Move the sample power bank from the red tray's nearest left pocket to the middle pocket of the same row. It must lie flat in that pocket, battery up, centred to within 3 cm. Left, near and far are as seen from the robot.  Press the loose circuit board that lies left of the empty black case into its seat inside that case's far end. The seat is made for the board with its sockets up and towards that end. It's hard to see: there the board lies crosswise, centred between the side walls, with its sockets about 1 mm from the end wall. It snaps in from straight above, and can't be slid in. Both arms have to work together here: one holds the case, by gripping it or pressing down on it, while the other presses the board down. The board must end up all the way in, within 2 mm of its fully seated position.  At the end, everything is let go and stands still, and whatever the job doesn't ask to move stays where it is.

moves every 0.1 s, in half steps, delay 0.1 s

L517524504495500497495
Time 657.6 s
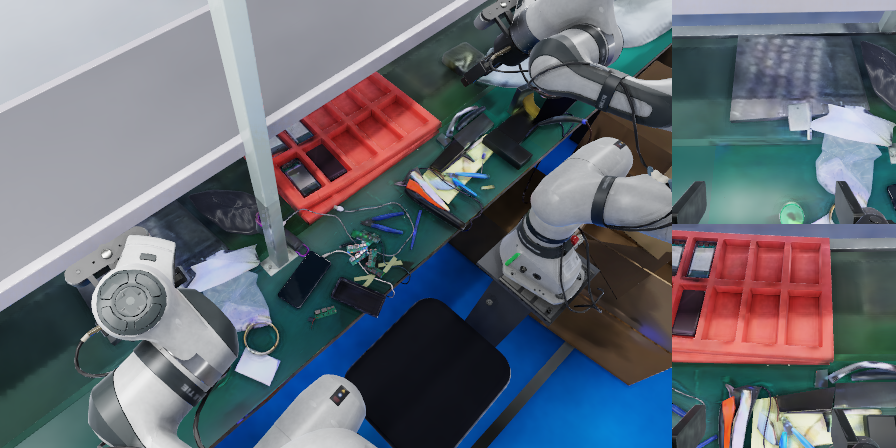C558 R579696476469589535577502563089e667647354 L412692334468587537577501564089e526645233

L533550508493500493495
L550572512488500489500
L549562514491498489500
L555564515491498489500
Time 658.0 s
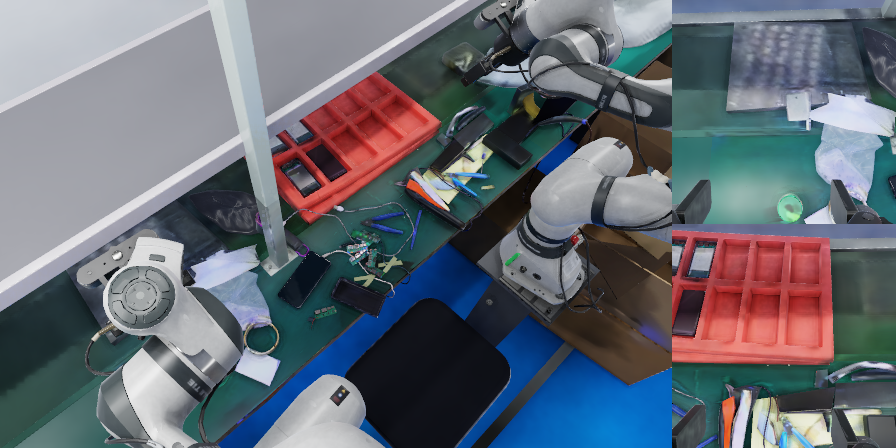C558 R579696476469589535577502563089e667647354 L416700335470590532577502564084e526645233

L559566516492498487500
L565574518490498486500
L555560515492498487500
L555562515491498489491
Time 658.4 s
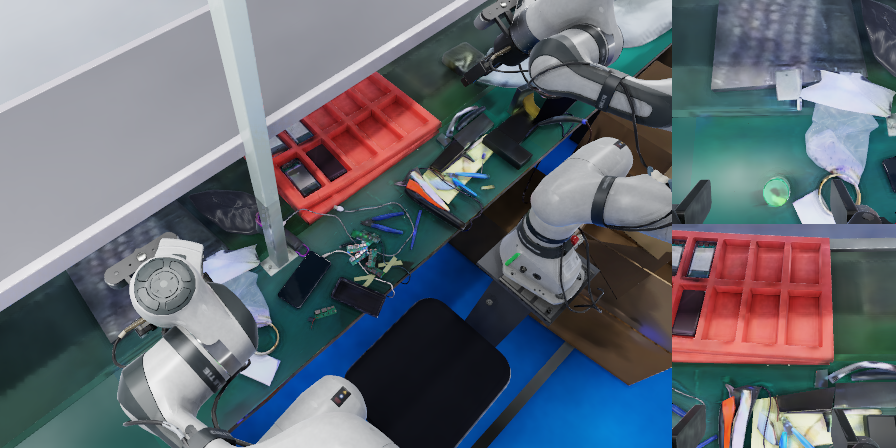C558 R579696476469589535577502563089e667647354 L423710336475593527576502564084e525644234

L558564515489498488491
L564574516488498485493
L553560514492498487500
R486512488498502499500 L554562517492498487496
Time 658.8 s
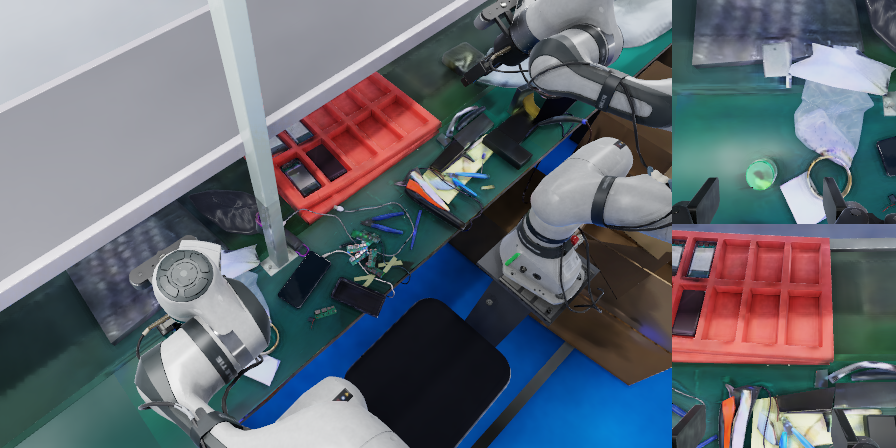C558 R579696476469589535577502563089e667647354 L430720338480596521576502565075e523642234

R472526474495504497500 L555566518491498489500
R458536462493504496500 L560574521491498489500
R460530466495504497500 L550562519494498491500
R457532466494506498500 L549564521492498490495
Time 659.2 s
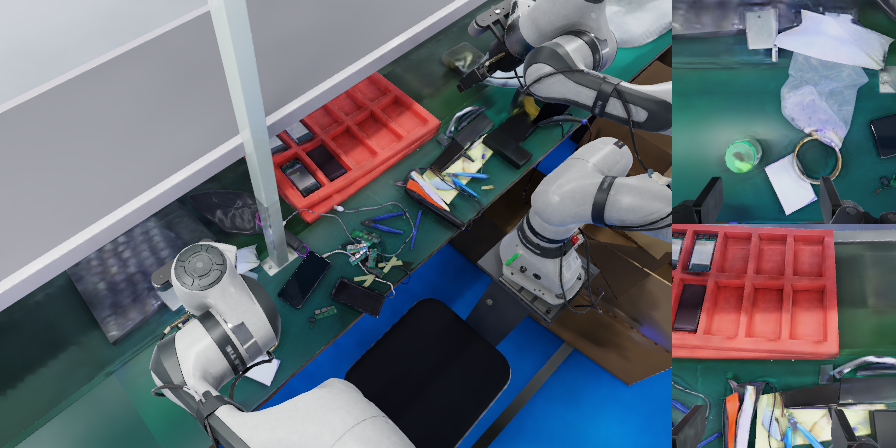C558 R575700472472590533578501563089e667647354 L438729339485598515576501565071e519639236

R455534467494506498500 L551568520492498490495
R448538463492506497500 L556576524491498489500
R456532473494506498500 L549562521492498490500
R454532471494506498500 L550564522492498490500
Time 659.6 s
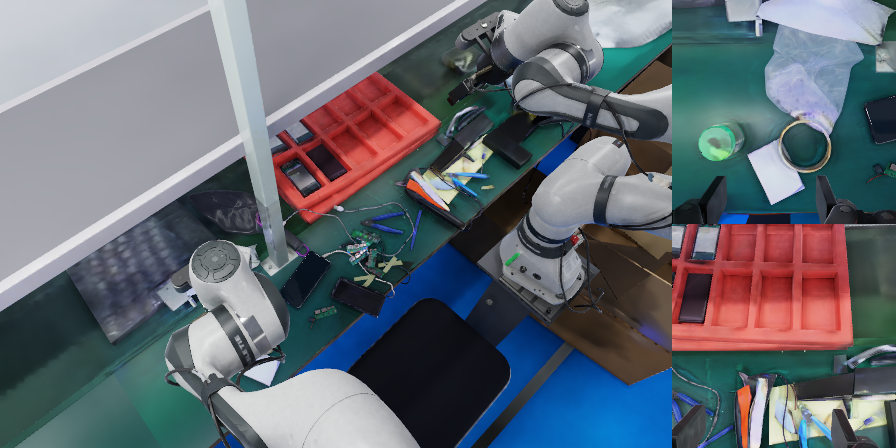C558 R570704467474591531579501561089e666646355 L444739340490599510576501565066e514634240

R451534469494506498500 L556566524494498491500e462460549
R445538463492508497500 L564572524492498490500e458458559
R454532471494506498500 L553560519493498493500
R452534470494506498500 L558556522494498494493
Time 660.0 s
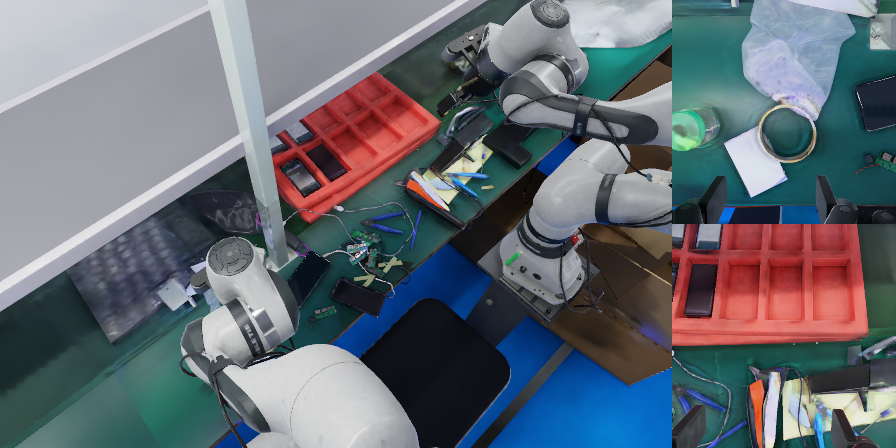C558 R565709462477593530581501559089e665643357 L452748342494600505576501565066e509628246

R452536468494506498500 L565556525496498495493
R446540461492508497500 L577558528499498494495
R454532469494506498500 L564546524
R452534468494506498500 L568544521
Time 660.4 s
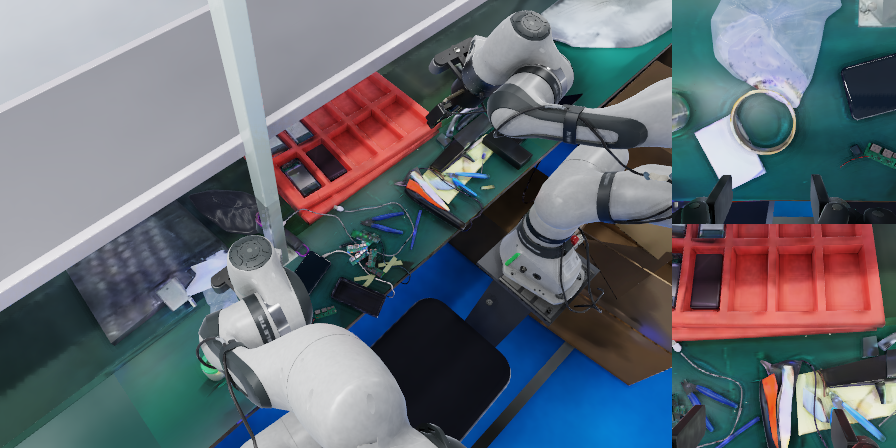C558 R559714457480594528582501557089e663640360 L461756345497600503576501565059e504624253

R450536466492506497500 L572542522
R445540460492508497500 L584544525
R454532469494506498500 L569534520
R451534469492506497500 L573530520503498502500e495492528
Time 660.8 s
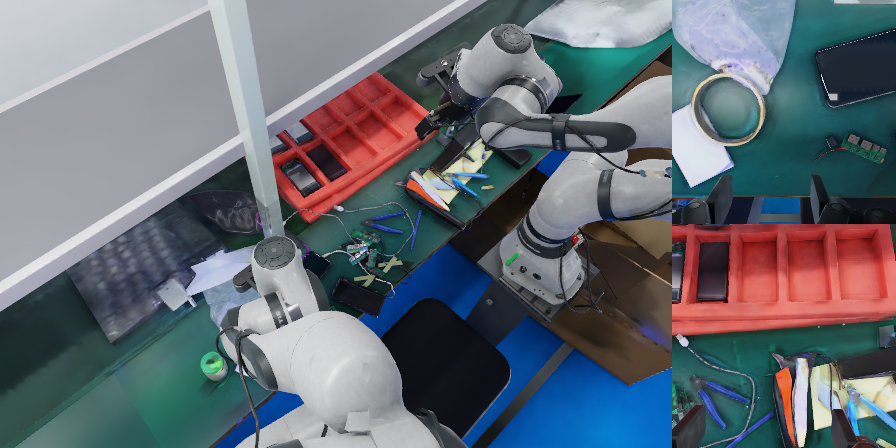C558 R554720452482595526583500555089e660636363 L471761348497600502576501565059e501622258

R448534467492506497500 L578528524507498504500e501494527
R440536460491506496500 L589526529508498506500
R448528467492506497500 L574518526508498503500
R446528466491506499500 L579518527506498502500
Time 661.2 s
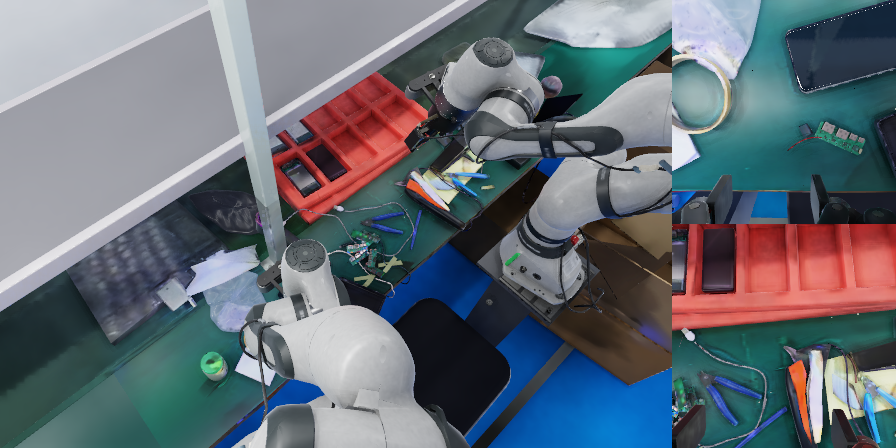C558 R549725447485596524584500554089e656632366 L481766350494600504576502565059e501621262

R443532464491508499500 L581520530509498501500
R439536459489508498500 L594524532509498501500
R447530464492506497500 L580520528507498500500
R444532462491506496500 L583520527509498504494
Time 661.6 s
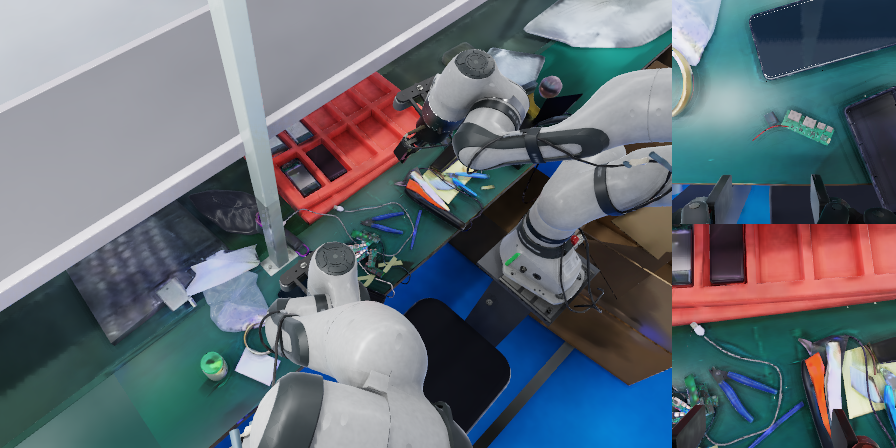C558 R544730442487597522586500551089e650628370 L492769353492599507576501565059e501621267

R441534458489506498500 L585520528514500507494
R436538452489508498500 L588522530517500511500
R430544443489508498500 L585518528523502516490
R426548435488510497500 L577514525528502519490
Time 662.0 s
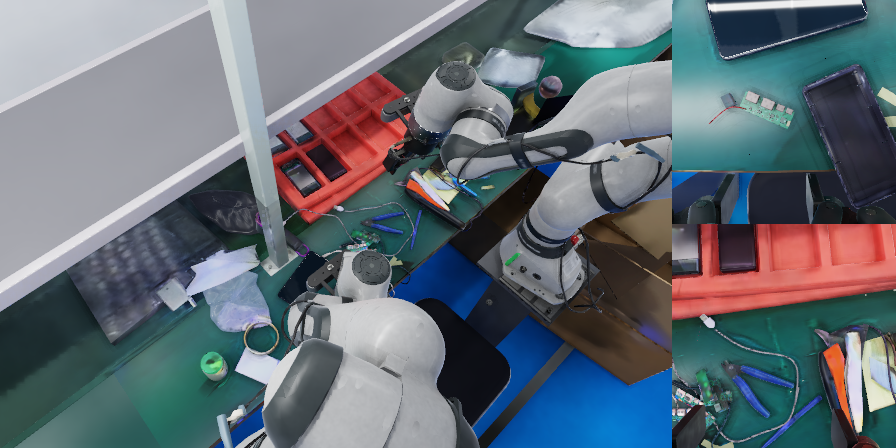C558 R538735436489598519587500549089e643624374 L504772355487598515576501565050e505621271

R432544440488510497500 L559508523528502519493
R432544437488510497500 L544504520530502523490
R430546436488510497500 L530498523534504528490
R435542442489510498500 L521494526534504528491
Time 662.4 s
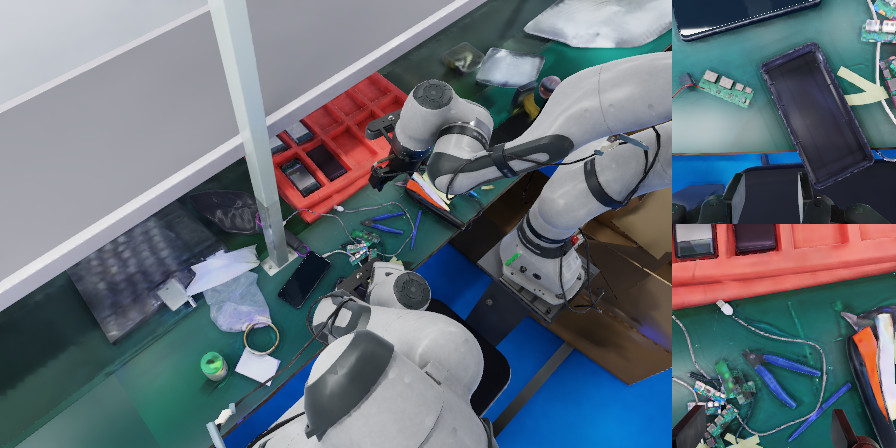C558 R530741427492598516589499546089e634621379 L515775355481595526577499563032e514625268

R435542439489510498500 L517490528538504530489
R435544439489510498500 L518488531539504531489e611604372
R438540446492510497500 L516488530538504530492e600608374
R435540442492510497500 L519488532541504532490
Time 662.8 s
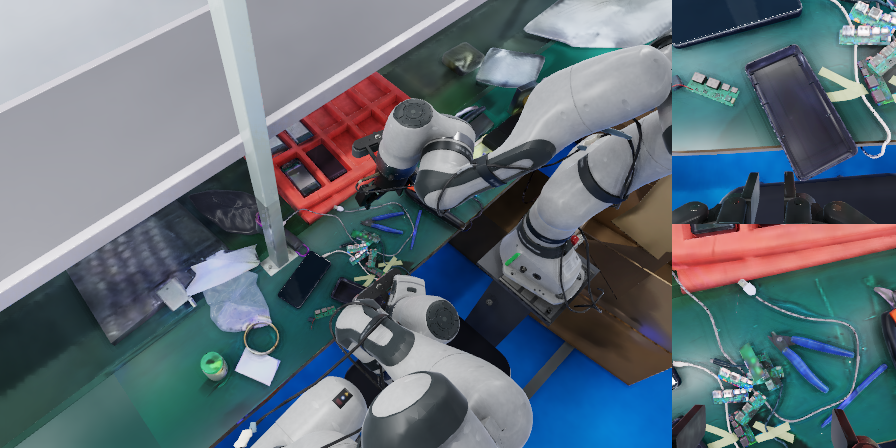C558 R523747417494599512590500543089e625619385 L519776356472588538579499561021e525634257

R435540439492512497500 L521488529543504534490
R439538440492510497500 L524486526540502530492
R437538436492510497500 L526486525540502530489
R435540432491512499500 L528486526543504529489
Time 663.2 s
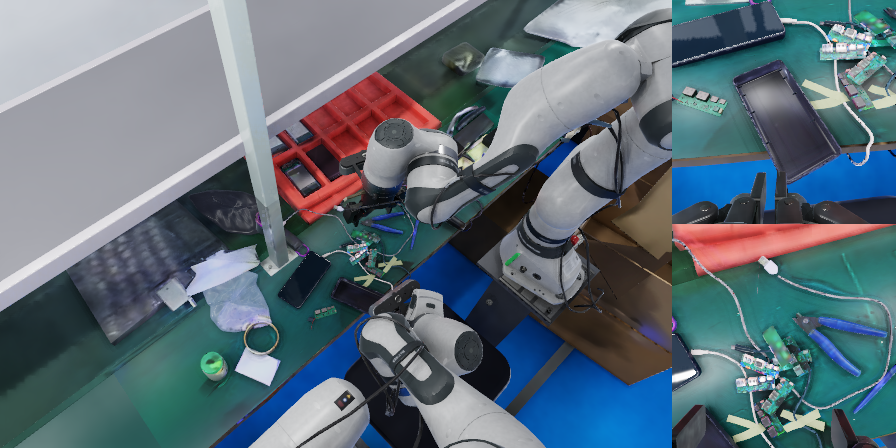C558 R517752408496599510592499539089e616619391 L522776357462577551581501559008e534648242

R438538434491512499500 L529486525541504528491
R436540430491512499500 L520486523533502520500
R436542427489512498500 L513486523524500514500
R439538430489510498500 L505486521516498508500
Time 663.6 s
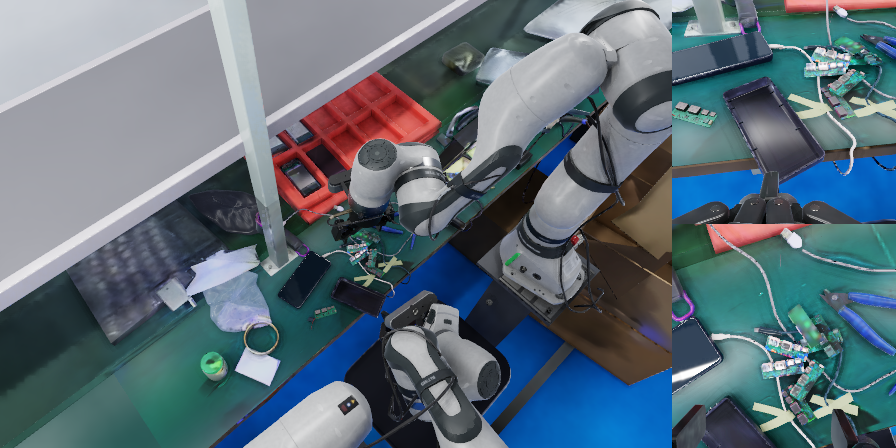C558 R510758398497600509594499535089e606620399 L525776358456566562582501557000e537661230

R437540426488510499500 L504490515509498504500
R437542421488512499500 L503494509506498502500
R441540424489512498500 L506496506506498499500
R441542424491512496500 L504498505
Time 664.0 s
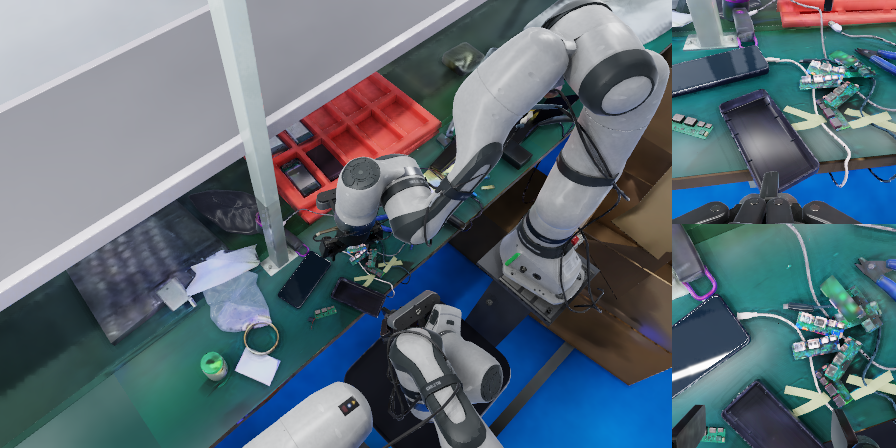C558 R503763388498600505595501531089e595624407 L525775359455563563582501557000e537665227

R439544425491512496500 L503498502
R444542433493510496500 Le500520486
R449546436496510495493 Le499516487
R453546444498510496493
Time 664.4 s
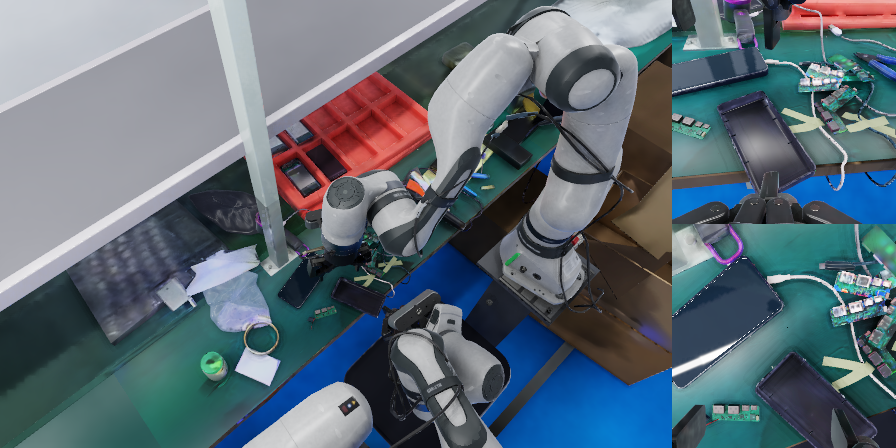C558 R496768377498600500596502527087e585629412 L526775360455563564581499559000e537666226

R459542450499508494494
R467534466501506496500
R471530475502506497486
R475526483504506498486
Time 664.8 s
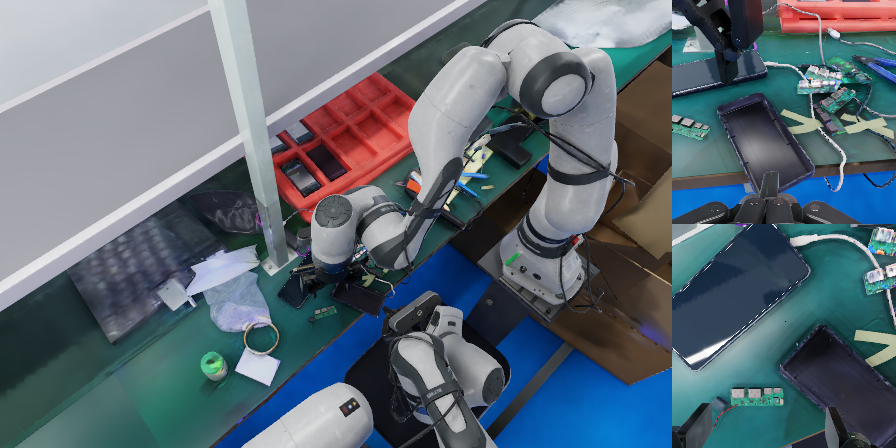C558 R492773369499600498597502525081e577634412 L526775360455562565582499558000e537668225

R480524487504506498486
R482520488504504498495
R482518490504504498500
R484518492504504498500
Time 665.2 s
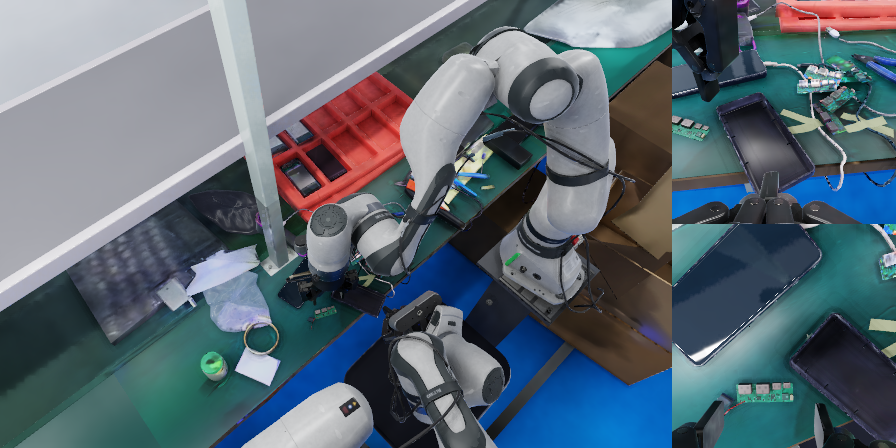C558 R491776366499600498597501523068e573637412 L526775360455562565582500557000e537668225

R484516492506504499500
R484518492506504499500
R486514495506502499500
R487510501
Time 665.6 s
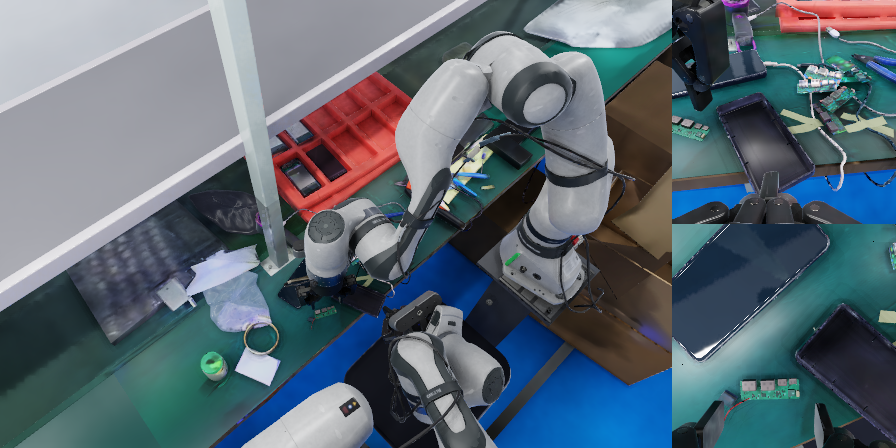C558 R490778364500600498597501523068e571638411 L526775360455562565582500557000e537668225

R488506504
R488504507
R490502508
R491502506
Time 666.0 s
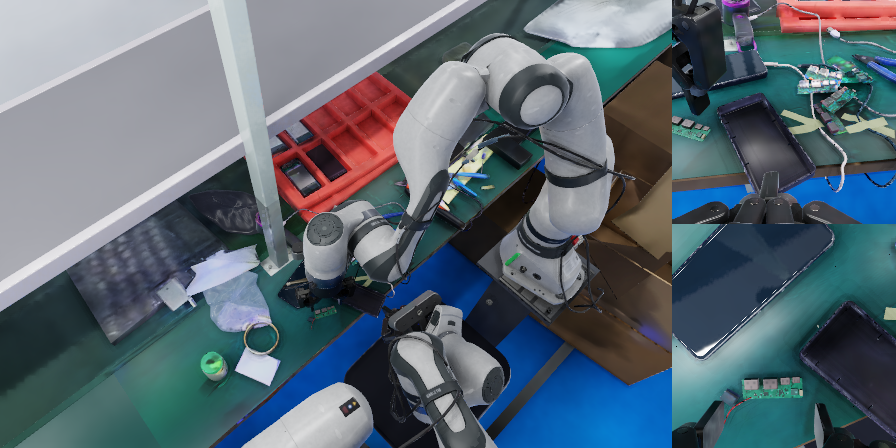C558 R489779364499600498597501523068e571639411 L526775360455562564582500558000e537668225

R494502506
R496502502
hold
hold
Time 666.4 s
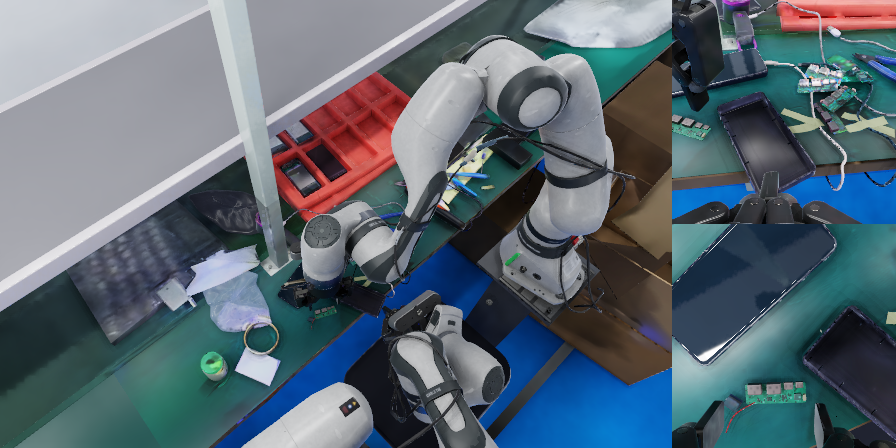C558 R488779364500600500598500522068e570640411 L526775360455562564582500558000e537667225

hold
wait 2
R504516498500494500500
R506530494500490500500
R506530492498490499500
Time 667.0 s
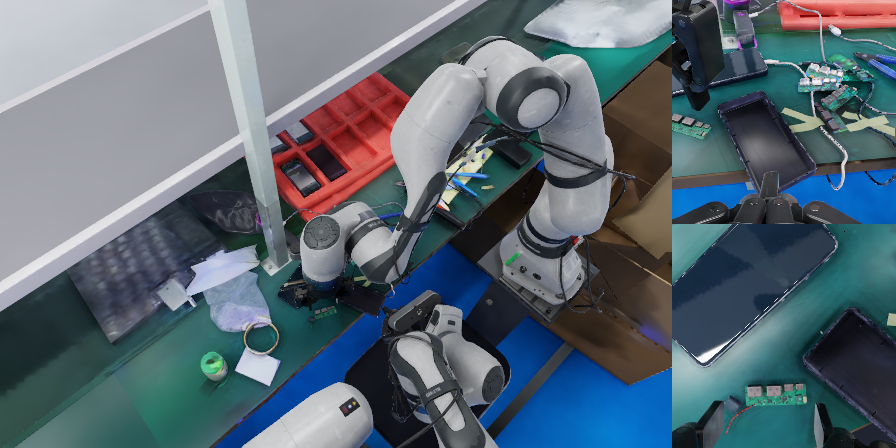C558 R489780365500600501597500524068e569640411 L526775360455563564582500558000e537667226

R504534491497492501500
R497532491496494502500
R493524493496494502500
R491522492495496504500
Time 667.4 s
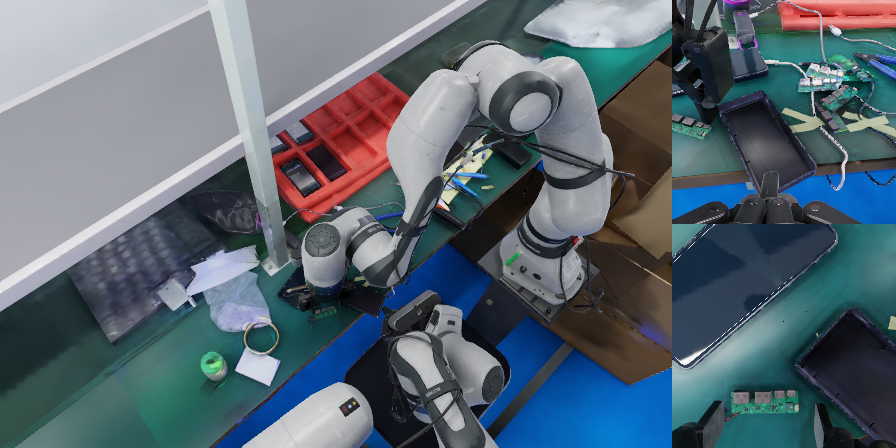C558 R490785365502600502596497526068e567643410 L526775360455563564582500558000e537667226

R490520491495498504500
R491518492495498504500
R491520492495498504500
R491520489494498506500
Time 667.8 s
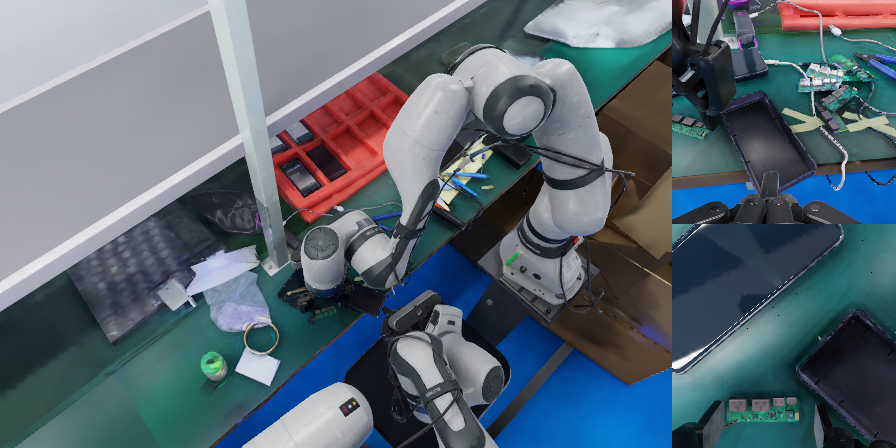C558 R490788365503600502596497527068e565644410 L526775360455563564582500558000e537667226

R491520489494498506500
R492516490494500506500
R493510493497500505500
R493506493497500505500
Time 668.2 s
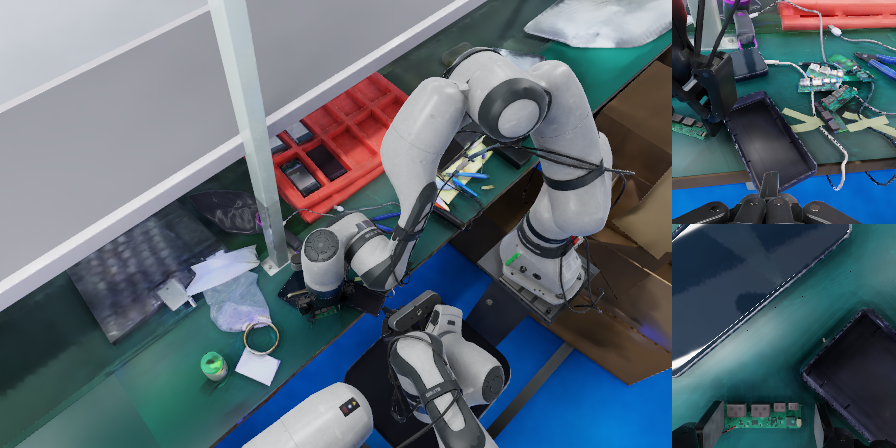C558 R490790365502600502596497527068e564646410 L526775360455563564582500558000e537667226

R492502490497500505500
R492500490495500504500
R492500490495500504500
R494500494
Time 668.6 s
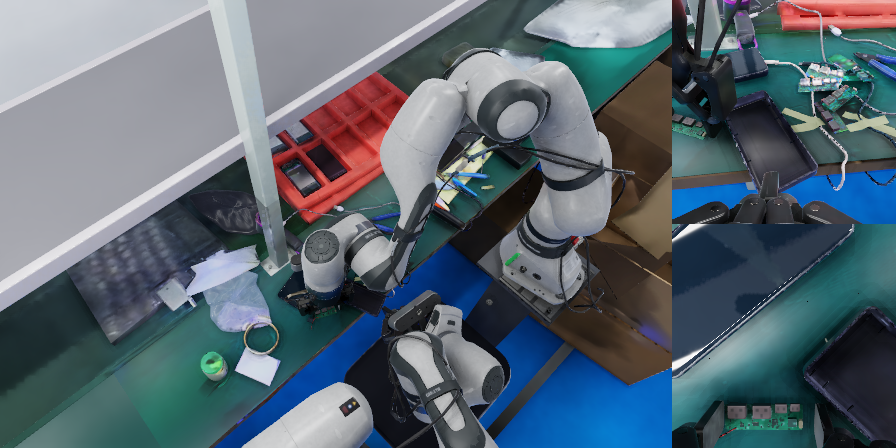C558 R490790364501600501596498527068e564646410 L526775360455563564582500558000e537667226

R498500496
hold
hold
hold
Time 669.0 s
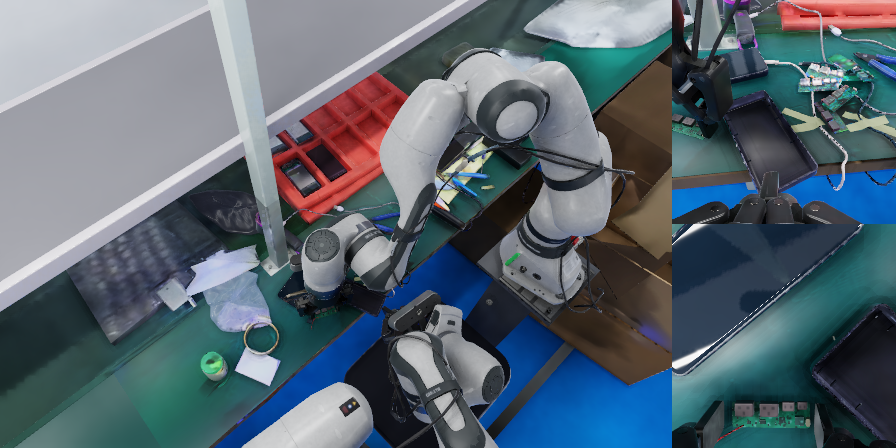C558 R489790364500600500596500527068e564646410 L526775360455563564582500558000e537667226

hold
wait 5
R503500499500500500460
R503500499500500500460
R504500501500500500460
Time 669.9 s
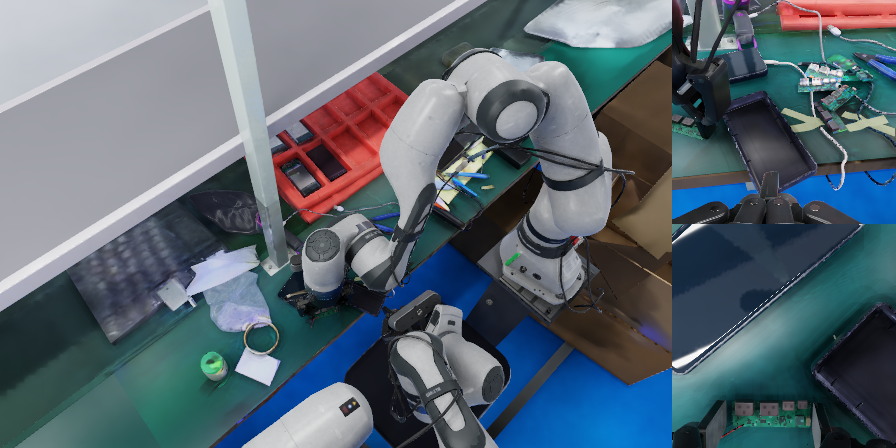C558 R489790364500600500596500527056e564646410 L526775360455562564582500557000e537667226

R503500499500500500460
R504502501498500499460
R503502499498500499460
R503502499498500499460
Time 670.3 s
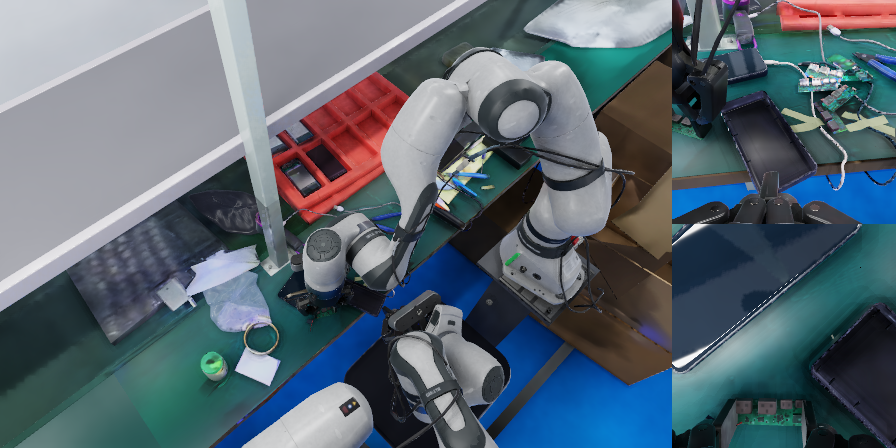C558 R489790364500600500596500527050e564645410 L526775360455562564582500557000e537667226

hold
hold
hold
hold
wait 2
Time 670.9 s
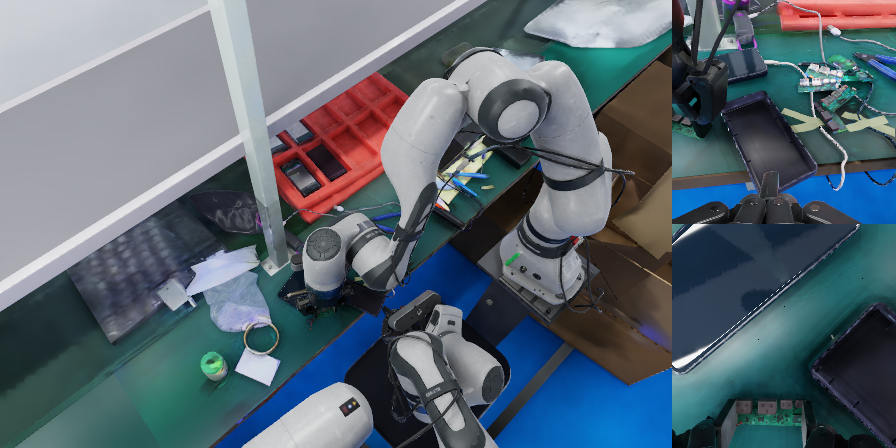C558 R489790364500600500596500527050e564645410 L526775360455562564582500557000e537667226

R503480499
R503456499
R507440507500488500490 L484506516503504502500
R510428517504476501490 L470512530505508503500
R518436531506464502490 L454518544507512504500
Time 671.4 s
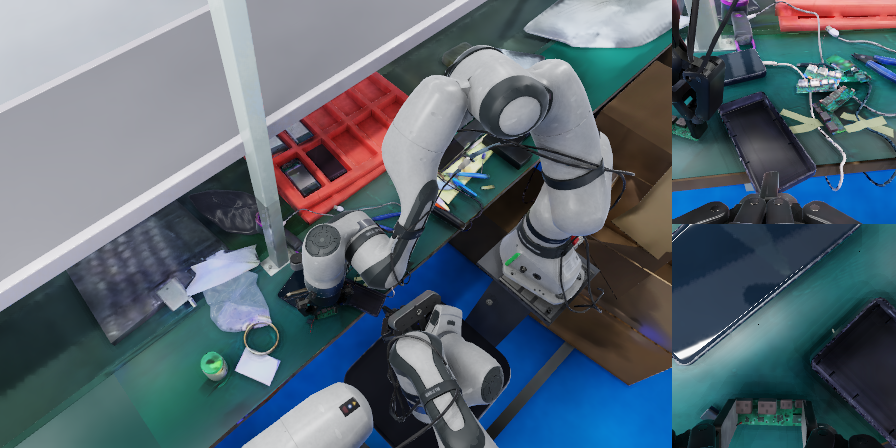C558 R489786363500600496595501531050e566644412 L525775361457562566583499556000e539668227

R526448540509456501490 L443524553507512507500
R533462544507450500490 L440526556506514509500
R535472545508448498490 L444526558506514509500
R532476546507446500490 L449532555507514507500
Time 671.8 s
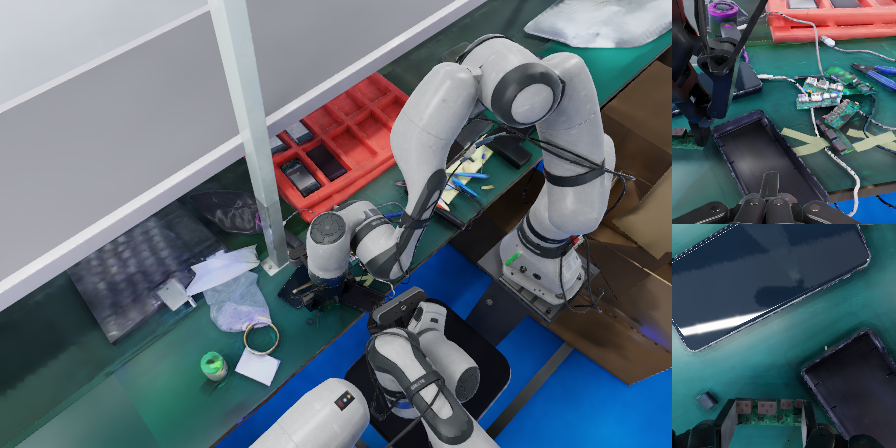C558 R492783367500600496585502552050e570641414 L517777368460559571587499550000e545672234

R529478543509448501490 L455536549506512506500
R518478534508462503490 L468530534504508505500
R516476533509460504490 L480534523502504504500
R515476532509458504490 L494538513
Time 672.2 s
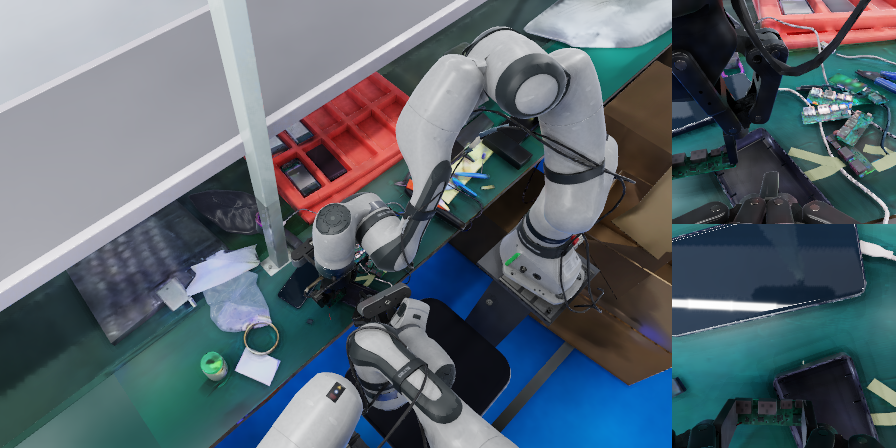C558 R496783371502600496572501570050e572639417 L511781373462556573589500546000e552677242

R511476529508464506490 L504536508
R510478531508466506490 L506534509
R509478533508466506490 L505530511
R508478532508468506490 L504528512
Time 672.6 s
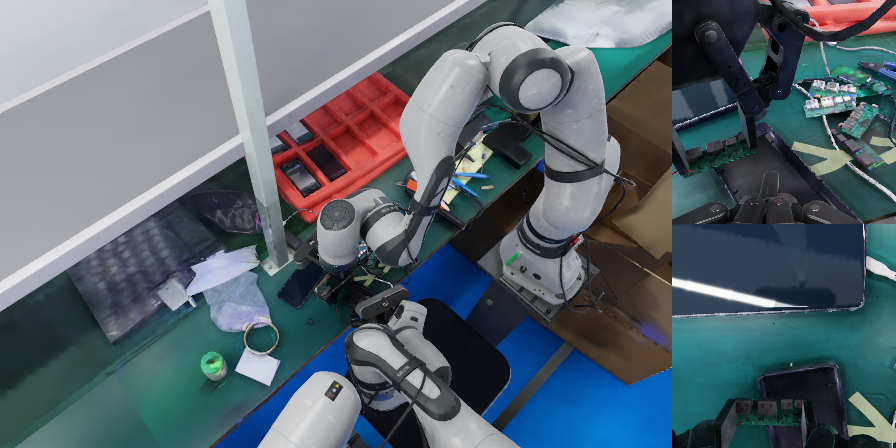C558 R499783374503600496558501581050e574638419 L511784373463556574590502544000e553680243

R504478527508474506490 L502526511
R500484524508478506490 L502526511
R500488522507480507490 L503528509
R498492521507480507490 L503530509
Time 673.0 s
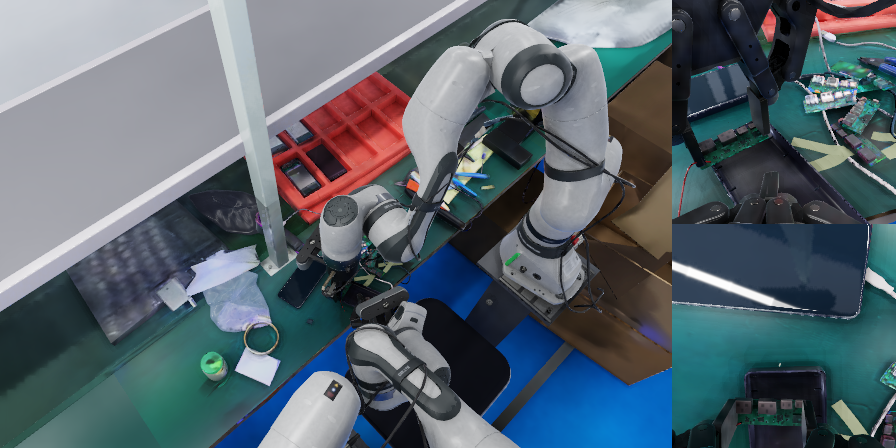C558 R501783376503600497549501587050e575638420 L511786373463556574590502544000e554681244

R498492518507486507490 L503526509
R494490515508490506490 L502522511
R491486513507494504490 L500518510
R488486514507496504490 L500516510
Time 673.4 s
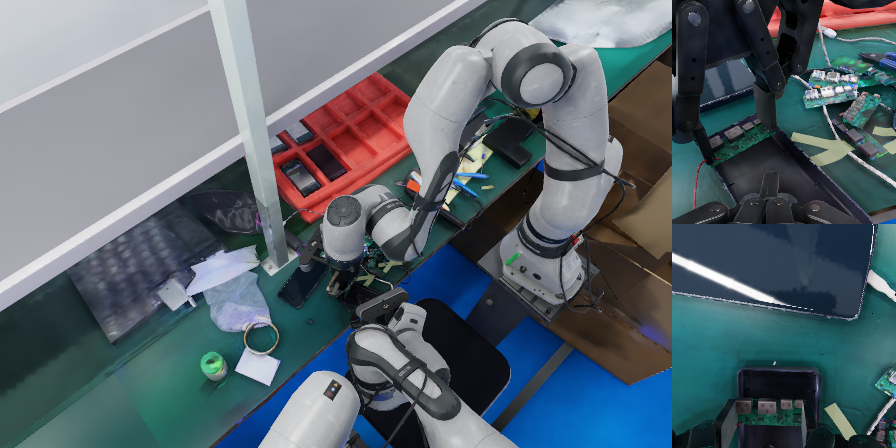C558 R502784377503600497545502589050e575638421 L511787373463556574590502544000e554683244

R487484513507496504490 L502516508
R487484513507496504490 L502516508
R488484511507498504490 L502514508
R489486509505498503490 L503514507
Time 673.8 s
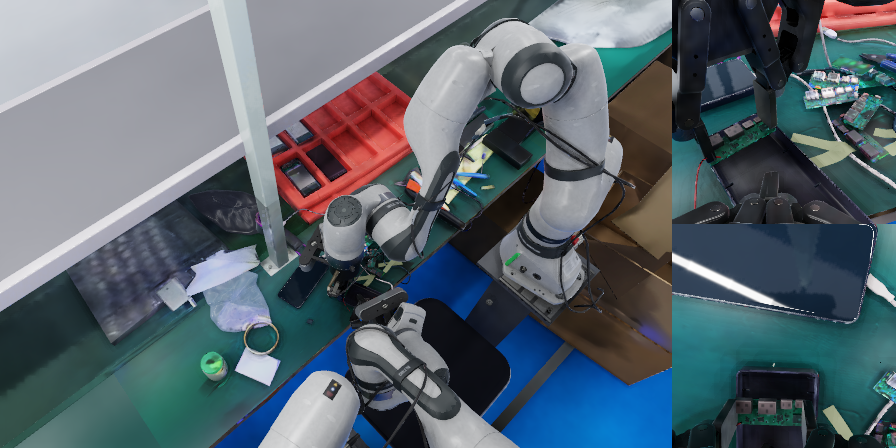C558 R501783378501600498543501590050e576637420 L511787373463556574590501544000e554683244

R494490506 L503514507
R498496503 L503514507
L503514507
L504514505
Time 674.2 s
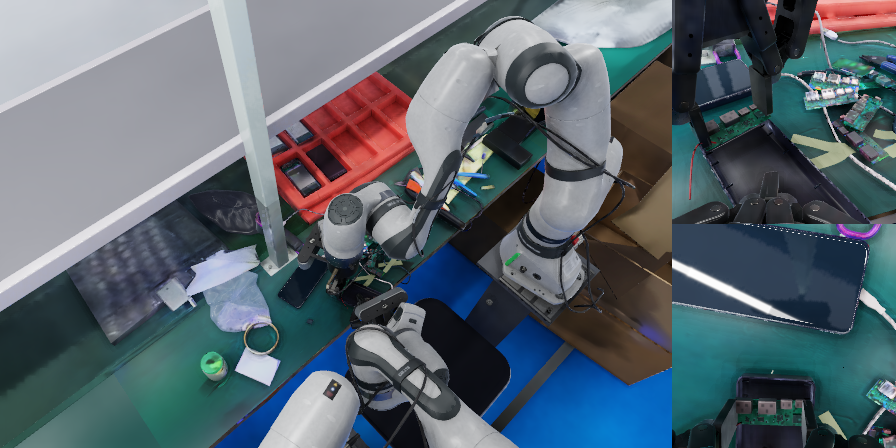C558 R500782379500600500543501590050e576636420 L511787373463556574589500545000e554684244

R504502498 L504514505
R504502498 L504514505
R504502498 L504514505
L504514505
L504514505
L504514505
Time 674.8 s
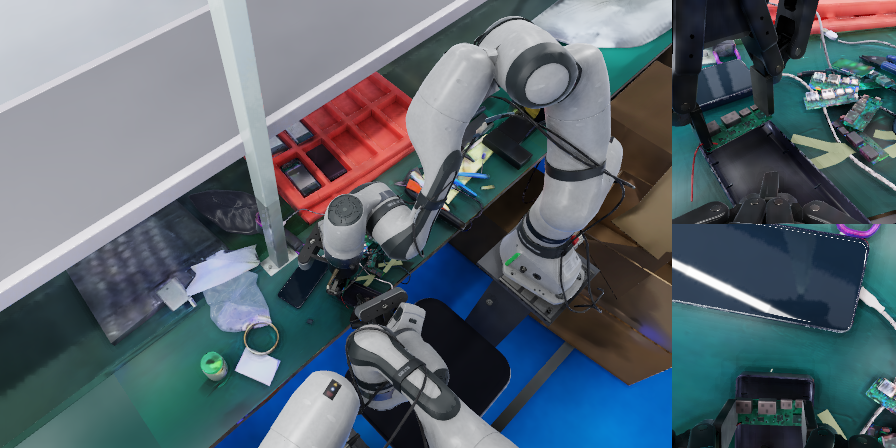C558 R500782379500600500542500591050e576636420 L511787373463556574589500545000e554684244

L504514505
L504514505
R497506501 L504514505
R496510502 L504514505
R495516504500502500490 L504514505
R494520506 L504514505
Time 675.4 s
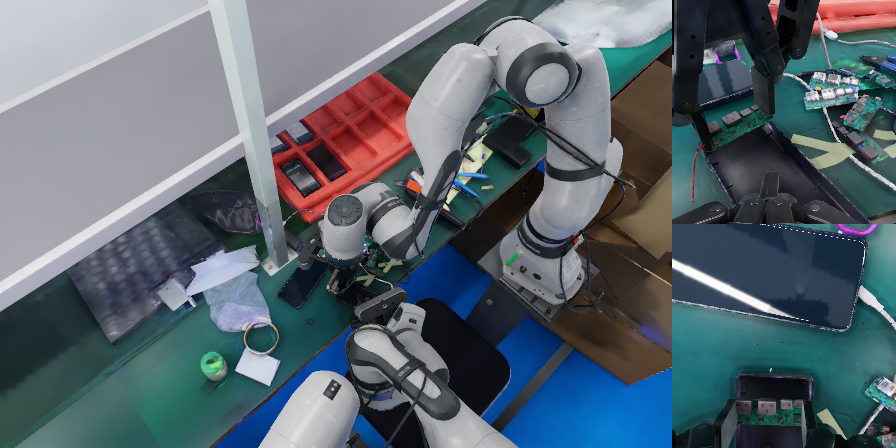C558 R500782379500600500543500590050e576636420 L511787373463556574589500545000e554684244

R492524509500504500490 L504514505
R490526508 L504514505
R488522504 L504514505
R488518499 L504514505
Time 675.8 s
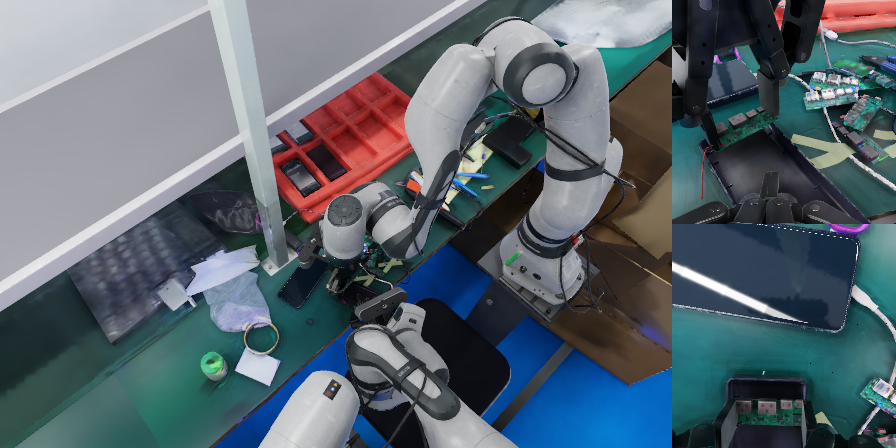C558 R501784380501600501544499590050e576637420 L511787373463556574589500545000e554684244

R488514497 L504514505
R488512497 L504514505
R489512498 L504514505
R489512498 L504514505
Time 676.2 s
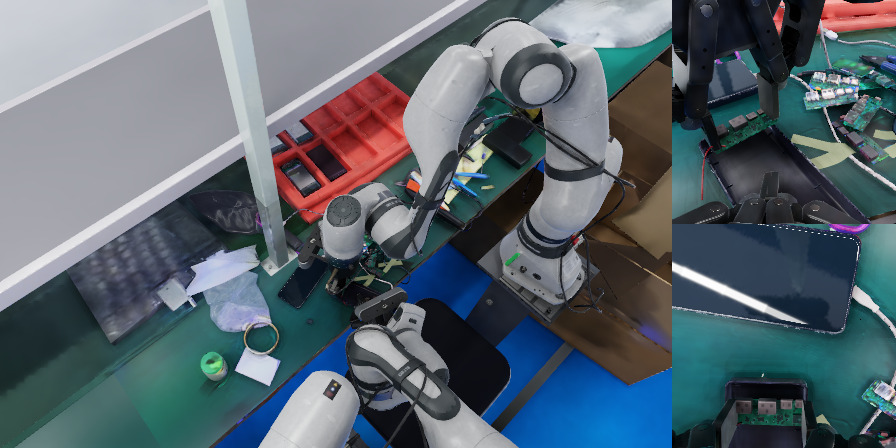C558 R500784380501600501545499590050e575638421 L511787373463556574589500545000e554684244

R489510498 L504514505
R492508497 L504514505
R493504496 L504514505
R497502498 L504514505
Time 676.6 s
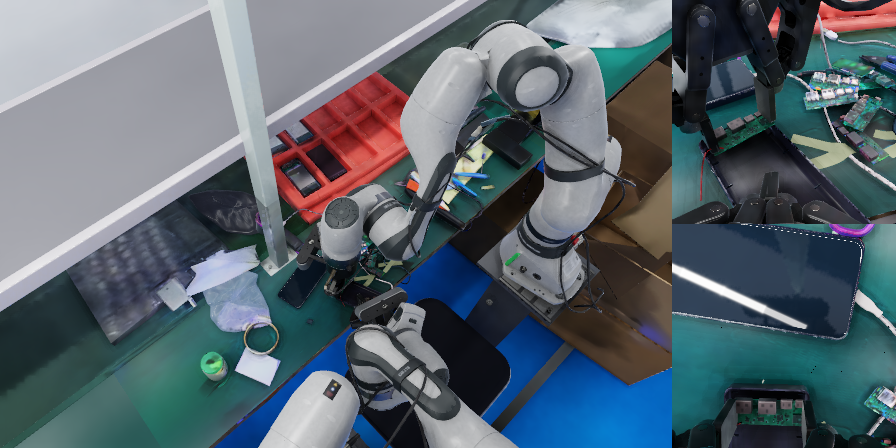C558 R499786380501600501545499590050e574639420 L511787373463556574589500545000e554684244

L504514505
L504514505
L504514505
L504514505
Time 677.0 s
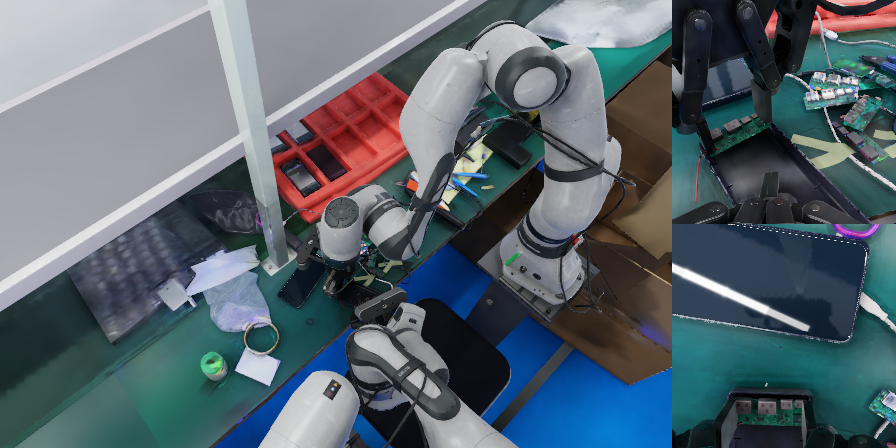C558 R499786380501600500545500589050e574639420 L511787373463556574589500545000e554684244

L504514505
L504514505
R502500501 L504514505
R502502501 L504514505
R502504501 L504514505
R502506501 L504514505
R503506499 L504514505
R503506499 L504514505
R504504498 L504514505
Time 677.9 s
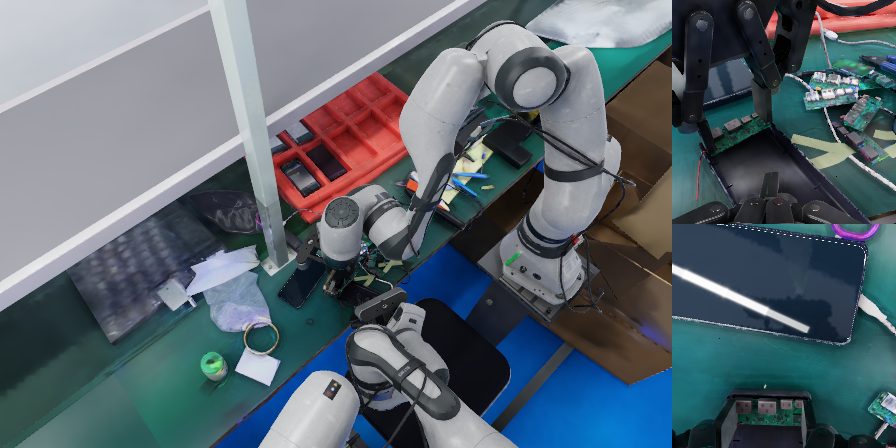C558 R499786380500600500544500590050e573639420 L511787373463556574589500545000e554684244

R504504498 L504514505
R504504498 L504514505
R503502499 L504514505
L504514505
L504514505
L504514505
L504514505
L504514505
L504514505
L504514505
R500500500500500500514 L504514505
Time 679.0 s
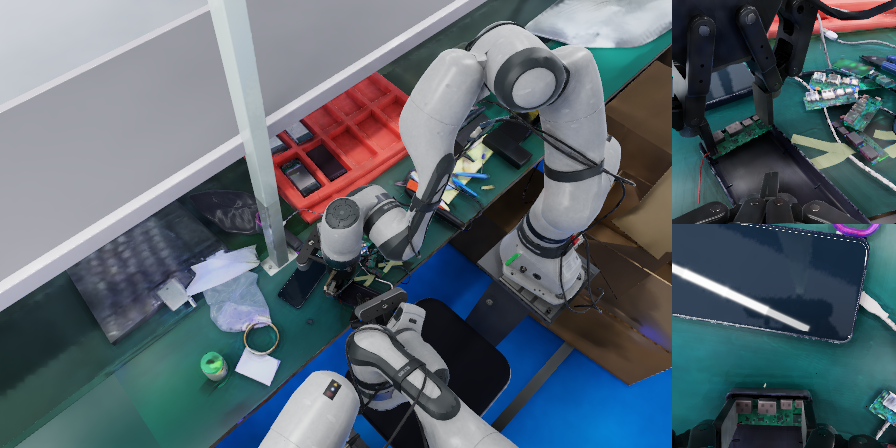C558 R499786380500600500545500590050e573639420 L511787373463556574589500545000e554684244

R500500500500500500509 L504514505
R500500500500500500509 L504514505
L504514505
L504514505
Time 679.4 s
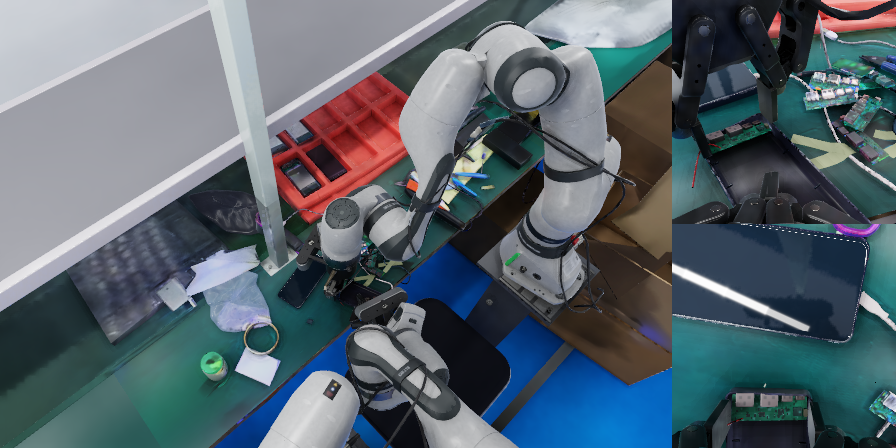C558 R499786380500600500545500590059e573639420 L511787373463556574589500545000e554684244

L504514505
L504514505
L504514505
L504514505
L504514505
L504514505
R500492500 L504514505
R500482500 L504514505
R500480500505500513500 L504514505
R501478498510500524500 L504514505
R506480502518500531500 L504514505
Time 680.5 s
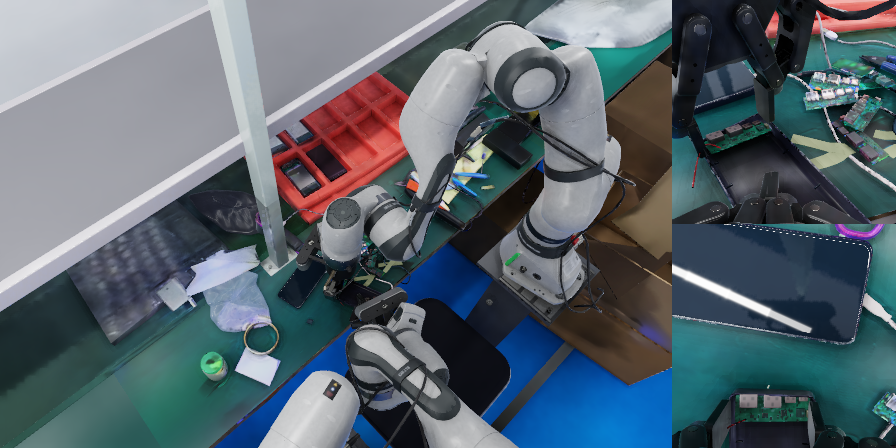C558 R498786379496600500545502590059e574638419 L511787373463556574589500545000e554684244

R513480506523500535500 L504514505
R512478508516502526460 L504514505
R509476508510502517460 L504514505
R502476511506502509460 L504514505
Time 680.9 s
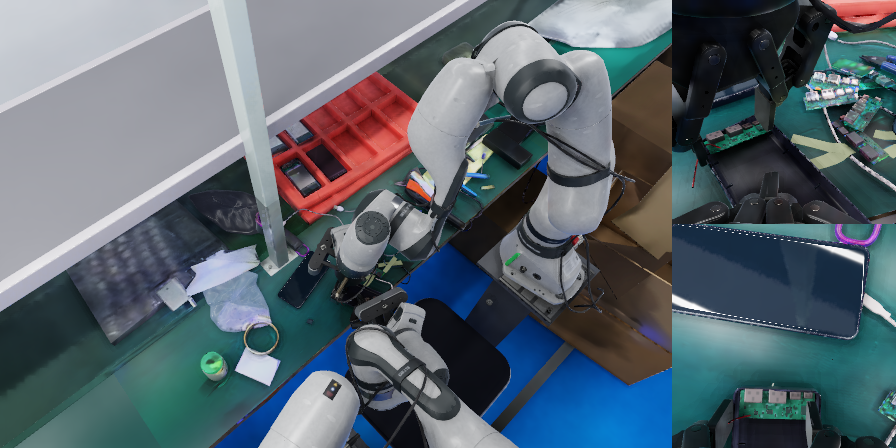C558 R500786378483598507544501590046e575636413 L511787373463556574589500545000e555684244

R498480513506502506460 L504514505
R500484517506500502464 L502514504
R503488521506500502474 L503514502
R506492523507502500483 L503514499
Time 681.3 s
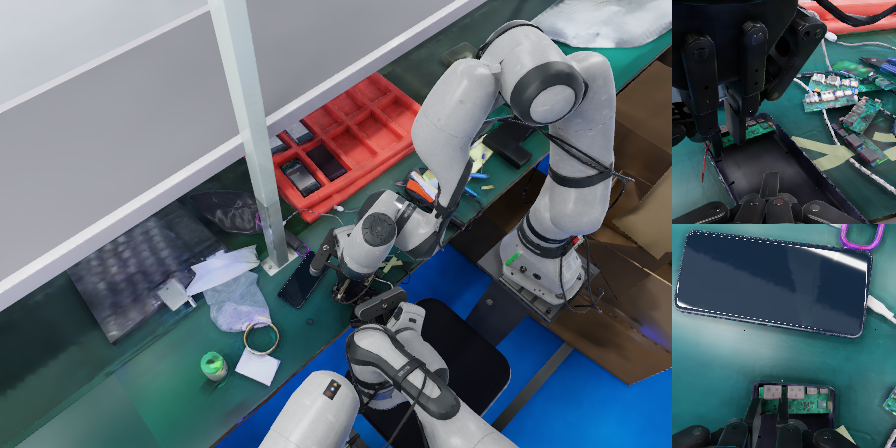C558 R498784377480598507544503590006e577634411 L511787374463555575589500545000e555684245

R509496526506502499493 L504514498
R508496517506500499500 L504514498
R502494504 L504514498
R499494494 L504514498
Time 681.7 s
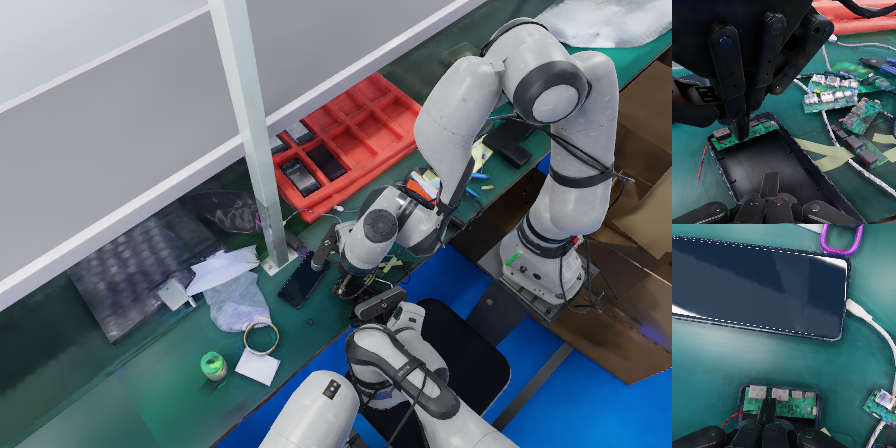C558 R500784381481598509545501589000e578633411 L511787374463555575589500545000e555685245

R497496493 L504514498
R498498492 L504514498
R498500492 L504514498
R499502494 L504514498
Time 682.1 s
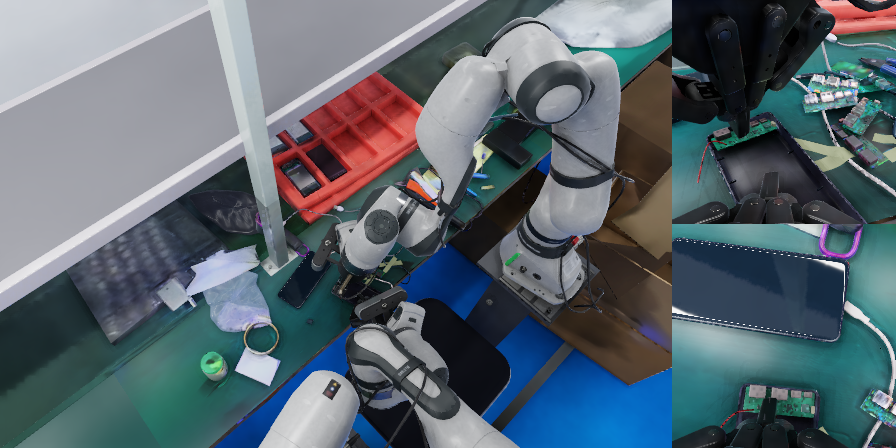C558 R500783380480598510544500590000e578633410 L511787374463555575589500545000e555685245

R498502496 L504514498
L504514498
L504514498
L504514498
L504514498
L504514498
L504514498
L504514498
L504514498
L504514498
L504514498
L504514498
L504514498
R502504504498506499500 L504514498
R503506509498510499500 L504514498
R505506513498512499500 L504514498
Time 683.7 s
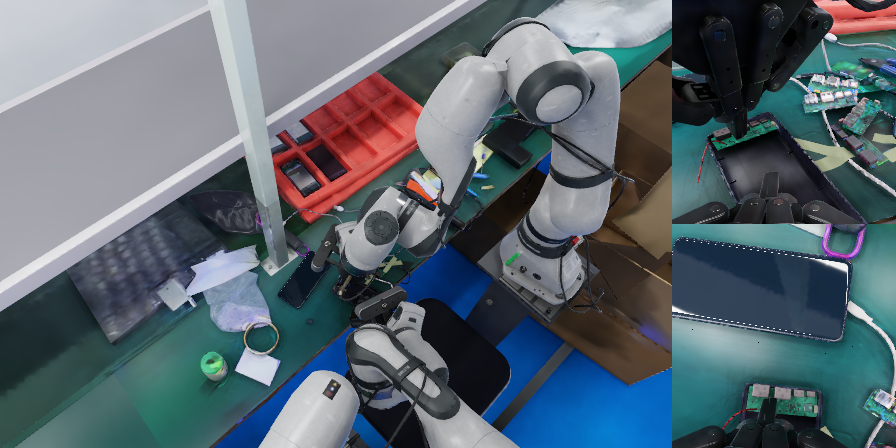C558 R500783380480598510545500589000e578633410 L511787374463555575589500545000e555685245

R506508516500514500500 L504514498
R507506512500512500500 L504514498
R506504509500508500500 L504514498
R503504507 L504514498
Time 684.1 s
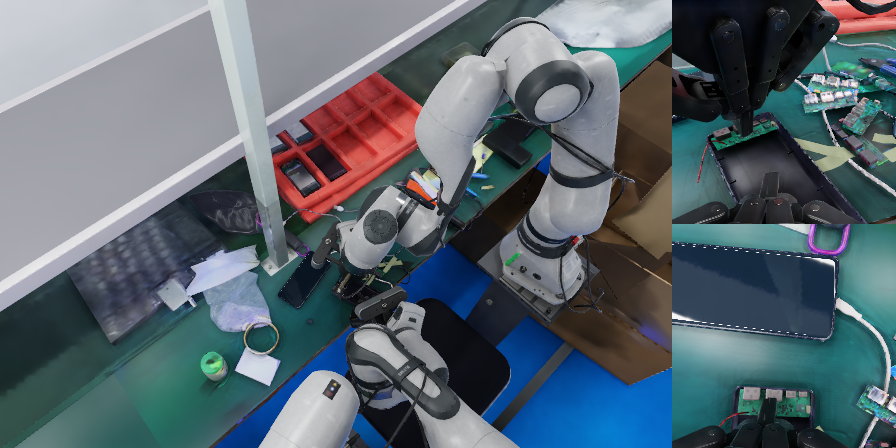C558 R500784381481598511549500587000e578633411 L511787374463555575589500545000e555685245

R503502507 L504514498
R503502507 L504514498
R503502507 L504514498
R504502505 L504514498
L504514498
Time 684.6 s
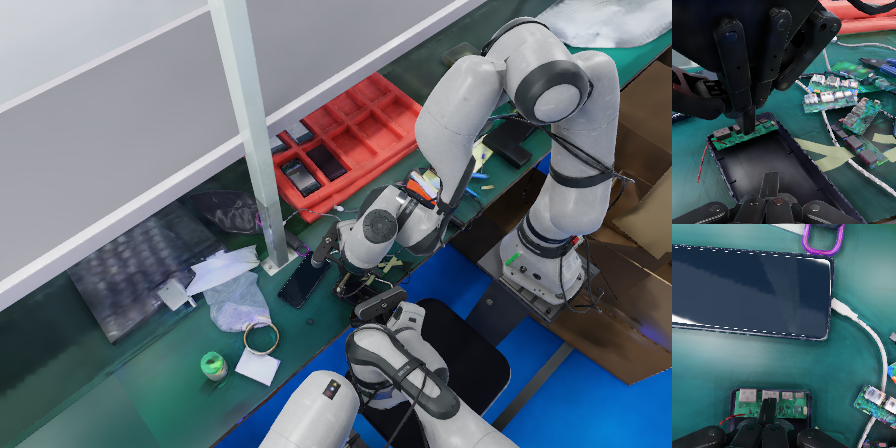C558 R500784383481598511550500586000e578633411 L511787374463555575589500545000e555685245

R504500498 L504514498
R503500495 L504514498
R503500495 L504514498
R502500497 L504514498
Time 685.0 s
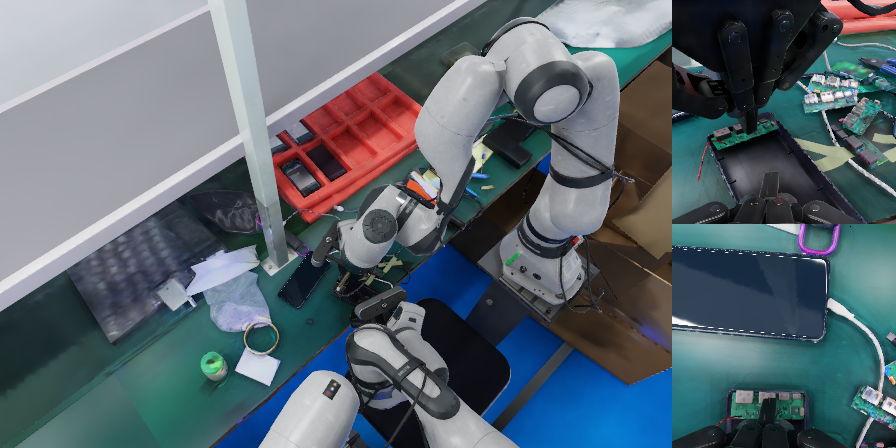C558 R500784382482598511551499586000e578633410 L511787374463555575589500545000e555685245

L504514498
L504514498
L504514498
R498502499 L504514498
R498506499 L504514498
R498510499 L504514498
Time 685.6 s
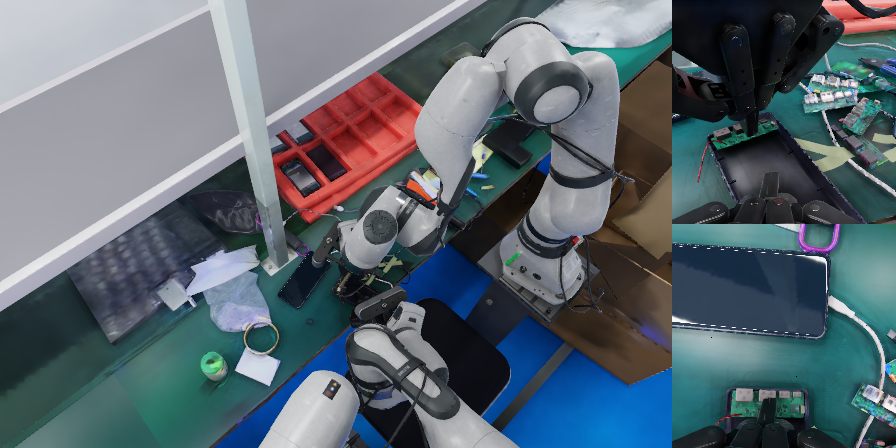C558 R500785383482598512551499586000e578633410 L511787374463555575589500545000e555685245

R499514497 L504514498
R498518496 L504514498
R498520496 L504514498
R496522495 L504514498
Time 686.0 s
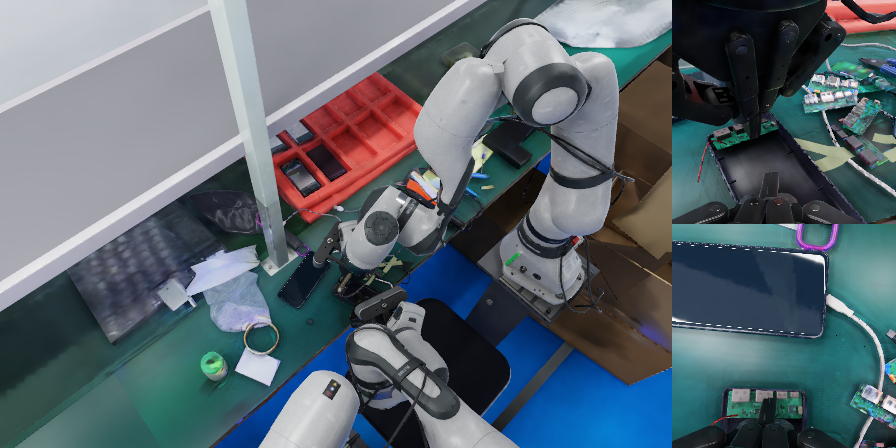C558 R501786383481598512551499586000e577634410 L511787374463555575589500545000e555685245

R493522496 L504514498
R493518496 L504514498
R492516497 L504514498
R489512498 L504514498
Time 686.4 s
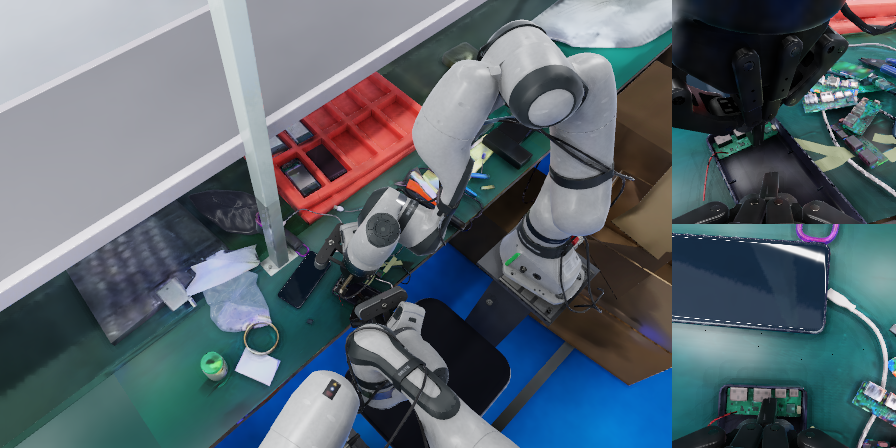C558 R502787383481598512551499586000e576634410 L511787374463555575589500545000e555685245

R489510498 L504514498
R489510498 L504514498
R489510498 L504514498
R489510498 L504514498
R489510498 L504514498
R489510498 L504514498
R489510498 L504514498
R489510498 L504514498
R489510498 L504514498
R489510498 L504514498
R489510498 L504512498
R489510498 L504512498
R489484498 L504512498
R489458498 L504512498
R488434511497510501500 L504512498
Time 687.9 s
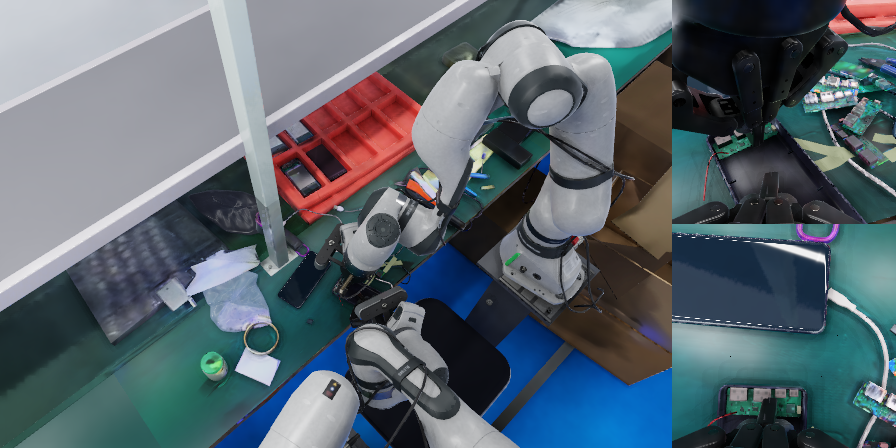C558 R501787382481598511551500586000e577634410 L511787374463555575589500545000e555685245

R488414525497516501500 L504512498
R494420556498528499500 L504512498
R504436580499536497500 L504514498
R515456592501542496500 L504500498
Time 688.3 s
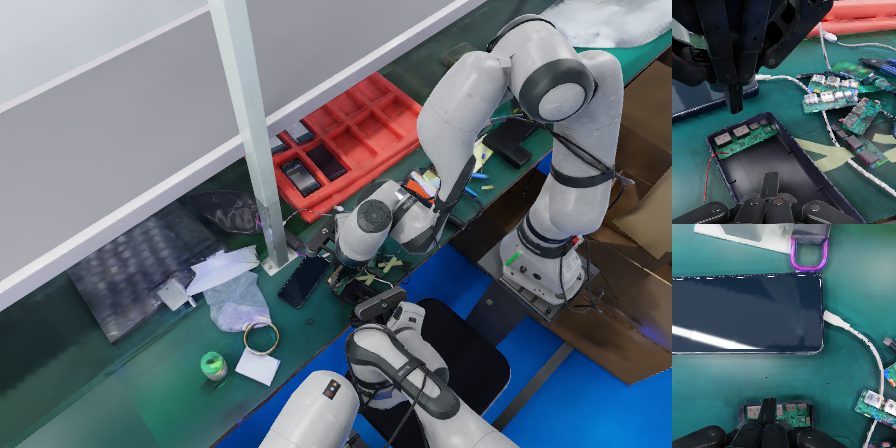C558 R496779386481598509563505578000e580632411 L511787374463555575589500545000e555685245

R522468592499544494500 L502488497
R523474591499548494500 L502476497
R522474589498550496500 L502464497
R519474590498552496500 L502452497
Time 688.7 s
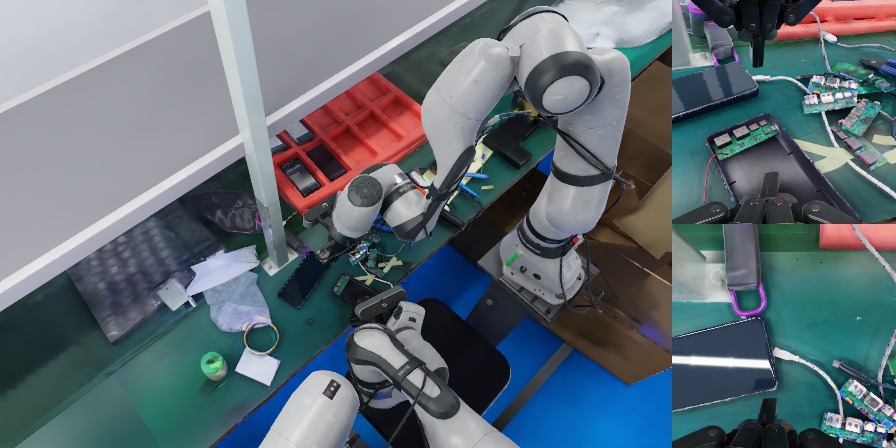C558 R495777399484598510579507561000e583630414 L511786375463555575589499545000e555684245

R517472589498552496500 L502446494
R514472587498554496500 L500454486
R509472583496554495500 L493466478493500503500
R504474580496554495514 L489478473492500504500
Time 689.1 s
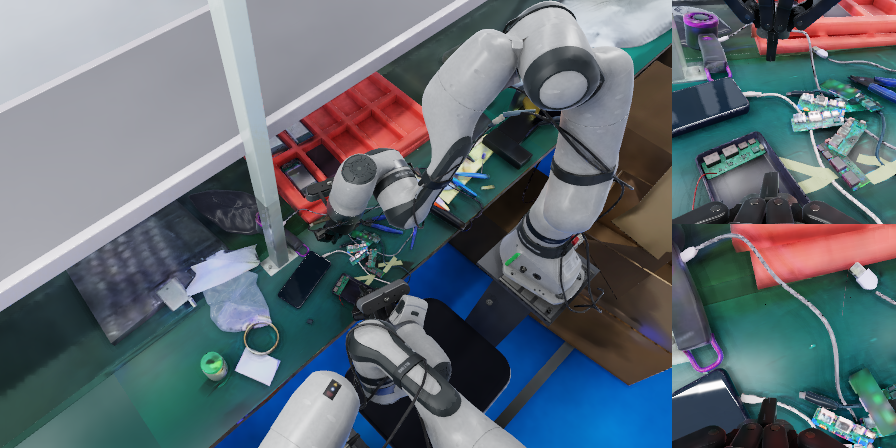C558 R494776412486599510592509538000e585630416 L513782377464554576589497545000e554682245

R501476578496554495505 L488482475492500504500
R497478573496554495507 L488482478494500506500
R493482568494552494500 L488482478494500506500
R487488561492552494510 L490486479495498504500
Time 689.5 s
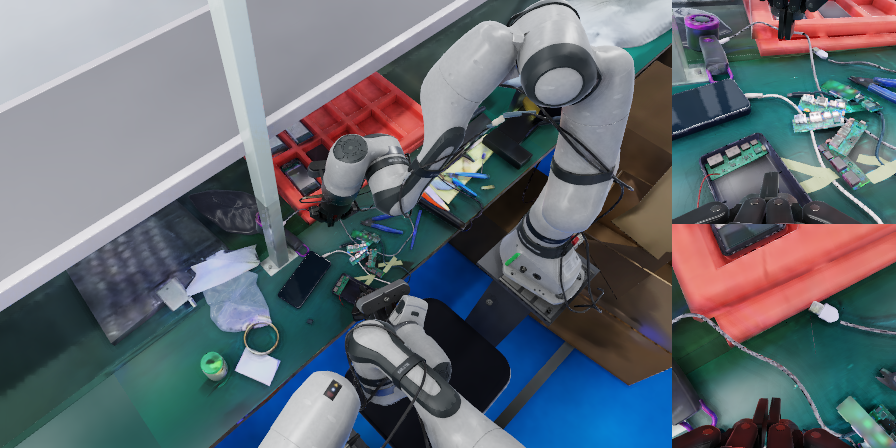C558 R492773424489599511599510512009e585630418 L512781376463554576590499544000e553680244

R484494559492552494506 L494490484
R479500556489554495512 L497496491
R477502555489554495507
R474502553489554495512
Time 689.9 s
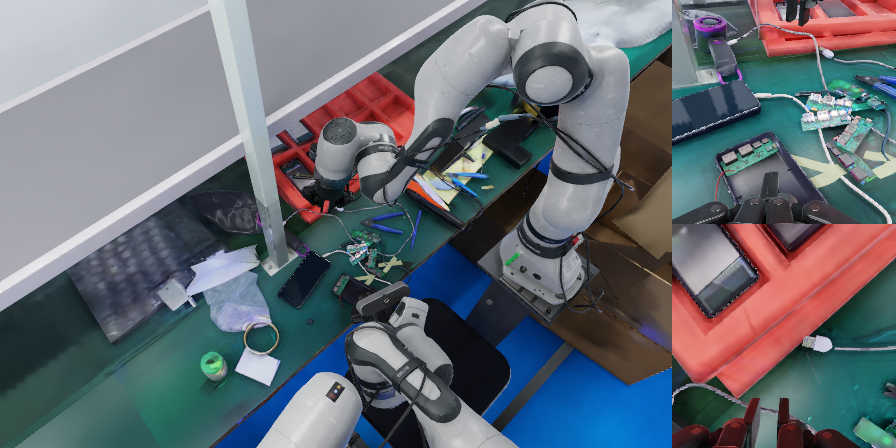C558 R488773434491599510598510485023e583632420 L511779373463556574589500545000e552677242

R474500553489554495506 L501502506
R475500548489550495512 L501502506
R478498540489544495507 L501502506
R482498531489538495506 L501502506
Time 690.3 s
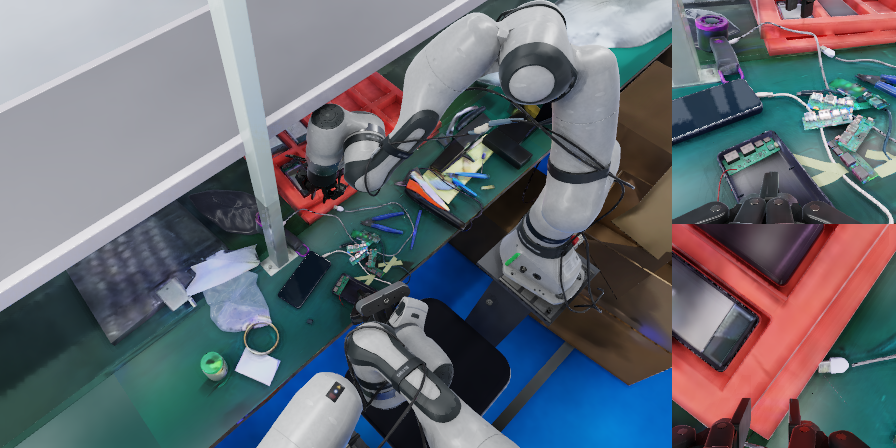C558 R484774443493599509592510461037e580635424 L511779373462556574589500545000e552677242

R488496514492526494500 L501502506
R492496509492522494507 L501502506
R494494506492520494507 L501502506
R496492507492518494505 L501502506
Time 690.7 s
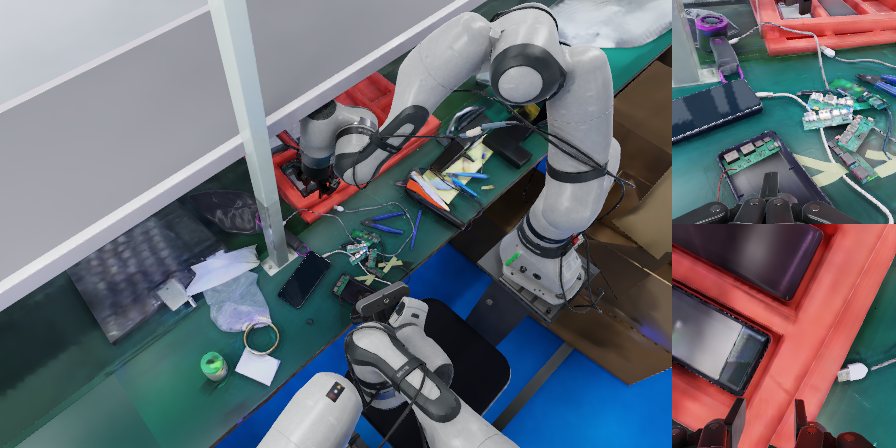C558 R481774447494600508586509450044e578637426 L511779373462556574589500545000e552677242

R496492507492518494500 L501502506
R497492505492518494500 L501502506
R497492505493518496500 L501502506
R499492502493514496500
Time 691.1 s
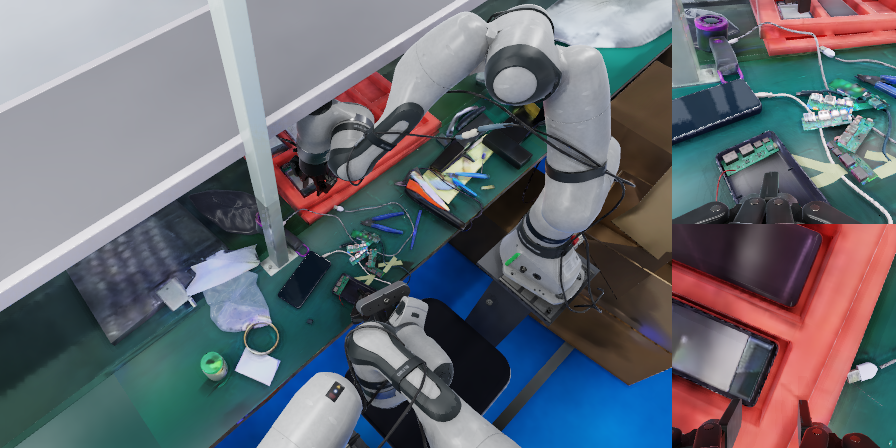C558 R480775450495600507582508443044e577638427 L511780374462556574589500545000e552677242

R501492496493510496500
R504492491493506496500
R505490489493504496500
R506490487494504494500
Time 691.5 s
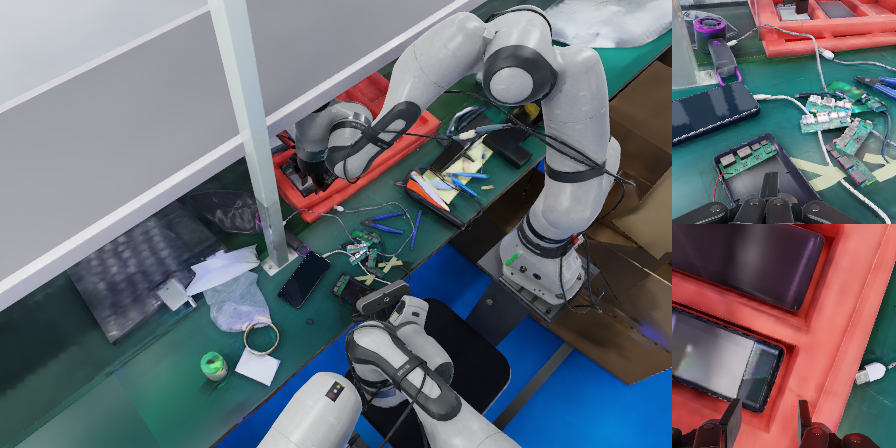C558 R479775451495600506580508441044e576639427 L511779375462555574589500545000e552678242

R506488487494504494500
R503488488495502497500
R502490489
R503494492
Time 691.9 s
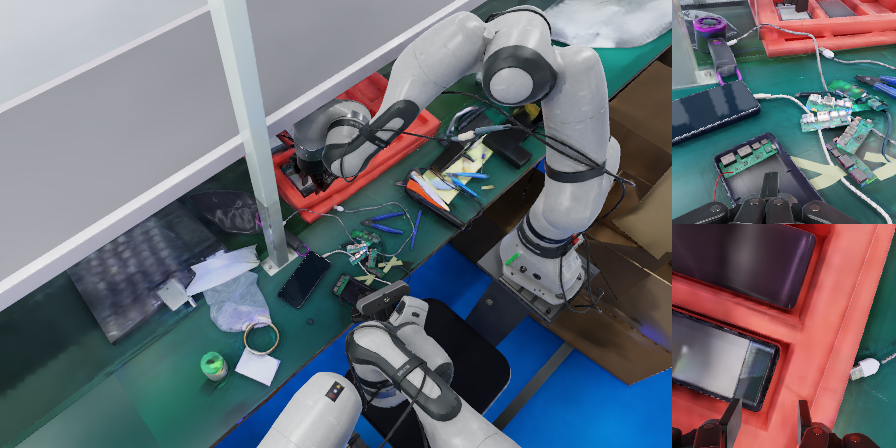C558 R480774450497600505579505439044e576639427 L511780374462555574589500545000e552678242

R506494494
R504494498
R504494501
R504494501
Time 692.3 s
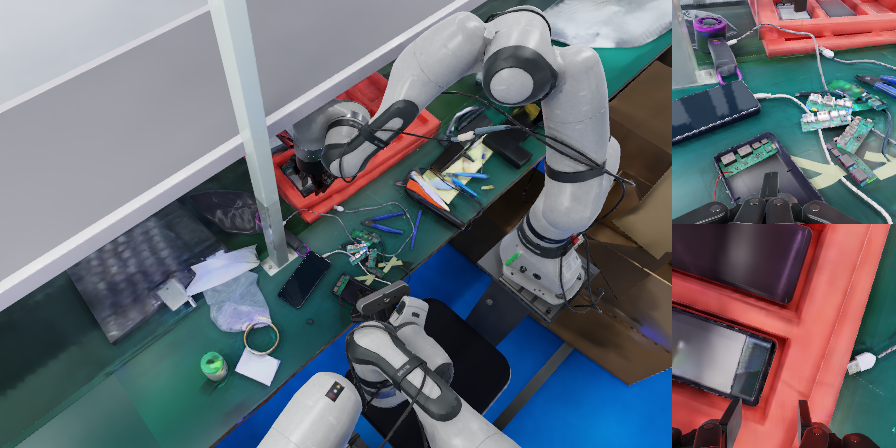C558 R480774449497600504579505439044e576639427 L511780374462555574589501545000e552678242

R506496502
R506498502
R506500502
R506500499
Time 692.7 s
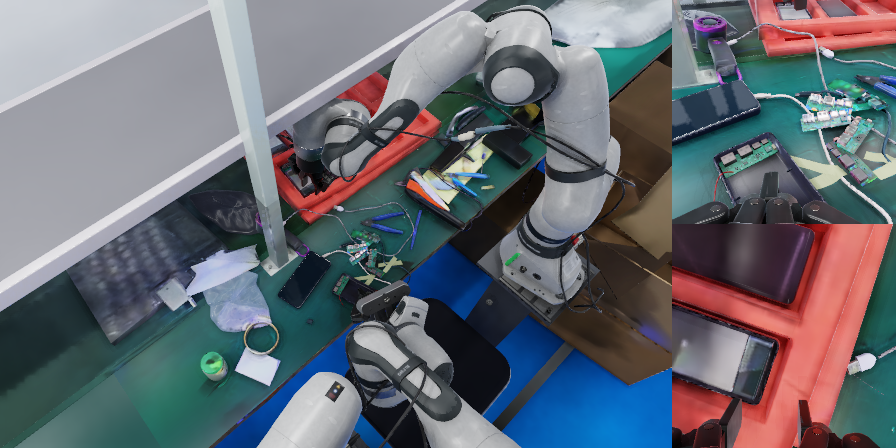C558 R479773450497600504579505439044e576639427 L511780374462555574589500545000e552678242

R506502499
R504500498
hold
hold
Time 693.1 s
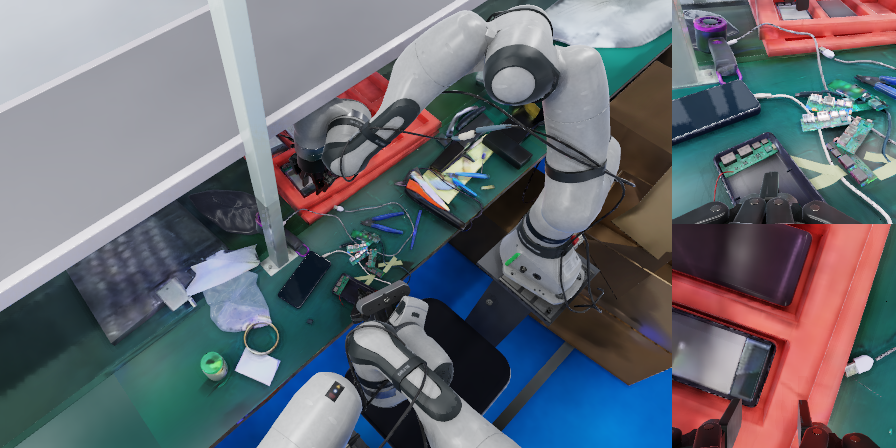C558 R480774449497600504579504439044e577639427 L511780374462555574589500545000e552678242

hold
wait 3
R504504505497510498500 L486480517
R510506507492520494500 L471460536
R515508510491526492500 L462446549
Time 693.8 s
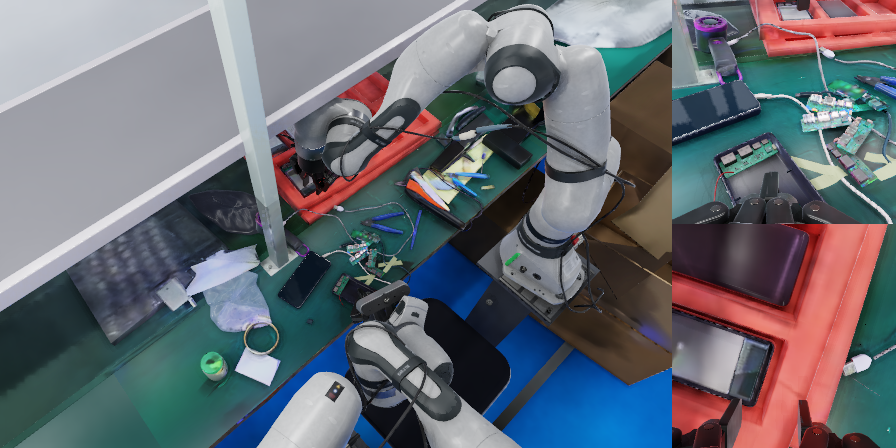C558 R481773449498600502578503437044e577638427 L511779376462555575589499546000e553678245

R517510514489534488500 L452446567499498502500
R515512517487538487500 L452458574496494502500
R509512516489536488500 L461472565494494501500
R503520514492530490500 L469480571494494501500
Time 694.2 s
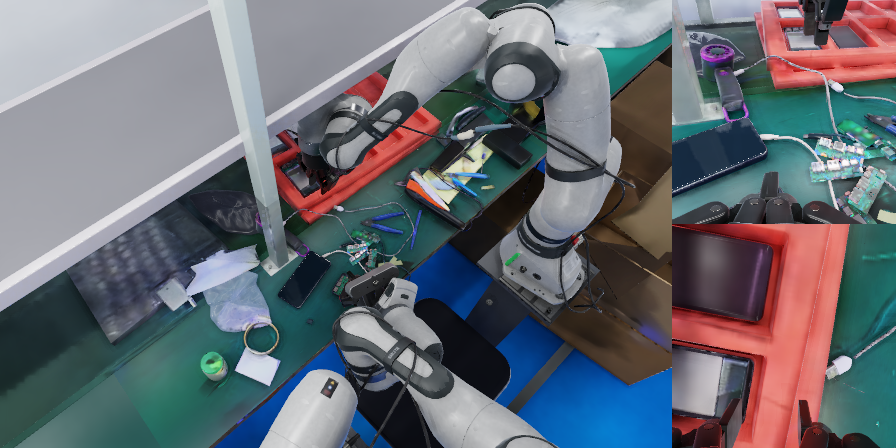C558 R485774451503600495568495427044e578638428 L502772385459553574587499549000e556676254

R500528510494526491500 L473484579496496499500
R498532506496522492500 L481486571497496501500
R497536505497516493500 L476484578497496501500
R495536504499512494500 L473480586498496503500
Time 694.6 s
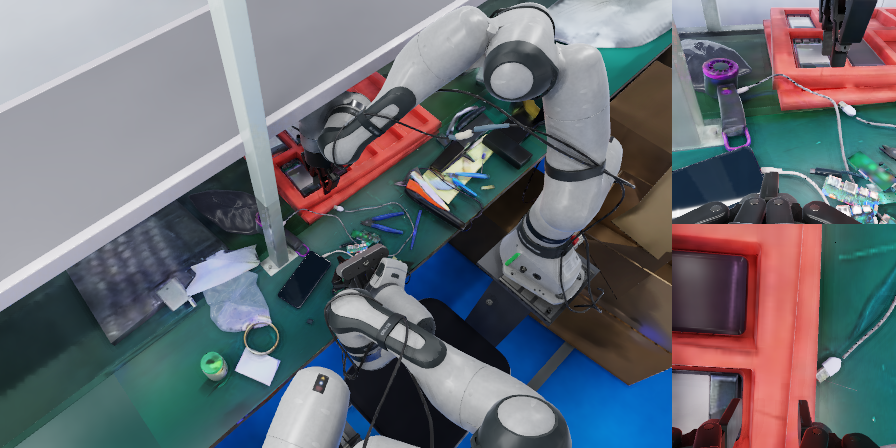C558 R487776451505600492561491421044e577639429 L498770395456553572585499553000e558675267

R492534504501510496500 L476480578498496503500
R489526505499508497500 L473478583499496504500
R487522508501508498500 L471480582499496504500
R484518509501508498500 L472480577499496504500
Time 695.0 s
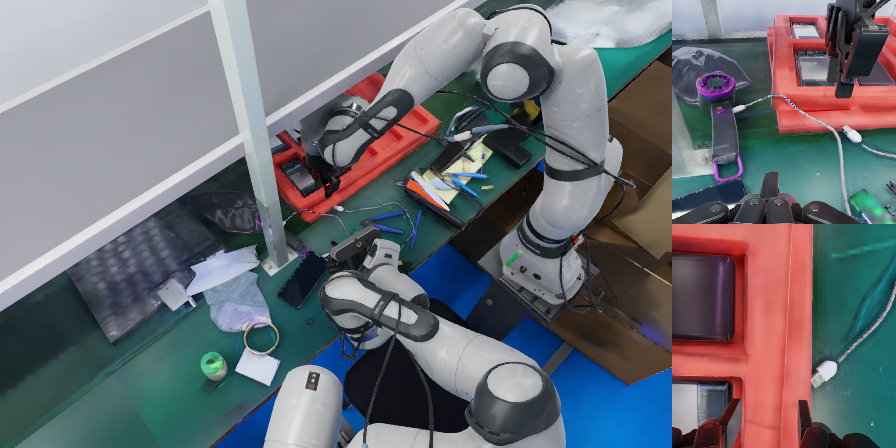C558 R488778450506599491560489421044e577640430 L494768405454553571583498556000e558675278

R484516509503506499500 L479484560498498506500
R484516509503506499500 L480484554500498507500
R486516510503506499500 L483484546500498507500
R486514510503506499500 L483484544500498507500
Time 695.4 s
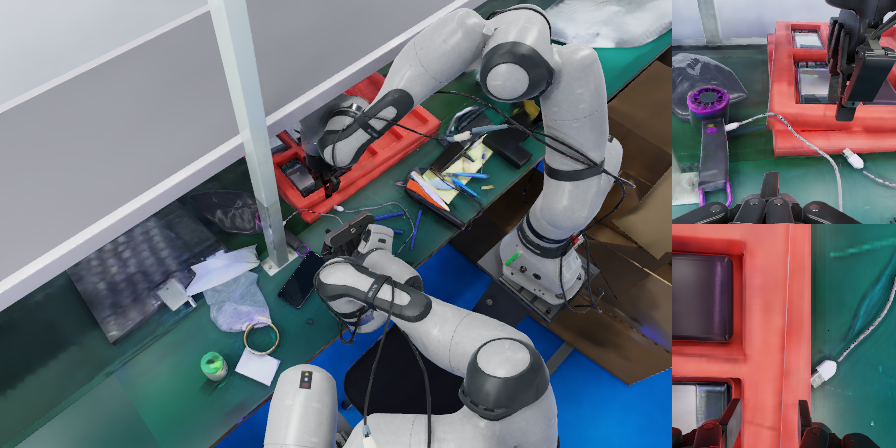C558 R488778450506599491559489420044e576641430 L491767412453553570582497557000e558675285

R487512508 L482484541499498509500
R489508505 L481484538497498508500
R493504503 L483484537497498508500
L484484535498498506500
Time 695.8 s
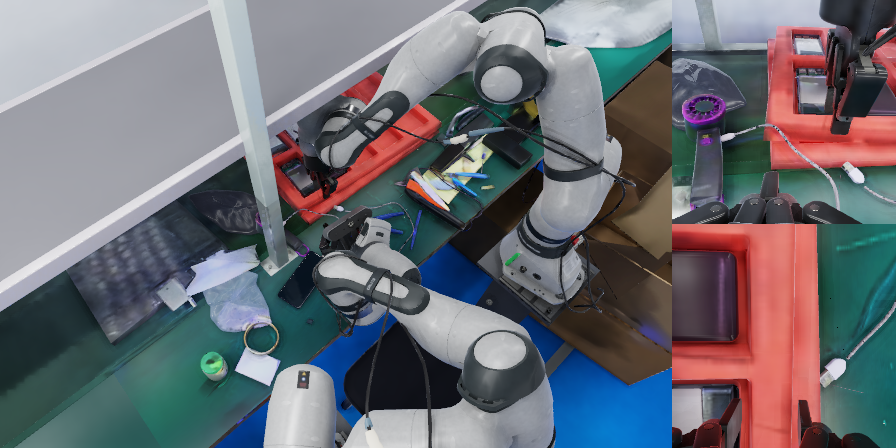C558 R486780451506599491557489419044e575642430 L489767416451552570581497558000e557676288

R501496503 L485484533498498506500
R502496504 L484484530497498508500
R503498502 L488484525497498508500
R503498502 L491486520497500508500
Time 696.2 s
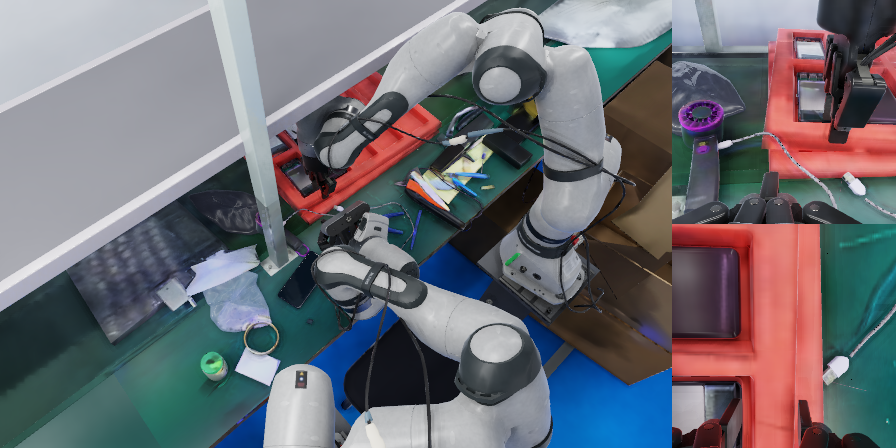C558 R486780451506599492557490419044e574642430 L488767418450552569580497560000e557676291

R503498499 L492486516498500506500
L493486514498500506500
L491486513498500506500
R503498499 L491486513498500506500
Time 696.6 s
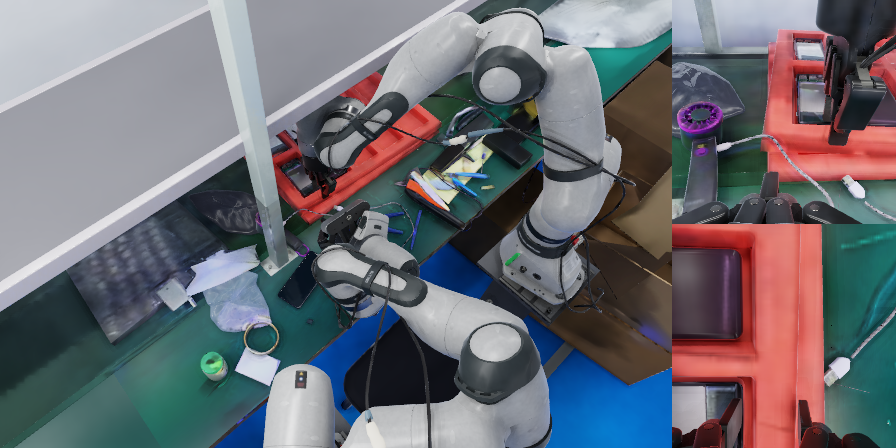C558 R486780451506599492558490419044e574642430 L488766419450552569580498560000e557676291

R503498499 L492488512498500506500
R503498499 L496494509
R503498499 L497498505
R503498499
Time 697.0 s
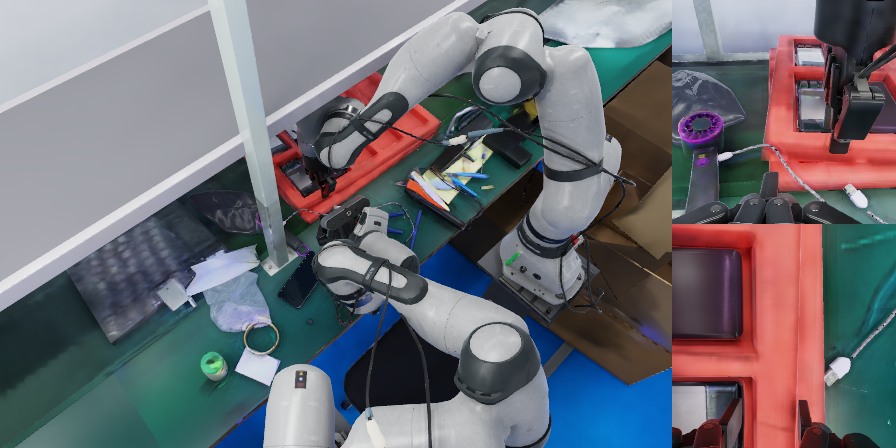C558 R486780451506599492558490419044e574642430 L487765421449551569580500560000e557676291

R503498499
R503498499
R503498499
R503498499
R503498499
R506498494
R509500490
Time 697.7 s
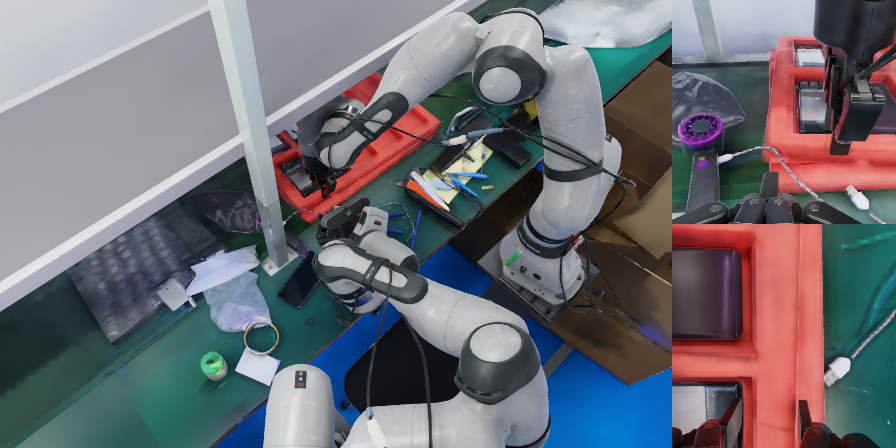C558 R486780451506600492558490419044e574642430 L487765421449551569580500560000e557677291

R512502486
R511502483
R507500486
R504500491
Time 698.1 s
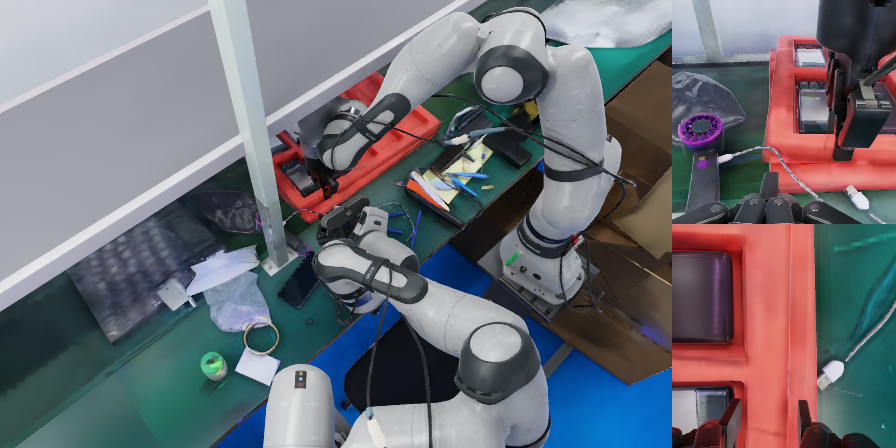C558 R488781450506600492558490419044e575642430 L487765421449551569580500560000e557677291

R500502493
R499504494
R499508494
R498512496
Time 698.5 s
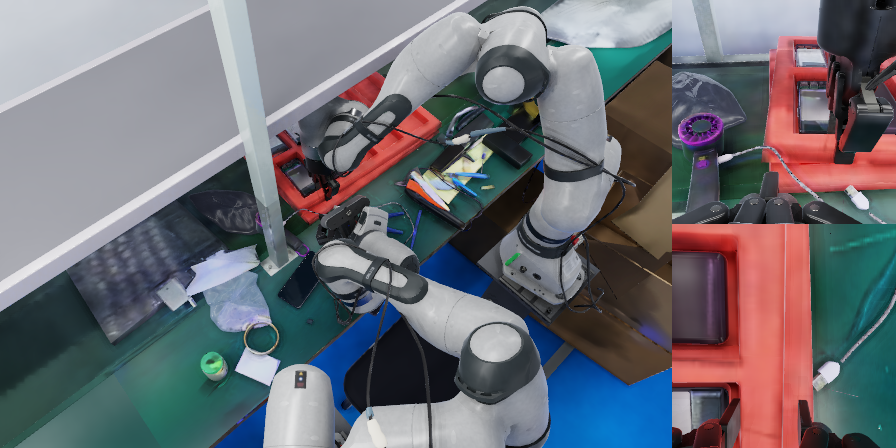C558 R488781449506600492558490419044e575641430 L487765421449551569580500560000e557677291

R498510496
R498510496
R498508496
R498508496
R498508496
R498508496
R498508496
R498508496
R498508496
R498508496
R499506497
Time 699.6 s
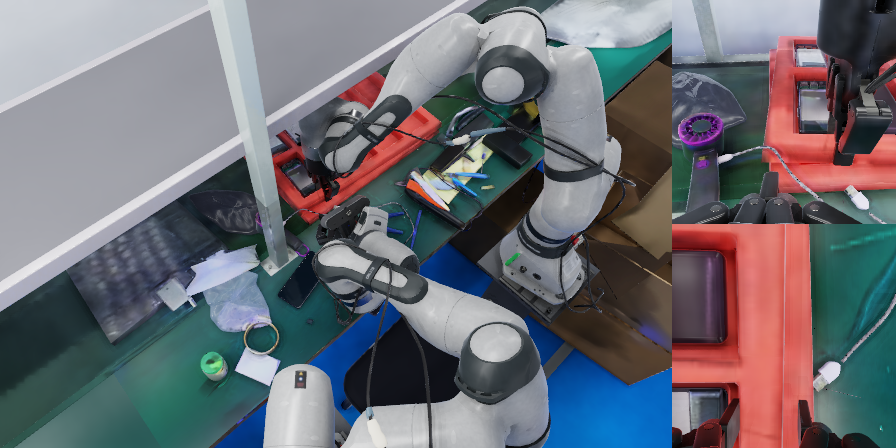C558 R488782449505600492558491419044e575641430 L487765421449551569580500560000e557677291

R499506497
R499504497
R499502497
hold
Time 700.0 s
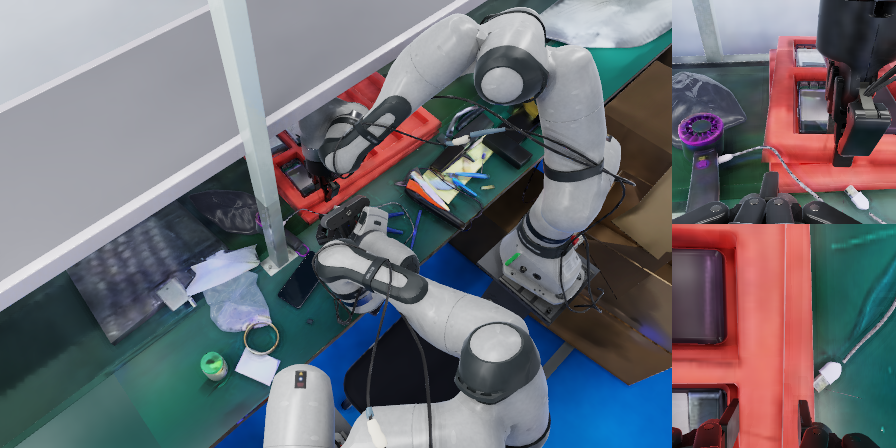C558 R488782449505600492558491419044e575642430 L487765421449551569580501560000e557677291

hold
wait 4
R498500503498500499522
R496500507498500499522
R494498508500500500519
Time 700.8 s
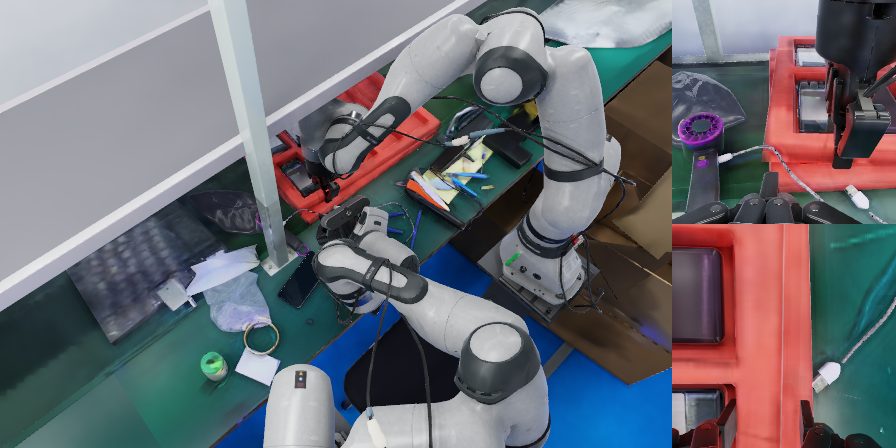C558 R489783448507599492558489419056e574642430 L487765421449551569580501560000e557677291

R489498517501500503509
R486496524
R486496524
R486496524
R486496524
R486496524
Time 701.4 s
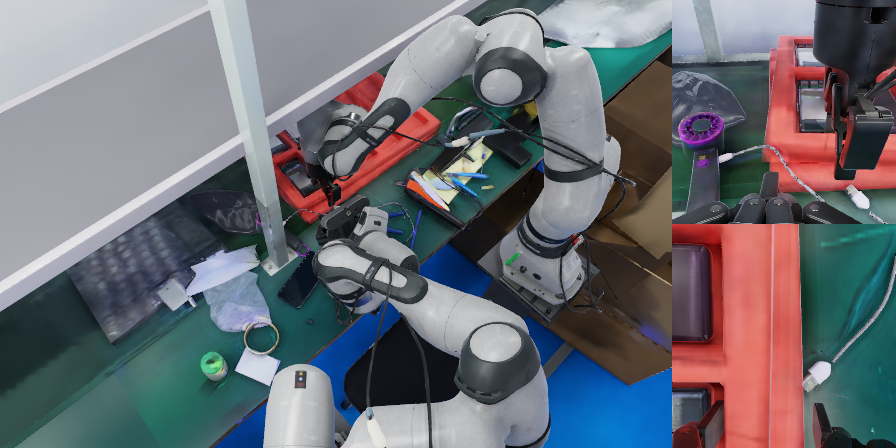C558 R489783447508599492558489419065e574642429 L487765421449551569580500560000e557677291

R490498522
R493500517
R497500515
R499500504
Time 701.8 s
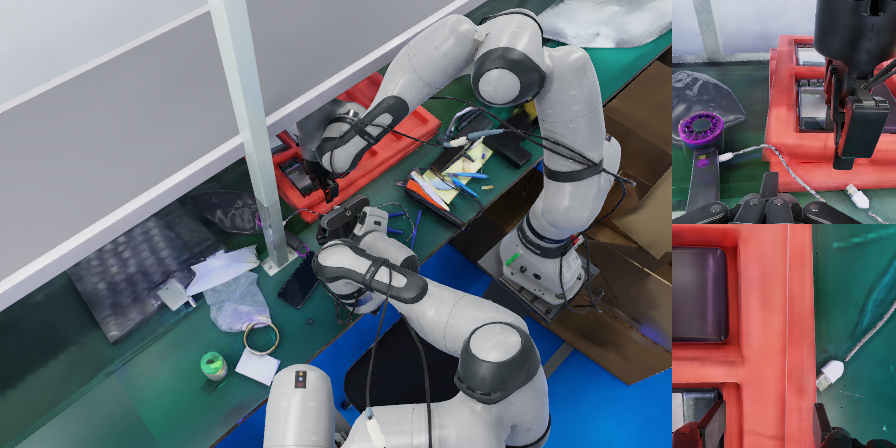C558 R487782451506599492557490418065e574643430 L487765420449551569580500560000e557677291

R502500497
R503500492
R504500491
R504500491
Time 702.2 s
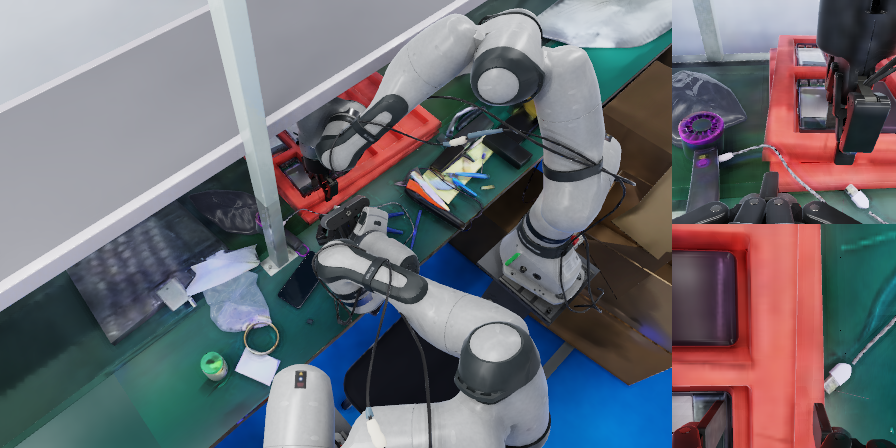C558 R487782451506600492557490419065e574643430 L487765420449552569580500560000e557677291

R504500491
R504500491
R504500491
R506500492
R506500492
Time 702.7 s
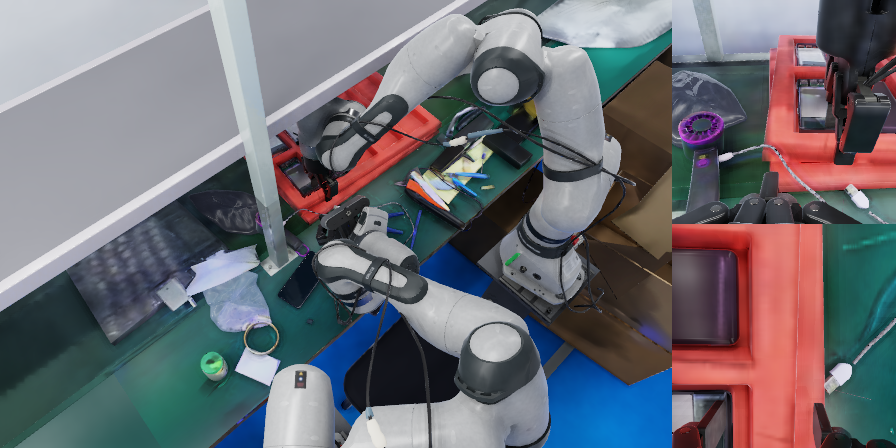C558 R487782451506600492558490419065e574643430 L487765420449552569580500560000e557677291

R506500492
R504500493
R506500494
R505500496
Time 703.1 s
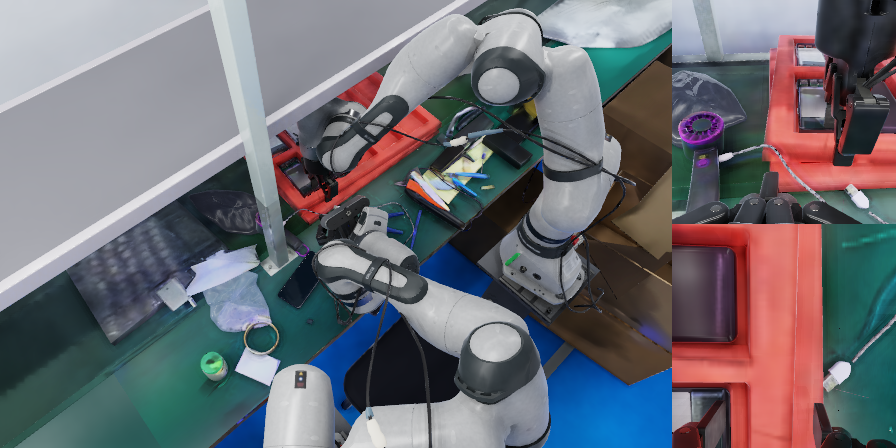C558 R487782450505600492558491419066e574643430 L487765420449552569580500560000e557677291

R507500497
R507500497
R507494497
R507490497
R508488496498502499478
R506484494498502499478
R505486496498502499481
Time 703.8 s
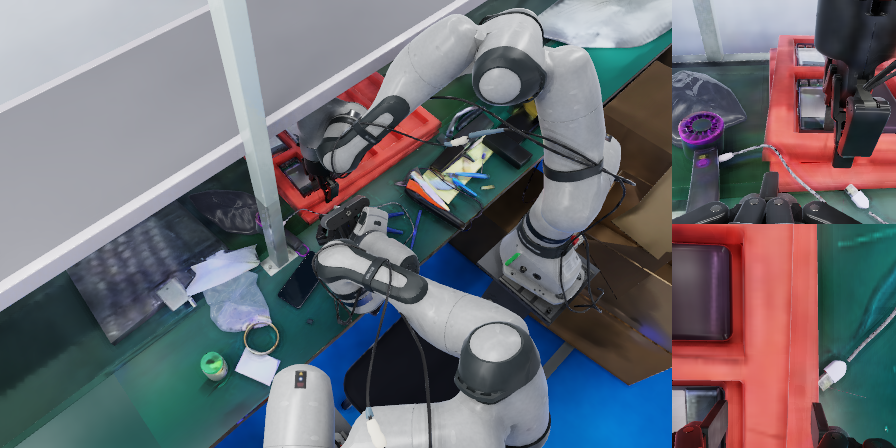C558 R487782450505600492559491419052e574642430 L487765421449551569580500560000e557677291

R507490497499502497491
R503486502
R503486502
R503486502
R503486502
R503486502
R503486502
R503488502
R502488501
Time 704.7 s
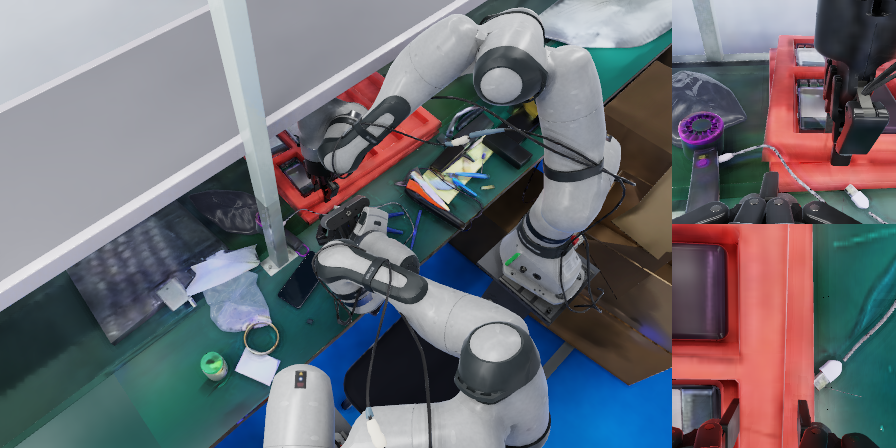C558 R488782449506600492559490420044e575642430 L487765421449551569580500560000e557677291

R501490503
R499494502
hold
R496502502
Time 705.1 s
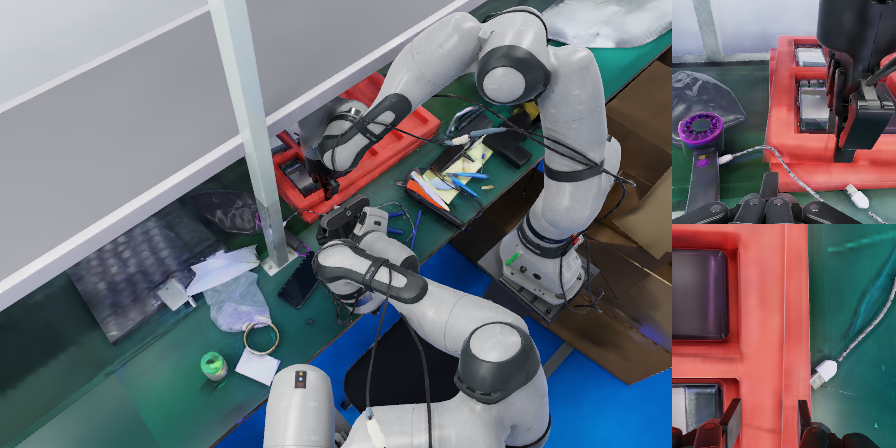C558 R488780449507599492558489419044e575641429 L487765421449551569580500560000e557677291

R496504502
R496506502
R496506502
R496506502
R496506502
R496506502
R496504502
R495504504
R494504506
R494508506
R494512506
R494516506
R492520504
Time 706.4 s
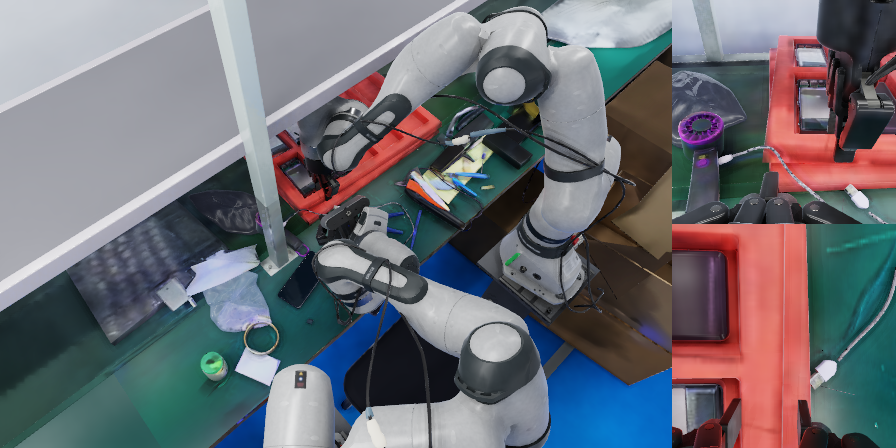C558 R488780449507599492558490419044e575641429 L487765421449551569580500560000e557677291

R492518504
R492516504
R491512503
R491510503
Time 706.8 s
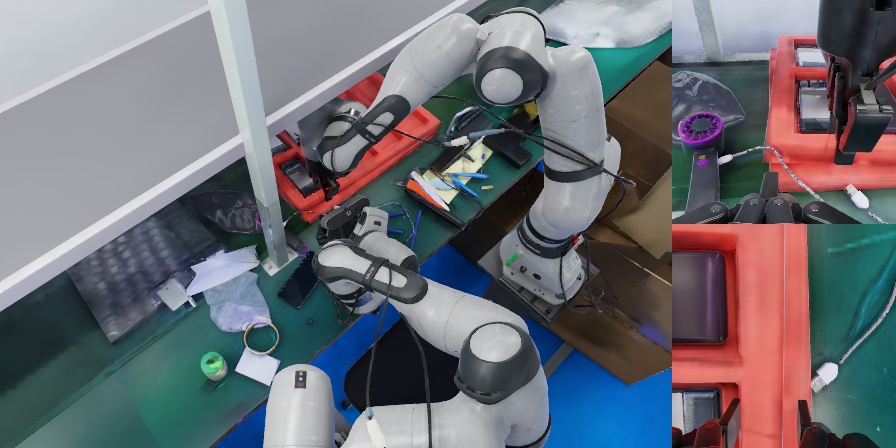C558 R489781449507599492557489419044e574642429 L487765421449551569580500560000e557677291

R491508503
R492506504
R492502504
R495498504
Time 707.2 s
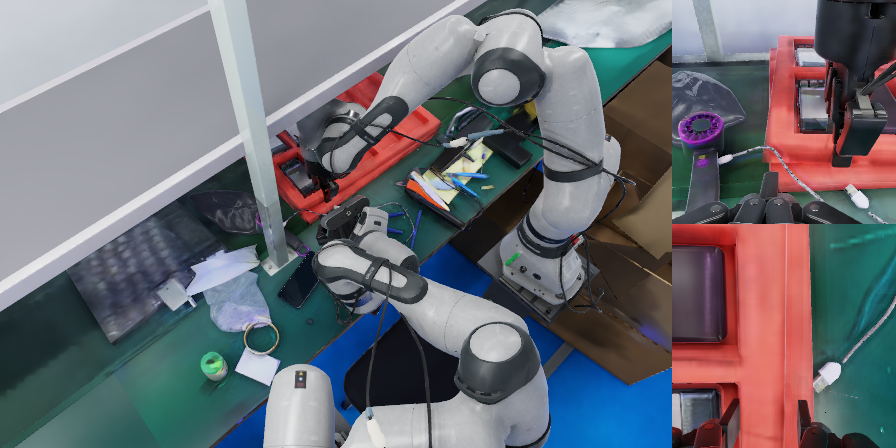C558 R488783449507599491557489419044e574643430 L487765421449551569580500560000e557677291

R498496503
R498496503
R499496504
R499496504
R499496504
R499496504
R499496504
R501498503
hold
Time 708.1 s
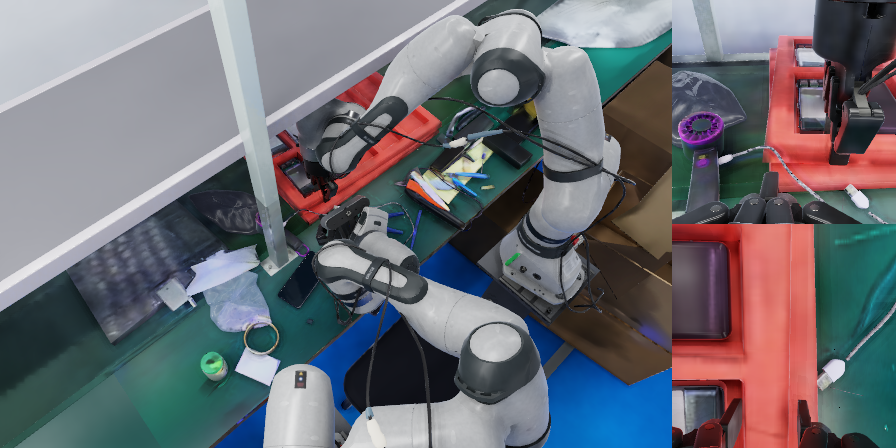C558 R487783449506599492557490419043e573643430 L487765421449551569580500560000e557677291

R503498502
R504498501
R501500503500500500518
R498500503500500500518
R498500503500500500515
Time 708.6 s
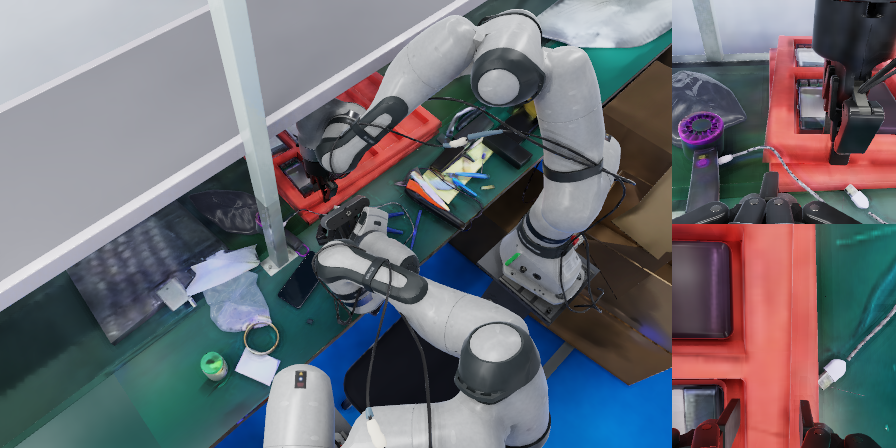C558 R487782449506599492558490419056e574643430 L487765421449551569580500560000e557677291

R499502504500500500506
R496502509
R497502508
R497502508
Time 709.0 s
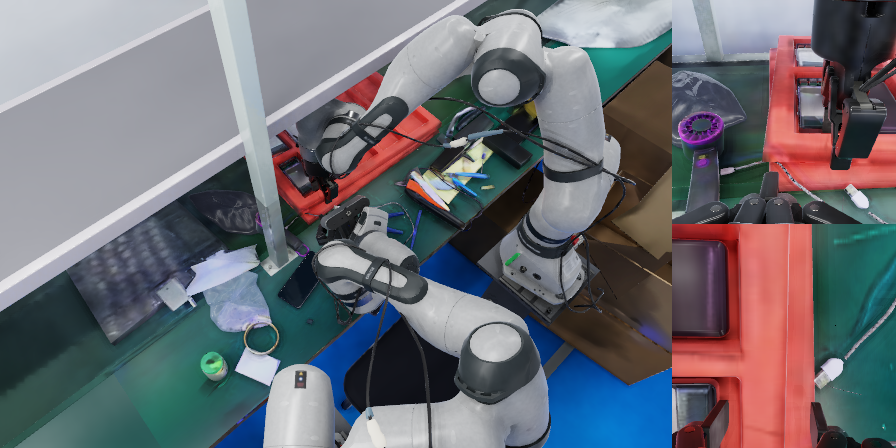C558 R487782449506599492558490419062e574642429 L487765421449551569580500560000e557677291

R497502508
R497502508
R497502508
R497502508
R497502508
R497502508
R497502508
R497502508
R497502508
R497502508
R499482504
R503464499
R492454516504500505510
R485450526508500506510
R475464536512498508522 L488508518
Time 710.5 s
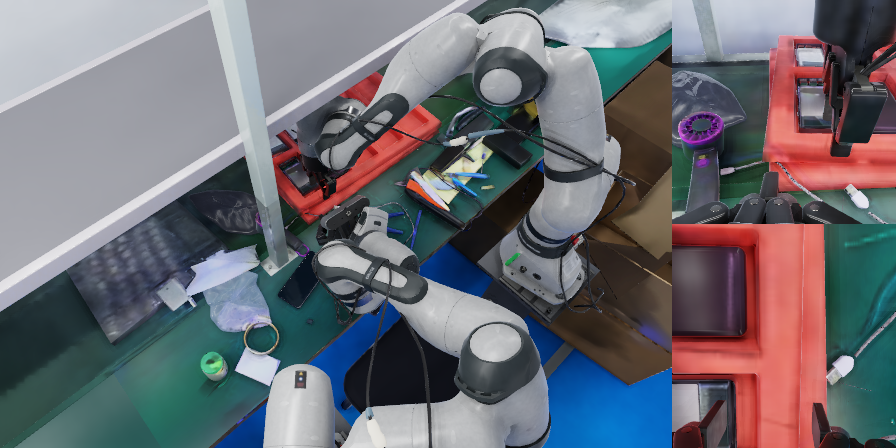C558 R484778453503600495557494418072e574642429 L487765421449551569580500560000e557677292

R467480545514498507514 L473514537
R472492534513498506513 L471516543
R466504533513500506505 L460524562
R460512531514500507500 L456530576
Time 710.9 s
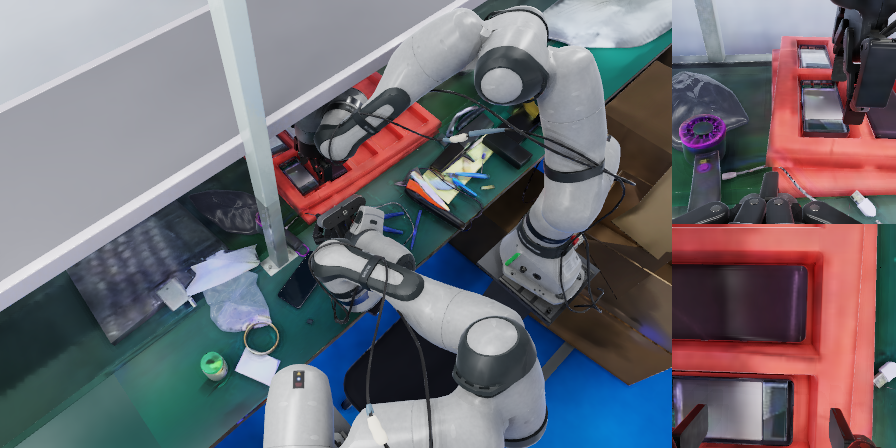C558 R480774464497600503559504419086e575642429 L483766423448551569580499561000e556678296

R468516515511502505500 L468526565
R478528500505502503500 L470526566
R488534489502502501500 L474524564496506502500
R493536486503502499500 L477522562496506502500
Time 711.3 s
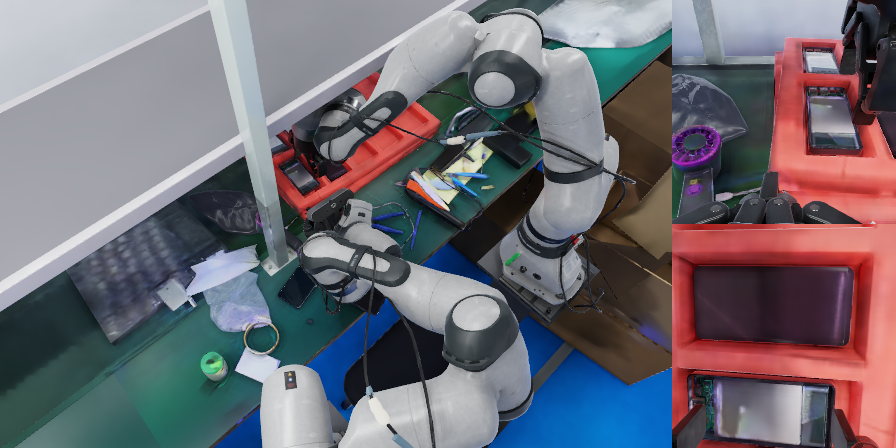C558 R476775468493599508559511420088e573643430 L477769430448551568579499561000e554681305

R494530484 L482516551496506502500
R495522479 L485514548
R496514478 L488512543
R498510477 L489512541
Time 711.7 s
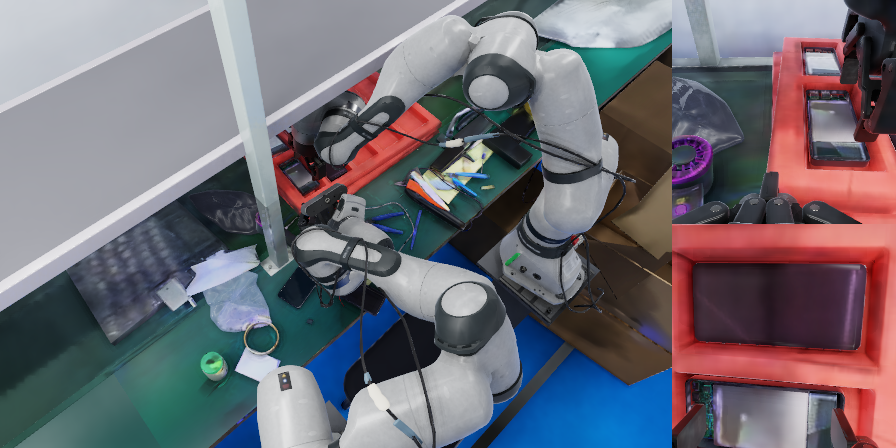C558 R475778469493599510559512420088e571645430 L474771435448551568579499561000e551683311

R500508478 L490510539
R502508479 L490510539
R503506485 L490510539
R504504493 L489508538
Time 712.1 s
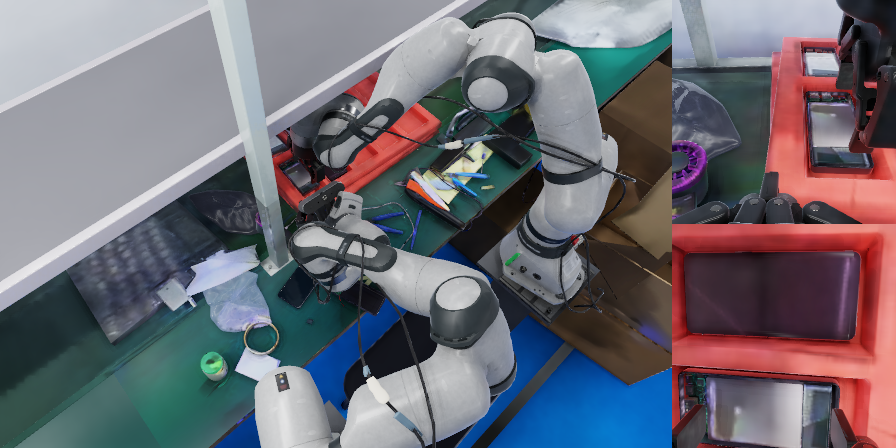C558 R474779466493599509558512419088e571645429 L472773437448551568579499561000e550684314

R506502499 L490508537
R506500502 L493506532
R506498502 L497504527
R504498501 L502502523
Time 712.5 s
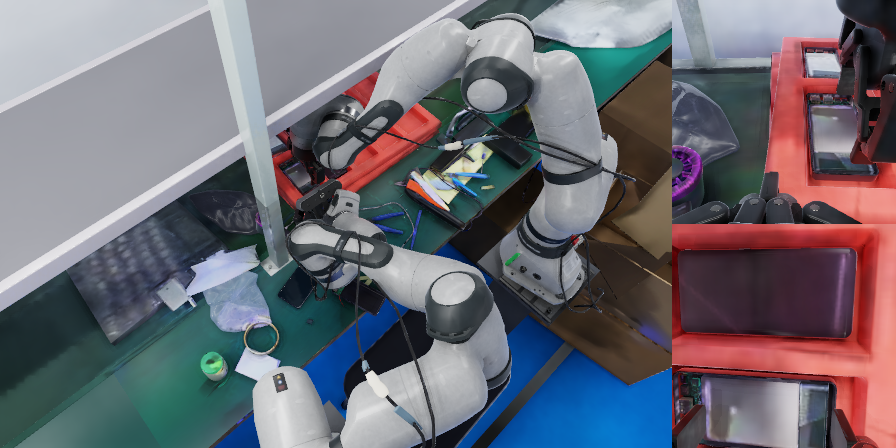C558 R475779467493599509558511419088e570645429 L471774439448551568579500561000e549685316

R504498498 L503500521
R504498498 L500498517
L498498513
L497498508
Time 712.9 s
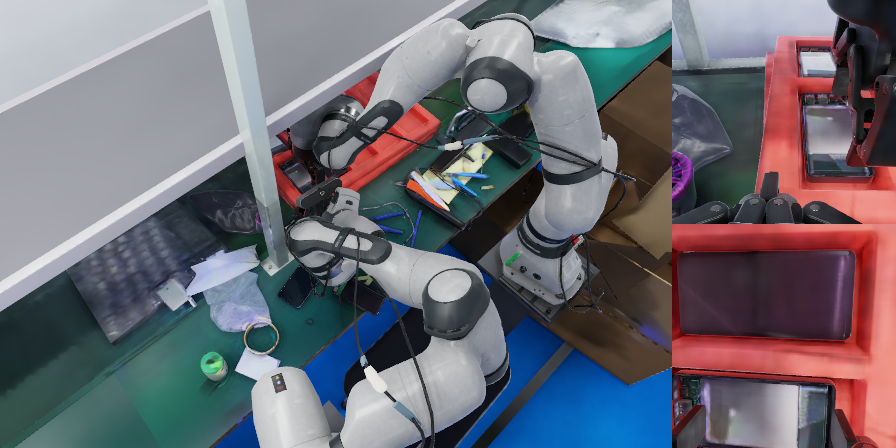C558 R475779467494599509558511419088e570645429 L471774441449551569581501559000e548686318

hold
hold
L502498497
L503498495
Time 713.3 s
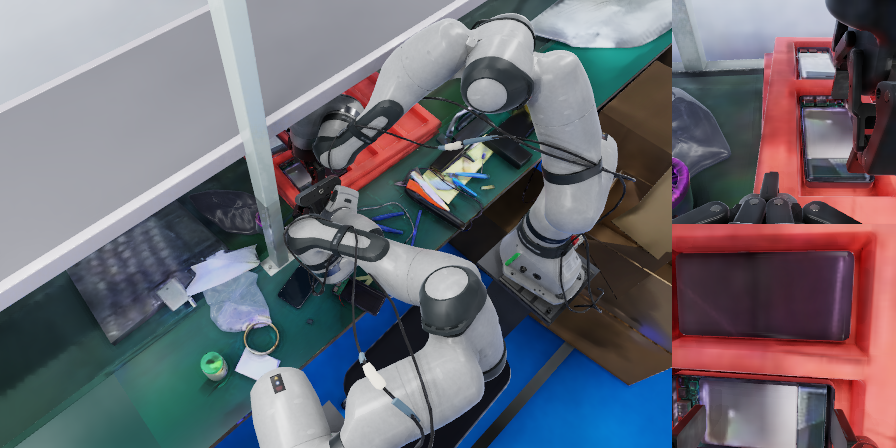C558 R475779467494599509558511419088e570645429 L471774442449551569581501559000e548686319

L503498495
L503498495
L503498495
L503498495
L502498497
L501498496
L498498496
L498498496
L496498495
L496498495
R501508498 L497504498
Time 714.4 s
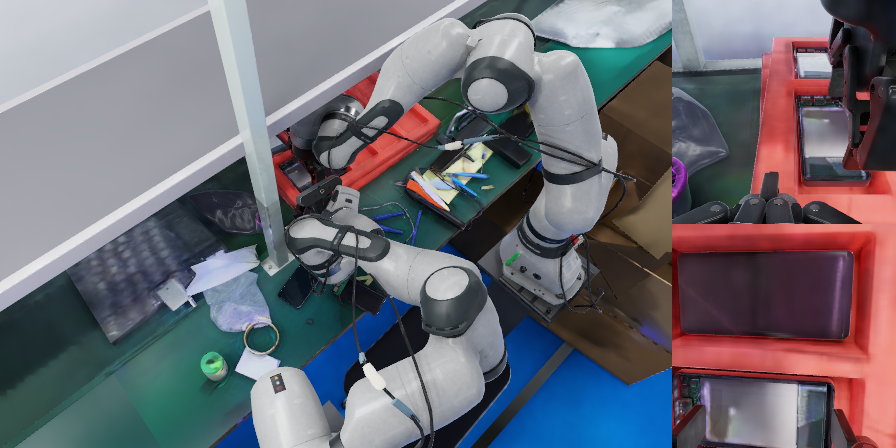C558 R475779466494599509558511419088e571645429 L471774442449552569581501559000e548685319

R503516499 L498510499
R504524498 L497518501
R502530497 L499522502
R501530498 L496522502
R498526499 L495524504
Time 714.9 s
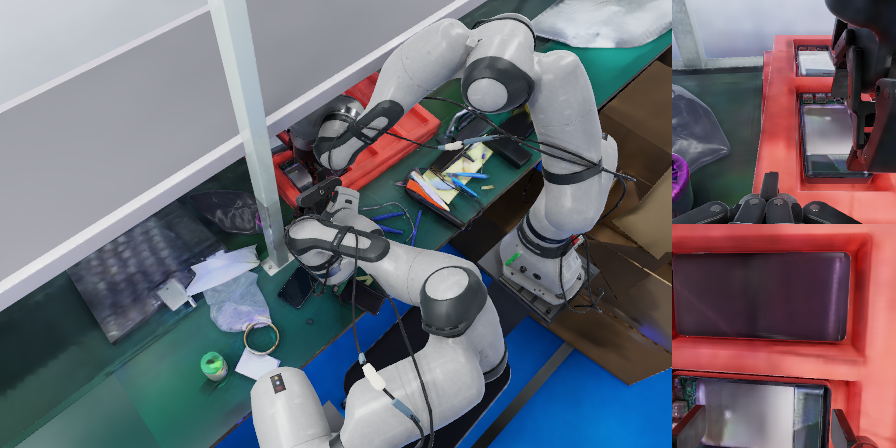C558 R476780466495599509558510419088e570645429 L472775441450552569581501559000e548685319

R496522499 L493526507
R494518501 L492526509
R493516503 L491528510
R493516503 L489530512
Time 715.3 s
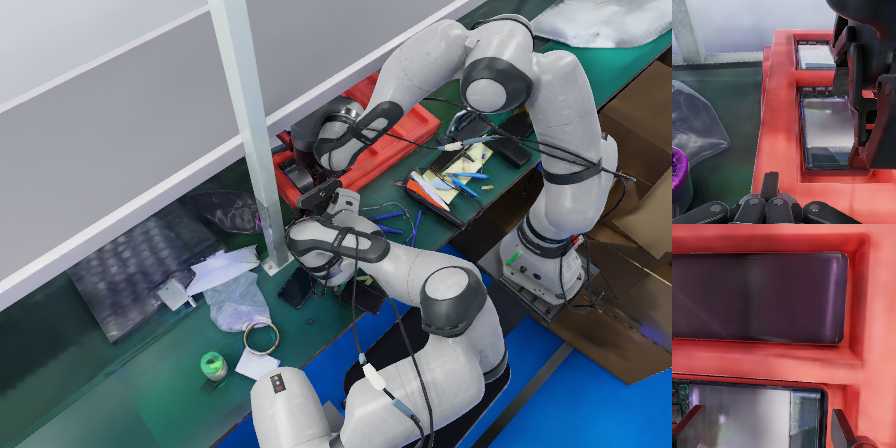C558 R476781466496600509558510419088e570646429 L472776441450553568581501559000e548686319

R493514503 L490528515
R492512502 L492524516
R493506503 L493520517
R495502504 L495518518506498499500
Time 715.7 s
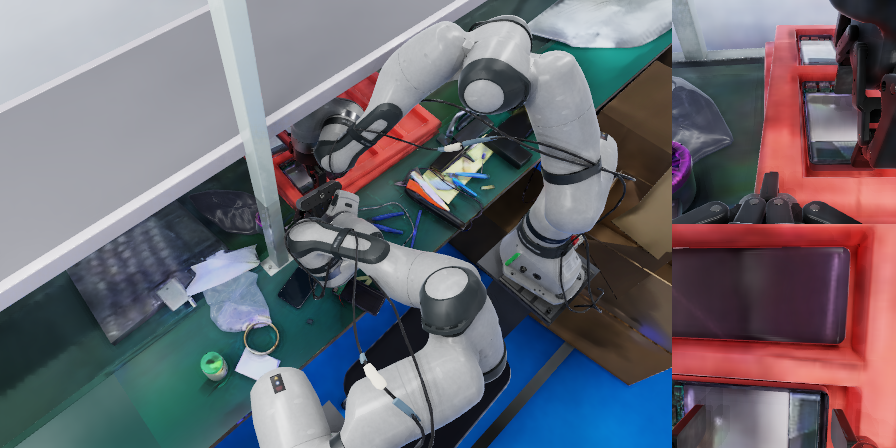C558 R476783465494599509558510419088e569647430 L471778440449553568581502559000e548687319

R497498505 L495518518506498499500
R499496504 L495518518506498499500
R499498502 L495518518
R500500500 L500500500500500500500
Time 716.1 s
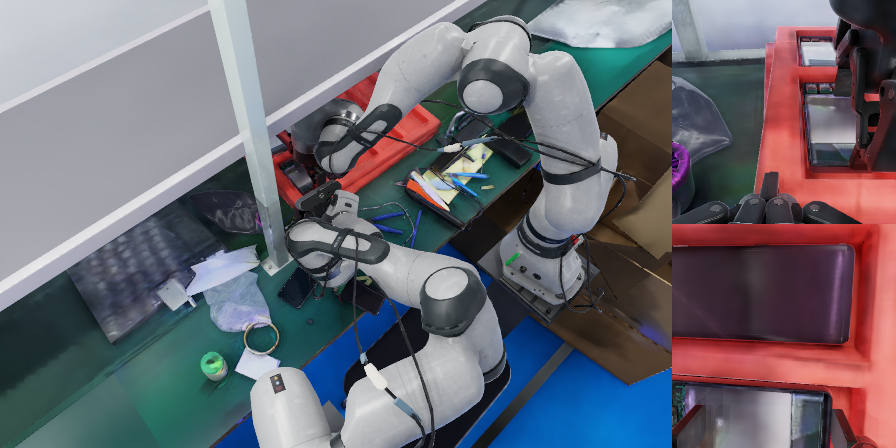C558 R475783466494599509558511419088e569647430 L471778441449553568581501559000e548687319

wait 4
R502504501 L500502500
R500506500 L500506500
R500510500 L499508502
R500512500 L501510503
R500512500 L501514503
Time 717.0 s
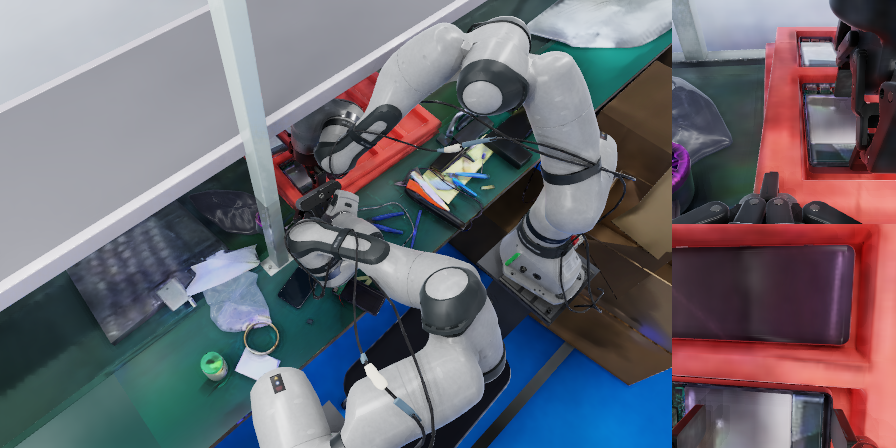C558 R476784466494599509558511419088e569647430 L471778441449553568581501559000e548687319

R500510500 L499516504
R500506500 L499516504
R498504499 L499516504
L499516504
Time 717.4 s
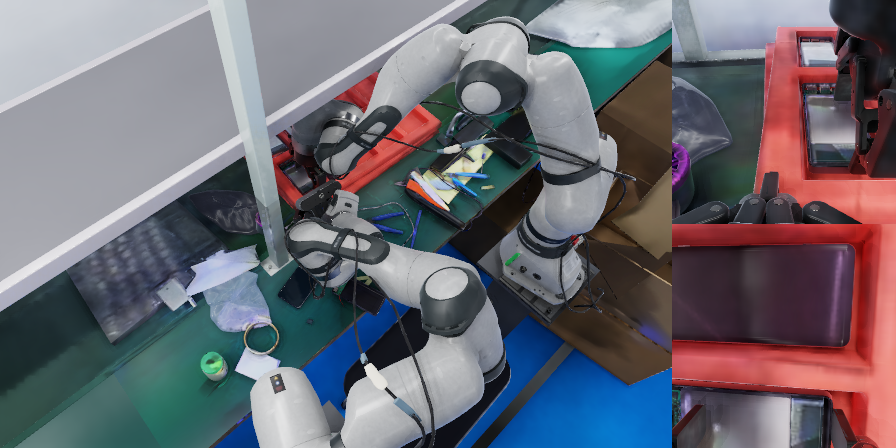C558 R476785466494599509558511419088e569648430 L471778441449553568581501559000e548687319

L499516504
L499516504
L499516504
L499516504
L499516504
L499516504
L499516504
L499516504
L499516504
L499516504
L503516499
L506516494
L509516490
L512516486
R502500501500500500486 L512516486
R502500501500500500486 L512516486
R500500500500500500489 L512516486
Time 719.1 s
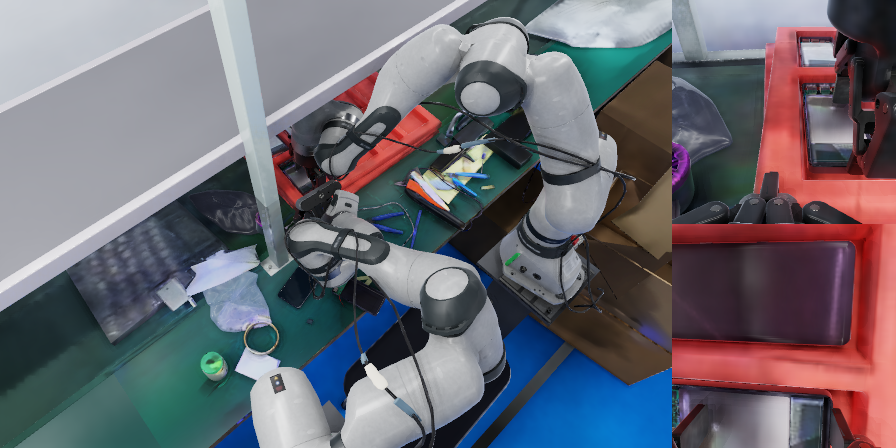C558 R476785465495599509558510419077e568648430 L471778441449552568581501559000e548687319

R498498511 L512516486
R498498513 L512516486
R498498513 L512516486
R498498513 L512516486
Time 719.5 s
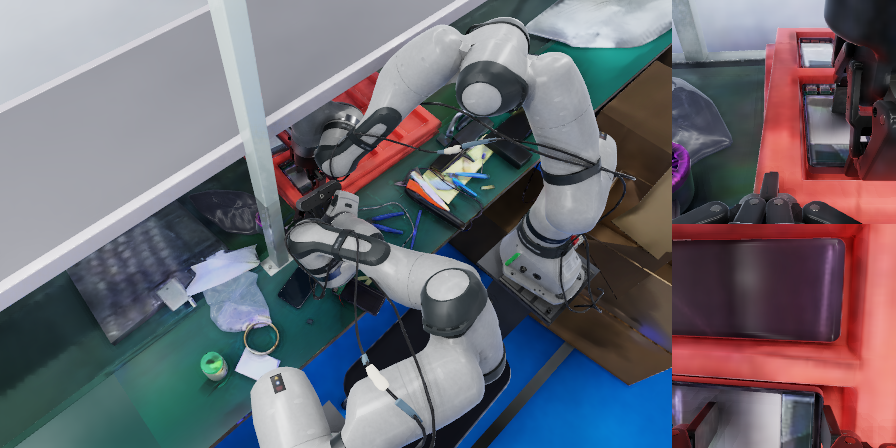C558 R476785464495599509558510419074e569647429 L471778441449552568580501559000e548688319

R498498513 L512516486
R498498513 L512516486
R497498512 L512516486
R497498512 L512516486
R497498512 L512516486
R497498512 L512516486
R497498512 L512516486
R497498512 L512516486
R497498512 L512516486
R497498512 L512516486
R497498512 L512516486
R497498512 L512516486
R497498512 L512516486
R497498512 L512516486
R497498512 L512516486
R497498512 L512516486
R497498512 L512516486
R497492512 L512516486
R497486512502500504500 L512516486
R497478512 L512516486
R497472512504500505500 L512516486
R497466512504502505500 L512516486
R497458512506502506500 L512516486
R497458512506502506500 L512516486
R497460512506500506500 L512516486
R497462512506500506500 L512516486
R497466512506500506500 L512516486
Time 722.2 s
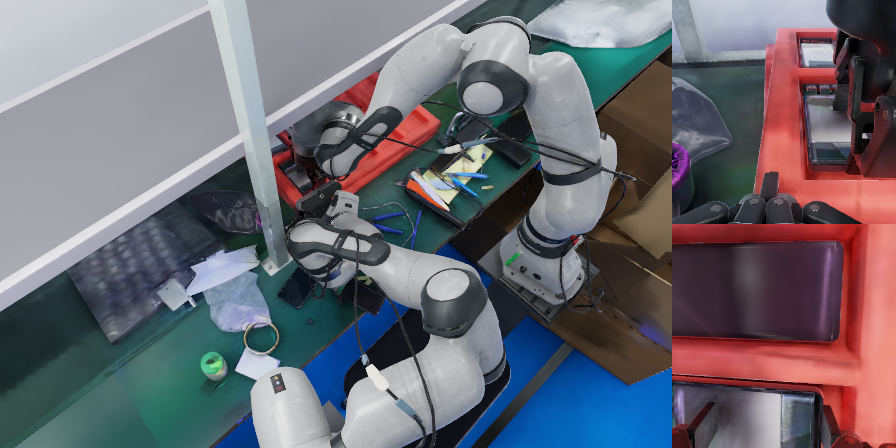C558 R476784464495599509558511419075e569647429 L471778441449552568580501559000e548688319

R497466512506500506500 L512516486
R497468512504500505500 L512516486
R497468512504500505500 L512516486
R497468512504500505500 L512516486
R497468512504500505500 L512516486
R497468512504500505500 L512516486
R497468512504500505500 L512516486
R497468512504500505500 L512516486
R497468512504500505500 L512516486
R497468512504500505500 L512516486
R495464514506500506500 L512516486
R495460514506500506500 L512516486
R494454515507500507500 L512516486
R493452517509500508500 L512516486
R493450517509500508500 L512516486
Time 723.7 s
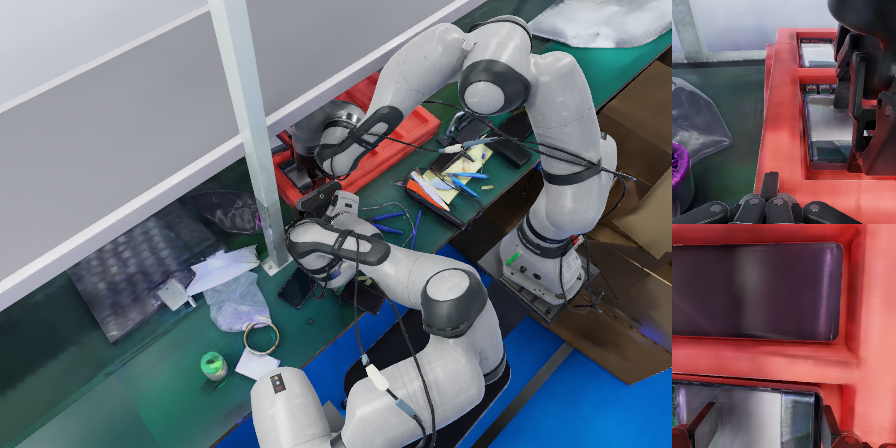C558 R476783464494599510558511419075e570646428 L471778441449552568580501559000e548688319

R490450518509500508500 L512516486
R490454518509500508500 L512516486
R492460519507500507500 L512516486
R492464519507500507500 L512516486
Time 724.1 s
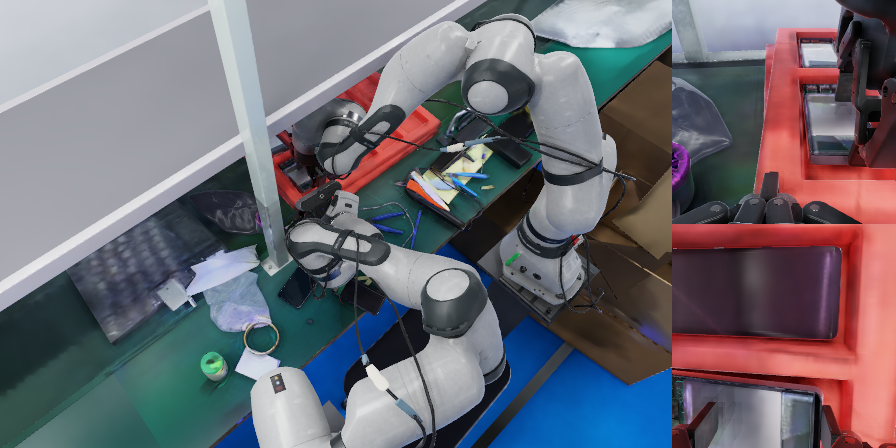C558 R476781464493599511558512419075e570645428 L471778441449552568580501559000e548688319

R492466519507500507500 L512516486
R492468519507500507500 L512516486
R492468519507500507500 L512516486
R492468519507500507500 L512516486
R490468518507500507500 L512516486
R490468518507500507500 L512516486
R492468519506500506500 L512516486
R492470519506500506500 L512516486
R492470519506500506500 L512516486
R492470519506500506500 L512516486
R492470519506500506500 L512516486
R490462518509500508500 L512516486
R489456519512500511500 L512516486
R488450521514500512500 L512516486
R488444521515500513500 L512516486
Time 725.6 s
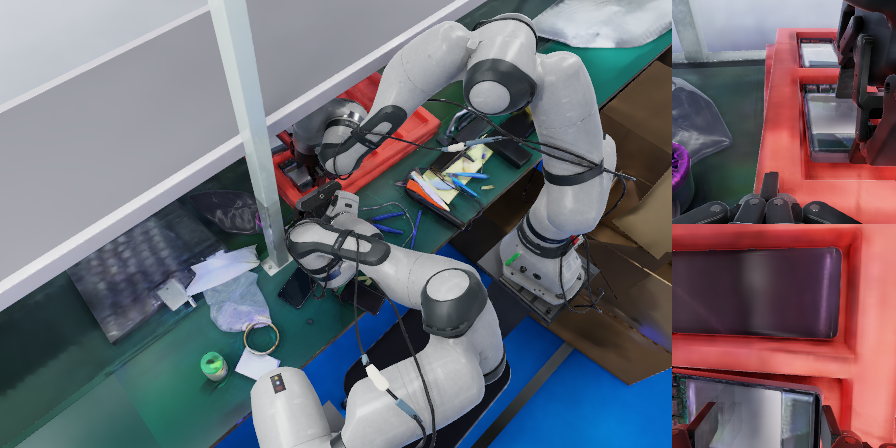C558 R476780465492599513558515420075e571644426 L471778441449552568580501559000e548688319

R487442523515500513500 L512516486
R488442525516500516500 L512516486
R488444525514500515500 L512516486
R488444525514500515500 L512516486
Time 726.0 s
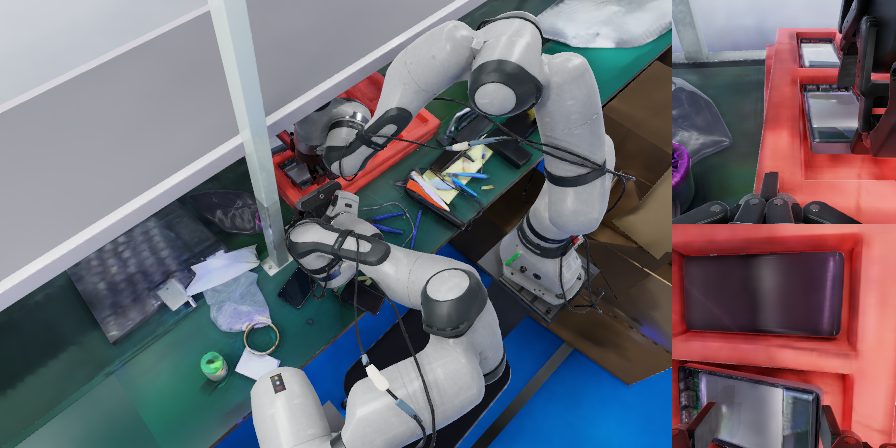C558 R476776465489598517557520421075e572641424 L471778441449552568580501559000e548688319

R487446527514500515500 L512516486
R487448527514500515500 L512516486
R487450527513500513500 L512516486
R487450527513500513500 L512516486
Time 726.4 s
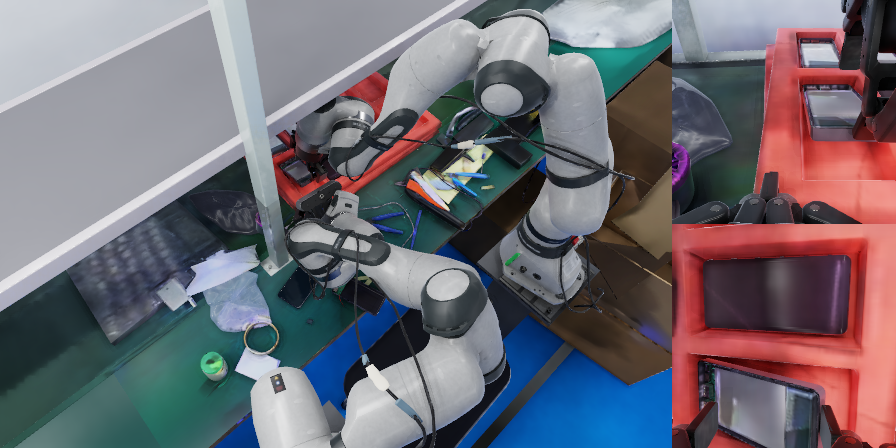C558 R475772466486597522556526422075e574639422 L471778441449552569580501559000e548688319

R488458525509500511500 L512516486
R489466524509500508500 L512516486
R493474522507500507500 L512516486
R494480520506500506500 L512516486
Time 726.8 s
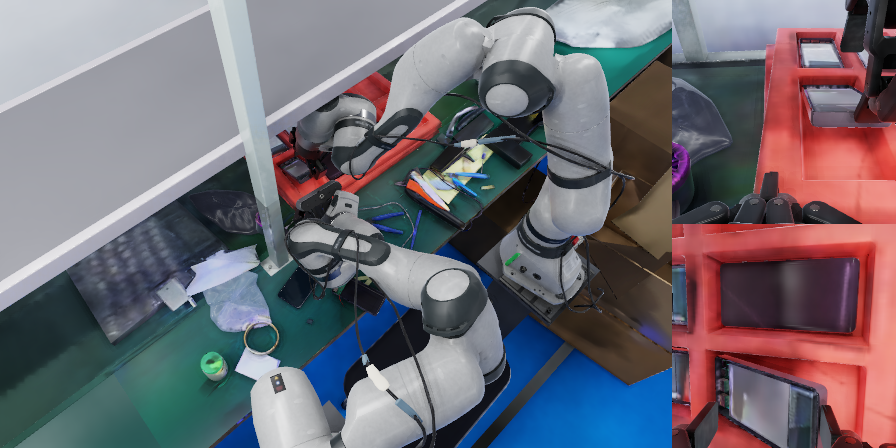C558 R474769466484596524556529422075e575638421 L471778441449552569580501559000e548688319

R494484520506500506500 L512516486
R495484518506500506500 L512516486
R495486518504500505500 L512516486
R495486518504500505500 L512516486
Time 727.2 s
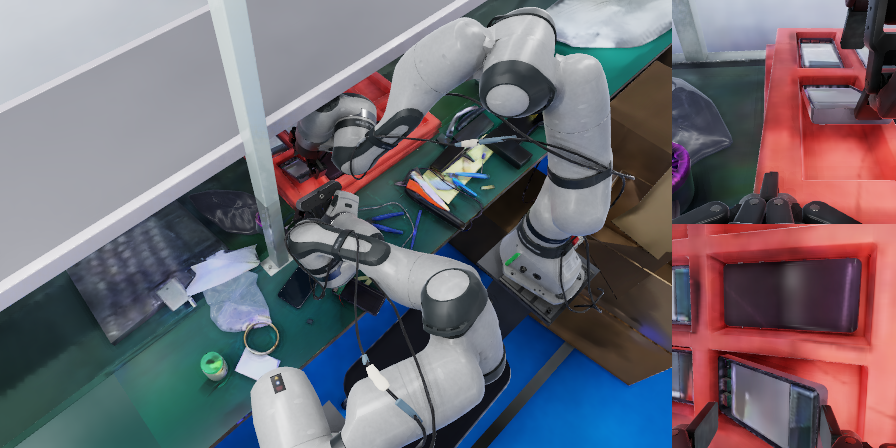C558 R474769467484596525556529423075e575638420 L471778441449552569581501559000e548688319

R495486518504500505500 L512516486
R495486518504500505500 L512516486
R495486518504500505500 L512516486
R495486518504500505500 L512516486
R495486518504500505500 L512516486
R495486518504500505500 L512516486
R496488517504500505500 L512516486
R497488515504500505500 L512516486
R498490513504500505500 L512516486
R499492512 L512516486
R499492512 L511506491
R499492512 L511496495
R498492513 L509486501500500500500
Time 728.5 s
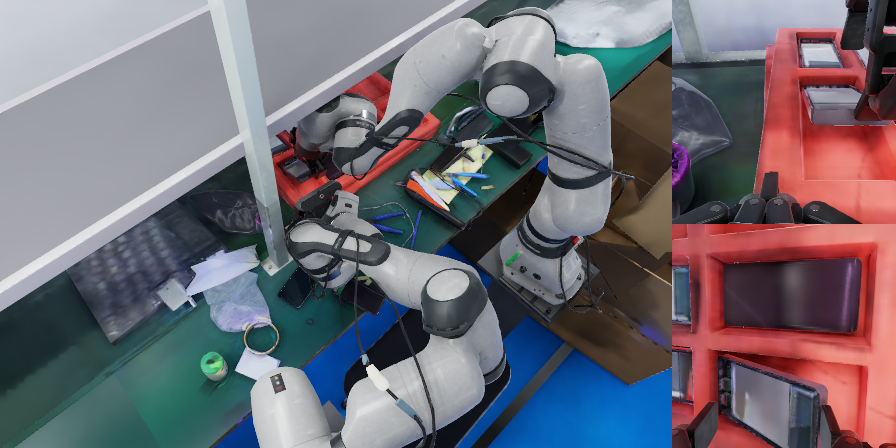C558 R474769466483595525556530423075e575638420 L471778441449552569581501559000e548688319

R498492513 L507476504
R498492513 L507476504
R498492513 L507478504
R499492512 L512478518503500499500
R499492512 L515480527503498502500
R500492510 L518480538505498503500
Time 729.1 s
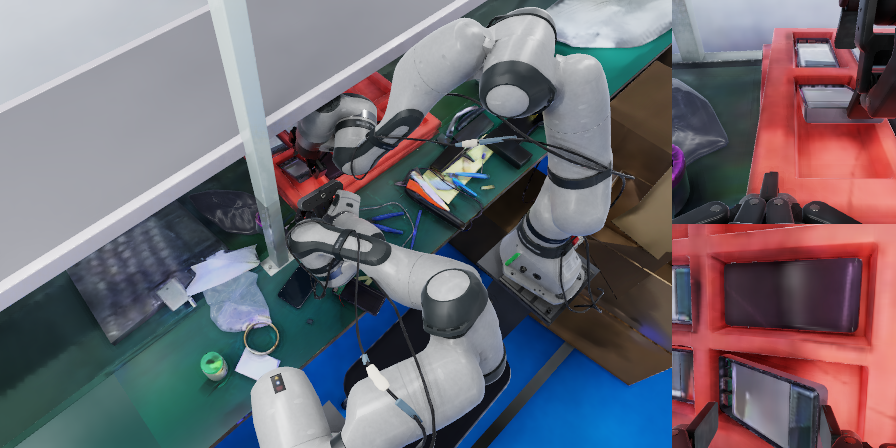C558 R474768467483595525556530423075e575638420 L473777442450552569581500559000e548688318

R500492510 L516482544507498504500
R500494510 L508482549508498506500
R500494510 L501484549508498506500
R500494510 L493486539507496504500
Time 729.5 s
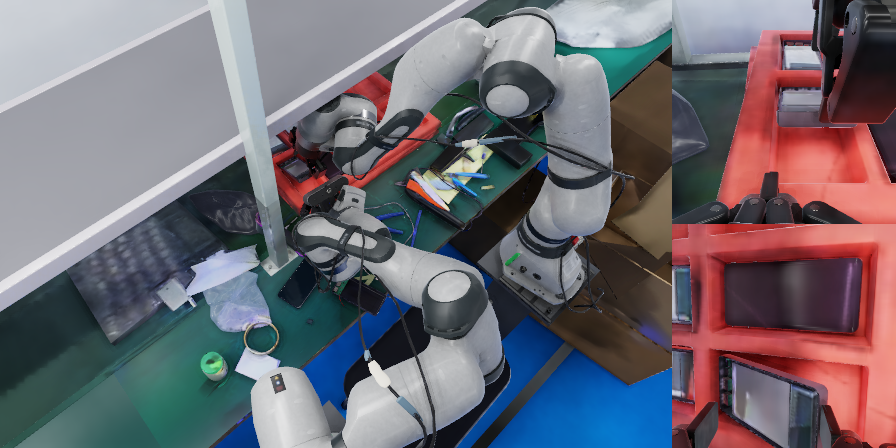C558 R474768467483595525556530423075e575638420 L476777447450551570581500558000e548690319

R500494510 L489488538505496503500
R500494510 L485488536
R500494510 L484490538
R502494508 L484492538
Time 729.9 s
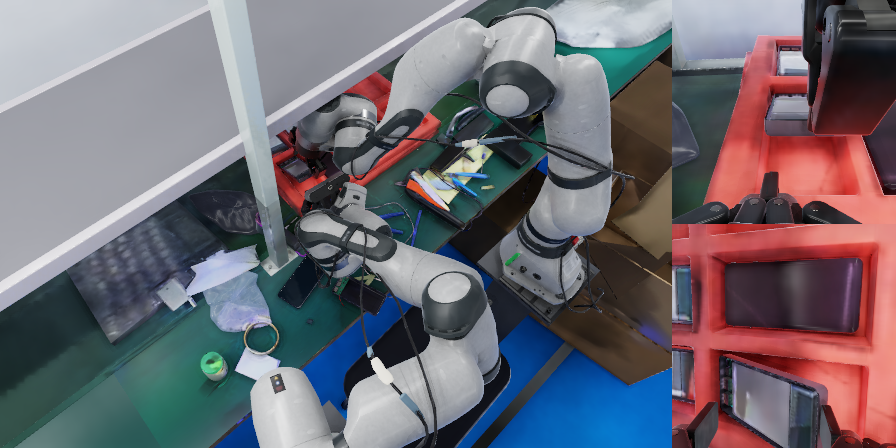C558 R474768467483595525556530423075e575638420 L476777450449549571581500558000e548693320

R502494508 L483494537
R502494508 L484494535
R502494508 L485492529
R502494508 L490490522
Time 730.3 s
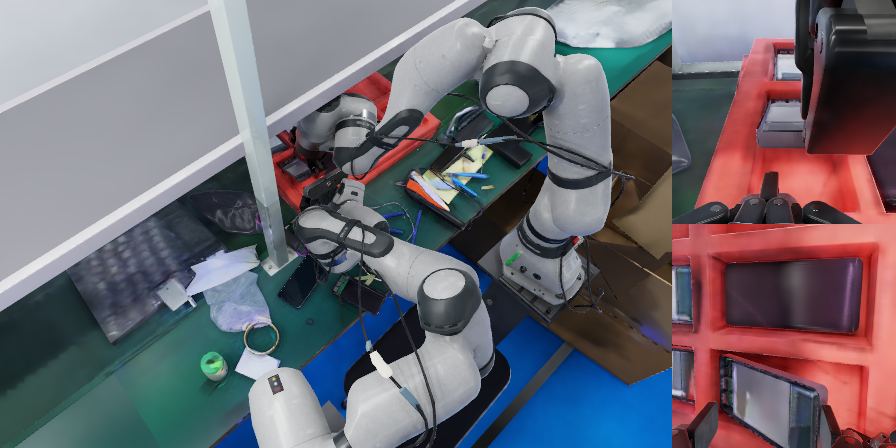C558 R474768467483595525556531423075e575638420 L475778453449549571581500559000e547695322

R502494508 L492488516
R502494508 L494488513
R502494508 L493486510
R502494508 L493486510
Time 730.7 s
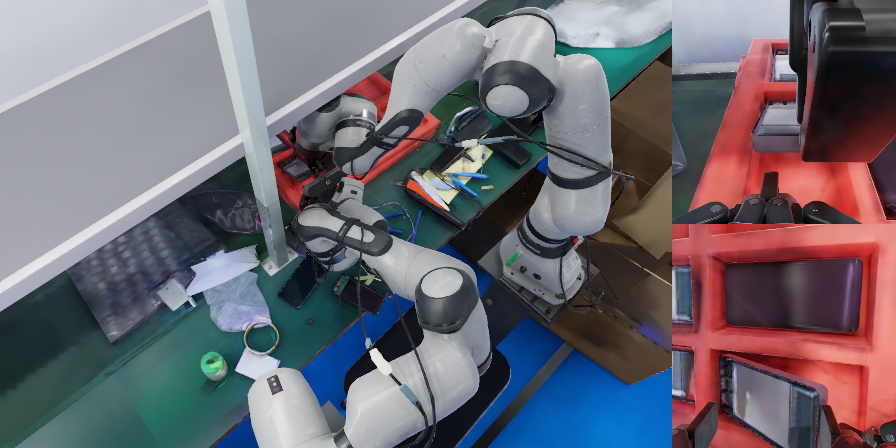C558 R474768467483595525556531423075e575638420 L475779454449549571581500559000e546695323

R502494508 L492486509
R502494508 L493484507
R502494508 L495486504
R502494508 L499492502
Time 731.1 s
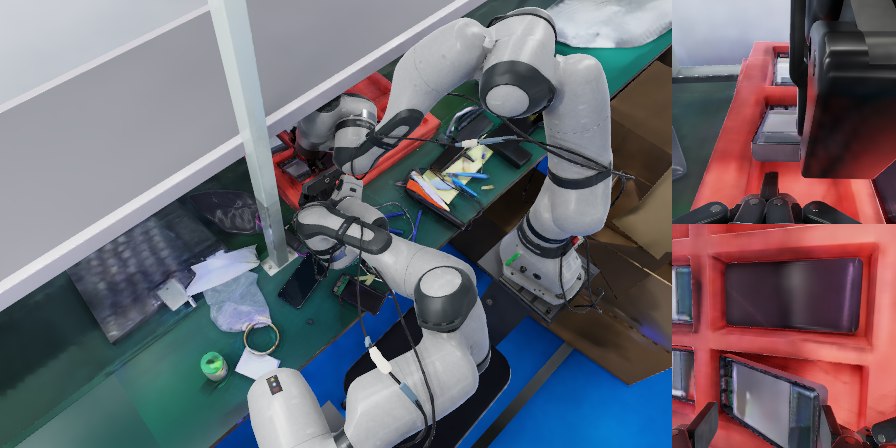C558 R474768467483595525556531423075e575638420 L473777455448548570580500560000e546695323

R502494508
R502494508 L502500497
R502494508 L502500497
R502494508 L502500497
R502494508 L502500497
R502494508 L502500497
R502494508 L502500497
R502494508 L502500497
R502494508 L502500497
R502494508 L502500497
R502494508 L501502496
R502494508 L501502496
R502494508 L501502496
R502494508 L501502496
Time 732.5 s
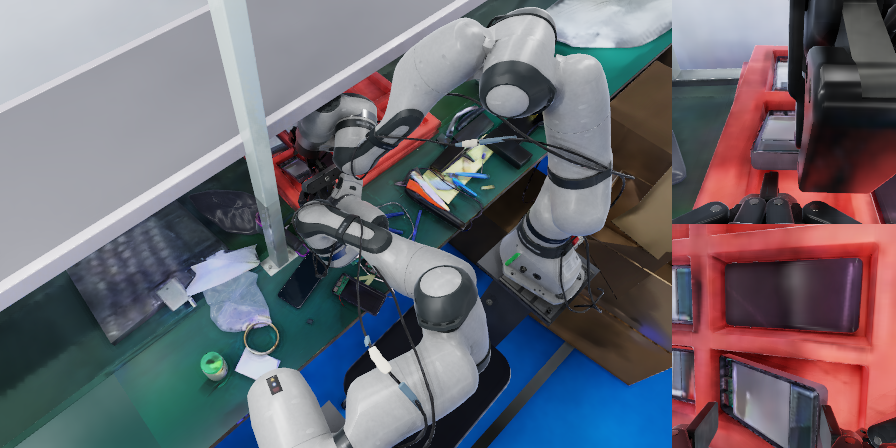C558 R474768467483595525556531423075e575638420 L474777455448548570580500560000e546695323

R502494508 L497502501
R502494508 L493500503
R503498507 L493500503
R504502505 L495500504
R504502505502500504514 L495500504
R504502505502500504514 L495500504
R505502503502500501512 L495500504
R508506491 L495498504
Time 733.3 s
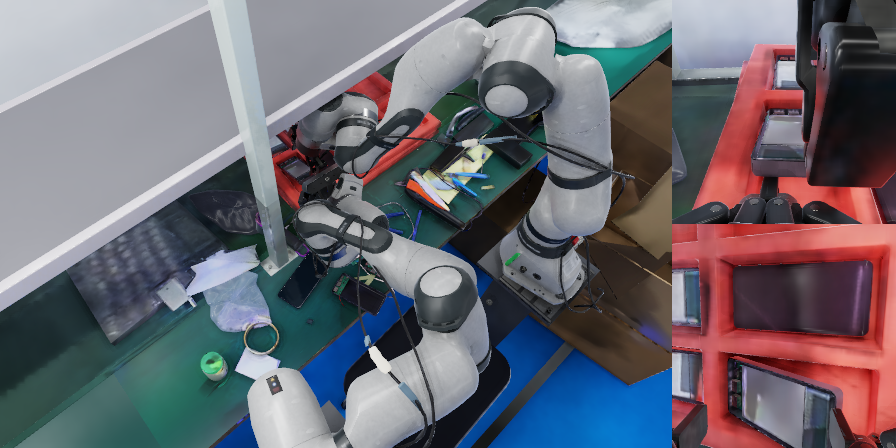C558 R474768470481594527555533423089e575638420 L474777455448548570580500560000e546695323

R506506480 L495498504
R506506477 L495498504
R506506480 L497498505
R507506483 L499498504
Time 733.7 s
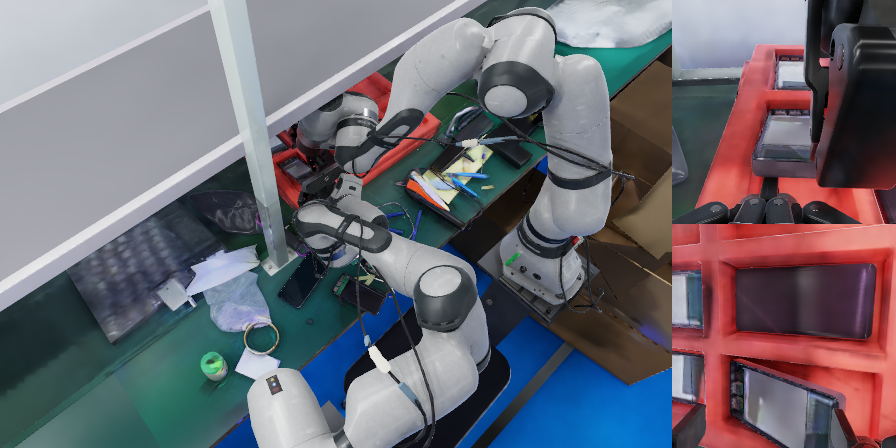C558 R473768469481594527555533423089e575638420 L473777455447548570580500560000e546695323

R509504490 L499498504
R508500496 L502500504
R506498499 L502500504
R503482499503500502500 L502500504
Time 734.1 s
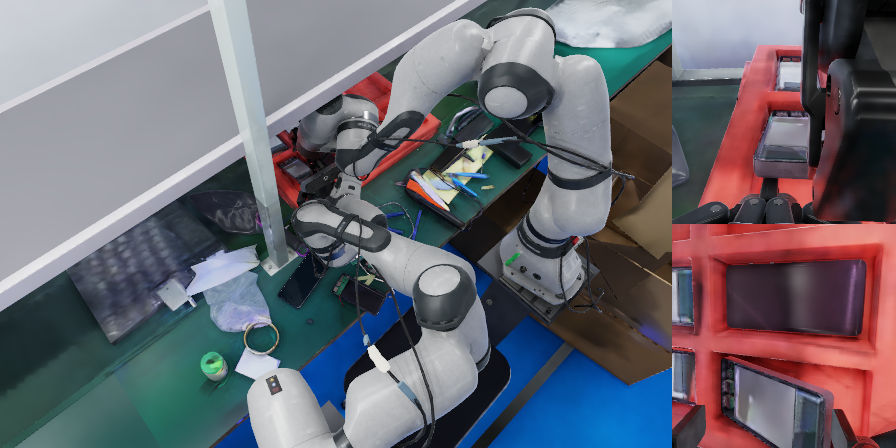C558 R474769468482595526555532423089e575638420 L473777456447548570580500560000e545694324

R502468501505500503500 L502500504
R500468500507486500500 L502500504
R502474501511470495500 L502500504
R504482501512456489500 L502500504
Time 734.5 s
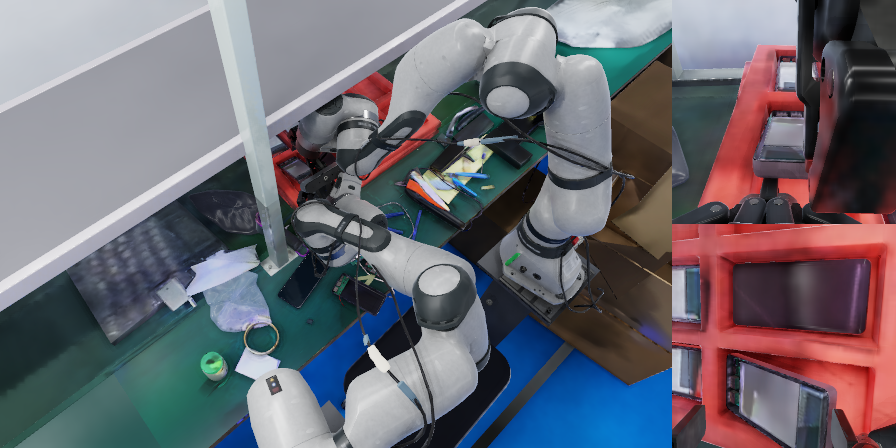C558 R473767468480594528558534426089e575637420 L473776456447548570580500560000e545694324

R504490501512448486500
R503492499511446483500
R500492500511444483500
R501494503511444483500
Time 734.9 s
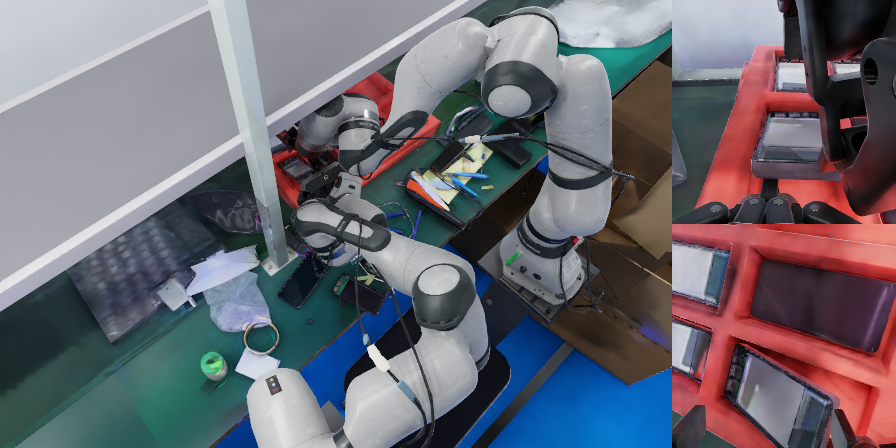C558 R473767467480593529576534445089e576637420 L473776456448548570580500560000e545694324

R499494504511444483500
R498494506512442482500
R497496505512442482500
R496498507512442482500
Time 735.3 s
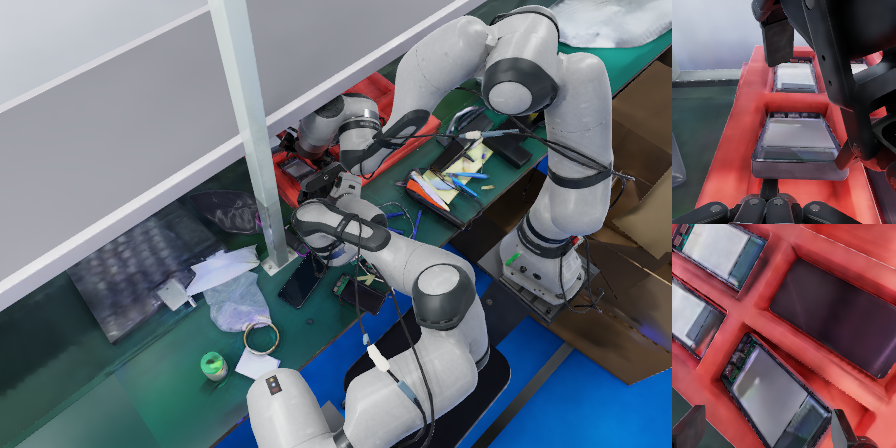C558 R473767467479593529590530469089e576637421 L473776456448548570580500560000e545694324

R494498508511444481500
R493500510511444481500
R493502510511444481500
R492506512512444479500
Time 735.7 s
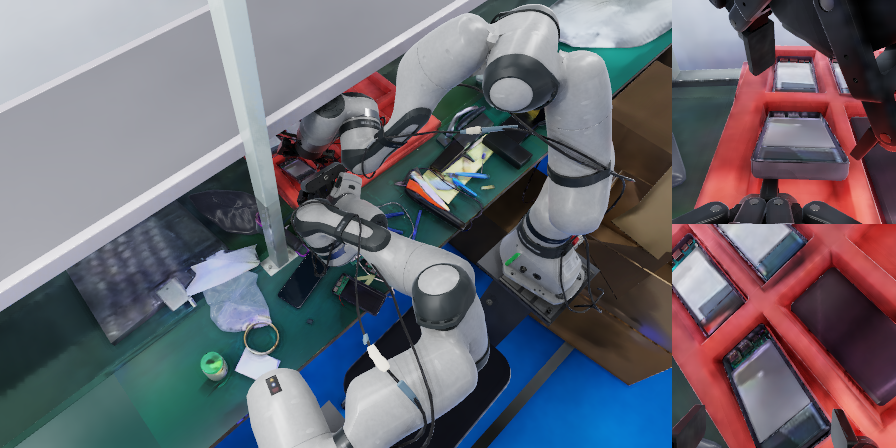C558 R473767466478593529597524496089e577637423 L473777456448548570580500560000e545694324

R489508512512444479500
R485514514512444479500
R484518516510442478500
R483522518509446480495
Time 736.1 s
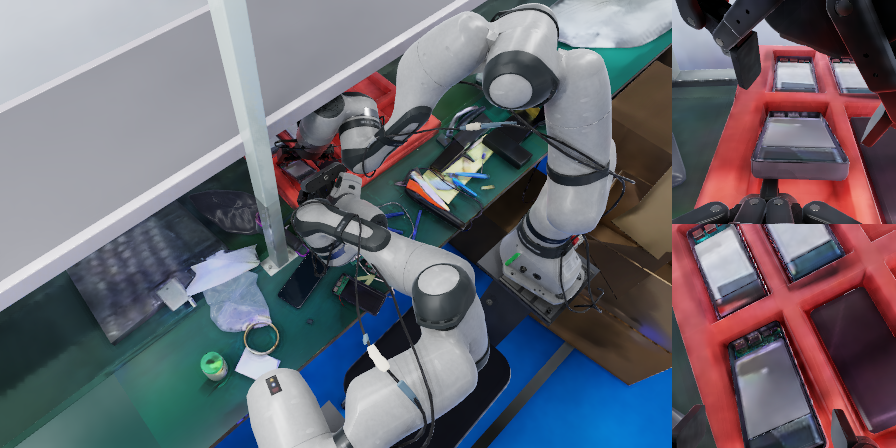C558 R472768467479594528596515523089e577638425 L473777456448548570580500560000e545694324

R485524519506450480495
R485522519507458483500
R485522519507460483500
R483520518507460483500
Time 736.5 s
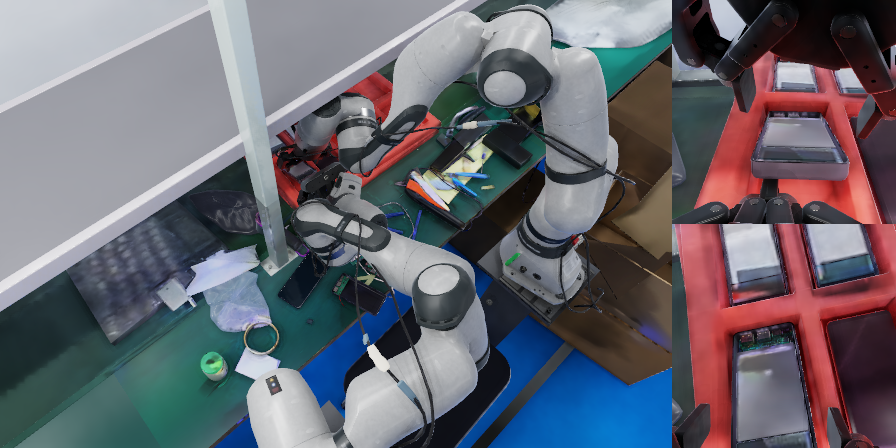C558 R471771468480594527590507543084e575640427 L473777456448548570580500560000e545694324

R484520516504462483500
R484514516503472488500
R487508515501482491500
R491506513502488494500
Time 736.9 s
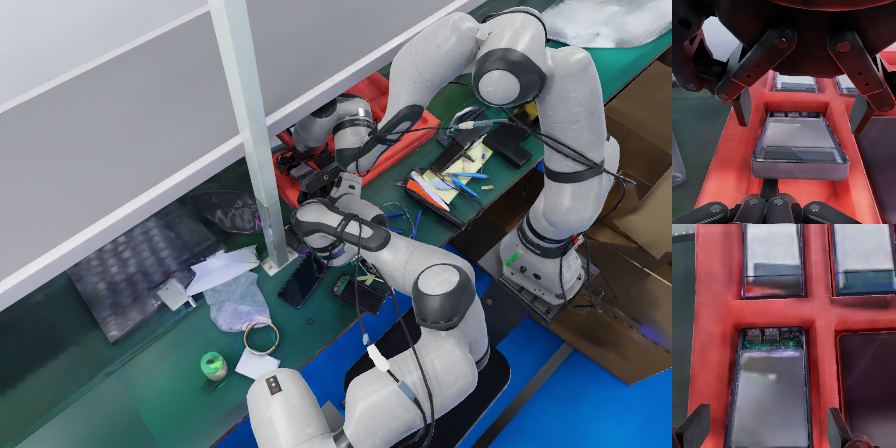C558 R470773468481595526584502555084e574642429 L473777456448548570580500560000e545694324

R492502512502492494500
R493502510502492494500
R493502510501494496500
R493502510501496496500
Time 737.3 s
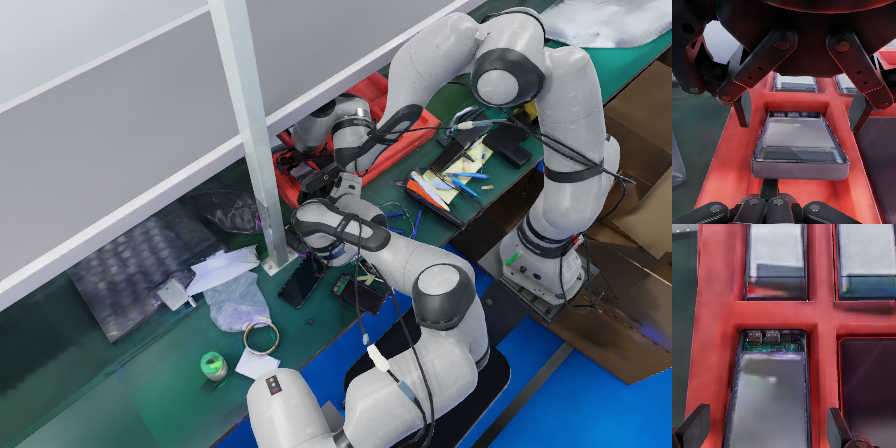C558 R470773469481595526582501557084e574642430 L473777456448548570580500560000e545694324

R496502507
R498502503
hold
hold
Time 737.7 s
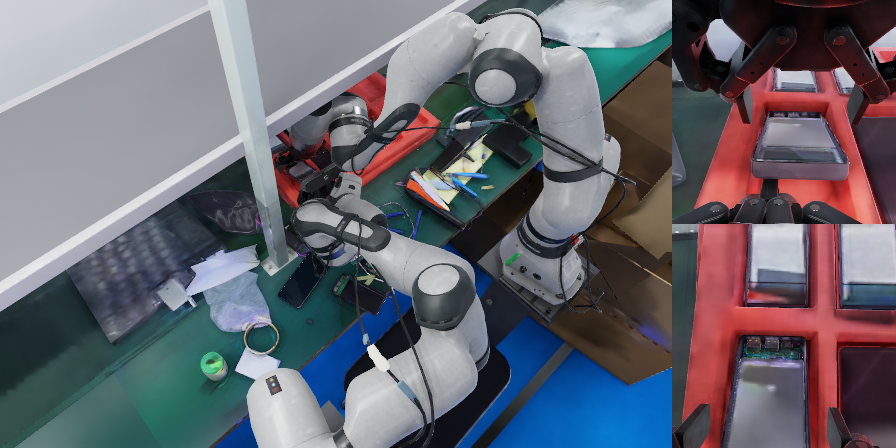C558 R469773470482595526581499558084e573643431 L473777456448548570580500560000e545694324

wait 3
R500508500
R500516500
R499520502
R497518501
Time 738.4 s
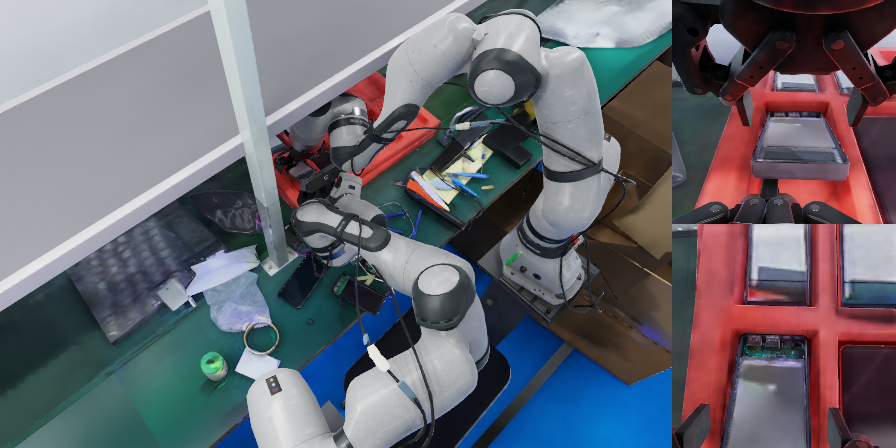C558 R470774470483595526581499558084e573644431 L473777456448548570580500560000e545694324

R495518504
R494518506
R493520507502500504500
R493520507
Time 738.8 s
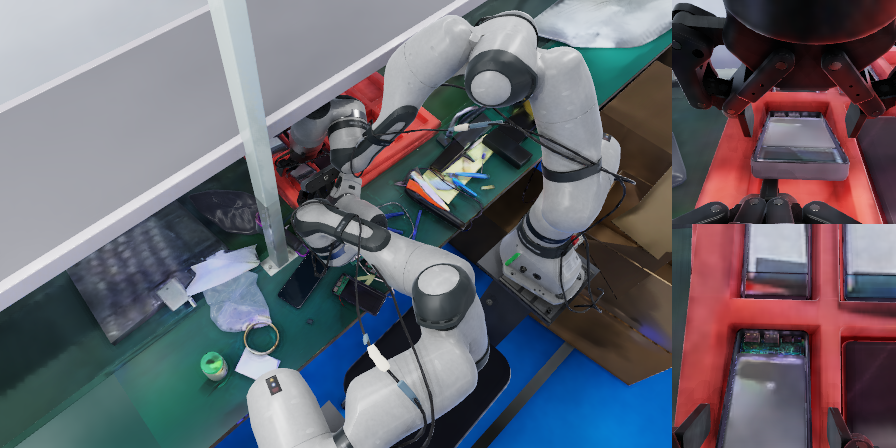C558 R470777469484595525581499558084e572645432 L473777456448548570580500560000e545694324

R493514507504500505500
R490508508504500505500
R488504507504500508500
R488500507504500508500
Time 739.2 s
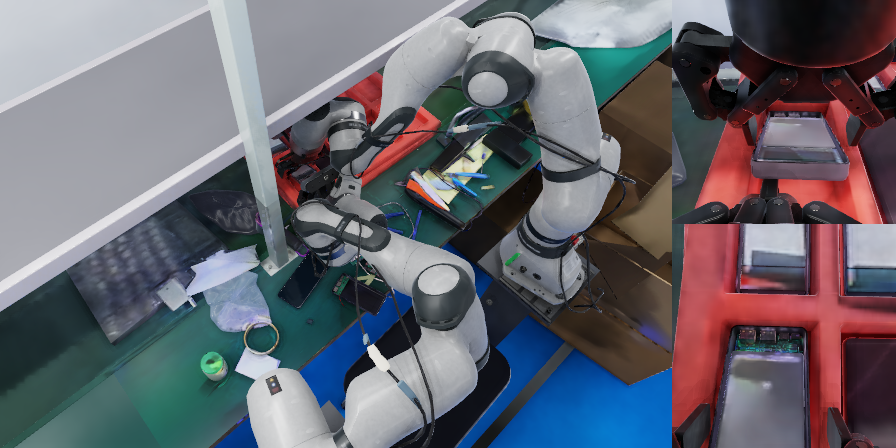C558 R470779470484596525582499558084e571646432 L473777456448548570580500560000e545694324

R489500505506500506500
R489502505504500505500
R492502502
R494502501
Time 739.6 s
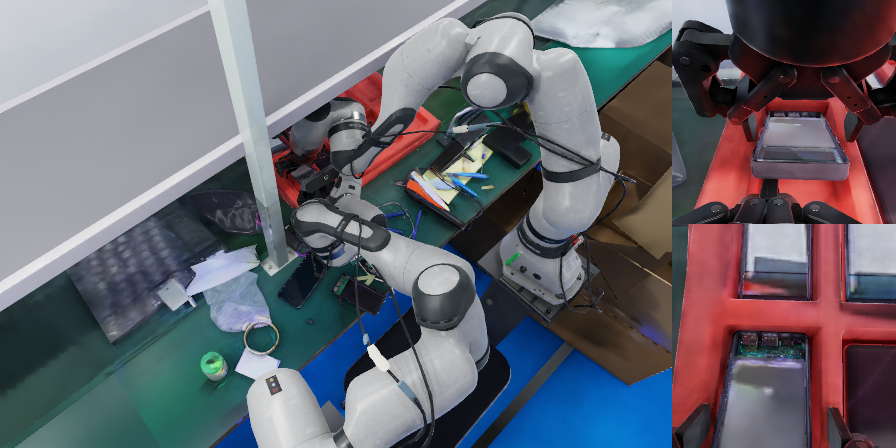C558 R469779470483595526581499558084e571646432 L473777456448548570580500560000e545694324

hold
hold
hold
hold
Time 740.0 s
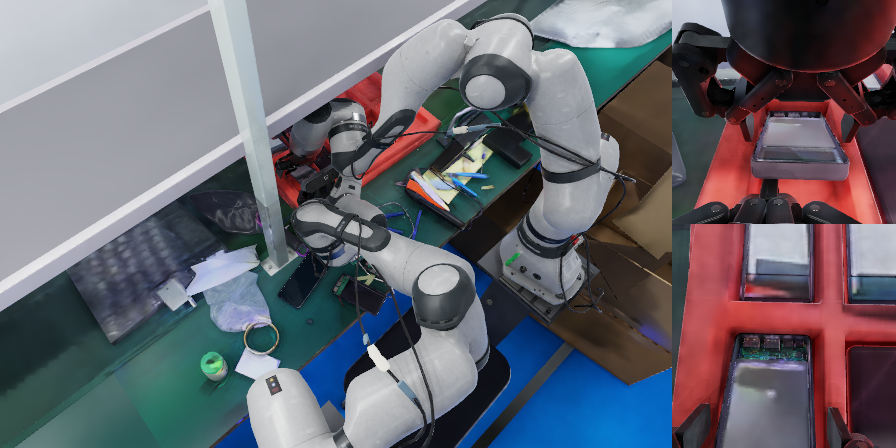C558 R469779470482595526582500558084e571646431 L473777456448548570580500560000e545694324

hold
R500500500500500500460
R501500498500500500460
R501500498500500500460
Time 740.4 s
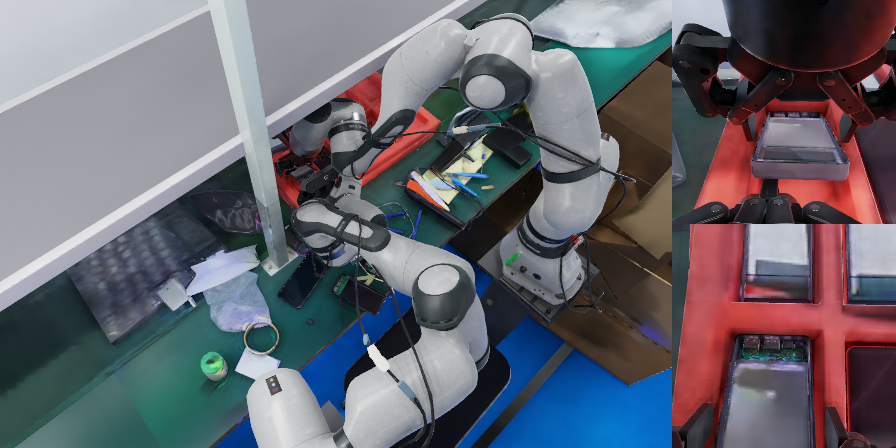C558 R469779471482595526582500558071e571646431 L473777456448548570580500560000e545694324

R501500498500500500460
R501500498500500500460
R501500498500500500460
R501500498500500500460
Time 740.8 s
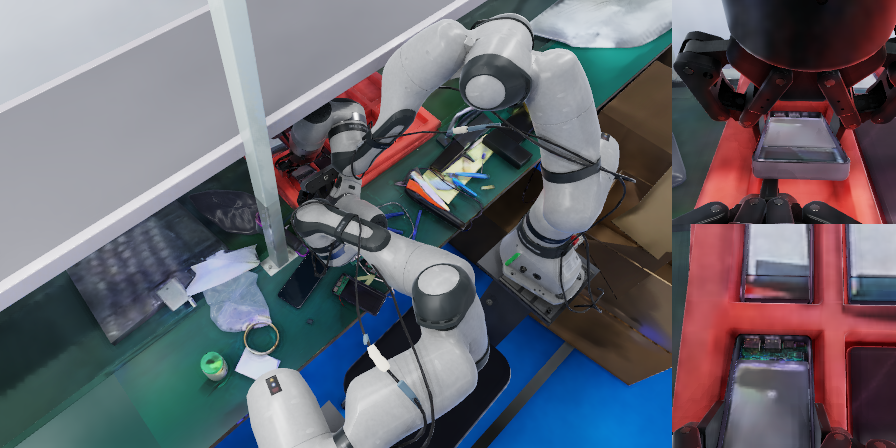C558 R469779470482595526582500558065e571646431 L473777456448548570580500560000e546694323

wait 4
R502488497 L510498475
R503474495 L518494452
R504462493510500507490 L525490427
R507448493518500512490 L527488407
R515442496528500519490 L524482393
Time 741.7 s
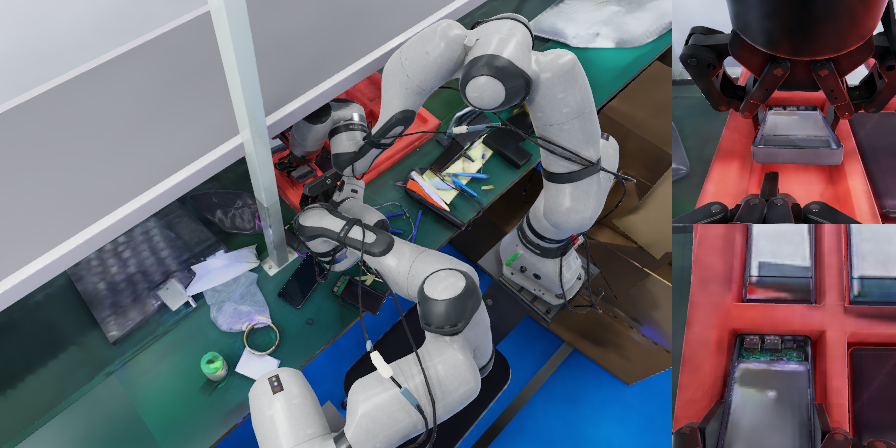C558 R468778470480593529581499558065e570646429 L476776451448547571581500559000e548694319

R523438498532500524490 L518476384
R524444500525500520490 L510478403
R541454511519502518490 L508478399
R555464523517502514490 L507480396496496495500
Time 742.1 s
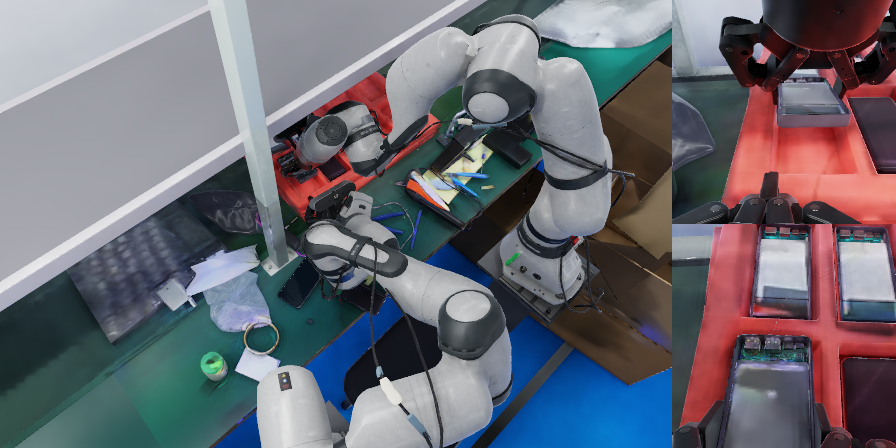C558 R469773470470585543581499559065e570642421 L479773439448546572581501558000e554692309

R554470524514502512490 L506486410496496495500
R564476534507504507490 L508486402496496495500
R567478536504502505490 L511486394496496495500
R558478532 L509488407496496495500
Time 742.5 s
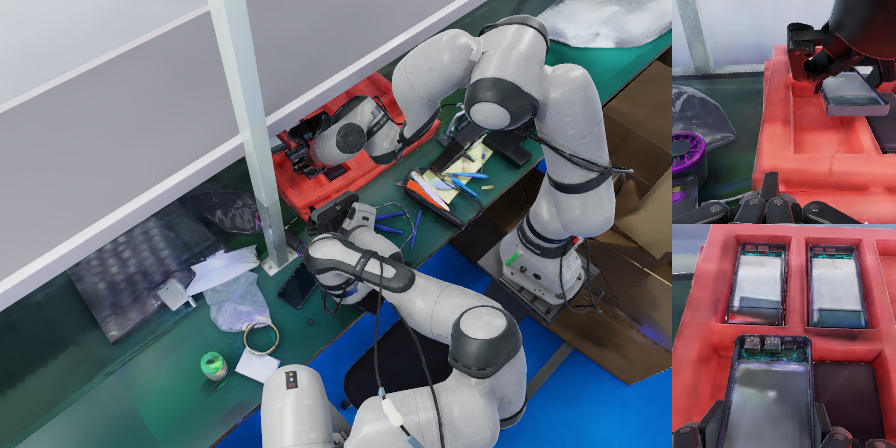C558 R477773475467581548581499559065e571641418 L480770429448546572581501558000e557689301

R565480536502502504490 L505494428496498495500
R571480541504502505490 L501500452496498495500
R579480544503502507490 L497504469496496495500
R583480549503502507490 L496506478496496495500
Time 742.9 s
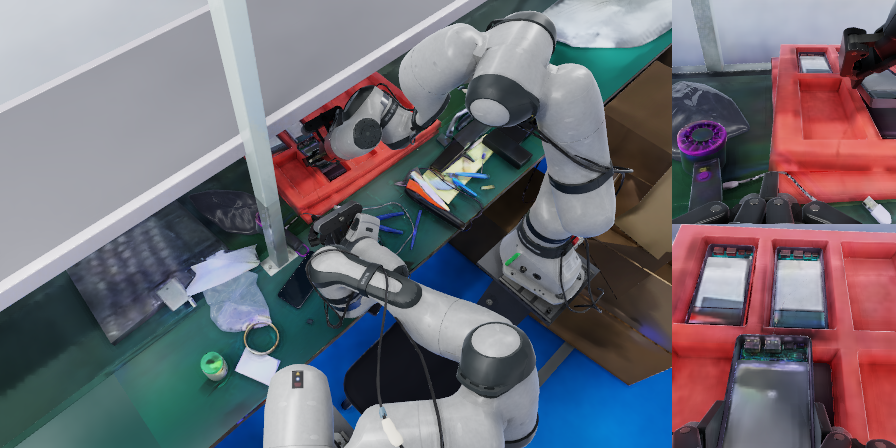C558 R486773482466579550581498559065e573639419 L481768422448545572581501558000e558687295

R583482549501502506490 L497508479496496495500
R578484548 L500508478493496496500
R555482533 L499510480495498497500
R544486525500500507490 L502510482495498497500
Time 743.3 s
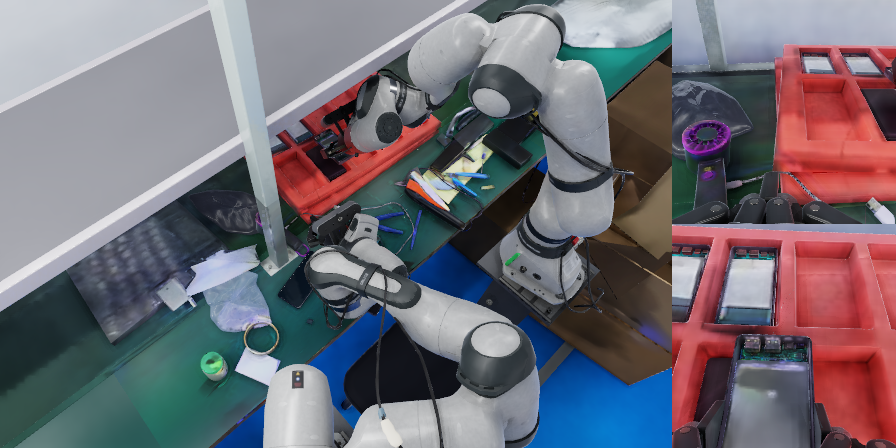C558 R498774491466579552582498558065e575638422 L481768421448546572581500559000e558686295

R535488516500500507490 L503510488
R530488516503500507490 L503510492
R523484516504502505490 L502508497
R519482515504502505490 L500504500
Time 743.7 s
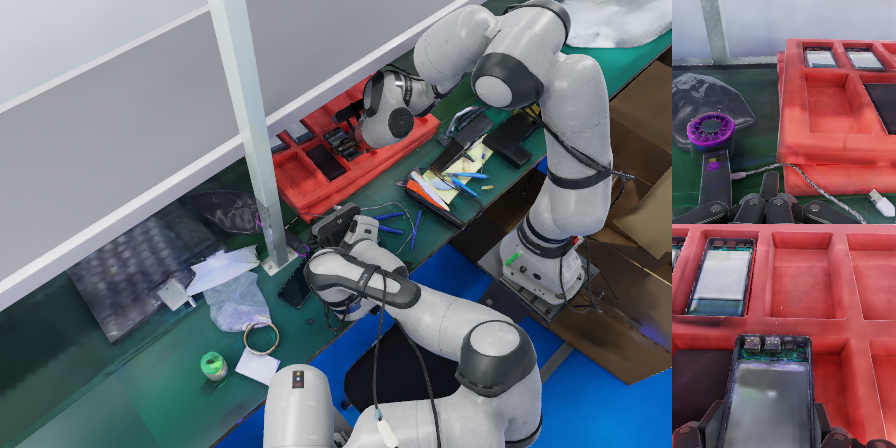C558 R504776493465579550581499558065e578638426 L481769420448548571580500559000e558684294

R515480513506500506490
R514480515506500506490e542482524
R514480515506500506490e543480526
R516478516506502506490
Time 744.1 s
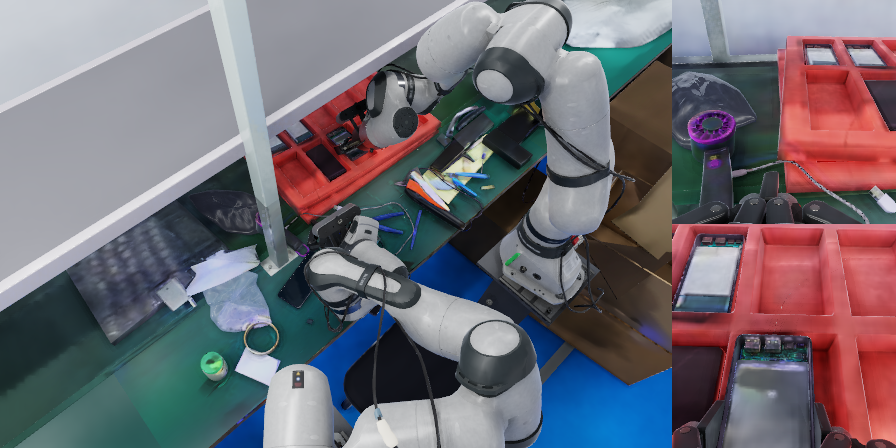C558 R506777495464579550581500558065e579638429 L481769419448548570580500559000e558684294

R519480518507500504490
R519480515507500504490
R512478511507500504490
R506476506507502504490
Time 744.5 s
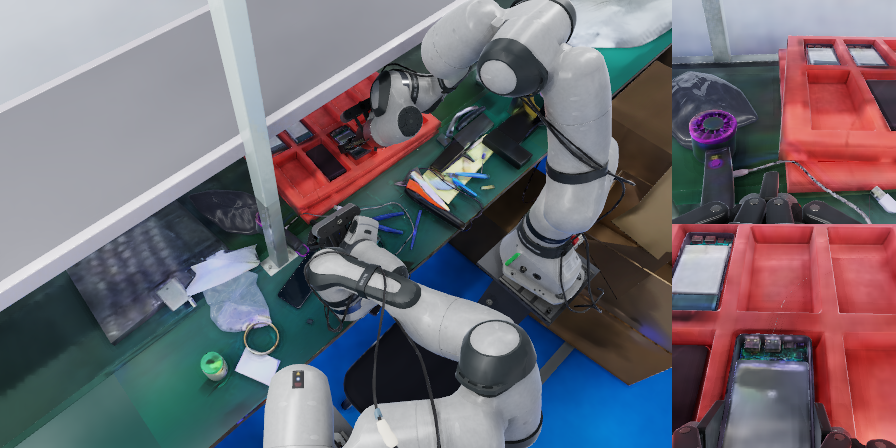C558 R509778497464579550581500558065e581638432 L481769419448548570580500560000e558684294

R499474504507502504490e530482506
R499472502505500503490e530482506
R501472503505500503490
R503472507506500502490
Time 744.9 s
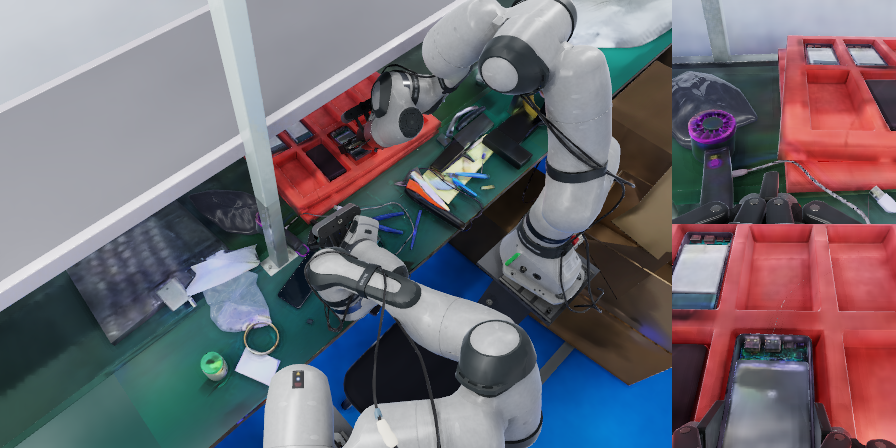C558 R508778497463578550581501558065e583637433 L481769420448548570580500560000e558684294

R504474505
R503480502
R503490499
hold
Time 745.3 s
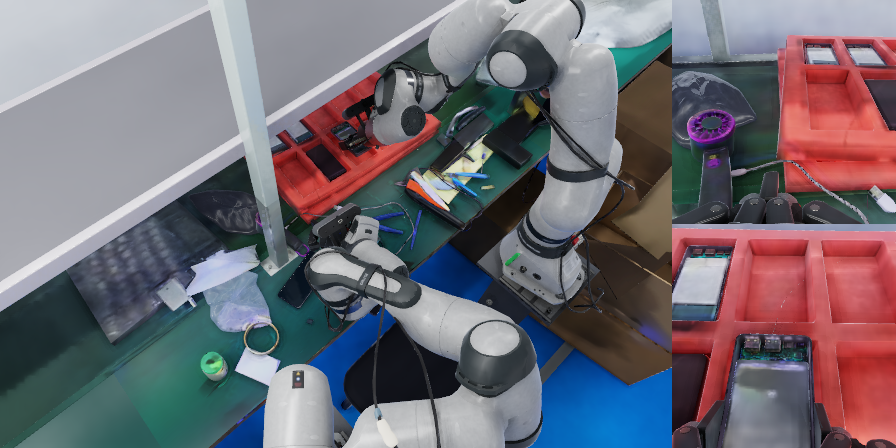C558 R509774497463577553581500558065e585635433 L481769420448548570580500560000e558684294

R498504499
R498506499
R497506501
R496506502
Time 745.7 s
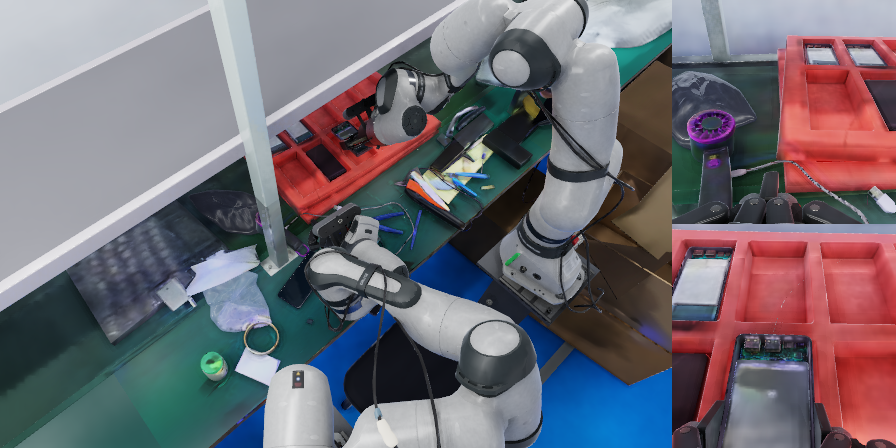C558 R509774497463577553581499558065e586635432 L481769420448548570580500560000e558684294

R496506502
R496506502
R496506502
R496506502
R496506502
R496504502
R496504502
R496502502
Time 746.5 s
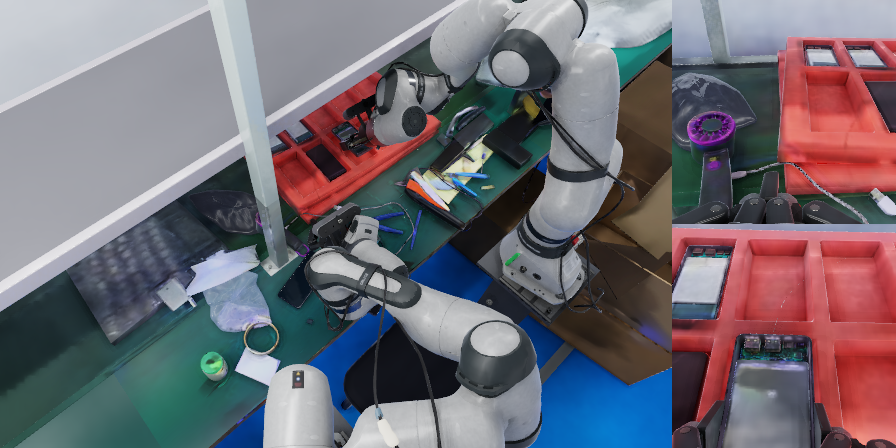C558 R509775497463577553581499558065e586635433 L481769420448548570580500560000e558684294

R496502502
hold
hold
hold
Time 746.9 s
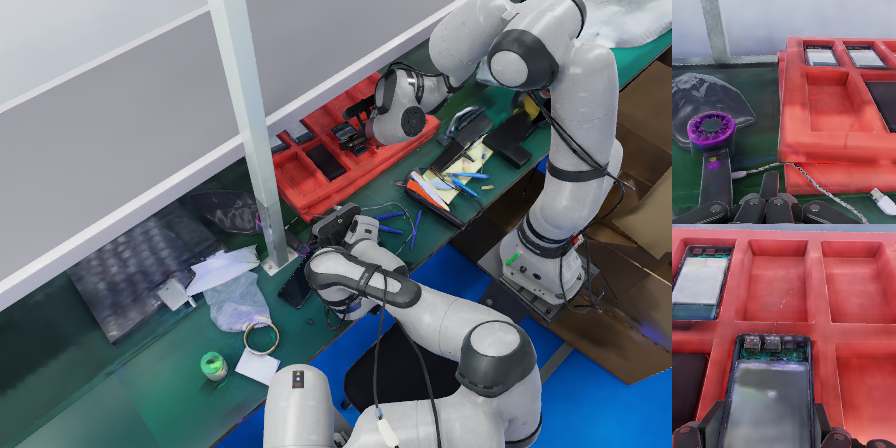C558 R509775497463577553581499558065e585636433 L481769420448548570580500560000e558684294

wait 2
R500506500496500499490
R500512500494500498490
R500518500491498496490
R500524500489498495490
R502520501490498493490
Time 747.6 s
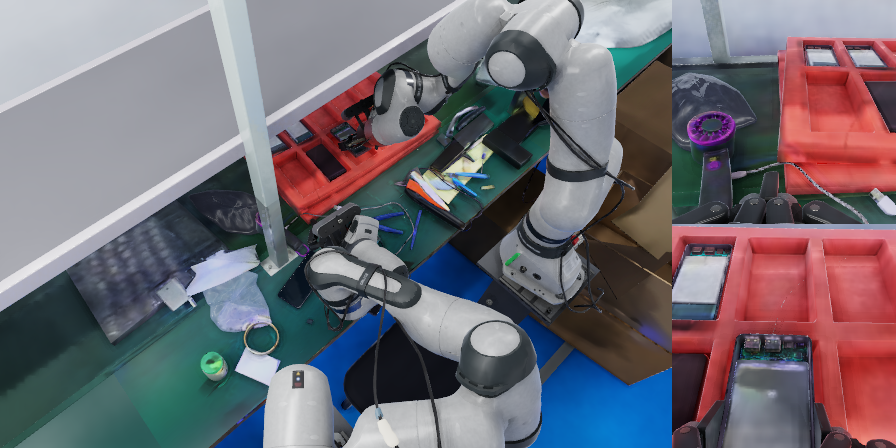C558 R508777497464578551582500558065e584637434 L481769420448548570580500560000e558684294

R502520501490496493490
R500520500490494493490e493516517
R498516499492494494490
R501512498493496496490
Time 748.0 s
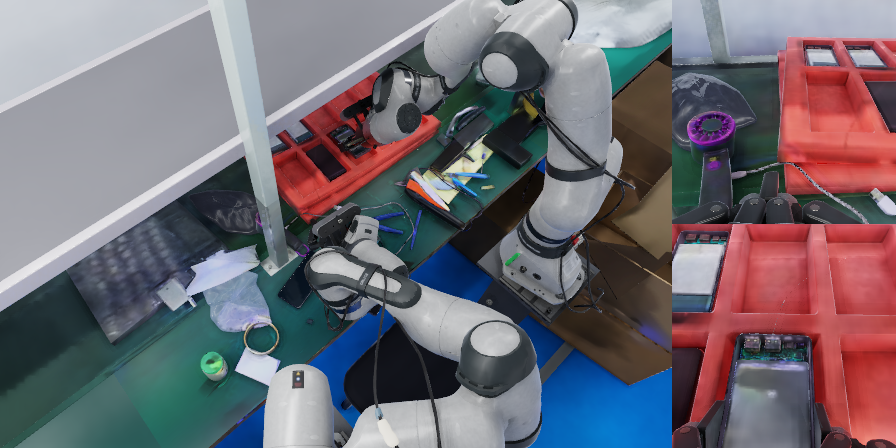C558 R508779498465580549581500558065e583638435 L481769420448548570580500560000e558684294

R503508499495496497490
R504506498495498497490
R504506498
R504506498
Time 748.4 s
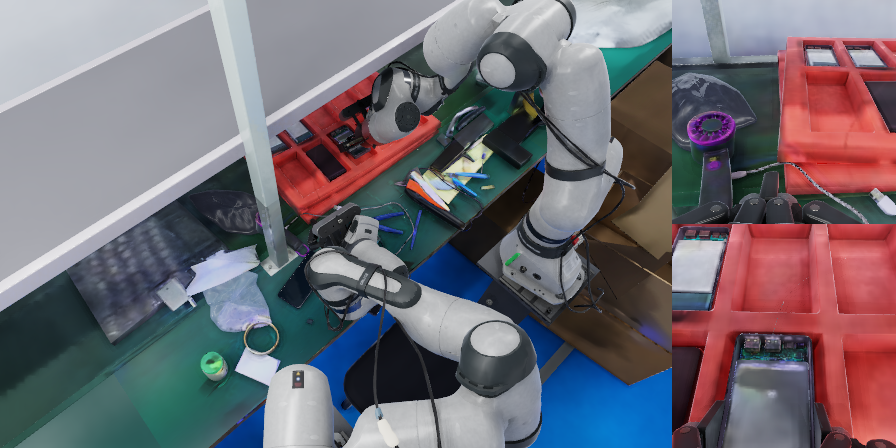C558 R508779498465581548581500559065e582639436 L481769420448548570580500560000e558684294

R504506498
R504506498
R504506498
R504506498
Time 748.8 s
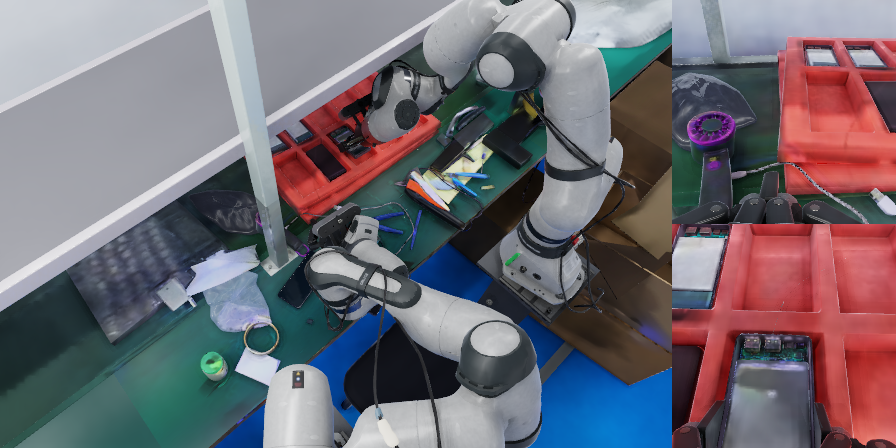C558 R508779498466581547581500559065e582639436 L481769420448548570580500560000e558684294

R504506498
R504506498
R504506498
R504506498
R504506498500500500514
R504506498500500500513
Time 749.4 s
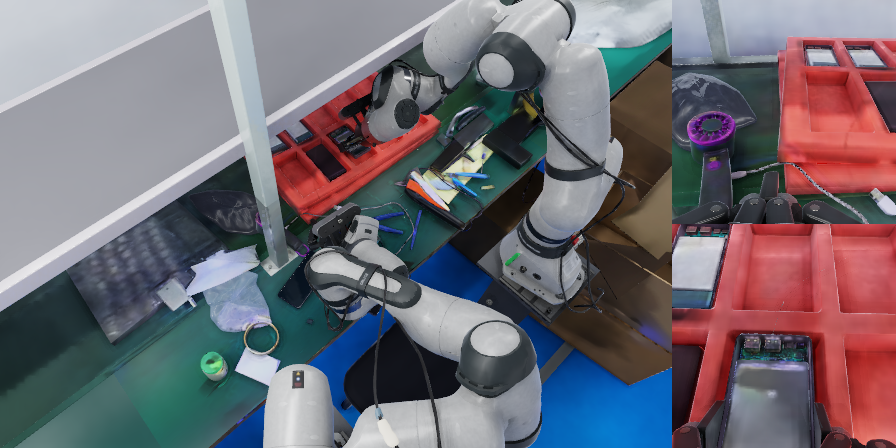C558 R508779498466581547580500559065e582639436 L481769420448548570580500560000e558684294

R504506498500500500512
R504504498500500500512
R504504498500500500512
R504504498500500500512
R504504498500500500512
R504504498500500500512
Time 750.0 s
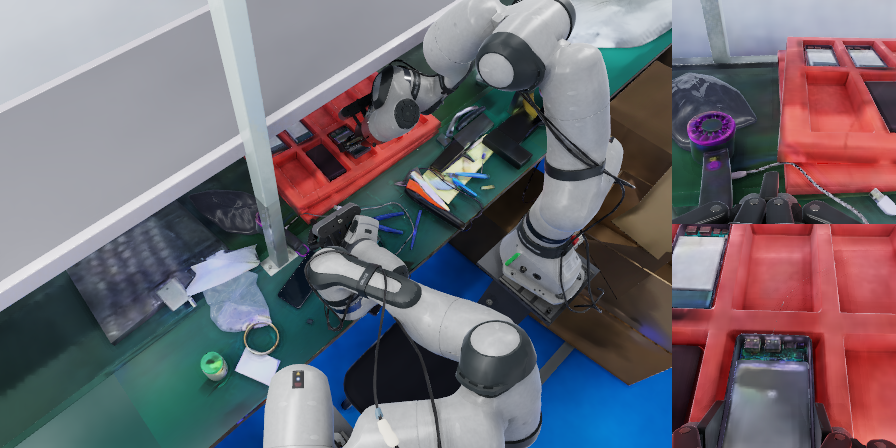C558 R508780498465581547580500559065e582639436 L481769420448548570580500560000e558684294

R504504498500500500512
R507482493500500500512
R509462490501500498512
R525444466501500498512
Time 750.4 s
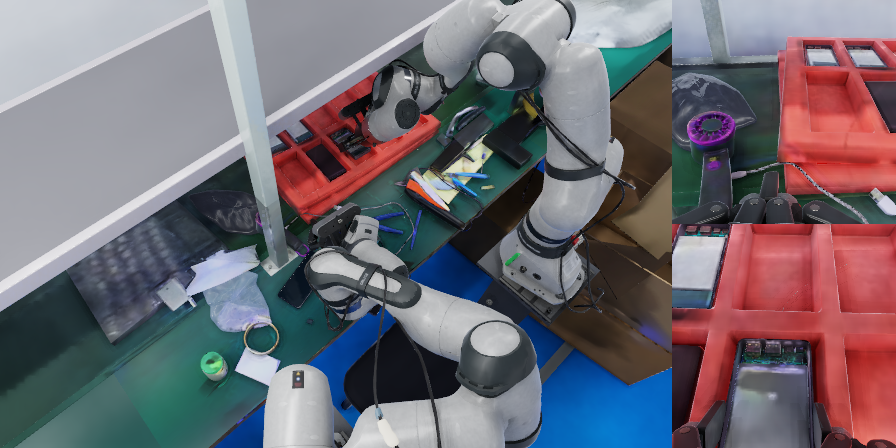C558 R508779498465582546580500559066e583638436 L481769420448548570580500560000e558684294

R540426445500500500512
R546422439
R537416448
R526420462505502503500
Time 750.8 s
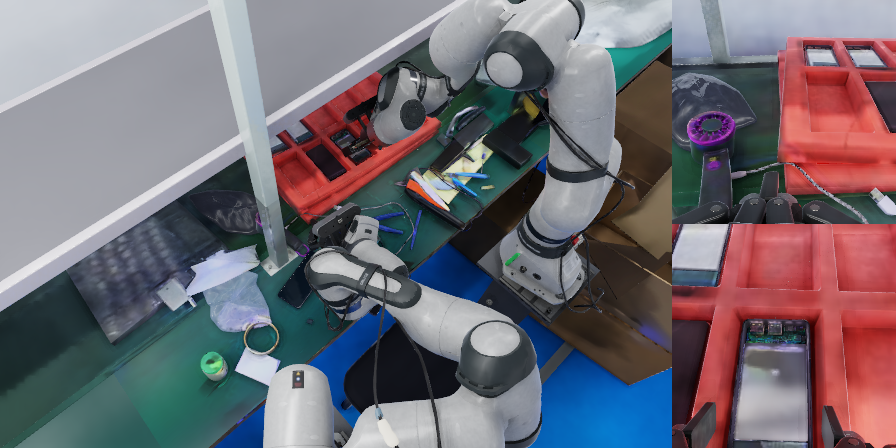C558 R513777491467583544580500560077e586635432 L481769420448548570580500560000e558684294

R517428471507502504500
R512436479507502504500
R508442484507502504500
R506444487507502504500
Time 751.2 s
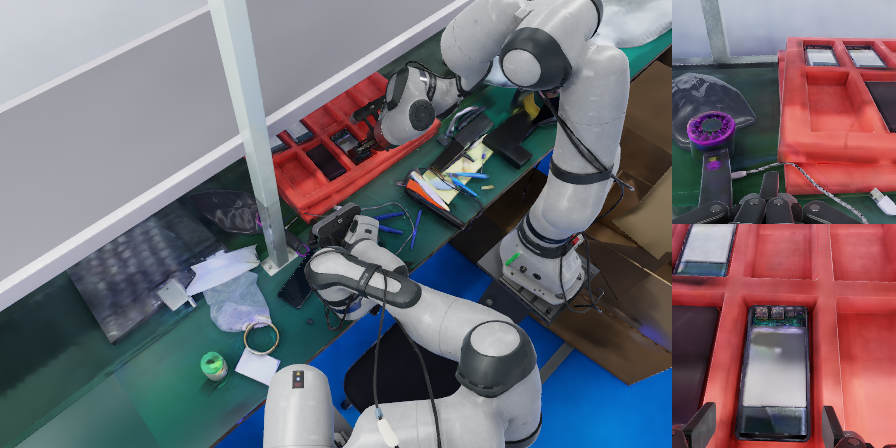C558 R516773487467584544580500560077e589631429 L481769420448548570580500560000e558684294

R505446489507502504500
R505446489507502504500
R500448493507502504500
R497450498508502506500
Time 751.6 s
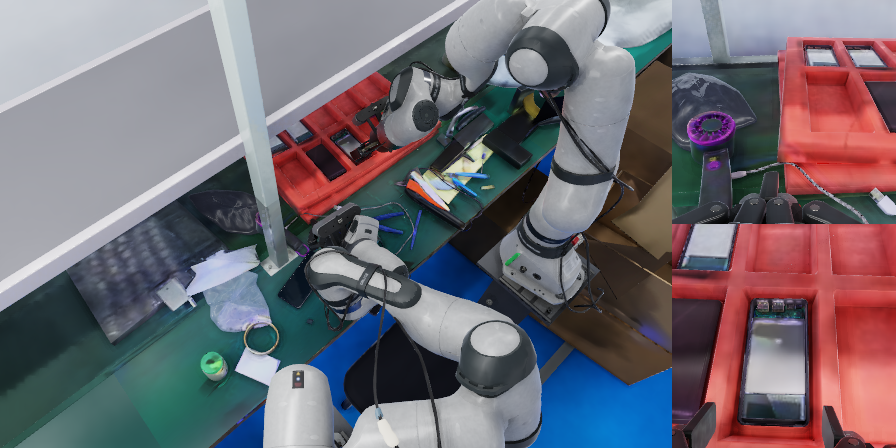C558 R518772485467584543580500560077e591630427 L481769420448548570580500560000e558684294

R494452501508502506500
R493454503508502506500
R492454504508502506500
R492454504508502506500
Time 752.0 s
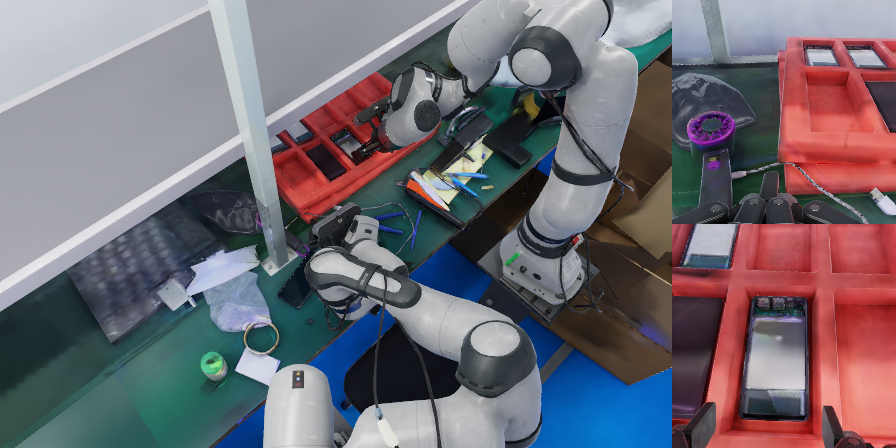C558 R518771484467584544580500560077e592629426 L481769420448548570580500560000e558684294

R492458504507502504500
R495468504505502503500
R499480504
R502494504
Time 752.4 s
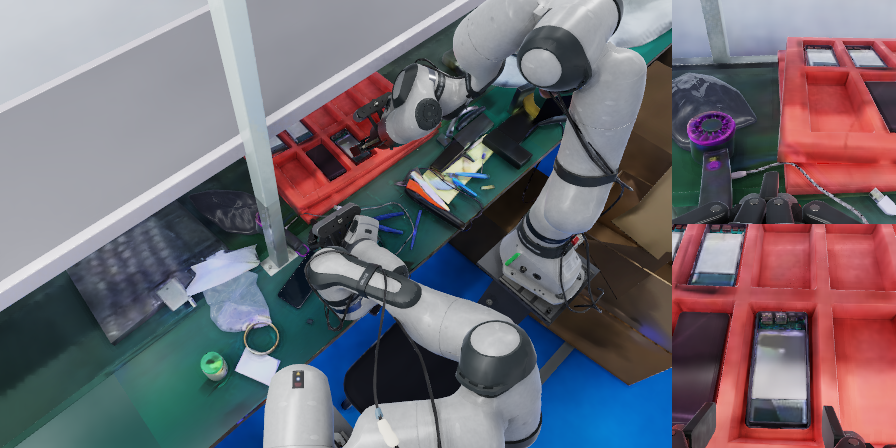C558 R517766485466582546580500560077e595627424 L481769420448548570580500560000e558684294

R502502501
R499508502
R497508501
R497506501
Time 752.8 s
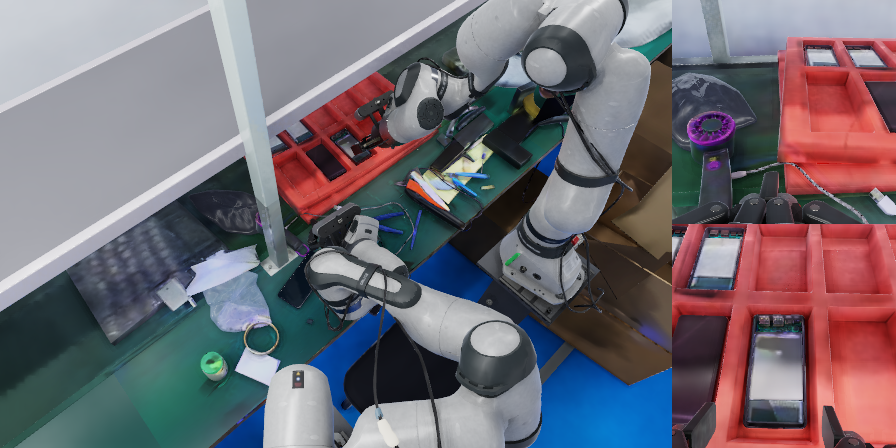C558 R518766485466582547580500559077e595626423 L481769420448548570580500560000e558684294

R497506501
R497506501
R497506501
R496506502
R496506502
R496504502
R494502501
R493500503
R494500501
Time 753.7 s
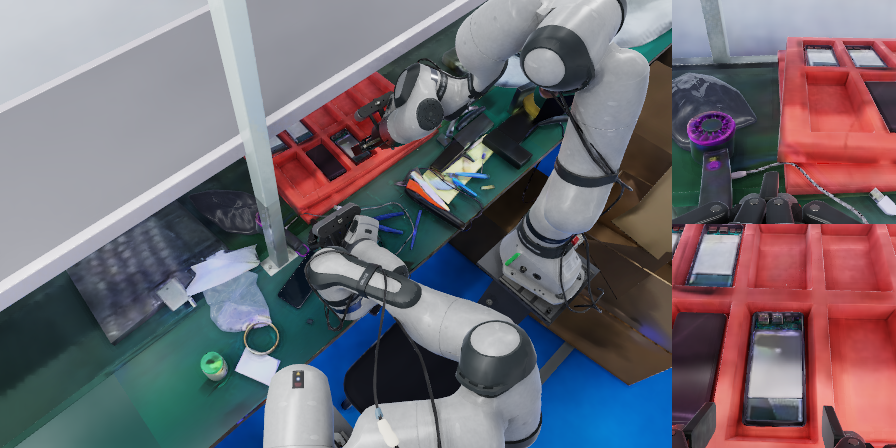C558 R518766485466582547580499559077e595627424 L481769420448548570580500560000e558684294

R494500501
hold
hold
hold
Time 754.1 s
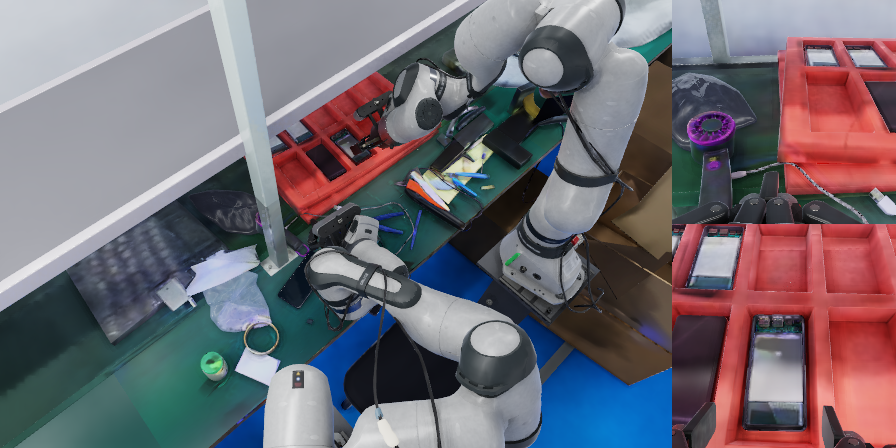C558 R517766485466582547580499560077e595627424 L481769420448548570580500560000e558684294

hold
hold
hold
hold
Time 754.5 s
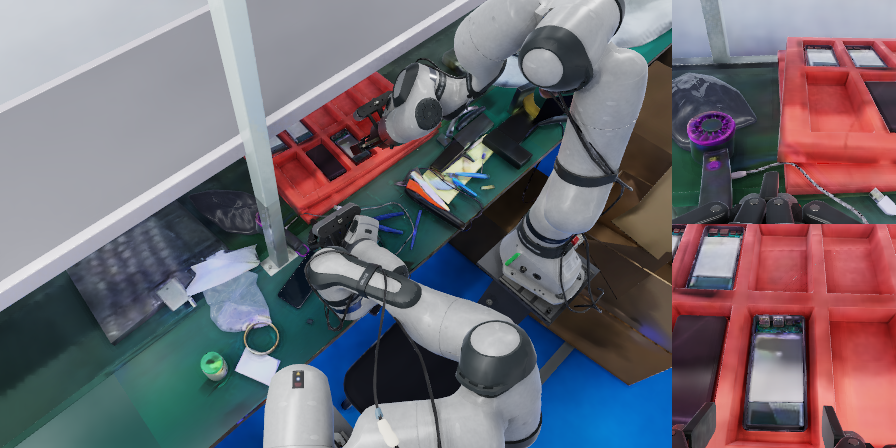C558 R517766485466582547580499560077e595627424 L481769420448548570580500560000e558684294

hold
hold
hold
hold
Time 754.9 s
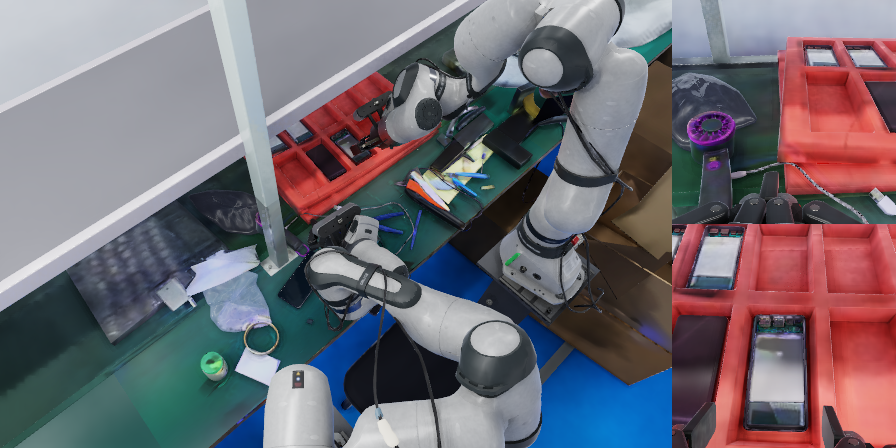C558 R517766485466582547580499560077e595627424 L481769420448548570580500560000e558684294

hold
hold
hold
hold
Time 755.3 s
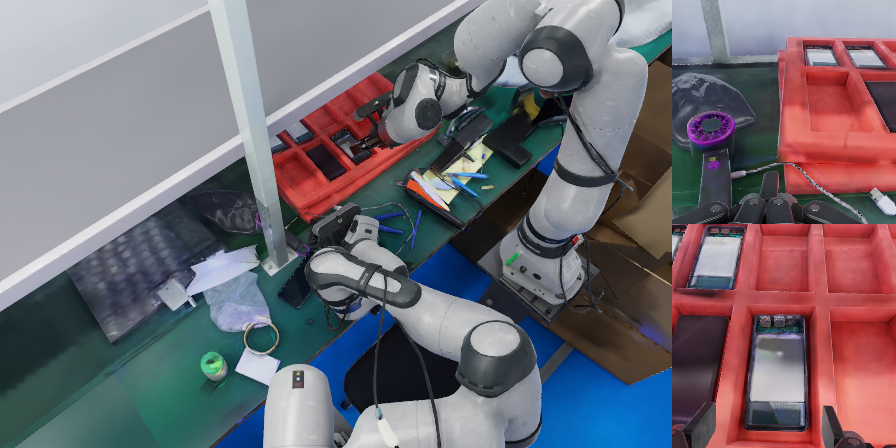C558 R517766485466582547580499560077e595627424 L481769420448548570580500560000e558684294

done
